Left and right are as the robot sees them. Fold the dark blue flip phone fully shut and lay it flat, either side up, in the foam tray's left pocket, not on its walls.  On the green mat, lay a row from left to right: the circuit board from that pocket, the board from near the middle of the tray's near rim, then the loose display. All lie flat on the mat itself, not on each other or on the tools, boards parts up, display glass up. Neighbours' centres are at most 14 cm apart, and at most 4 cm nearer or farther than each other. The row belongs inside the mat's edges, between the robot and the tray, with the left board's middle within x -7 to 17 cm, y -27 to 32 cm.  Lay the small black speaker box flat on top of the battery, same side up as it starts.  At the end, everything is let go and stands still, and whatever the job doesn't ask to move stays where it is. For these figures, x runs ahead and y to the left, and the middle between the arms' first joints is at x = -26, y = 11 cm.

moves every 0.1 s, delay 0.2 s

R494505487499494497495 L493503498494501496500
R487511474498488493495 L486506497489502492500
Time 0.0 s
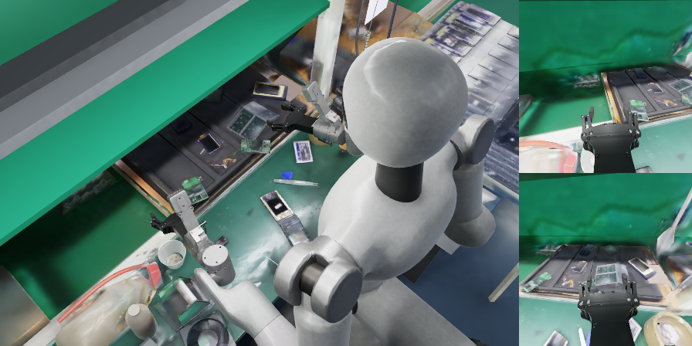C555 R510757487420526554556501583071e623749398 L437761407440529574578500563071e527749298

R489508478499490494500 L485498498492501496500
R489506479500489495494 L485498498492501495500
R487509472499486493495 L485504497489502492500
R490507479499490494500 L485498498492501496500
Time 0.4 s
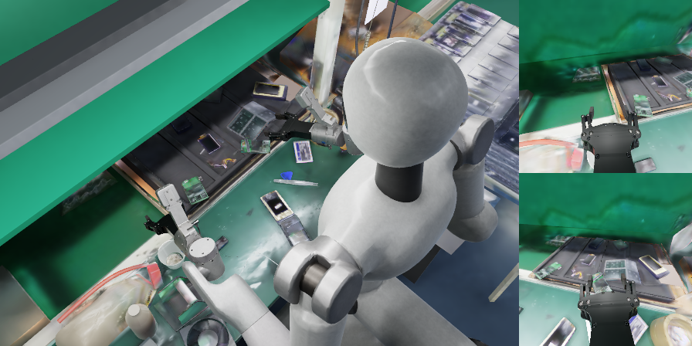C555 R506761479416533543545499589066e625749402 L433764406445544571579500561071e520749300

R489506479499490495495 L485499498492501495500
R486510472499487493495 L484504496488502492500
R490508480500490495500 L484499498492502495500
R489507480499490495494 L485500499492502495500
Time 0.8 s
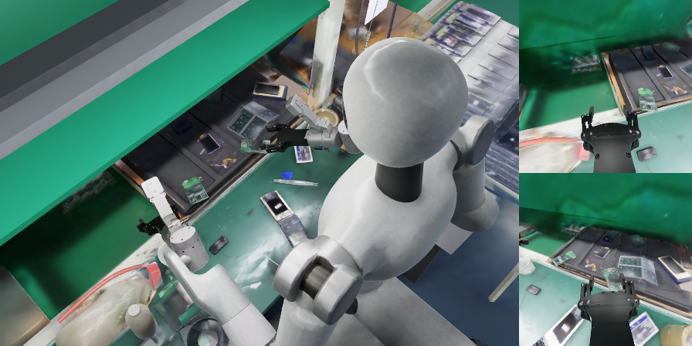C555 R501764468413542527530498596060e626748408 L428766405453560564581501559071e508749304

R487511473498487492495 L485506497488502492500
R489506480499490495500 L486500499492501495500
R489506481500490495494 L483502494489502496500e445460484
R487512473499486493495 L484505495487503492500
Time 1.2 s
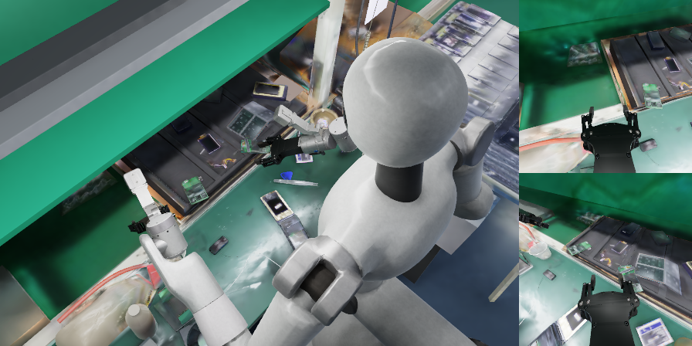C555 R497768458414550513514499599055e625748416 L423768404461572557582499557071e492743306

R489507480500489495500 L480502492489501496500e453457494
R490507482500490495495 L479500493490501497500
R487511473499487494500 L484505496488502493500
R489508480500490496500 L482500495490501496500e468459509
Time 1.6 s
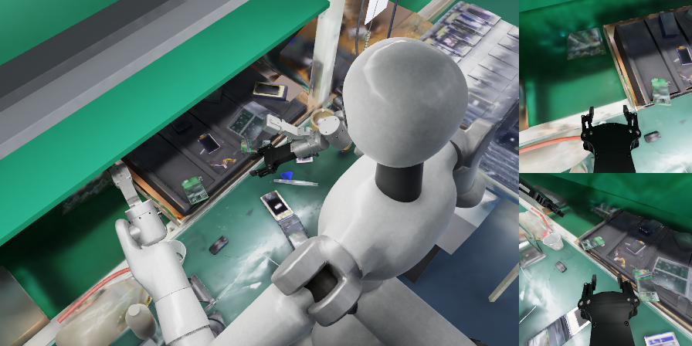C555 R493772449417556498498500600050e622748423 L419770402471583547584499554071e473727302

R489507481502490497500 L488496497496500500500
R487511474502487497500 L495497499
R488509477501488498500
R488508478501488499500 Le493485497
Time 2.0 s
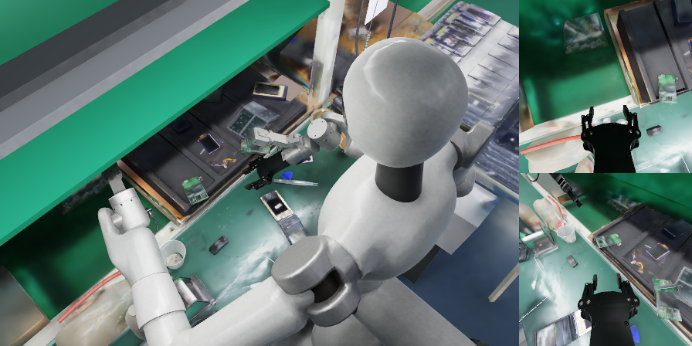C555 R488776438422561485482501598046e617748430 L415771401476589539585500553071e463716305

R487510474502486498500 Le492482496
R488509477502488498500 L496499497
R487508477502488499500
R485510472501486499500 L502502500
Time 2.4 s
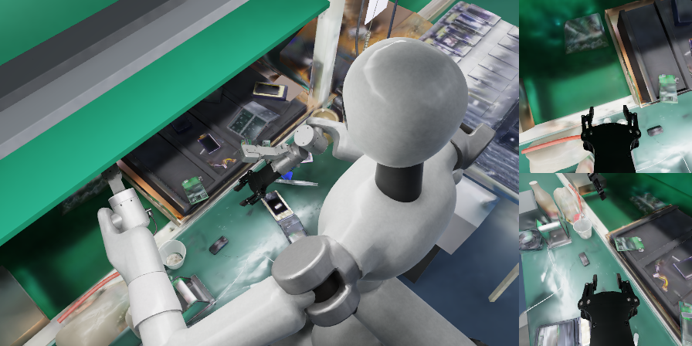C555 R484780428428564472464500593046e610747436 L414770401476589539585500553071e462712304

R487508476501489499500 L501502500e493482497
R486507477501489499500 Le492479497
R487508474501487499500 L496498497
R487507477502488499500
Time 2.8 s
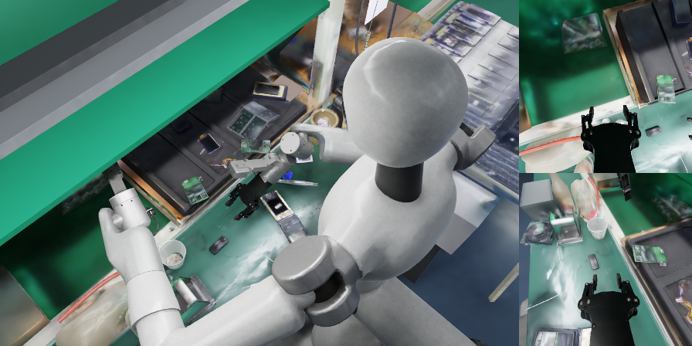C555 R479784418435565461448500586046e602746439 L415771402477589539585499553071e461710303

R491504487501494499500
R493503489501495499500 L502502499e495486499
R494504487501494499500 L500500500e494484499
R493503487500494500500 L498499499
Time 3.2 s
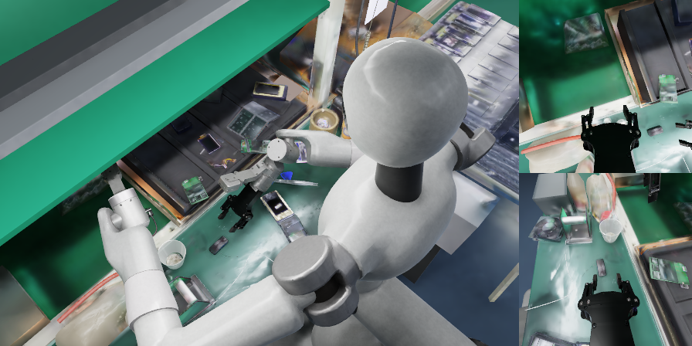C555 R475787410442567454438500578046e594745441 L415771401476589539585499553071e460708303

R494503490500495500500
R496503492501496500500
R496502493501497500500
R497502493500497499500 Le496488500
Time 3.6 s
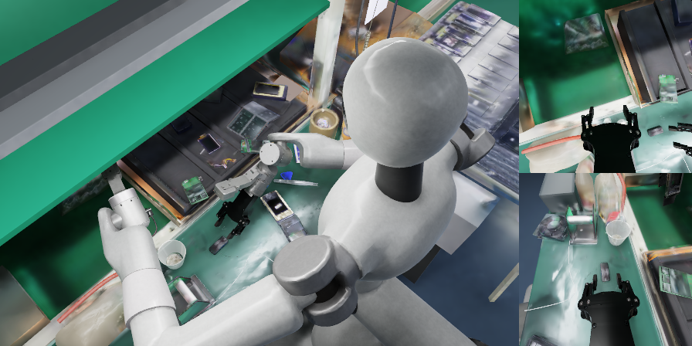C555 R473788406446568450432500573046e590745441 L414771401476589539585500553071e459704303

R497502493500496499500 Le496488500
R496502493500496500500 L498499498
R497501496
R499501498
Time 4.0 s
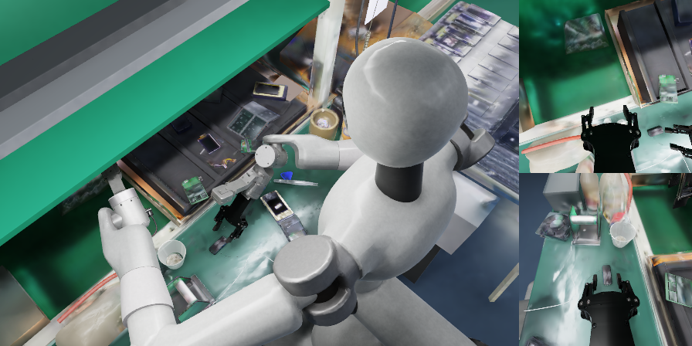C555 R472789403449568448429500570046e587744441 L414771401476589539585500553071e458702303

hold
hold
hold
hold
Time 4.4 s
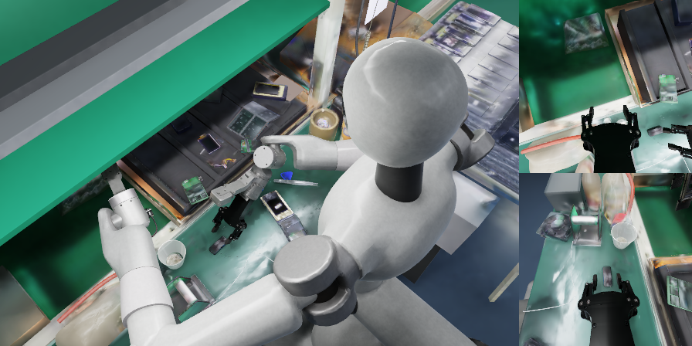C555 R472790402449568447428500569046e586744441 L414771401476589539585500553071e458702302

hold
hold
R499508499
R497515499500499500500
R498516498
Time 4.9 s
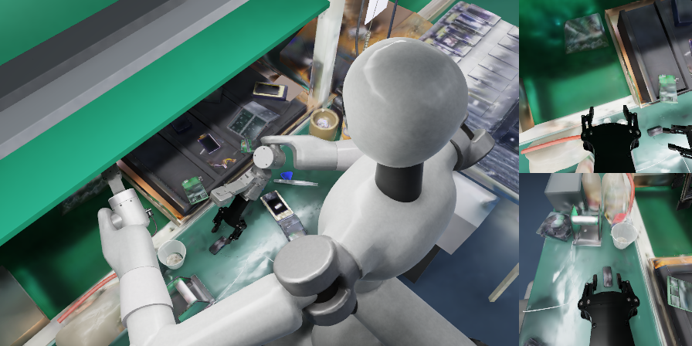C555 R472790402449568447428500569046e585744441 L414771401476589539585500553071e458701302

R497512498
R497509497
R498508497
R498507497
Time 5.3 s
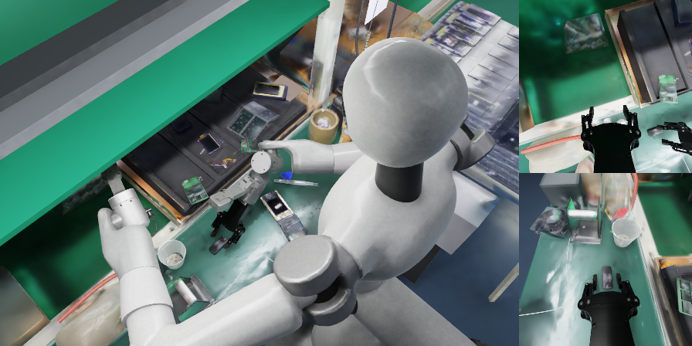C555 R471795401450568447427500568046e584745440 L414771401476589539585500553071e458701302

R498507497
R498506497
R499507497
R499505498
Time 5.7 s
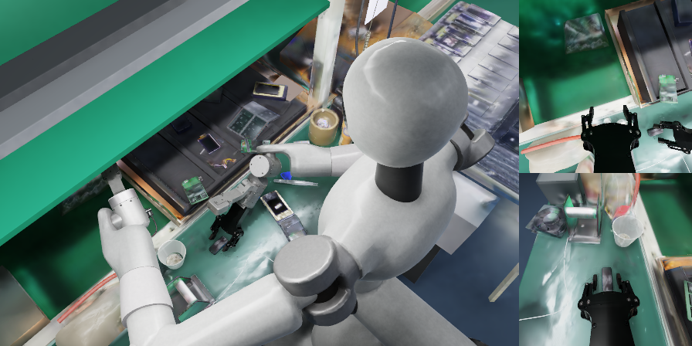C555 R470798400450568447427500568046e583745439 L414771401476589539585500553071e458701302

R500503499500500500493
R500501500500500500493
R500501500500500500486
R500501500500500500486
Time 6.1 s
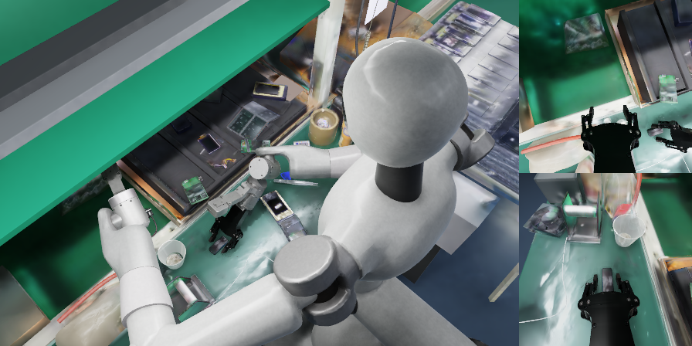C555 R469799400450568447427500568042e582745438 L414771401476589539585500553071e458701302

R500500500500500500486
R500500500500500500486
R500500500500500500486
R500500500500500500486
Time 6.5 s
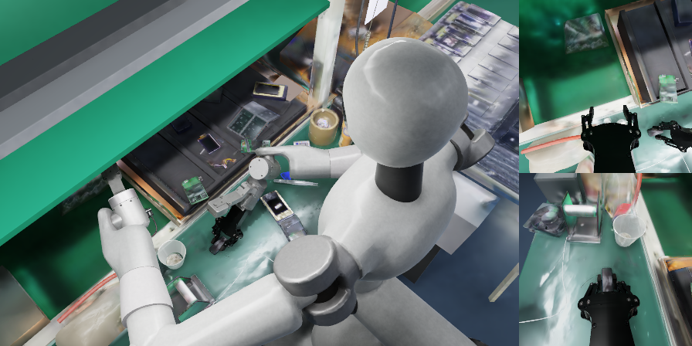C555 R469800400450568447427500568025e582745438 L414771401476589539585500553071e458701302

R500500500500500500493
R500500500500500500493
R500500500500500500493
hold
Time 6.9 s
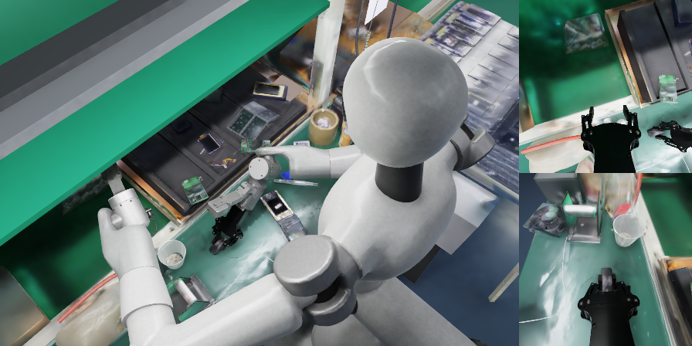C555 R469800400450568447427500568024e583745438 L414771401476589539585500553071e458701302

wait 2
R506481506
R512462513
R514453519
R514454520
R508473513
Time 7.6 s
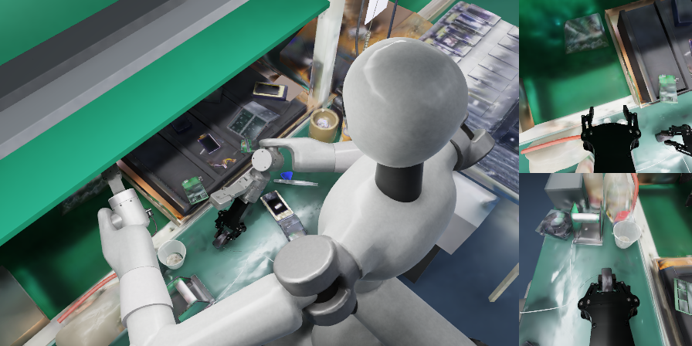C555 R472790402451568446427501568023e585744441 L414771401476589539585500553071e458701302

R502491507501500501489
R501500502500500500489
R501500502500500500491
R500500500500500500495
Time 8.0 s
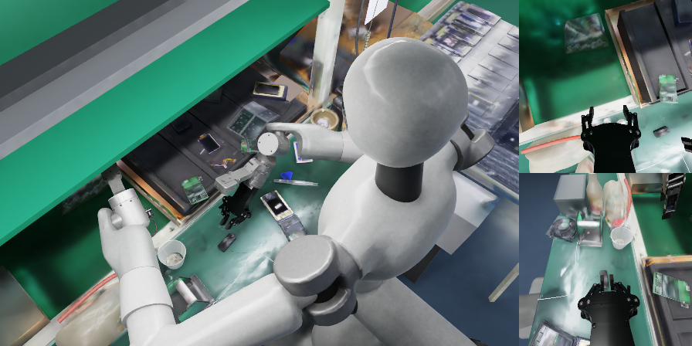C555 R475781406450568446427500568010e588742445 L414771401476589539585500553071e458701302

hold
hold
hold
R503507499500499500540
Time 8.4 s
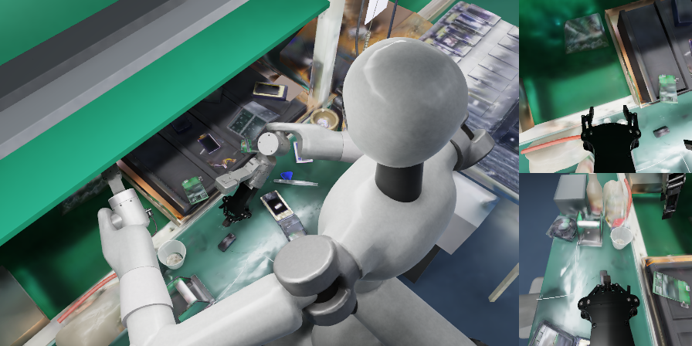C555 R475781406450568446427499568000e588742445 L414771401476589539585500553071e458701302

R505512499500498500540
R506516500500498499537
R505513501500498499517
R505511500500499499506
R504510500500499500500
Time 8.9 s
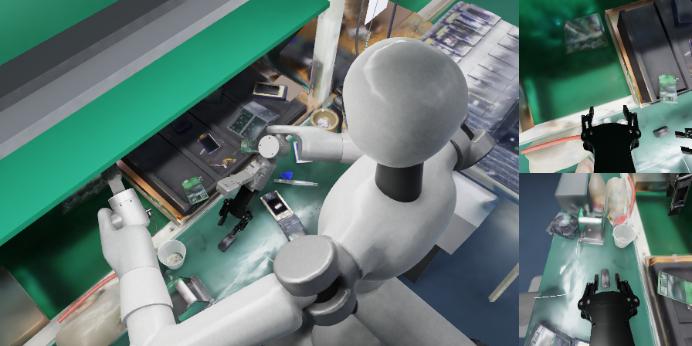C555 R476784405451568445425499566042e589743445 L414771401476589539585500553071e458701302

R504510500
R504509501501499499500
R505509500
R503506501
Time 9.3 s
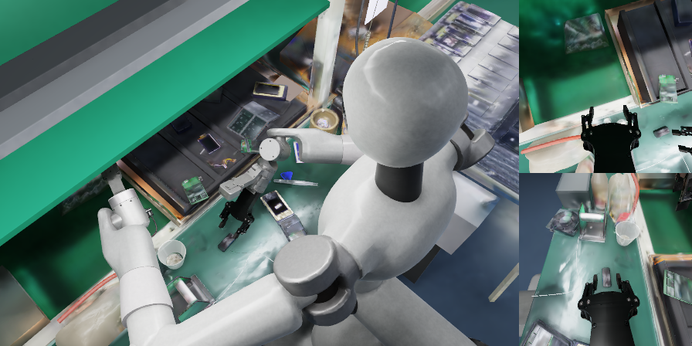C555 R477788405452568444424499565045e589743445 L414771401476589539585500553071e458701302

R502504501
R501502501
R501502501
R501502501
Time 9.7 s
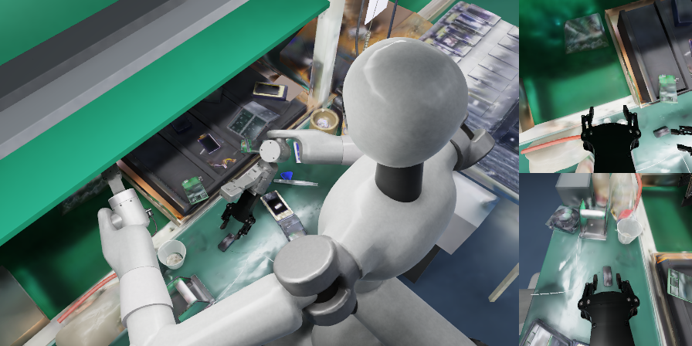C555 R478789405453568444423499564045e590743444 L414771401476589539585500553071e458701302

R501502501
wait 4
R498508498
R496515497500499500500
R496516495
R496507497
R496504496
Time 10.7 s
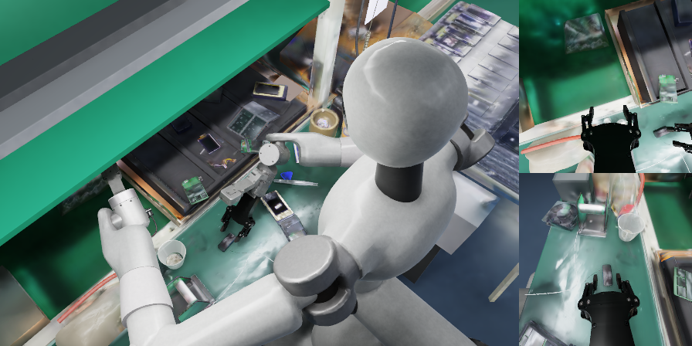C555 R478794405453569444423499564045e589743444 L414771401476589539585500553071e458701302

R496505496
R496506495
R497506495
R497504495
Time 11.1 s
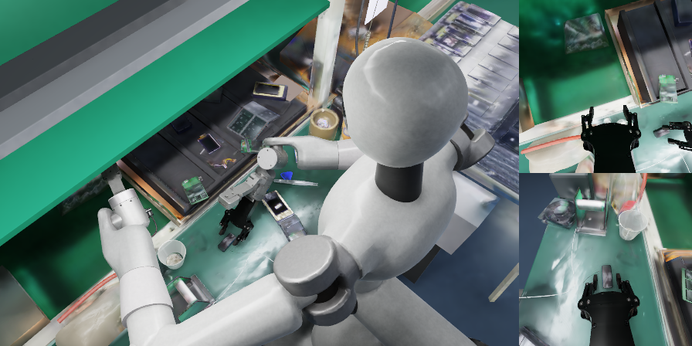C555 R477797404453569444423499564045e588744442 L414771401476589539585500553071e458701302

R497504496
R497504496
R498503496
R498501497499499500493
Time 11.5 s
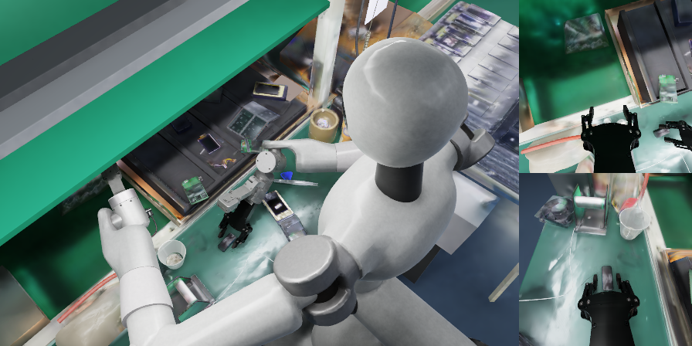C555 R476799403453569444423499564045e587744441 L414771401476589539585500553071e458701302

R499499498499499500493
R498498499500500501486
R498498498500500501486
R499498498500500500486
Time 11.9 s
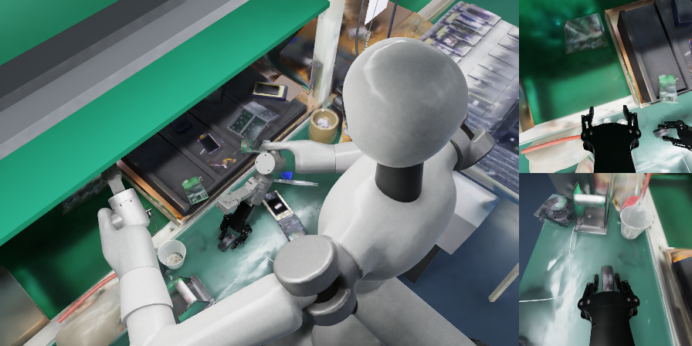C555 R476800403454569444423500563038e586744441 L414771401476589539585500553071e458701302

R499498499500500500486
R499498499500500500486
R499499500500500500486
R500499500500500500493
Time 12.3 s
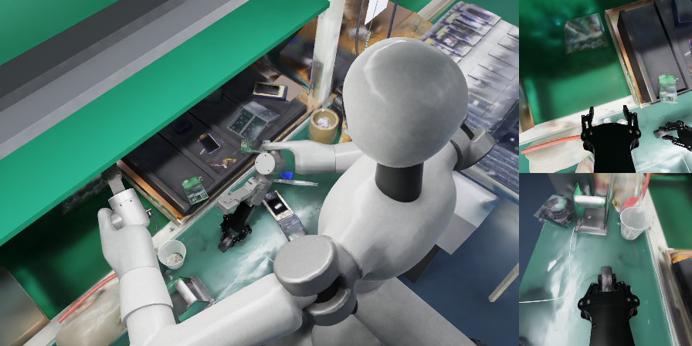C555 R476800403453568444423500564024e586744441 L414771401476589539585500553071e458701302

R500500500500500500493
R500500500500500500493
hold
hold
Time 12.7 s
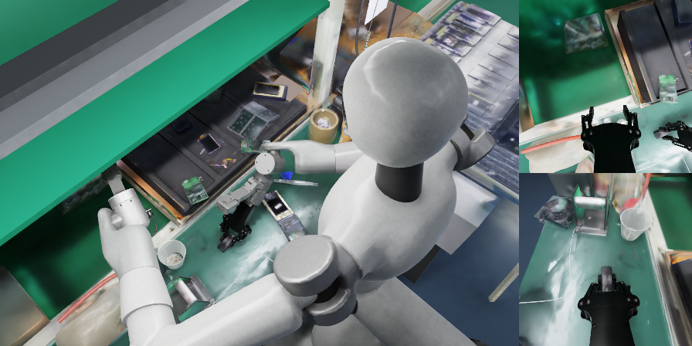C555 R475800402453568444423499563024e586744441 L414771401476589539585500553071e458701302

hold
R506482507
R512463513
R514453519
R514454519
R508473513
R502491507
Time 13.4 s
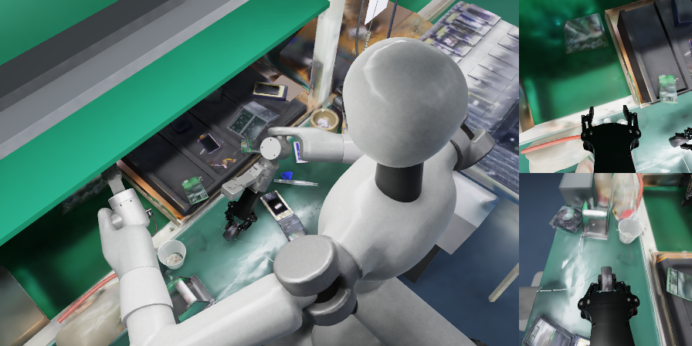C555 R480786406454568443423501563024e590742446 L414771401476589539585500553071e458701302

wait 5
R499499500e500500499
R496497499499502502490e501502498
R491495498498504504490e502503495
R488493497498506505490e502505493
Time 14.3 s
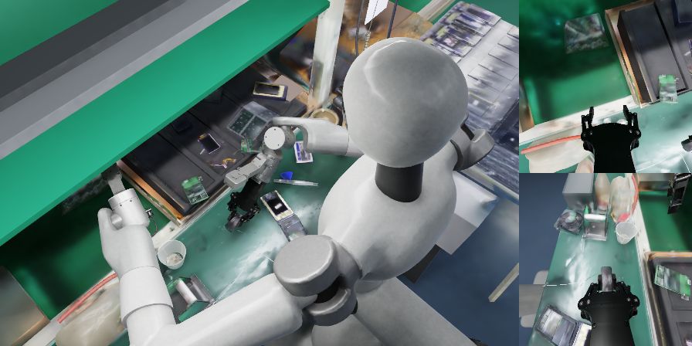C555 R481781409453568444423499564024e592741448 L414771401476589539585500553071e458701302

R484490497497508506490e503506490
R481487498496510507490e503508488
R480485501495512508490e505509486
R480483503495514508490e506509484
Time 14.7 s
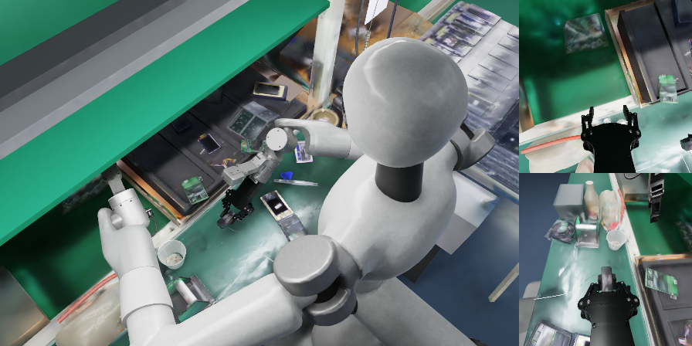C555 R475777410442562448431495572024e594743445 L414771401476589539585500553071e458701302

R480482507494517508490e507510482
R482481511494518508490e508510480
R485483517494520508490e509510479
R488483522493521507490e510510477
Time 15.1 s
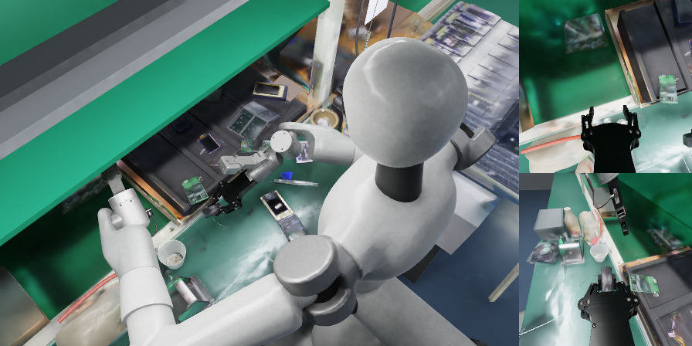C555 R466769413424551460449493586024e596746439 L414771401476589539585500553071e458701302

R493486528493523506490e510509476
R498487534493525505490e511509475
R505492536492525503490e511508474
R512496540492526502490e512507473
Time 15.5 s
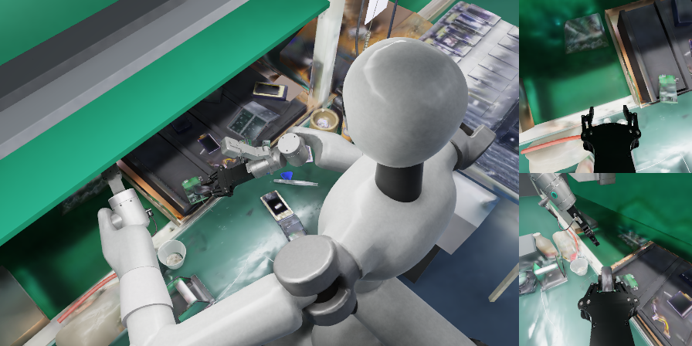C555 R461762426410540484481497598024e600750431 L414771401476589539585500553071e458701302

R519501543493526500490e512506473
R526506543493526499490e513504472
R533510543492527498490e513503472
R540514541492527496490e513502472
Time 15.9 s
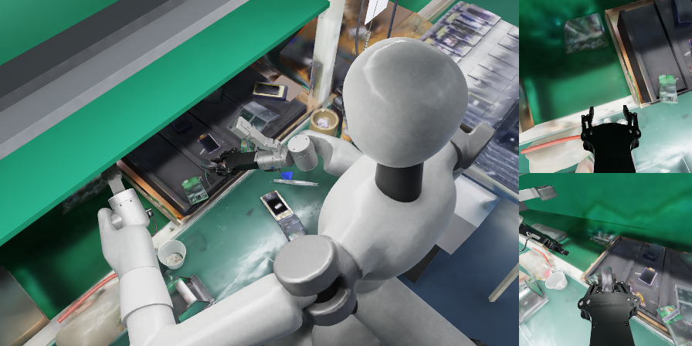C555 R467760445409538516520506598024e605752421 L414771401476589539585500553071e458701302

R546517537493526495490e513501473
R550519533493525494490e513500474
R554521529493524493490e512499474
R555520525494523492490e511498475
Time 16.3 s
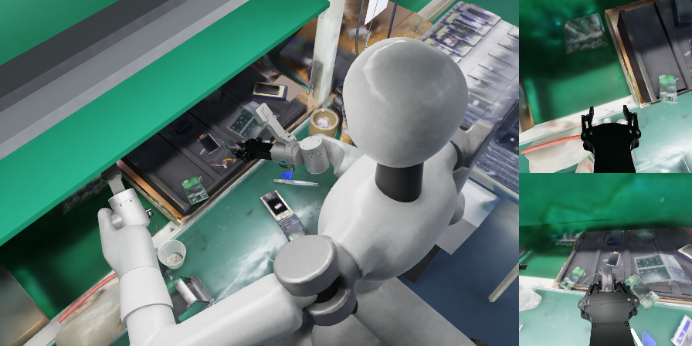C555 R484765463424546546556512582024e609753411 L414771401476589539585500553071e458701302

R556521519494521492490e510497477
R555519514495519492490e510496478
R554518510495518492490e509496480
R549516506495516492490e508496482
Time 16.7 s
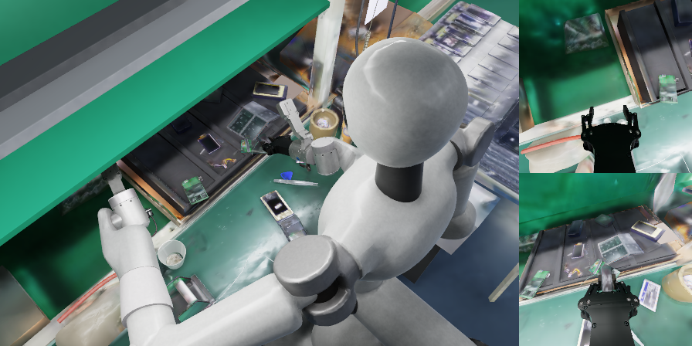C555 R506773474447557563581510558024e614752402 L414771401476589539585500553071e458701302

R544514504496513493490e506496485
R538511502497511494490e506496487
R532509500497509495490e504497489
R522506498497507496490e502498492
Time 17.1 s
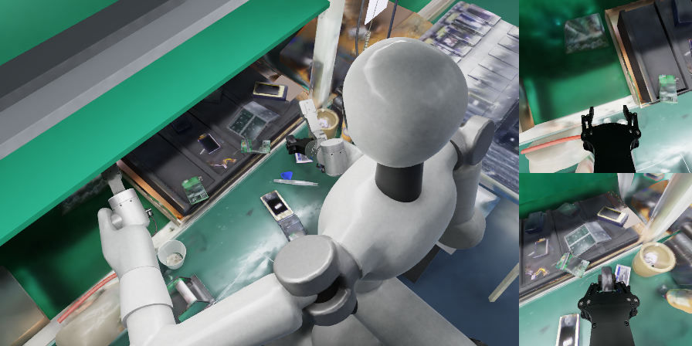C555 R526779477469565569592503539024e617751396 L414771401476589539585500553071e458701302

R513504498498504498490e501499495
R504502499e501499497
R502501499
hold
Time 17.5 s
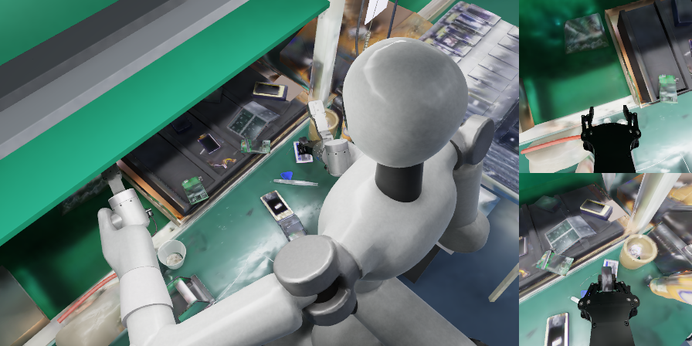C555 R534780477477568569595500531024e618750393 L414771401476589539585500553071e458701302

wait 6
R501513508500503500490
R503524515500506500490
R502521513500505499490
R501517511500504500490e499503515
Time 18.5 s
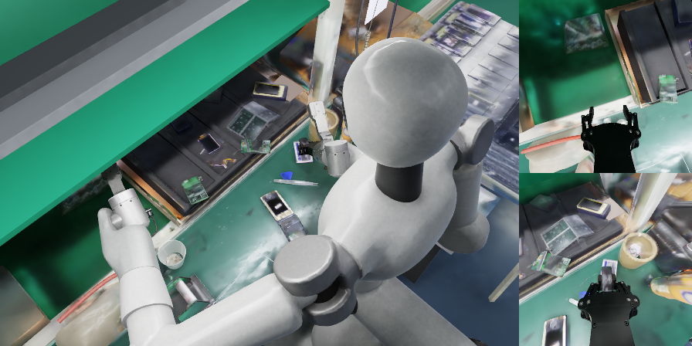C555 R534784479479568570596500528024e617750393 L414771401476589539585500553071e458701302

R501516511500504500490e501503517
R502514512501503499490
R500511509501503500490
R500509507
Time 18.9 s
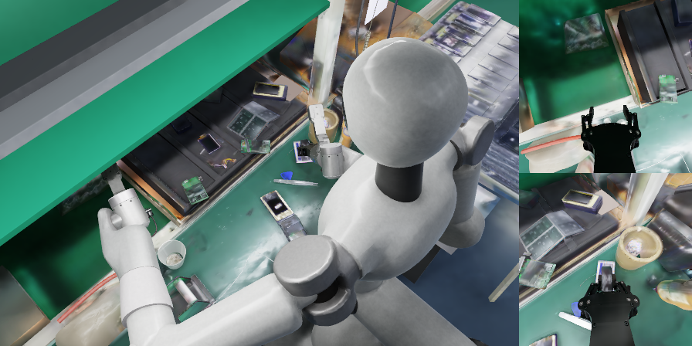C555 R535791484484569571598500522024e616751397 L414771401476589539585500553071e458701302

R500505505
R500505503e503500510
R500506502e504500511
R500507501
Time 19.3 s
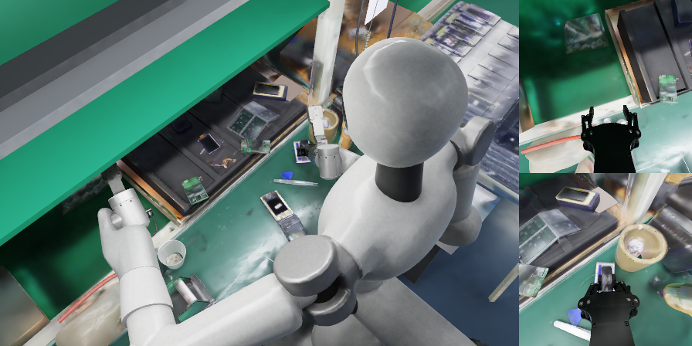C555 R535795486485568571598500520024e615752399 L414771401476589539585500553071e458701302

R499506500
R499506500
R499505500
R499503500500500499520
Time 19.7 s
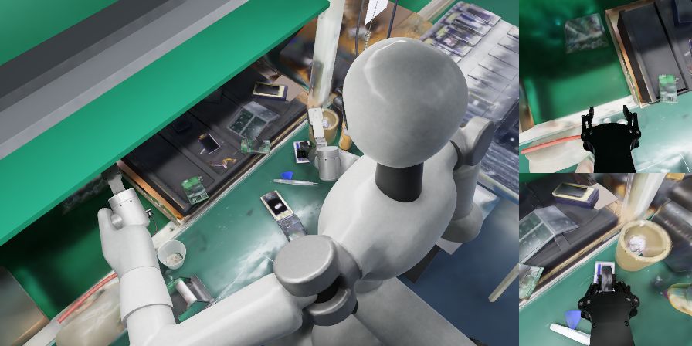C555 R536797486486568572598500520024e616752401 L414771401476589539585500553071e458701302

R499501501500500500520
R499500501500500500515e502500505
hold
hold
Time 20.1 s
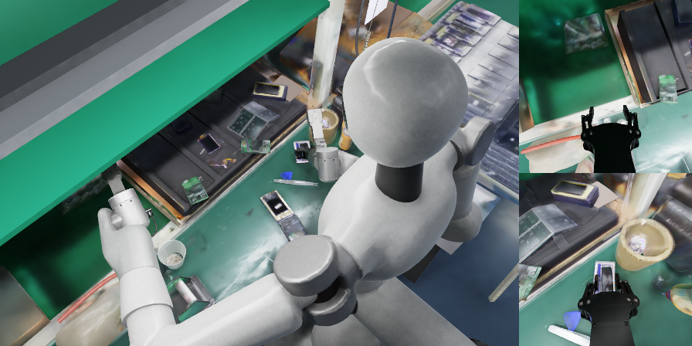C555 R536798486486569571598500519041e616752401 L414771401476589539585500553071e458701302

hold
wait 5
R499488499 L510501511
R499476499501498500500 L521503522500502500500
R497472500501498501500 L526504527501504500500
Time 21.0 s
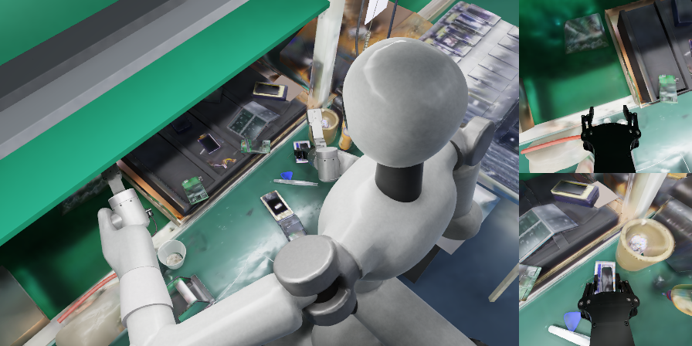C555 R536798486486569572598499519042e617752402 L415771401476589538585500553071e458702303

R497478501501495501506 L525504525502503501500
R495479501502491502506 L527505526
R497481502503491501505 L527506525501503500500
R497483501503490501507 L527506525501503500500e498504517
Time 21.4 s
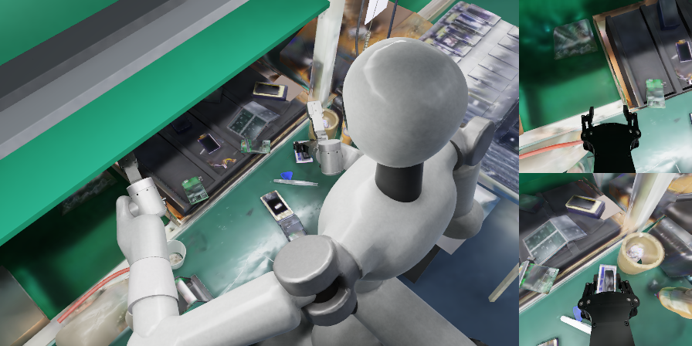C555 R533788486481567571597500526045e618751403 L423771411475588541586501551071e457705308

R495484501502489501507 L527506525501503500500e498504518
R496485502503489501500 L525503525501503500500
R495484502503489501507 L525502525501503500500
R496484501503489501506 L526503526501503501500
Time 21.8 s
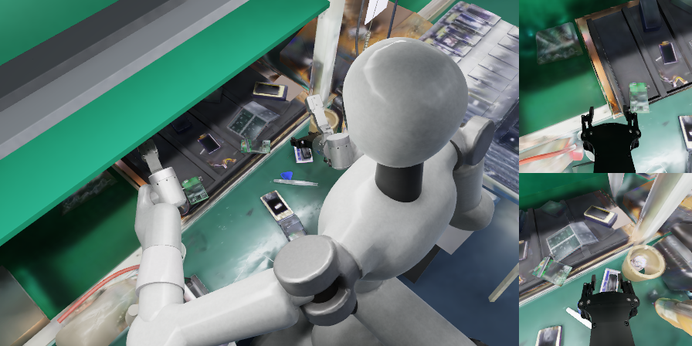C555 R531781486468564570592501540053e625749408 L433774421477587543588500548071e457708315

R496484501503489501500 L525504525
R496486501503490500507 L524505523501502500500
R497487502503491500506 L521505520501502500500
R497489501502492501500 L518505516501502500500
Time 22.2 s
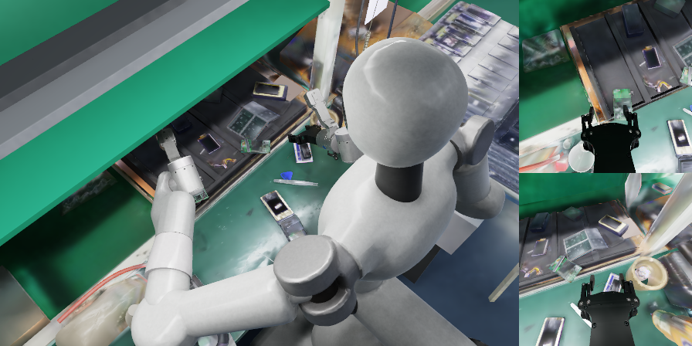C555 R528775486456561566584501554060e631746414 L443774431477586545589500545071e457711323

R498491501502494501500 L515504513
R499493501501495500500 L512504510
R500496501 L507503506
R499494501501497500506 L503502501
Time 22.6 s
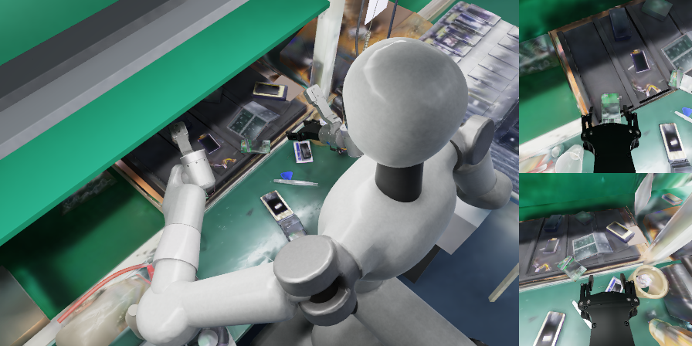C555 R526771486449559562578501563064e636743418 L449775438477586546590500543071e458713328

R497492500502495501506
R497491501502494501505
R499493501502495500500
R499493501502495500500
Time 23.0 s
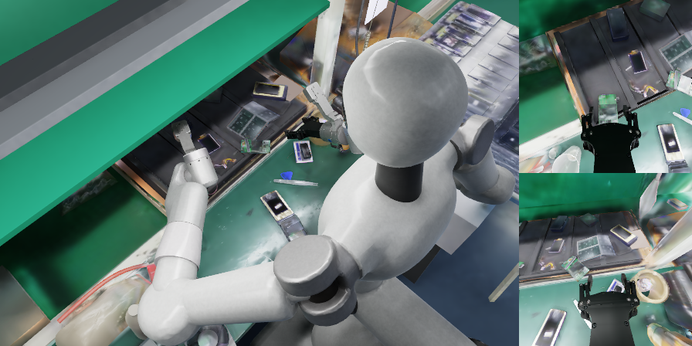C555 R525769486444558560574501568069e638741421 L450775439478586546590500543071e459714330

R498493500501495501500
R499494501501497501500
R500497500
hold
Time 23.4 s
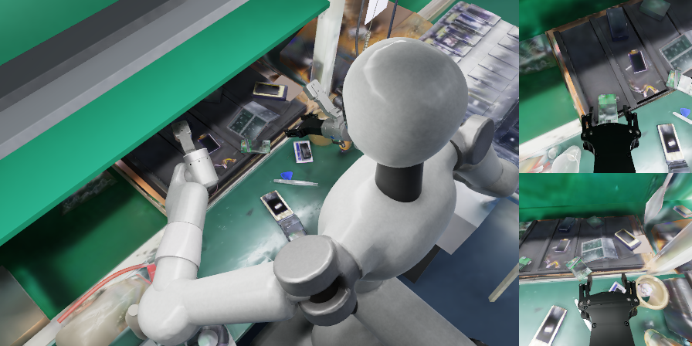C555 R524766486440556557569500573069e640739424 L450776439478586546590500543071e459714330

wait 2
L500508500498500499500
L499515499496499498500
L500515499496499498500
L500512500
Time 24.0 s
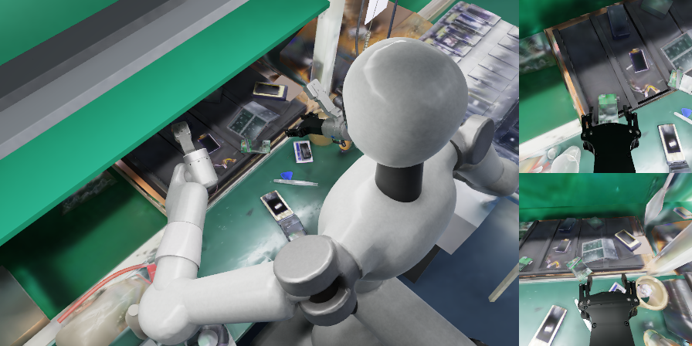C555 R524766486439556557568500573069e640738424 L450778439478587545590500544071e459714330

L500510500
L500509500
L500505500
L500505500
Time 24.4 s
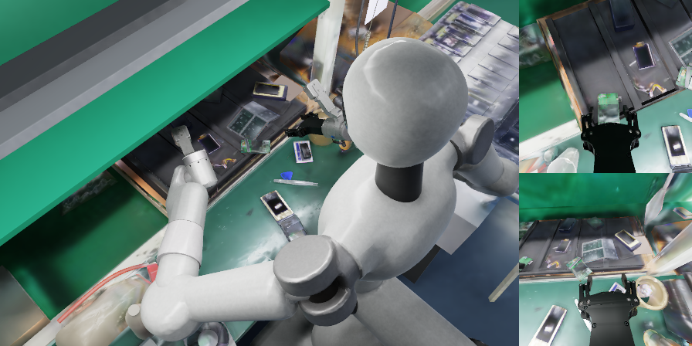C555 R524766486439556557568500573069e641738424 L450782438479588542590500544071e460715332

L500506501
L501506501
L501505501
L500504500
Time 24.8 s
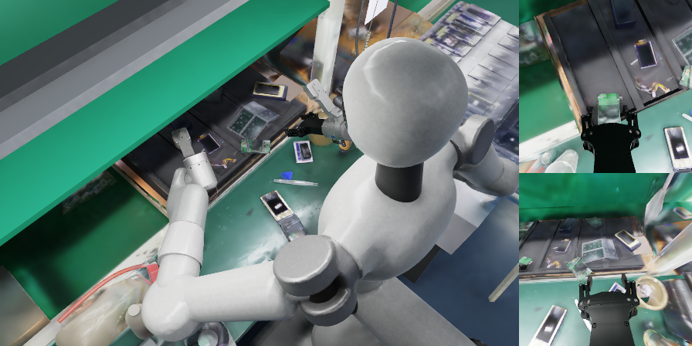C555 R524766486439556557568500573069e641738424 L450784438479588542590500544071e460716332

L500502500500500500493
L500501500500500500493
L499500500500500500486
L499500500500500500486
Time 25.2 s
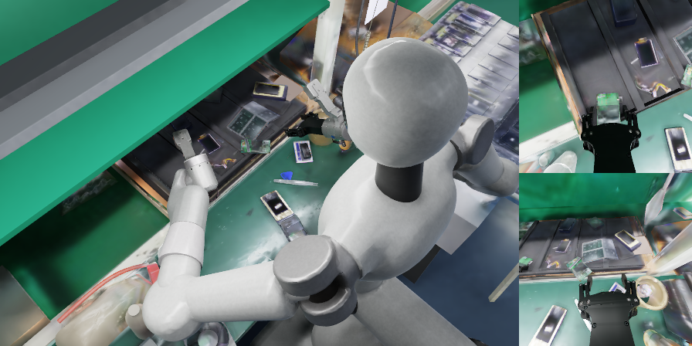C555 R524766486439556557568500573069e641738424 L450786438479588542590500544067e460716332

L499500500500500500486
L499500500500500500486
L499500500500500500486
L500500500500500500493
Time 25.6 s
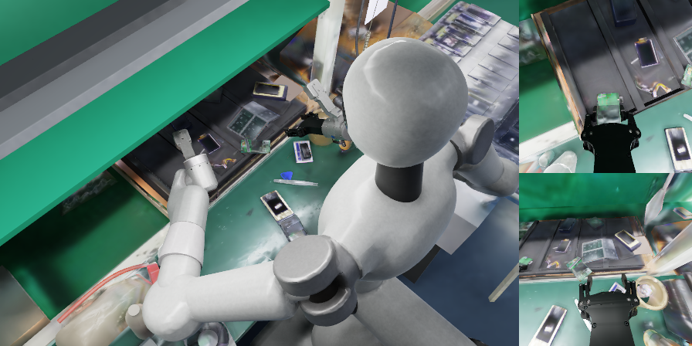C555 R524766486439556557568500573069e641738424 L450786438479588542590500544054e460716332

L500500500500500500493
L500500500500500500493
hold
hold
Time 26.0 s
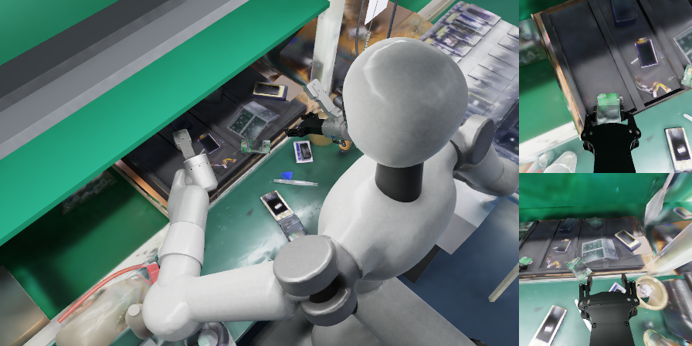C555 R524766486439556557568500573069e641738424 L450786438479588542590500544054e460716332

hold
L501486498500502500490
L503472495500504500490
L507474490501510501490
L511486483501516501490
L513496477500518500490
L514498476500518500490
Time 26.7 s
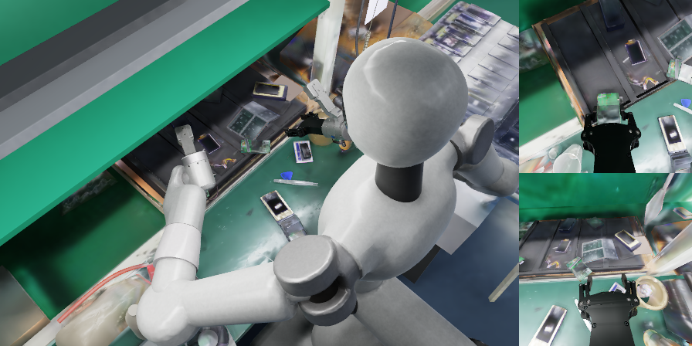C555 R524766486439556557568500573069e641738424 L453779435484588544594500534054e458712328

L515499475499519500490
L515499475499519500490e494476479
L514499476500519501490e495476480
L513498476500519501490
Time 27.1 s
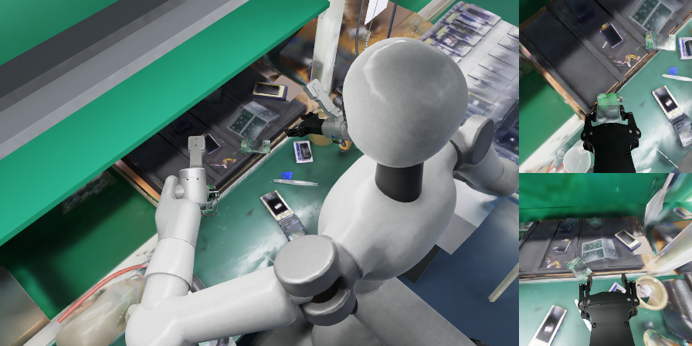C555 R524766486439556557568500573069e641738424 L460778425498588547600499507054e456706317

L515502476500519500490
L514504477500518500490
L515510476500518500490
L515514477500519501490
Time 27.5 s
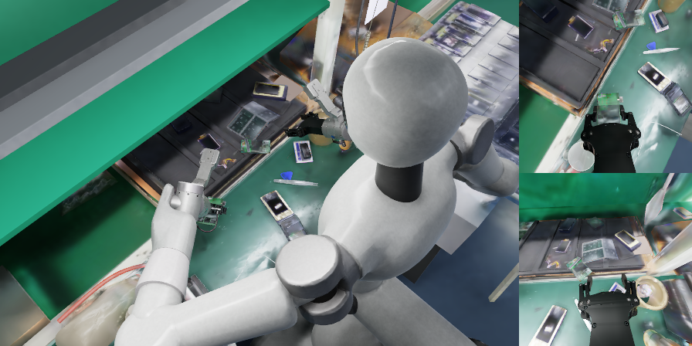C555 R524766486439556557568500573069e641738424 L466779416511588546598499478054e455698310

L515517476500519500490
L516516476500519500490
L514518476500518500490
L513517479500516500490
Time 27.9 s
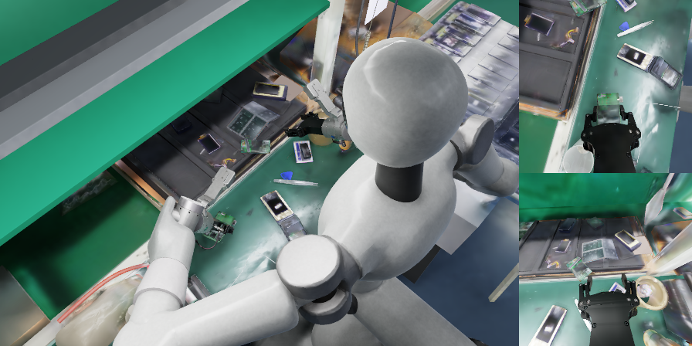C555 R524766486439556557568500573069e641738424 L473785406523588541588500452054e455695306

L507511486499510500490
L505511492500505500490
L503513496501504500490
L505515495500504499490
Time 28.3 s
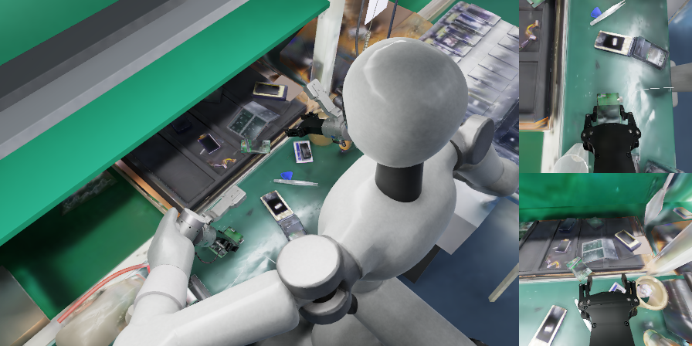C555 R524766486439556557568500573069e641738424 L477791398530588536577500436054e455695305

L505512496499504499490
L504507497
L502506499e502507499
L501507500e502507499
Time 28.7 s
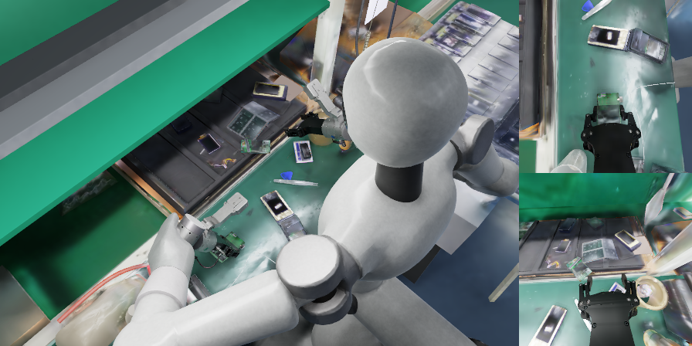C555 R524766486439556557568500573069e641738424 L478796397532588534573500432054e455697306

L502507501
L502506502
L502506501
L502506500
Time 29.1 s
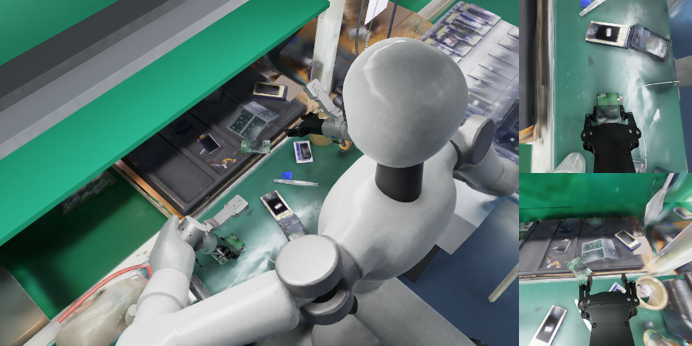C555 R524766486439556557568500573069e641738424 L478799397532588534573499432054e456699307

L501503500500500500517
L501501500500500500517
L501500500501500500513
hold
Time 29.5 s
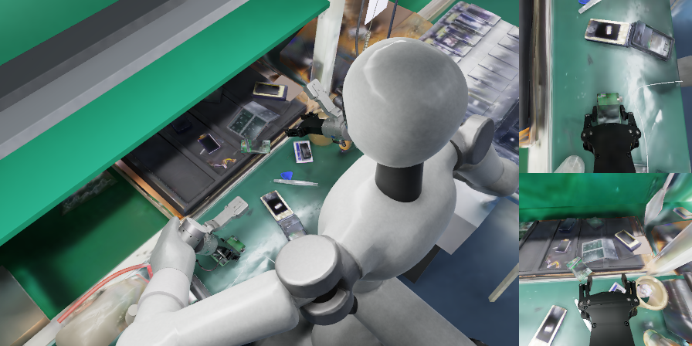C555 R524766486439556557568500573069e641738424 L478800397532588534573499432061e456699307

hold
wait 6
L502485502499498500500
L504470503499497500500
L507473511500492501500
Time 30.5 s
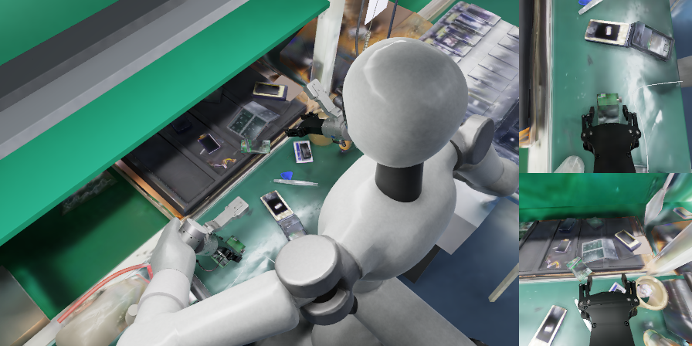C555 R524766486439556557568500573069e641738424 L479800396532588534574499432069e456699307

L511485515499486502500
L518493516498484501500
L522497517498483501500
L523499517498483501500
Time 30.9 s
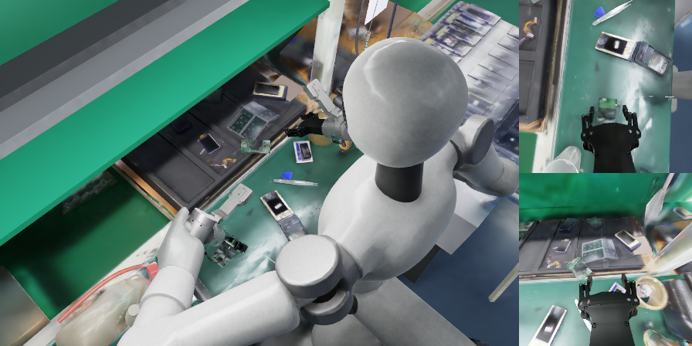C555 R524766486439556557568500573069e641738424 L482792400525590537584499445069e456699305

L524498517498483500500
L523498517498483500500
L524499517498483500500
L524499517498483500500
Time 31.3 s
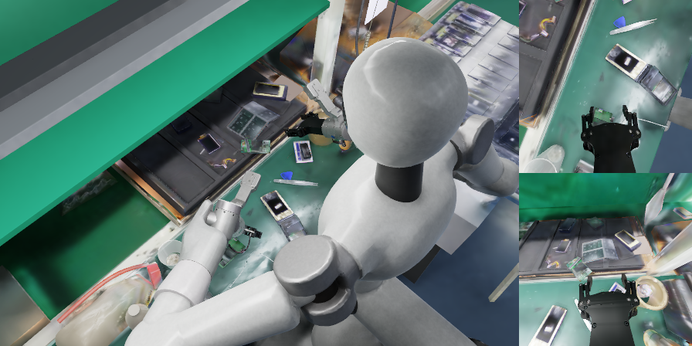C555 R524766486439556557568500573069e641738424 L489791407512591539595500470069e458708310

L525499517498483499500
L524499517498482499500
L524499518498482498500e514523531
L523499518498482498500e510514534
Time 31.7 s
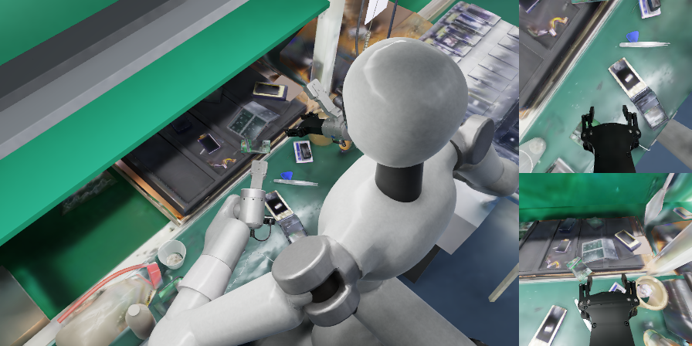C555 R524766486439556557568500573069e641738424 L497791414501593537600501496069e464722318

L519498518498483500500
L520498518498485500500
L518500514498487499500
L515499512499489499500e486474539
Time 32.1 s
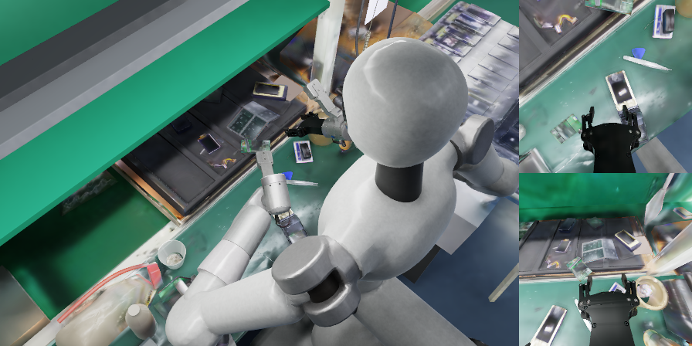C555 R524766486439556557568500573069e641738424 L505790421492594533597500523069e469729331

L503498508500495501500e484472529
L501497508500497502500
L503499506499494501500
L506498507499495500500e496482524
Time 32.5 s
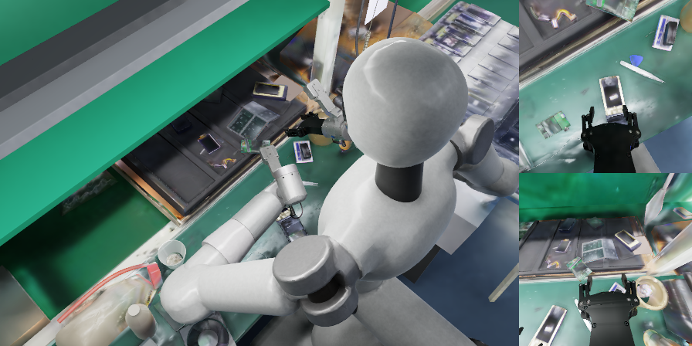C555 R524766486439556557568500573069e641738424 L511791424489595530593499536069e467724343

L503498507500496501500
L503498508500495501500
L505499506499495500500e500483521
L503498507500497501500e499483519
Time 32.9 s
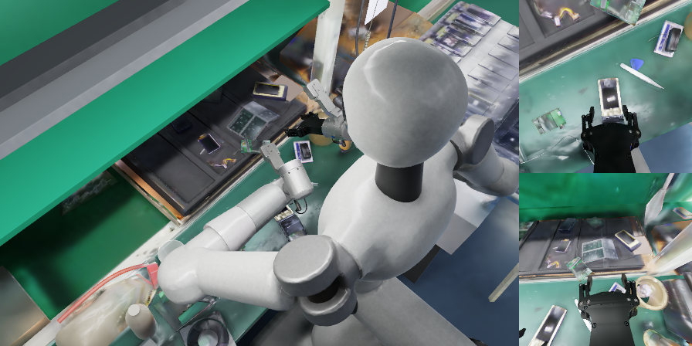C555 R524766486439556557568500573069e641738424 L513791426487595528590499544069e467719351

L500498505
L499499502
hold
hold
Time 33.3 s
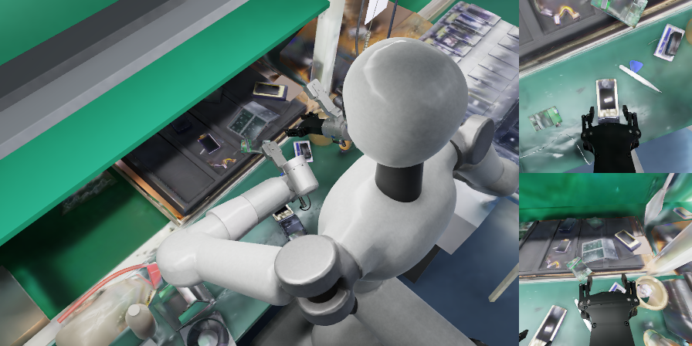C555 R524766486439556557568500573069e641738424 L514790427486595527588500547069e467715356

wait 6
L501508498500499500500
L502514497
L504516495499498500500e501495506
L504509496e499488510
L500506500
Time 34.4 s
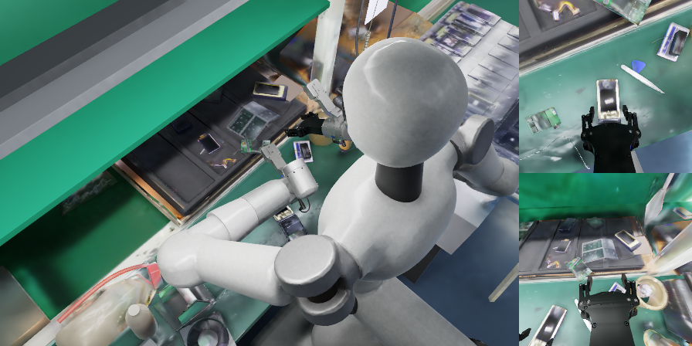C555 R524766486439556557568500573069e641738424 L514794427485595527587500549069e467716356

L499507501
L500508500
L502508499e500492507
L503506499e499489508
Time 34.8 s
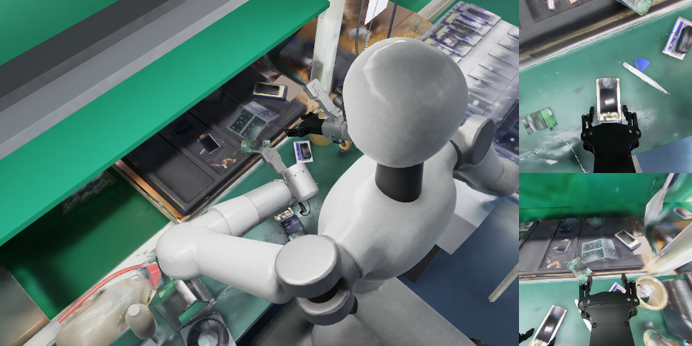C555 R524766486439556557568500573069e641738424 L514797427484595527587500549069e467713359

L499504502
L500506501
L501504500500500500460
L502502499500500499460
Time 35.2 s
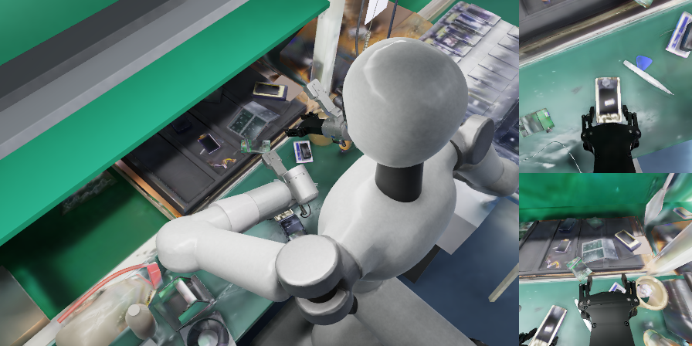C555 R524766486439556557568500573069e641738424 L514799427484595527587500549069e467711361

L502501499500501499460
L501501499500501500460
L501501499500500500460
hold
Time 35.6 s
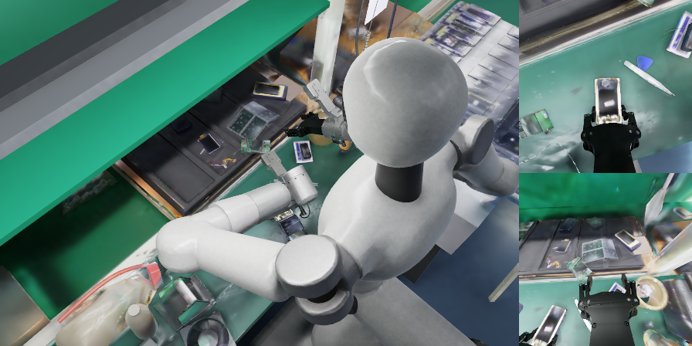C555 R524766486439556557568500573069e641738424 L514800427485595527587500550059e467711361

Le500497503
Le500497503
hold
hold
hold
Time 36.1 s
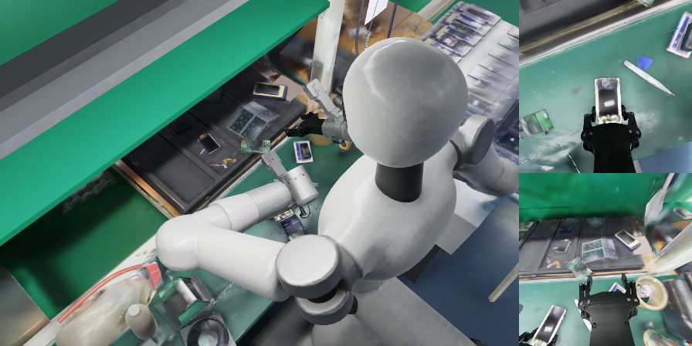C555 R524766486439556557568500573069e641738424 L514800427485595527587500549059e467710361

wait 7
L498486500501500501490
L495472501503500502490
L485463508508499505490
L478462510510498507490
L472462511512497509490e488470498
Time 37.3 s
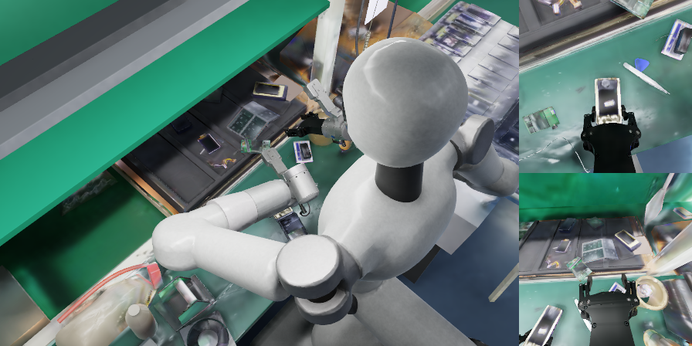C555 R524766486439556557568500573069e641738424 L513793427482594530587501550059e465707361

L468461512514497511490e489466499
L465461511515498512490
L465462510515498512490
L466463510514497512490e494470497
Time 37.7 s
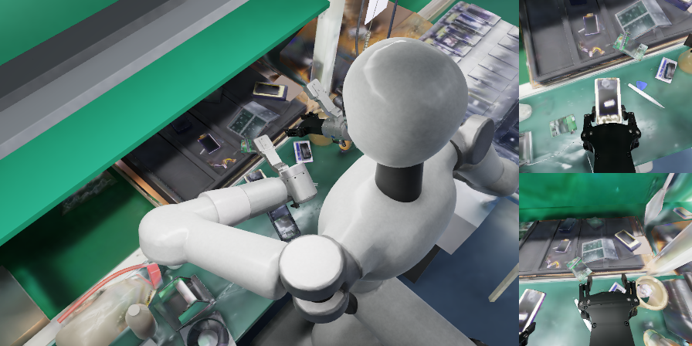C555 R524766486439556557568500573069e641738424 L501778431468584545585503553059e461697359

L467463510514497511490e496468500
L466461511515498512490
L465462510515497512490
L464467511514497512490e506461510
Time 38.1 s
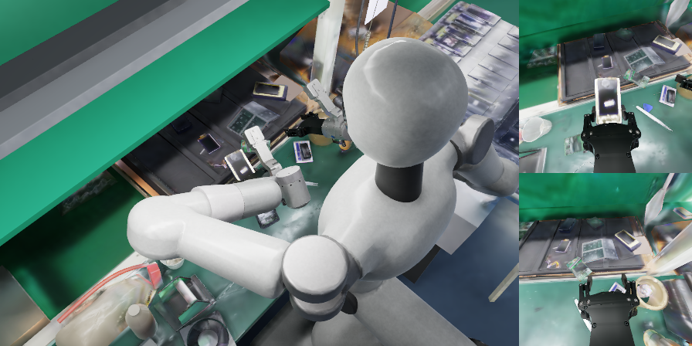C555 R524766486439556557568500573069e641738424 L487763436454566560582505557059e459686357

L463469514514498513490e509464513
L464478514513497511490
L466485514512497510490
L472490512509498508490
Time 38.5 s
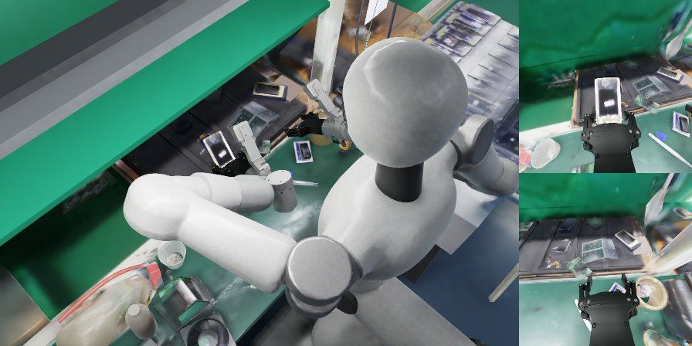C555 R524766486439556557568500573069e641738424 L472750440442544569578506562059e460674360

L472492513508499508490e504501507
L468494514510498508490
L470498512509498508490
L471498512509498508490
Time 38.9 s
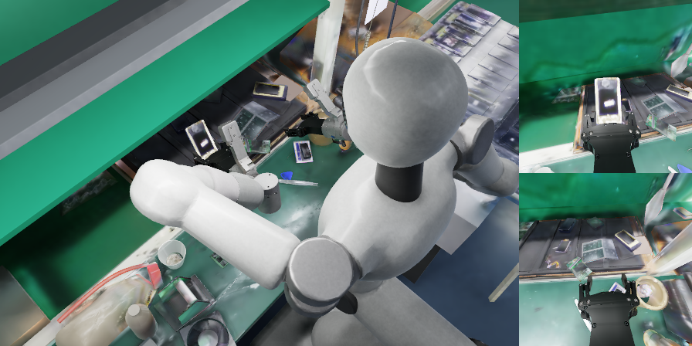C555 R524766486439556557568500573069e641738424 L460746446436526572576506565059e463671364

L470496514510498508490
L472495514509498508490
L470498512510497507490
L468498513511497508490
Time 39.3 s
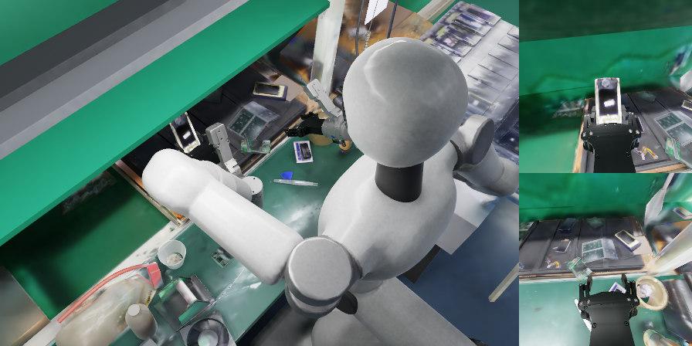C555 R524766486439556557568500573069e641738424 L447744452432508573574505568059e466675369

L471500510509497507490e492540487
L474502512509497507490e494545486
L471505511510496506490
L477505512508497505490
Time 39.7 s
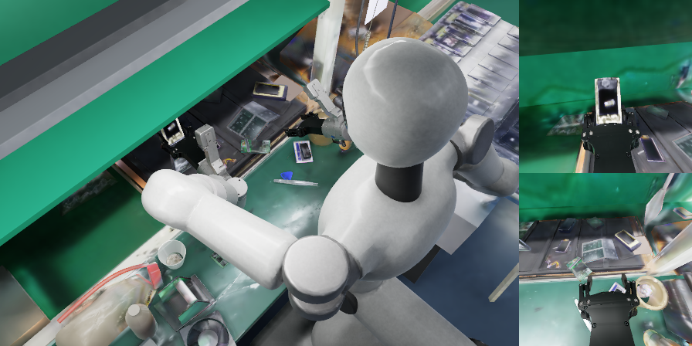C555 R524766486439556557568500573069e641738424 L436742458431490572572504570059e464687368

L489503508505499503490e503527494
L492503507504499502490e502528491
L487506505504498502490
L490504506504498502490
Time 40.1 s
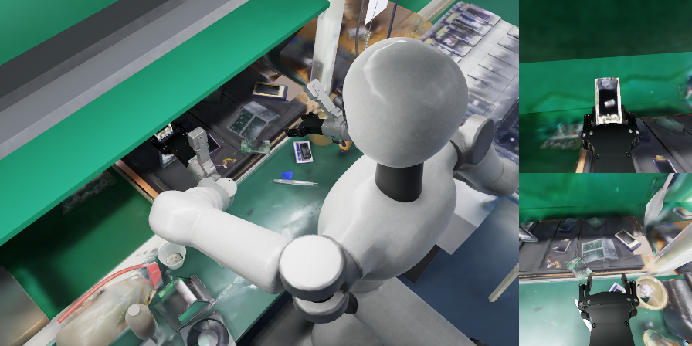C555 R524766486439556557568500573069e641738424 L428743462431478568570502572059e466700366

L493503506504499502490
L495502506503500502490e507524494
L495502505502499501490e506524492
L490505500503497500490
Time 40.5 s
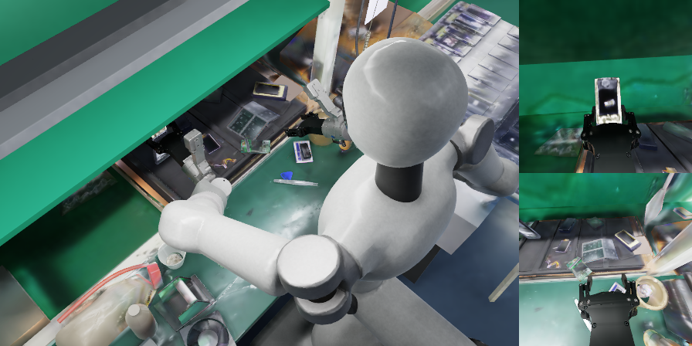C555 R524766486439556557568500573069e641738424 L425744465431472567569502572059e469708366

L493503503503499501490
L497502504
L498500502
Le503507497
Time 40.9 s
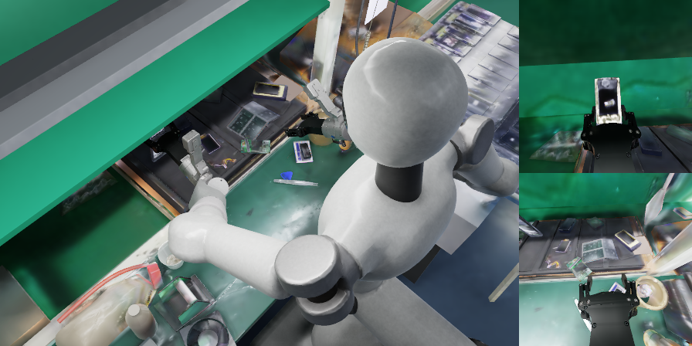C555 R524766486439556557568500573069e641738424 L422746466431469565568501573059e473715365

Le502507497
L497502497
hold
hold
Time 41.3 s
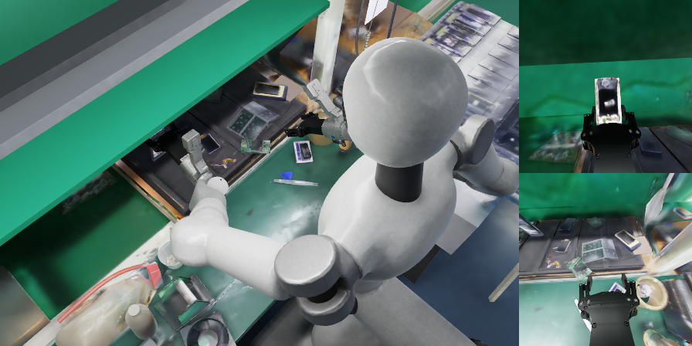C555 R524766486439556557568500573069e641738424 L422746467431469565568501573059e473717365

hold
hold
hold
hold
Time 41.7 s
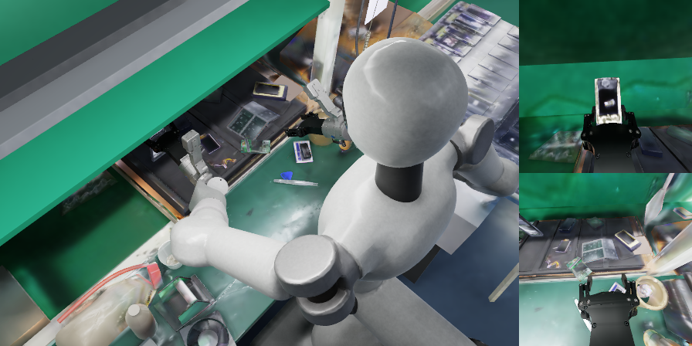C555 R524766486439556557568500573069e641738424 L422746467430469565568500573059e473717364

hold
L508503493502501502490
L516506486504503503490
L520510483501502501490
L519509482e492510478
L519506484497501498490e488510471
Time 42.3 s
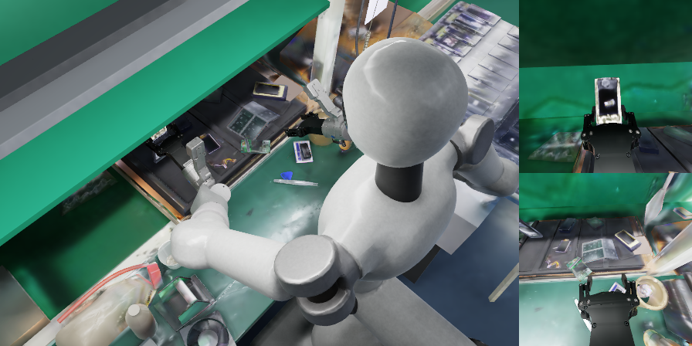C555 R524766486439556557568500573069e641738424 L426747463432465565569499572059e473718362

L515510478496499493490
L517512481492499490490
L517515483488500487490e485499467
L516518485487500486490e488502465
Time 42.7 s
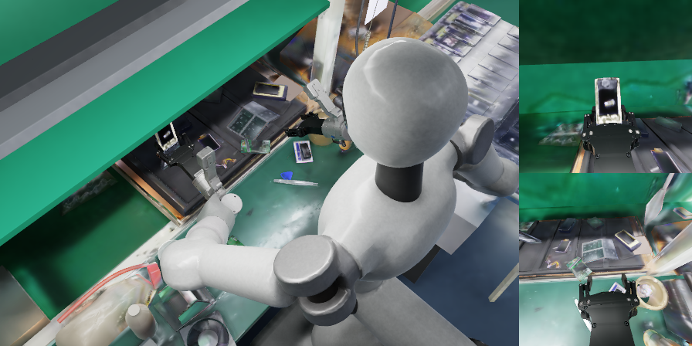C555 R524766486439556557568500573069e641738424 L434749456431471567570500572059e468720353

L514521484487500485490
L513522487487500485490
L511520490487500486490
L509517493487500487490e497501483
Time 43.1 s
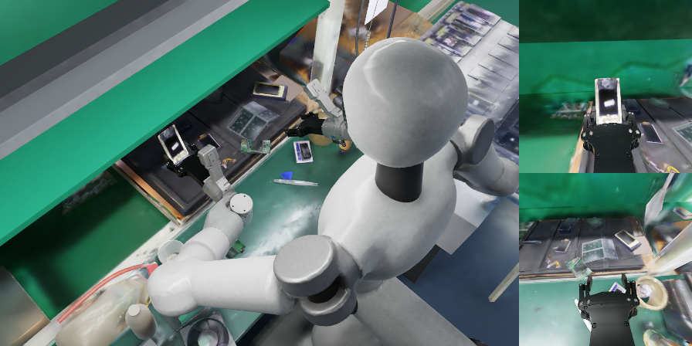C555 R524766486439556557568500573069e641738424 L440757450428498569569499572060e463719341

L507516495488501487490e498503483
L506519494488500485490
L505518496487500486490
L504514499488500487490
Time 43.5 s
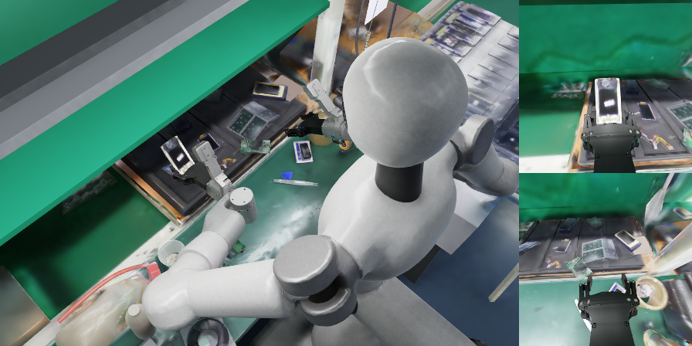C555 R524766486439556557568500573069e641738424 L443766447431526567569499572059e461717336

L503513500489500487490
L502512500489501487490
L500510501490501489490e499498502
L498505502493500493490e501501502
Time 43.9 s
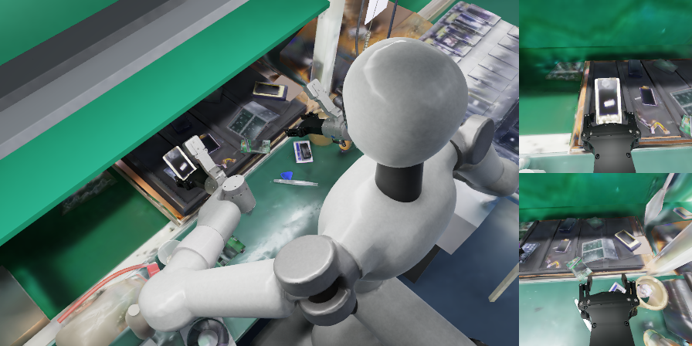C555 R524766486439556557568500573069e641738424 L445775445439552559569498573059e460715335

L500506501493500493490
L502508501493500492490
L499504503493500493490
L499502503495500495490
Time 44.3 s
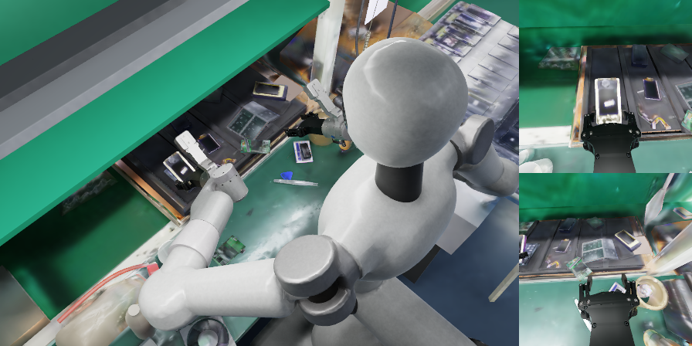C555 R524766486439556557568500573069e641738424 L445779445447567552568498573059e460714336

L499501503495500494490
L501505501492501491490
L499502503494501494490
L499499503498500498514
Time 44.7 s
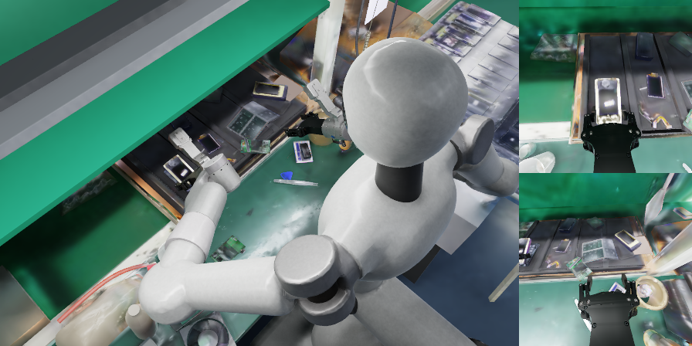C555 R524766486439556557568500573069e641738424 L445781444454577545568498573059e459713339

L501499502500500500511
L501499501500500500510
hold
hold
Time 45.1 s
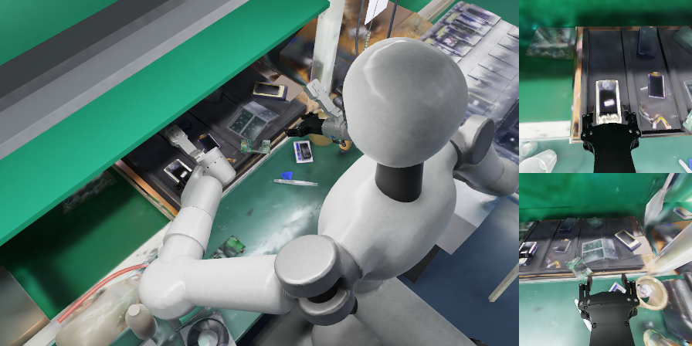C555 R524766486439556557568500573070e641738424 L445782445457580542568498573068e459712341

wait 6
L502485505500502500500
L505470510500503500500
L509475523501506501500
L513490532500509501500
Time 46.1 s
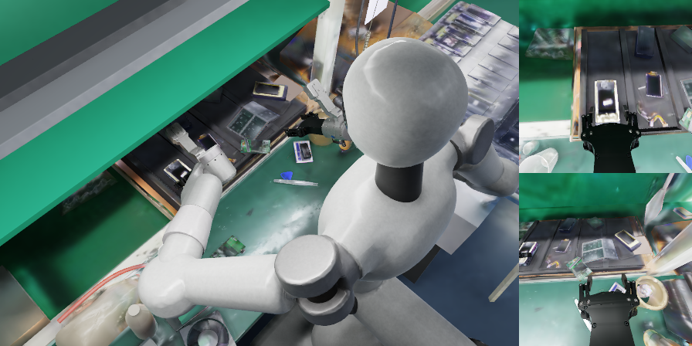C555 R524766486439556557568500573070e641738424 L446778446458580542569498572069e459711342

L513499530499509500500
L512501530500509501500
L513503532500509501500
L514504531499509500500
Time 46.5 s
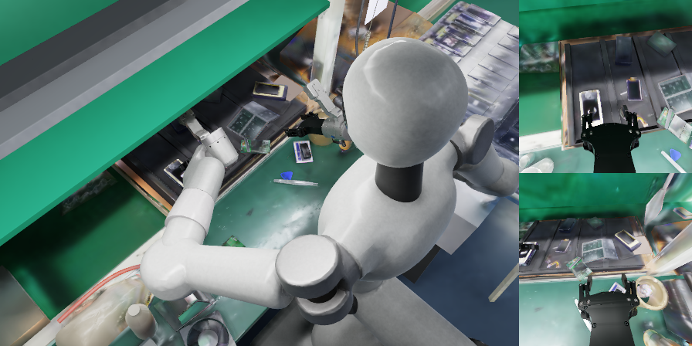C555 R524766486439556557568500573070e641738424 L450774458463580547577498564069e460708350

L509502522500506501500
L507502518500505501500e508504513
L508503517499506500500
L509504515500505499500
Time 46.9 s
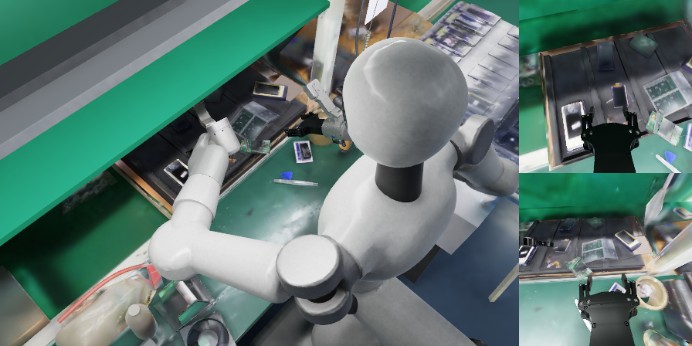C555 R524766486439556557568500573070e641738424 L455774469468580551584499554069e464707358

L505502512500503501500
L503502510500503501500
L504501509
L502502506499502500500
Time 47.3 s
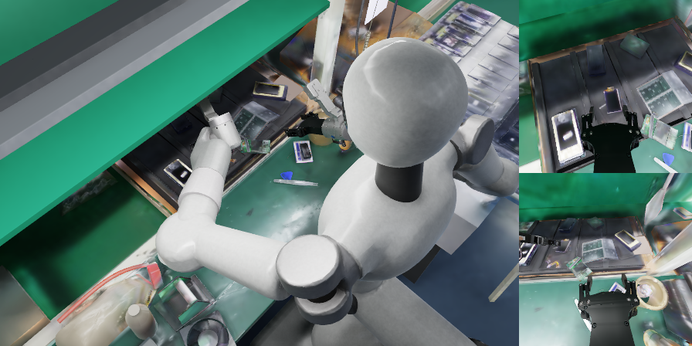C555 R524766486439556557568500573070e641738424 L458775475471580553587499549069e467708363

L503502506
L502501506500502501500
L503501507
L502501504
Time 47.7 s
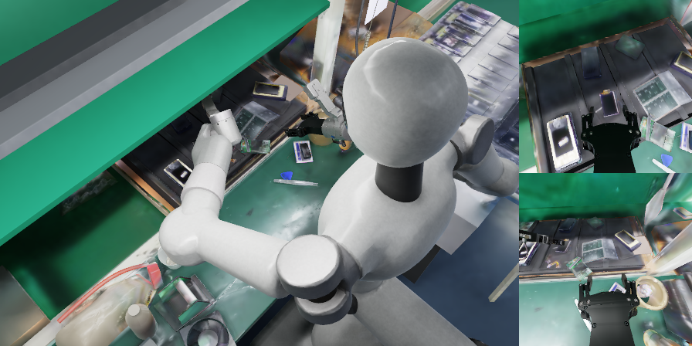C555 R524766486439556557568500573070e641738424 L459776478473580553589499546069e468707365

hold
hold
hold
hold
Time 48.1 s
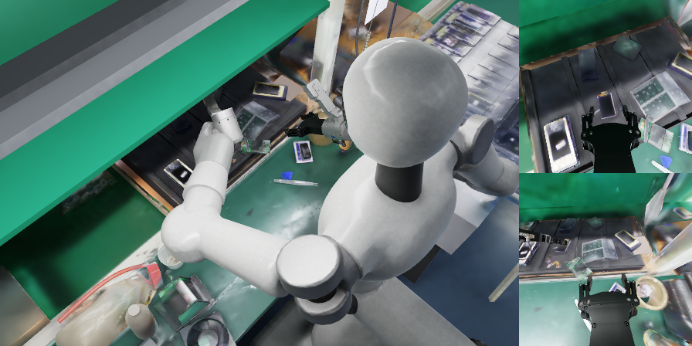C555 R524766486439556557568500573070e641738424 L460776479473580554589500546069e470707367

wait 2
L498506501496498498500
L497511501492496495500
L498511503491494495500
L497510504491493495500
L499505503495496497500
L499504502
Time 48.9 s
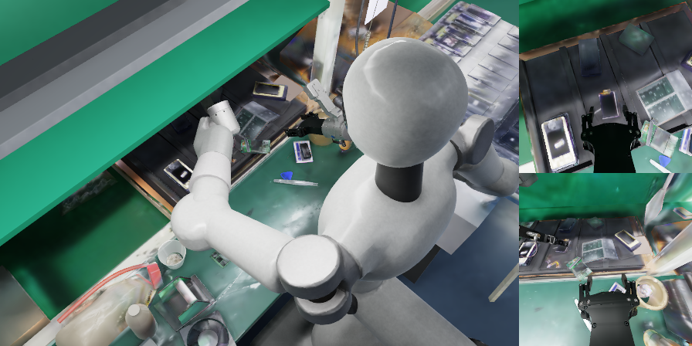C555 R524766486439556557568500573070e641738424 L459781479475587542586500551069e474706373

L500507500
L501510500
L501507500
L501507499
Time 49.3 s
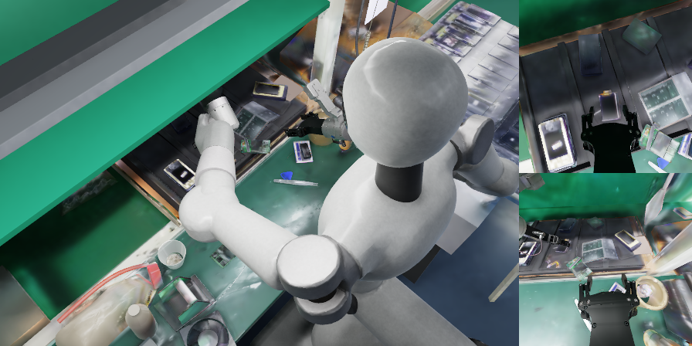C555 R524766486439556557568500573070e641738424 L458783480475588540585500553069e478706377

L501508499
L501508499
L501506500
L501505500
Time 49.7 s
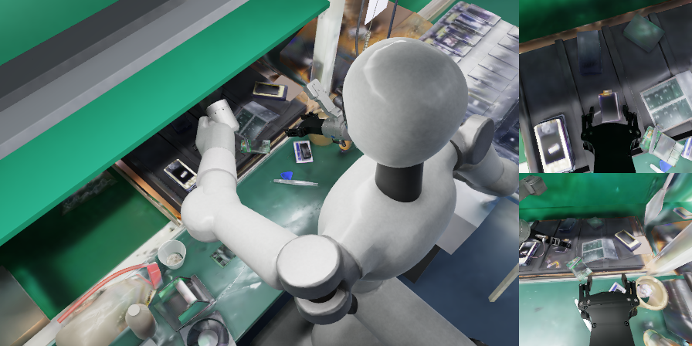C555 R524766486439556557568500573070e641738424 L458785480475588540585500553069e479707377

L501504500500500500493
L501502500500500500493
L501502499500500499486
L500502499500499499486
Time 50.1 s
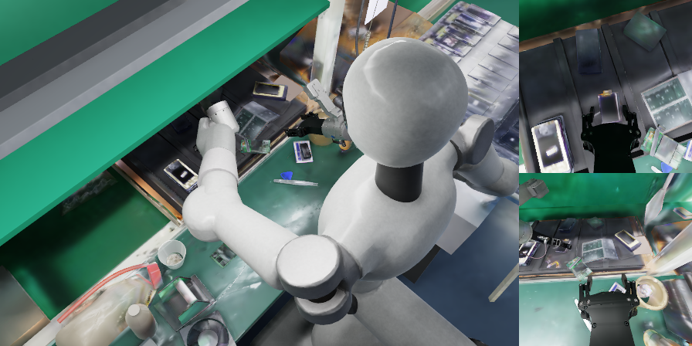C555 R524766486439556557568500573070e641738424 L459786480475588540585500553066e479707378

L499502498500499500486
L500502498500500500486
L501503498500500500486
L500503499500500500486
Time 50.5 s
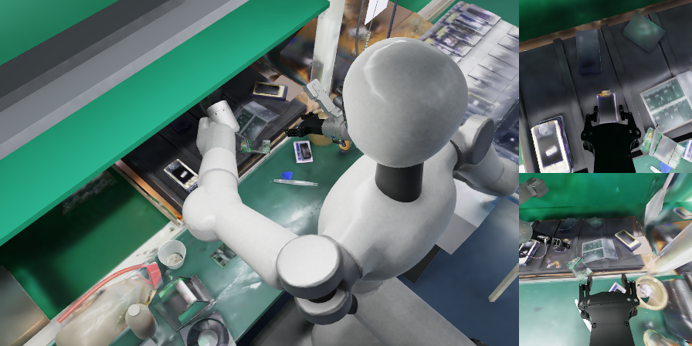C555 R524766486439556557568500573070e641738424 L459786480475588540585500553050e479707378

L500502499500500500493
L501502498500500500493
L501502498499500500493
L500502498
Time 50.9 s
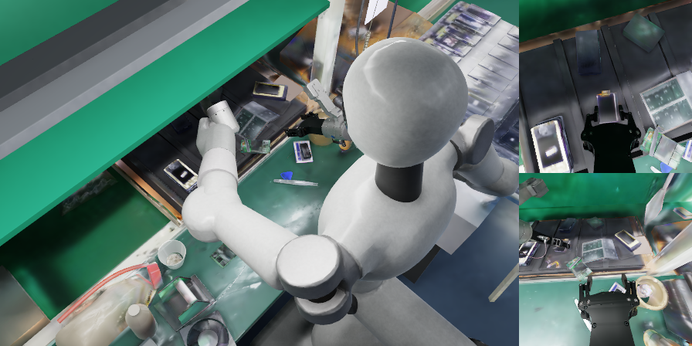C555 R524766486439556557568500573070e641738424 L459786480475588540585500553049e479707377

L500502499
L501502499
L501502498
L500502498
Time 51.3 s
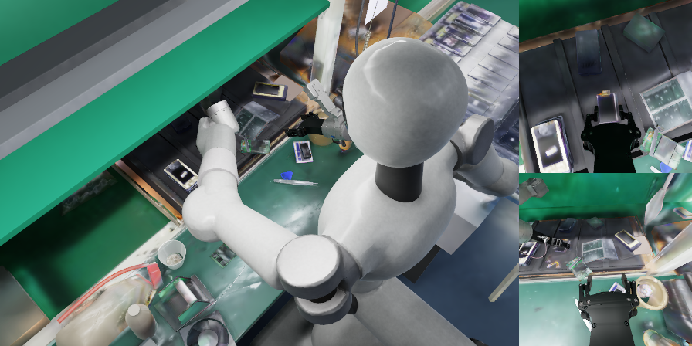C555 R524766486439556557568500573070e641738424 L459786481475588540585500553049e479707378

L501502498
L501502499
L500502499
L500502499
L500502498
L501502498
L501502498
L500502498
L500502499
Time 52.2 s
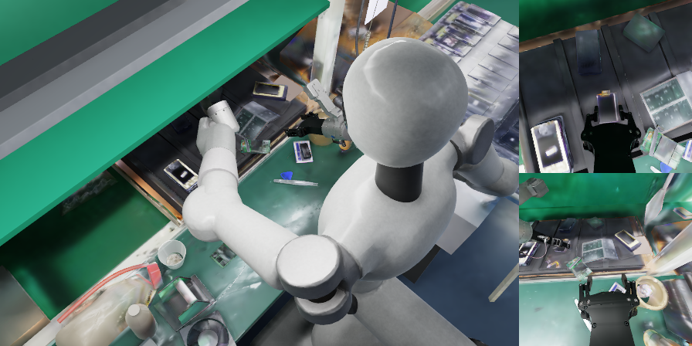C555 R524766486439556557568500573070e641738424 L459786480475588540585500553049e479707377

L504488496500502500490
L507474493500505500490
L514474491501511500490
L520481488502516500490
L525490482502518500490
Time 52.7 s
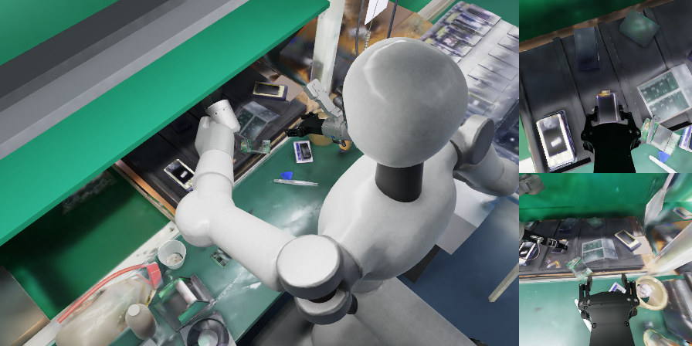C555 R524766486439556557568500573070e641738424 L461782477478589540588500548049e474706373

L525493480501519500490
L527494480501520500490
L525493480501519501490e485498478
L526493479501519501490e487497480
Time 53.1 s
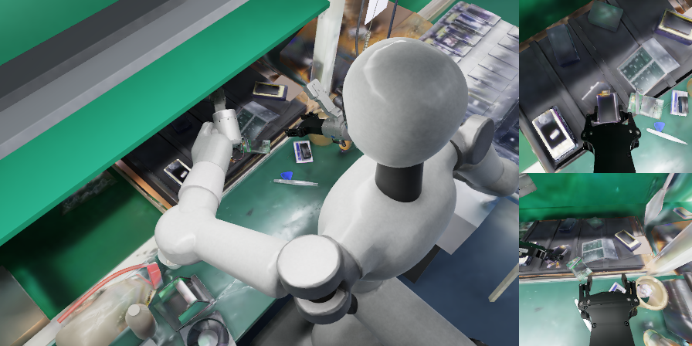C555 R524766486439556557568500573070e641738424 L472780469490589545597499523049e466705363

L529494480501519500490
L527495480501520500490
L526494480501520500490
L524494479501519501490
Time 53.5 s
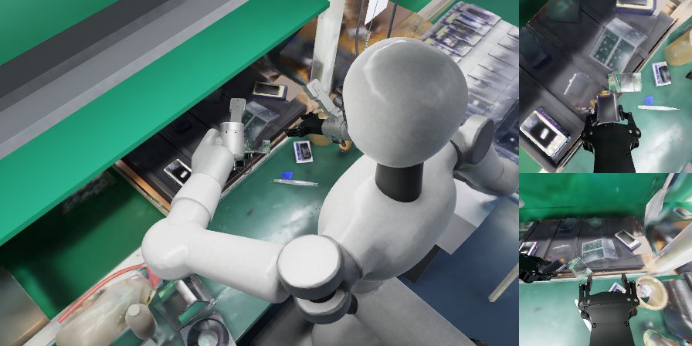C555 R524766486439556557568500573070e641738424 L484779460503589546600499495049e461703356

L526494480502519501490
L526499481502519500490
L526504481501519500490
L515502490501511501490
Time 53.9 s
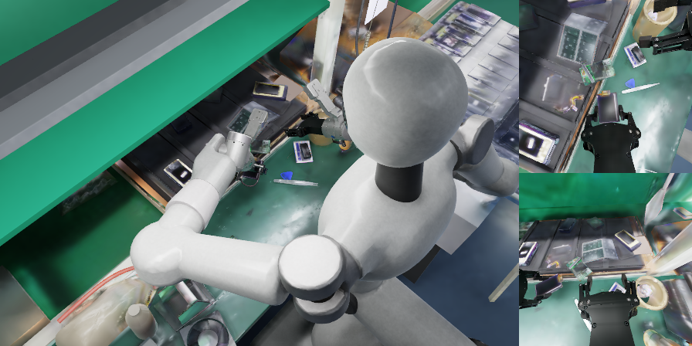C555 R524766486439556557568500573070e641738424 L495780450516589543594499467049e458698351

L514505491501510500490
L520511487502515500490
L517510488501512500490
L517510488501512500490
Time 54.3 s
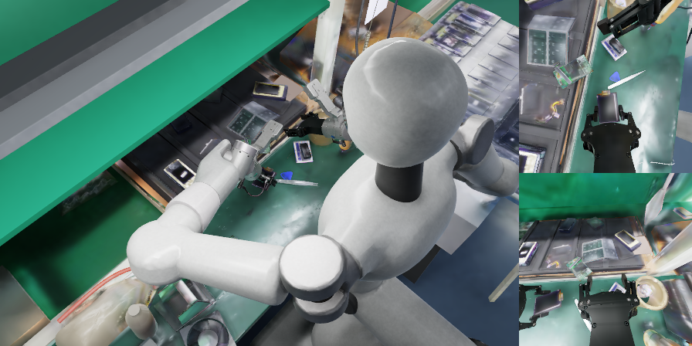C555 R524766486439556557568500573070e641738424 L503784444524589539586499449049e457696350

L519512488502514500490
L517511489501512500490e502505502
L512511494501508500490e503508502
L510512498501505500490
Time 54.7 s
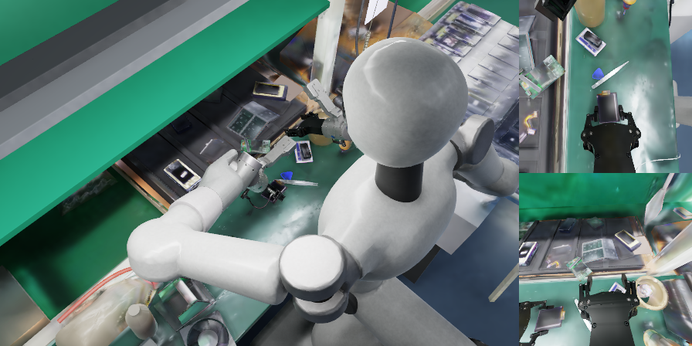C555 R524766486439556557568500573070e641738424 L510790437531589534575499434049e457697351

L507511498501504500490
L507508499501504499490
L504505500
L503504502
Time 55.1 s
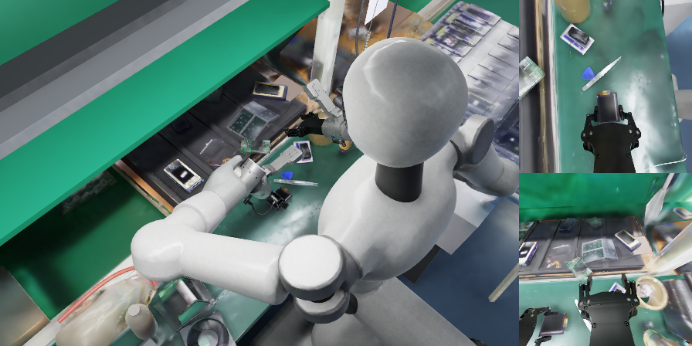C555 R524766486439556557568500573070e641738424 L513796435533589532570499429049e458699352

L502504503
L502504503
L501504503
L501503503
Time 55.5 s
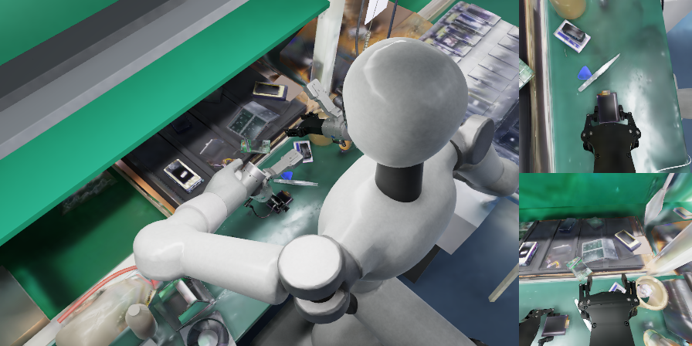C555 R524766486439556557568500573070e641738424 L514799434534589531569499428049e459701353

L501502503
L501499504501501500522
L501498503501501500522
L500498502501500501516
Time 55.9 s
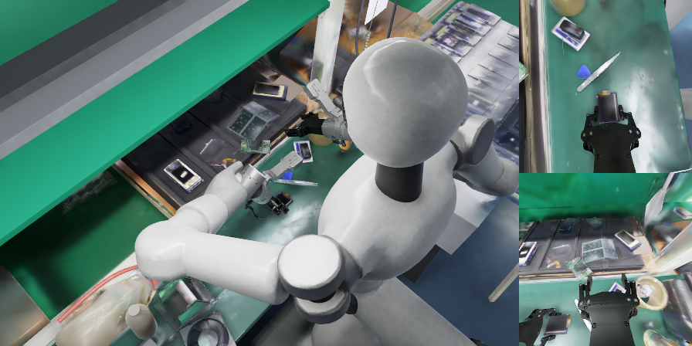C555 R524766486439556557568500573070e641738424 L514801434534588532569499428051e459702353

L500497503
L502497503
L501496503
L501497503
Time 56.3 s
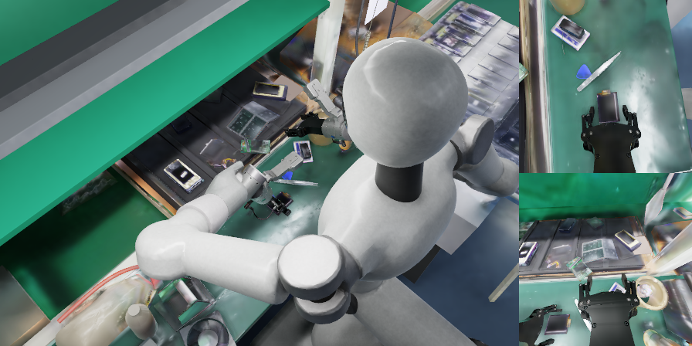C555 R524766486439556557568500573070e641738424 L514801434533589532569500428069e460702353

L501497502
L500498502
L499499501
hold
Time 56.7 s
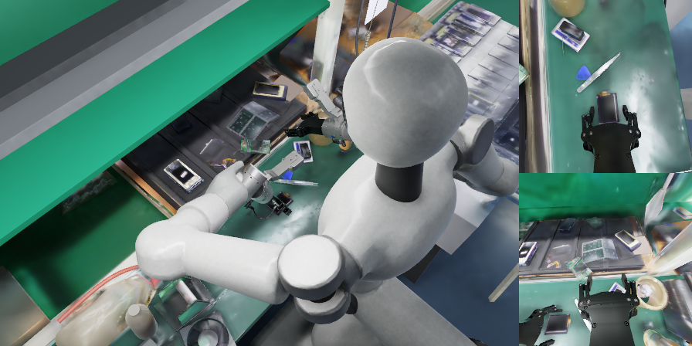C555 R524766486439556557568500573070e641738424 L515801435534589532569500428069e459702353

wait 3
L497485498
L494471495501499499500
L494472497
L487480490501497499500
L481481483502495499500
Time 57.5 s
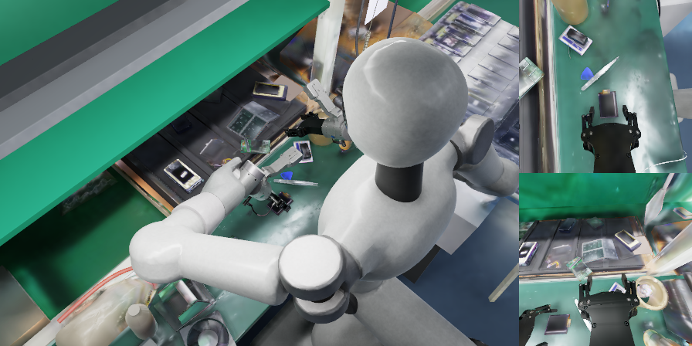C555 R524766486439556557568500573070e641738424 L513794434534588533570500428069e457698350

L476482482502494499500
L477482481503494498500e492495460
L476482480503494498500e494496457
L476484478503493498500
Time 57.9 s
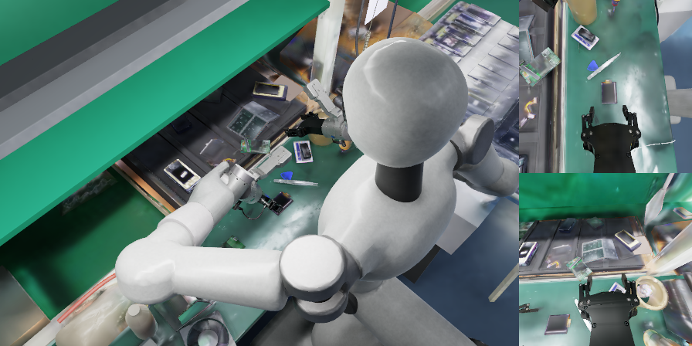C555 R524766486439556557568500573070e641738424 L505786428533586538574501433069e453694338

L486490486502496499500
L484490487502496499500
L480486483502495498500
L474484479502493498500
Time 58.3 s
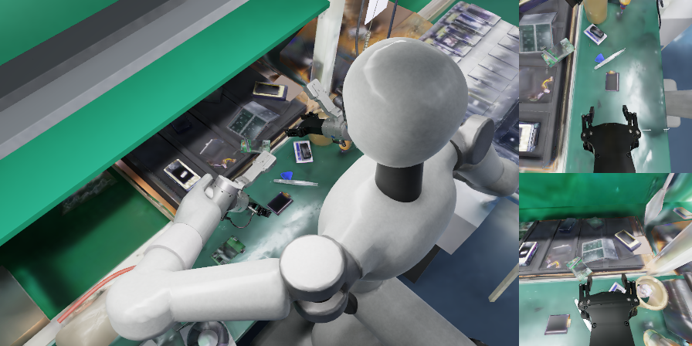C555 R524766486439556557568500573070e641738424 L497780421532584544579502439069e452692324

L484490486502496499500
L484490486502496499500
L480487481502495498500
L474485478503493498500
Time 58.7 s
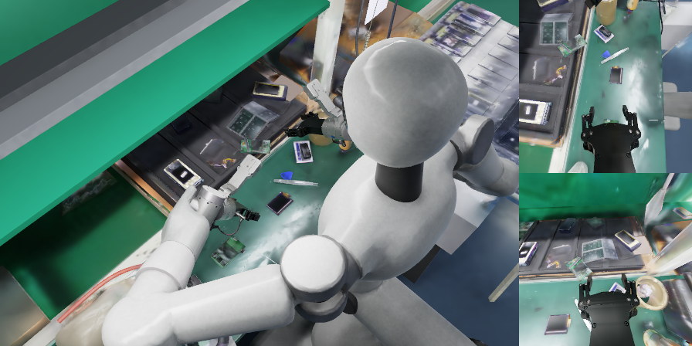C555 R524766486439556557568500573070e641738424 L489775415530582549583502445069e453688311

L484491486502496499500
R491500497499498498500 L483492486501496499500
R482500493498496497500 L478488483502495498500
R476497493498496499500 L471487480503493498500e515499467
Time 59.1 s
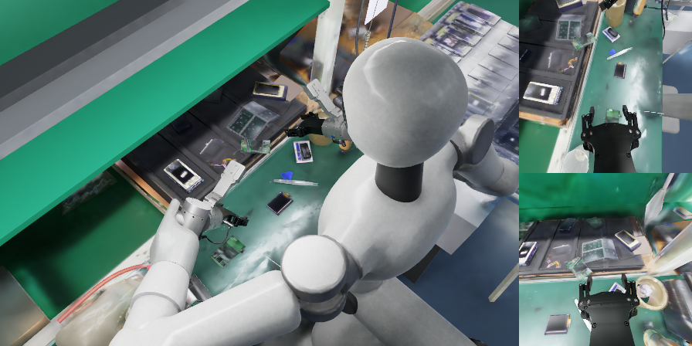C555 R524766485440556556568499573070e640739424 L481770408528579554587502451069e456686299

R484497496 L482492487502495499500e511502479
R484498496499498499500 L481495488501495499500
R480500493499497498500 L476493486502495498500
R475498492499496499500 L468491483503493499500
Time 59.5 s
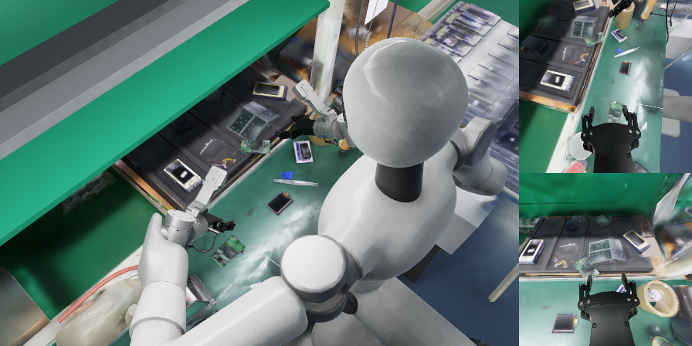C555 R517766483439559552565499576070e633742427 L472765402526577559591502458069e461685290

R484498495499497499500e487502512 L478494489502495499500
R484498496499498499500e486501513 L479494490502496499500
R481499495499497498500 L473491487502495499500
R478498493498496498500 L468491484502493499500
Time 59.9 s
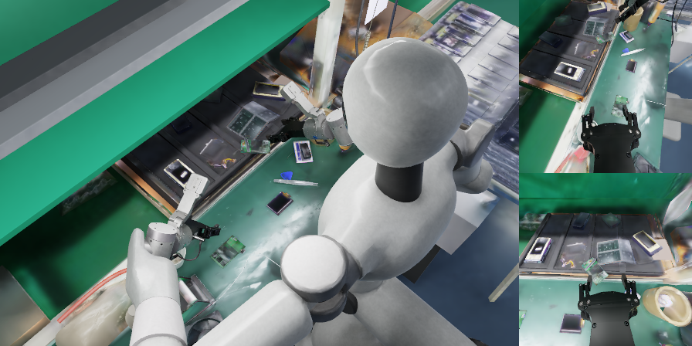C555 R510766480438562548561500579070e626744430 L462762397523574563593501464069e465684283

R484497495499497499500 L479494490502495499500
R486498496500498499500e489499512 L483495492502497499500
R488500496499498499500e490497514 L484495492502497499500
R489498499 L483495492501496499500
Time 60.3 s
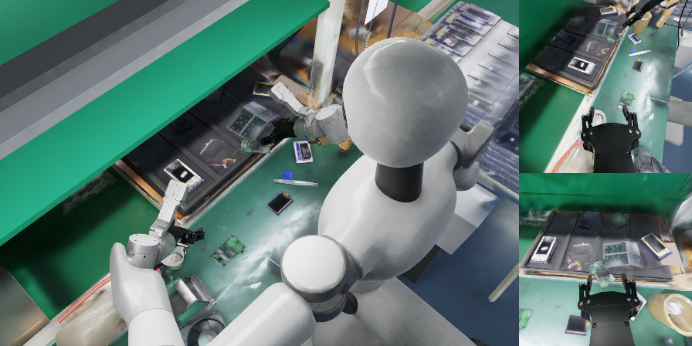C555 R503766477438565544558500582070e620746433 L452759392520572566596501471069e468683280

R491498499500499499500 L488496493
R492500497 L490497495501498499500
R493499498500499500500e497494513 L491498496
R495500498500499499500e499492516 L493499496501498500500
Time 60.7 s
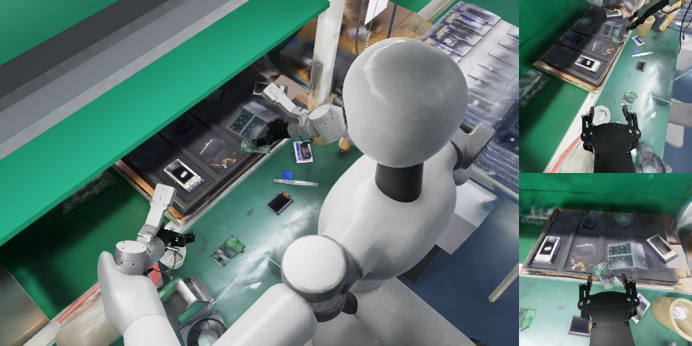C555 R499766476438566542556500583070e616745437 L447757389518571568597500474069e469683278

R497499502 L493498497
R495499501500499500500 L494498496
R495500499 L494498497500499499500
R497500499 L496499498
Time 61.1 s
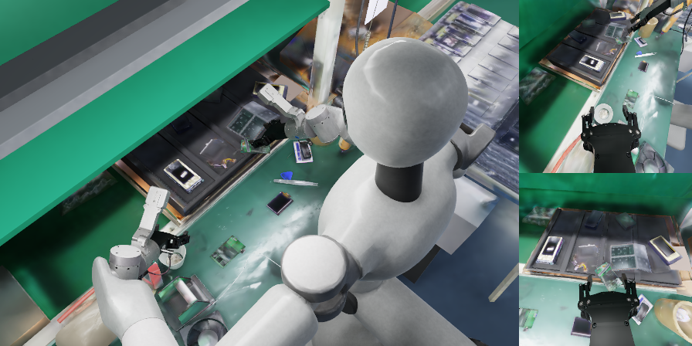C555 R497766475438567541555500583070e615744440 L444757388517570570597500476069e470683277

Re500494510 L498500499
Re501494510
R501499503
hold
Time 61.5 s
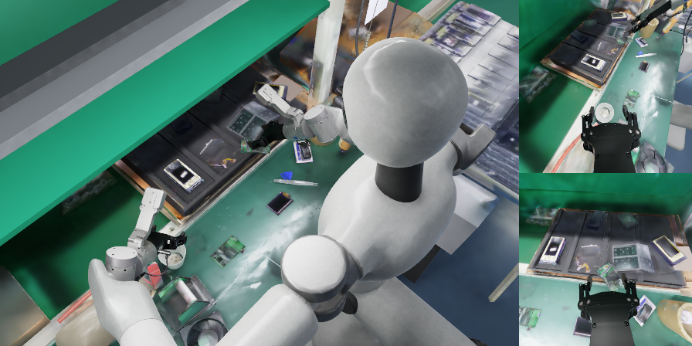C555 R496766474437567540555501584070e615743442 L443756387516570570597500477069e470683277

hold
R499500501e499499501
R497498501501499500500e498500501
R494494502501498502500e498501499
R490491503501497504500e497502497
R488489505502498505500e495503496
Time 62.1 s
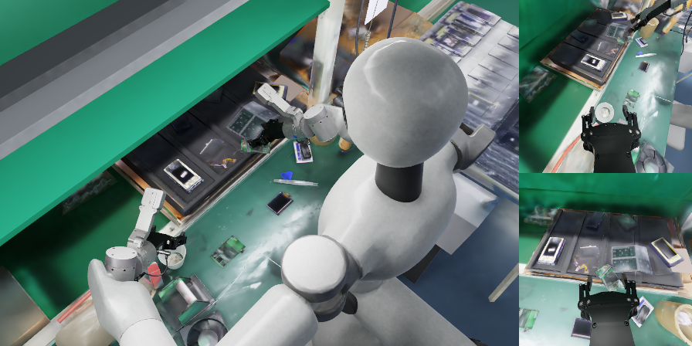C555 R495765475437566541554499584070e614743443 L442756387516570570597500477069e470683277

R487488504503497505500e494504495
R485486504503496506500e493505495
R485485506503496506500e492505494
R485485506504495505500e491505493
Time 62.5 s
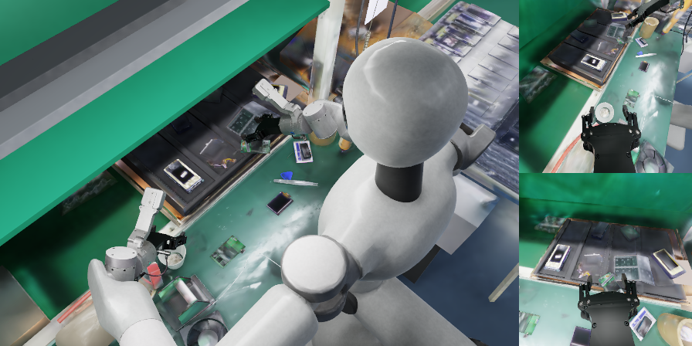C555 R490760477430560540549499587070e613744441 L442756387516570570597500477069e470683277

R485485505504495505500e490506493
R486486505504495504500e490506492
R487487505504494503500e489506491
R489489504504494503500e489506491
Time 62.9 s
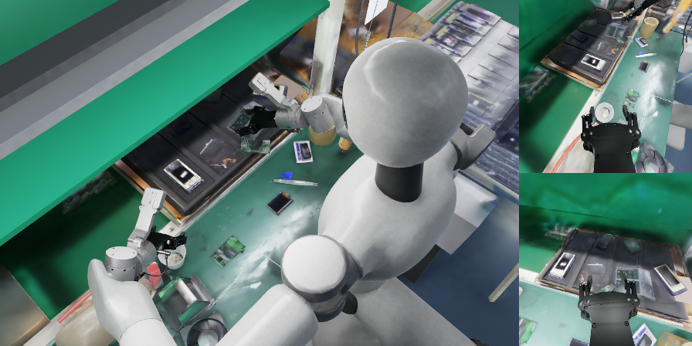C555 R484754479424552538543497590070e609746439 L442756387516570570597500477069e470683277

R491492504504494502500e490506490
R494497504503494500500e489506490
R496501503502494498500e488505490
R498504502502494497500e488505489
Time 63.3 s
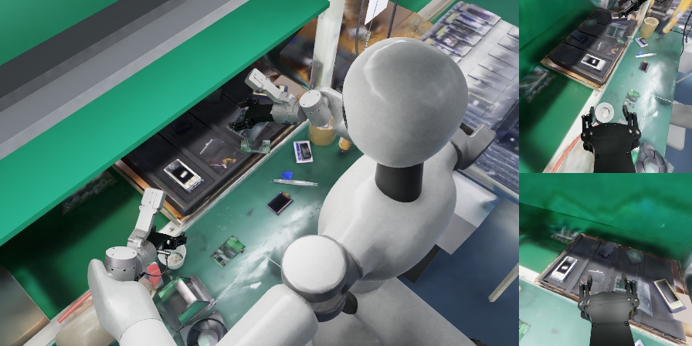C555 R480751481419548534534491594070e605748435 L442756387516570570597500477069e470683277

R499506502501494497500e488505489
R502510501500495495500e488504489
R504513501499496494500e488504489
R506514499497496494500e488503489
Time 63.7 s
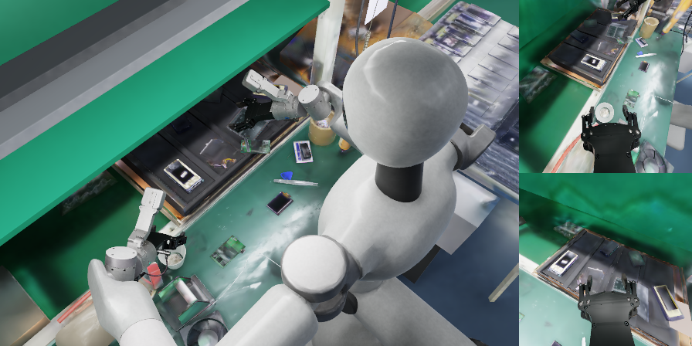C555 R480753482419551528524486596070e601750431 L442756387516570570597500477069e470683277

R508516499497497494500e489503490
R509517498496497493500e489503490
R510518496495497493500e489502490
R511517496494498493500e490502491
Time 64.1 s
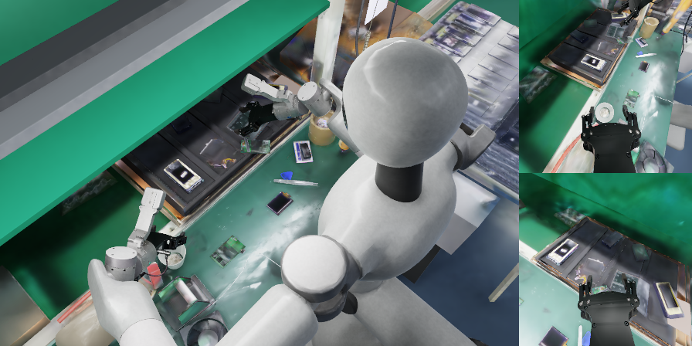C555 R483760481423560522517486598070e596751427 L442756387516570570597500477069e470683277

R511517495494499493500e491501491
R510515494494499494500e492501492
R509513494495499495500e493501492
R509512495495500496500e493501493
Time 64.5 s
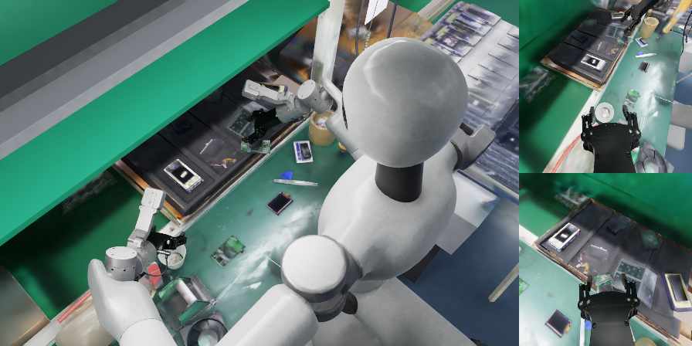C555 R489768479430570515512492599070e592752424 L442756387516570570597500477069e470683277

R508510494495500496500e494501494
R507509494496500496500e495500496
R504506496497500498500e497500497
R502503498e498500498
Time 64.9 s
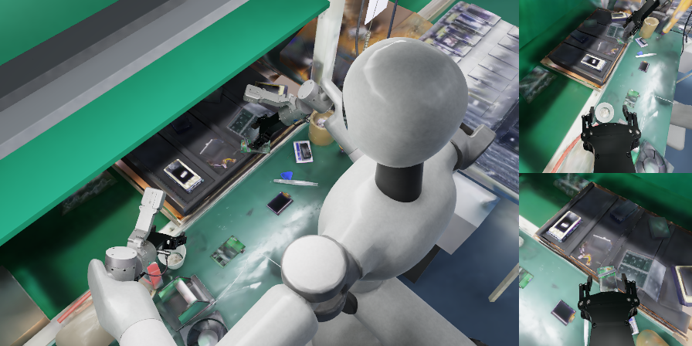C555 R493773477435576509511497599070e590752421 L442756387516570570597500477069e470683277

Re499500499
hold
hold
hold
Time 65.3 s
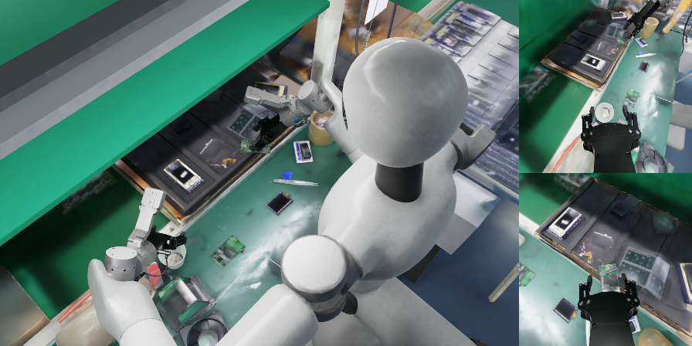C555 R493774477436577508511499599070e589752421 L442756387516570570597500477069e470683277

hold
R501508503499503495500
R501515505498506492500
R499514505499506492500
R499508503500504495500e504497515
R498506500e508498512
R503509504
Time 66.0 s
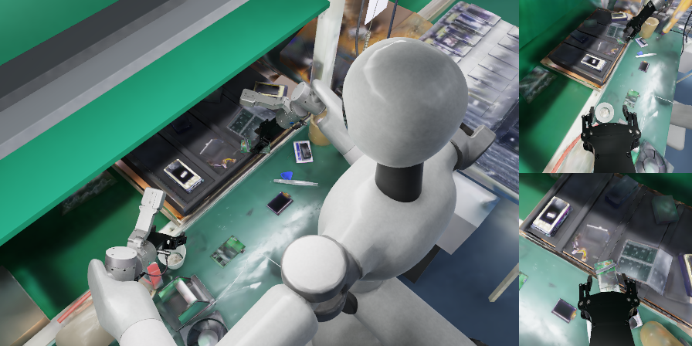C555 R494779478444582510519500598070e588752422 L442756387516570570597500477069e470683277

R502510501
R501507500
R500506500
R500506500e503500503
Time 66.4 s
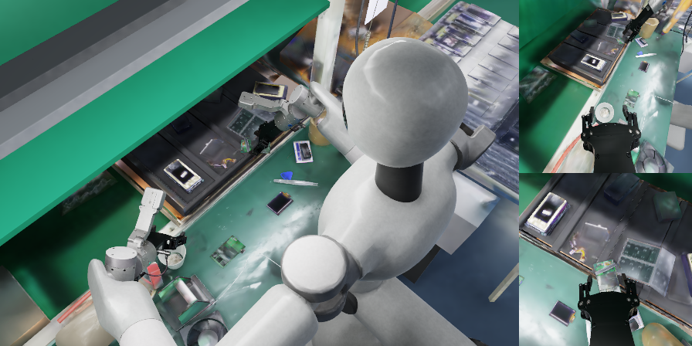C555 R494782478445583511519499598070e590751424 L442756387516570570597500477069e470683277

R500506500e504500504
R502506501
R501505500
R501503500500499499493
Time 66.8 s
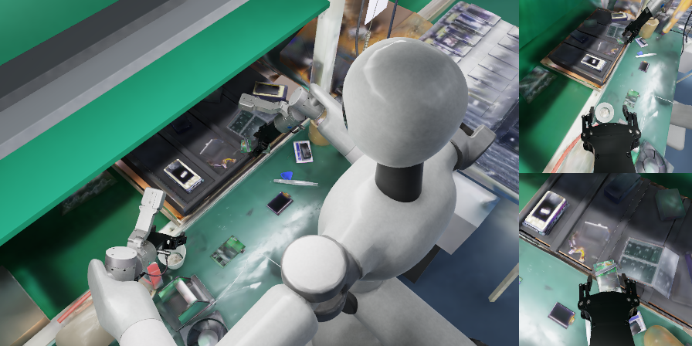C555 R494784478445583511520500598070e590752424 L442756387516570570597500477069e470683277

R500502499500500500493
R500500501500500500486
R500500500500500500486
R500499501500500500486
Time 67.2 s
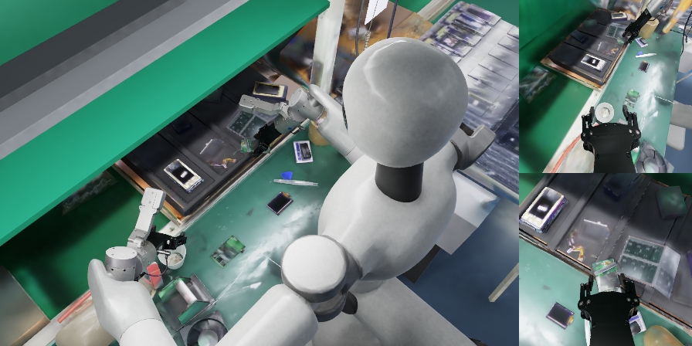C555 R494785478445583511519500598063e591752424 L442756387516570570597500477069e470683277

R500500501500500500486
R500500501500500500493
R500500501500500500493
R500500501500500500493
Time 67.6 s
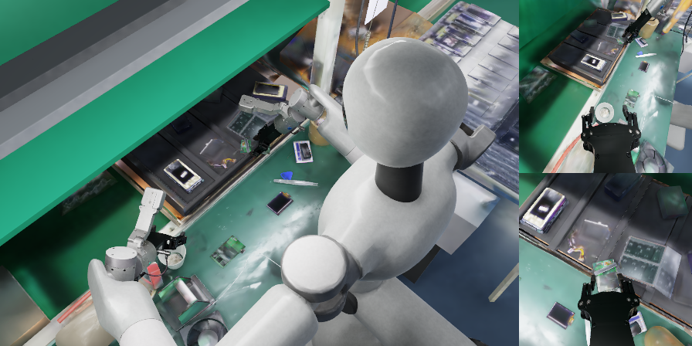C555 R494785478445583511519500598055e591752424 L442756387516570570597500477069e470683277

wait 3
R500486495501498504490
R500472490502496508490
R501479478501492506490
R501491467500489503490
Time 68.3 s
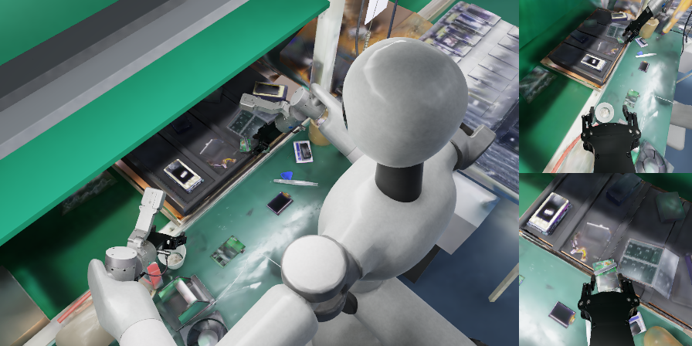C555 R493781477442581510517500599055e592752424 L442756387516570570597500477069e470683277

R501498472500491501490
R501500471500490500490e517499506
R501501465500487500490e518498510
R502502469501488499490
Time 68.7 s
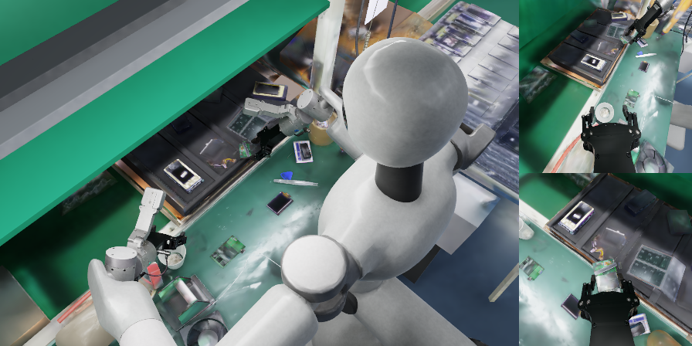C555 R493776466437577502504500600055e597752423 L442756387516570570597500477069e470683277

R501503468501488499490
R500503464500487500490
R501503466500488499490
R502507467500489498490e511496511
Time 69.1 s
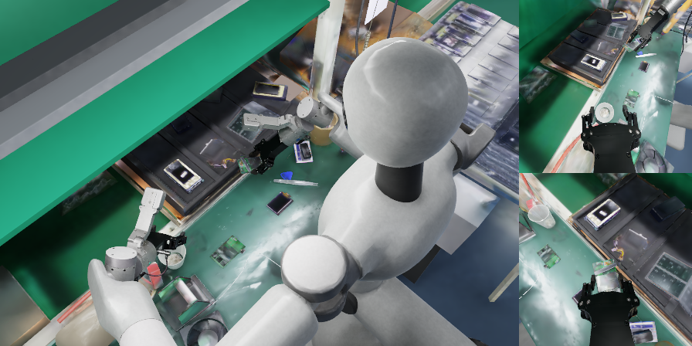C555 R493777453438578492487499599055e602751426 L442756387516570570597500477069e470683277

R501511466501488498490e510495512
R502513470502488498490
R500513468501488498490
R501515466501488498490
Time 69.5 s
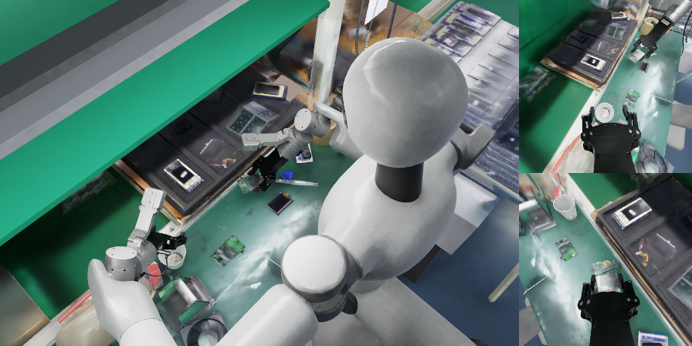C555 R494780440441579482470499595055e605750429 L442756387516570570597500477069e470683277

R500515468501488498490e501496510
R501517468501489497490e499496513
R501517471502489497490
R501515471501489498490
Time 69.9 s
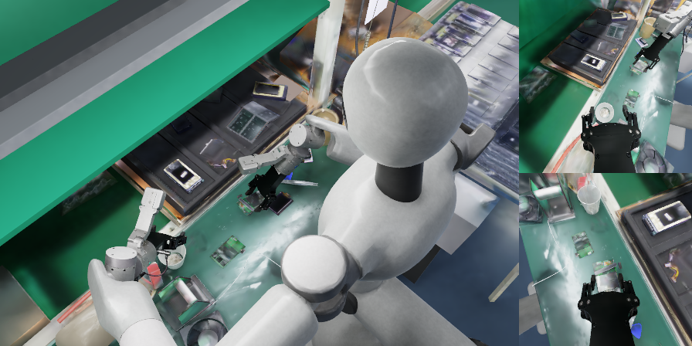C555 R494786426447581474455499589055e606750430 L442756387516570570597500477069e470683277

R500509483500494499490
R499510488500496499490
R499513489500496499490e498498505
R499513489500497500490e499498506
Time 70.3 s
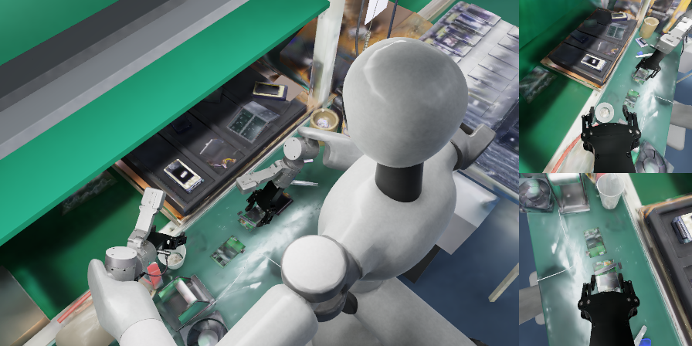C555 R495791418453583469445500583055e605749432 L442756387516570570597500477069e470683277

R500512494501497500490
R501509495
R500507497
R500507497
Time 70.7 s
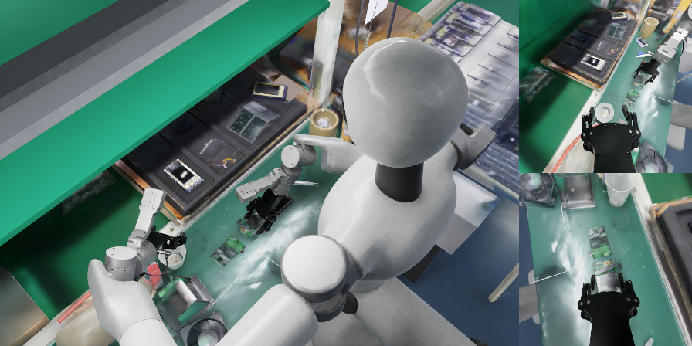C555 R494796415454583467441499581055e604749433 L442756387516570570597500477069e470683277

R501508496
R500507496
R500506496
R500505496e500499503
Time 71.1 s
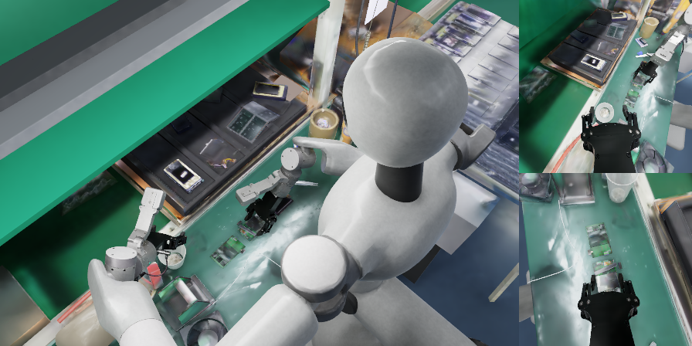C555 R494799415454583468441499581055e604749433 L442756387516570570597500477069e470683277

R500503496500500500516e500499503
R501502500501500499516
R500501499500500499513
hold
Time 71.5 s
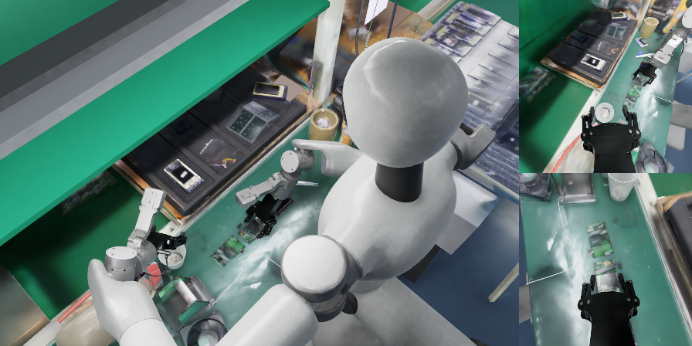C555 R494800414454583467441499581062e604749433 L442756387516570570597500477069e470683277

hold
R500500498
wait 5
R500483502500501501500
R500466504499502502500
R497459516499506505500
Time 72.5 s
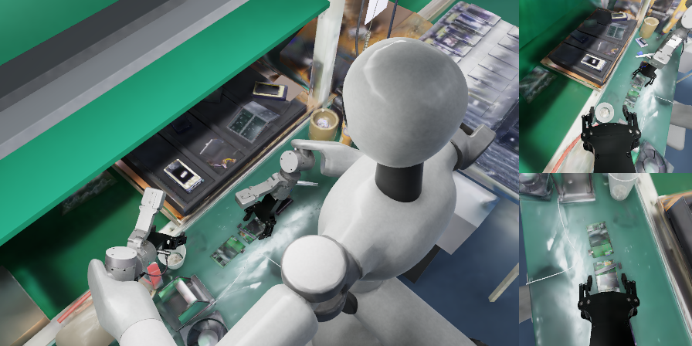C555 R494800414455583467441500581069e604749434 L442756387516570570597500477069e470683277

R497462525498510506500
R498465529497512508500
R498465532496513509500
R499467532495514508500
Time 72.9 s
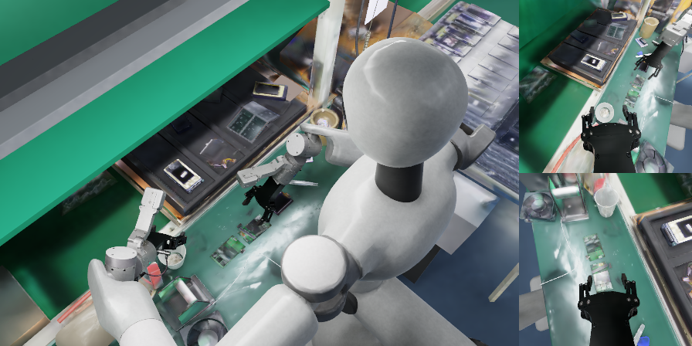C555 R493784420446579469450499586069e606748435 L442756387516570570597500477069e470683277

R499467533496515508500
R499480518498509505500
R501494505499503502500
hold
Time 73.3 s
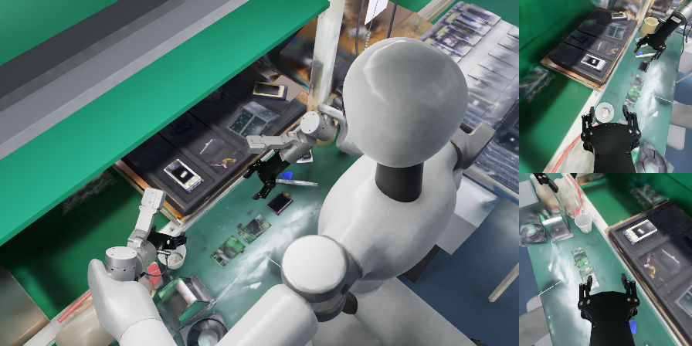C555 R492771432433570477467499594069e610749431 L442756387516570570597500477069e470683277

hold
hold
hold
hold
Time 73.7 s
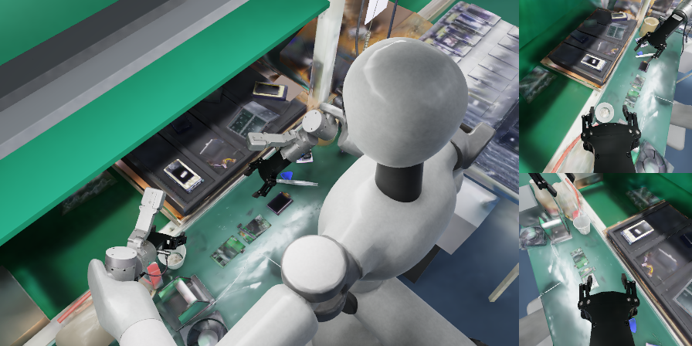C555 R492771433432570477468500595069e611749430 L442756387516570570597500477069e470683277

hold
hold
hold
hold
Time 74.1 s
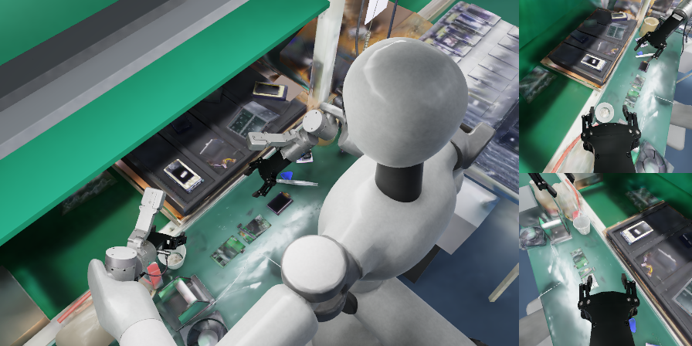C555 R492770433432569477468500595069e611749430 L442756387516570570597500477069e470683277

hold
hold
hold
hold
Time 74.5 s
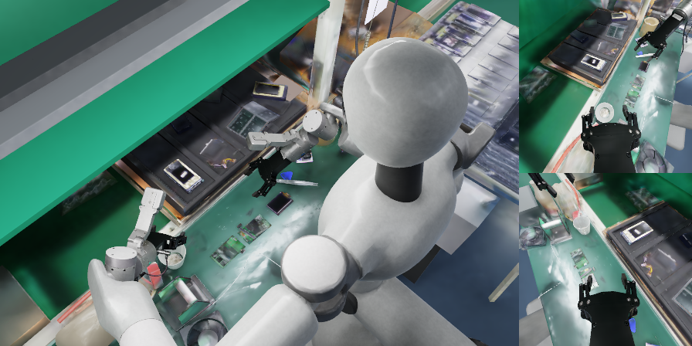C555 R492770433432569477468500595069e611749430 L442756387516570570597500477069e470683277

hold
hold
hold
hold
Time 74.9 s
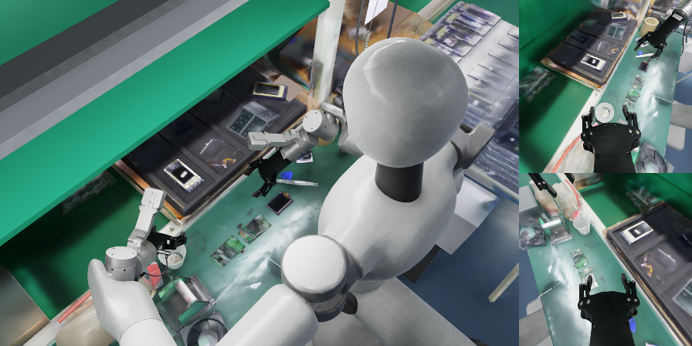C555 R492770433432569477468500595069e611749430 L442756387516570570597500477069e470683277

done
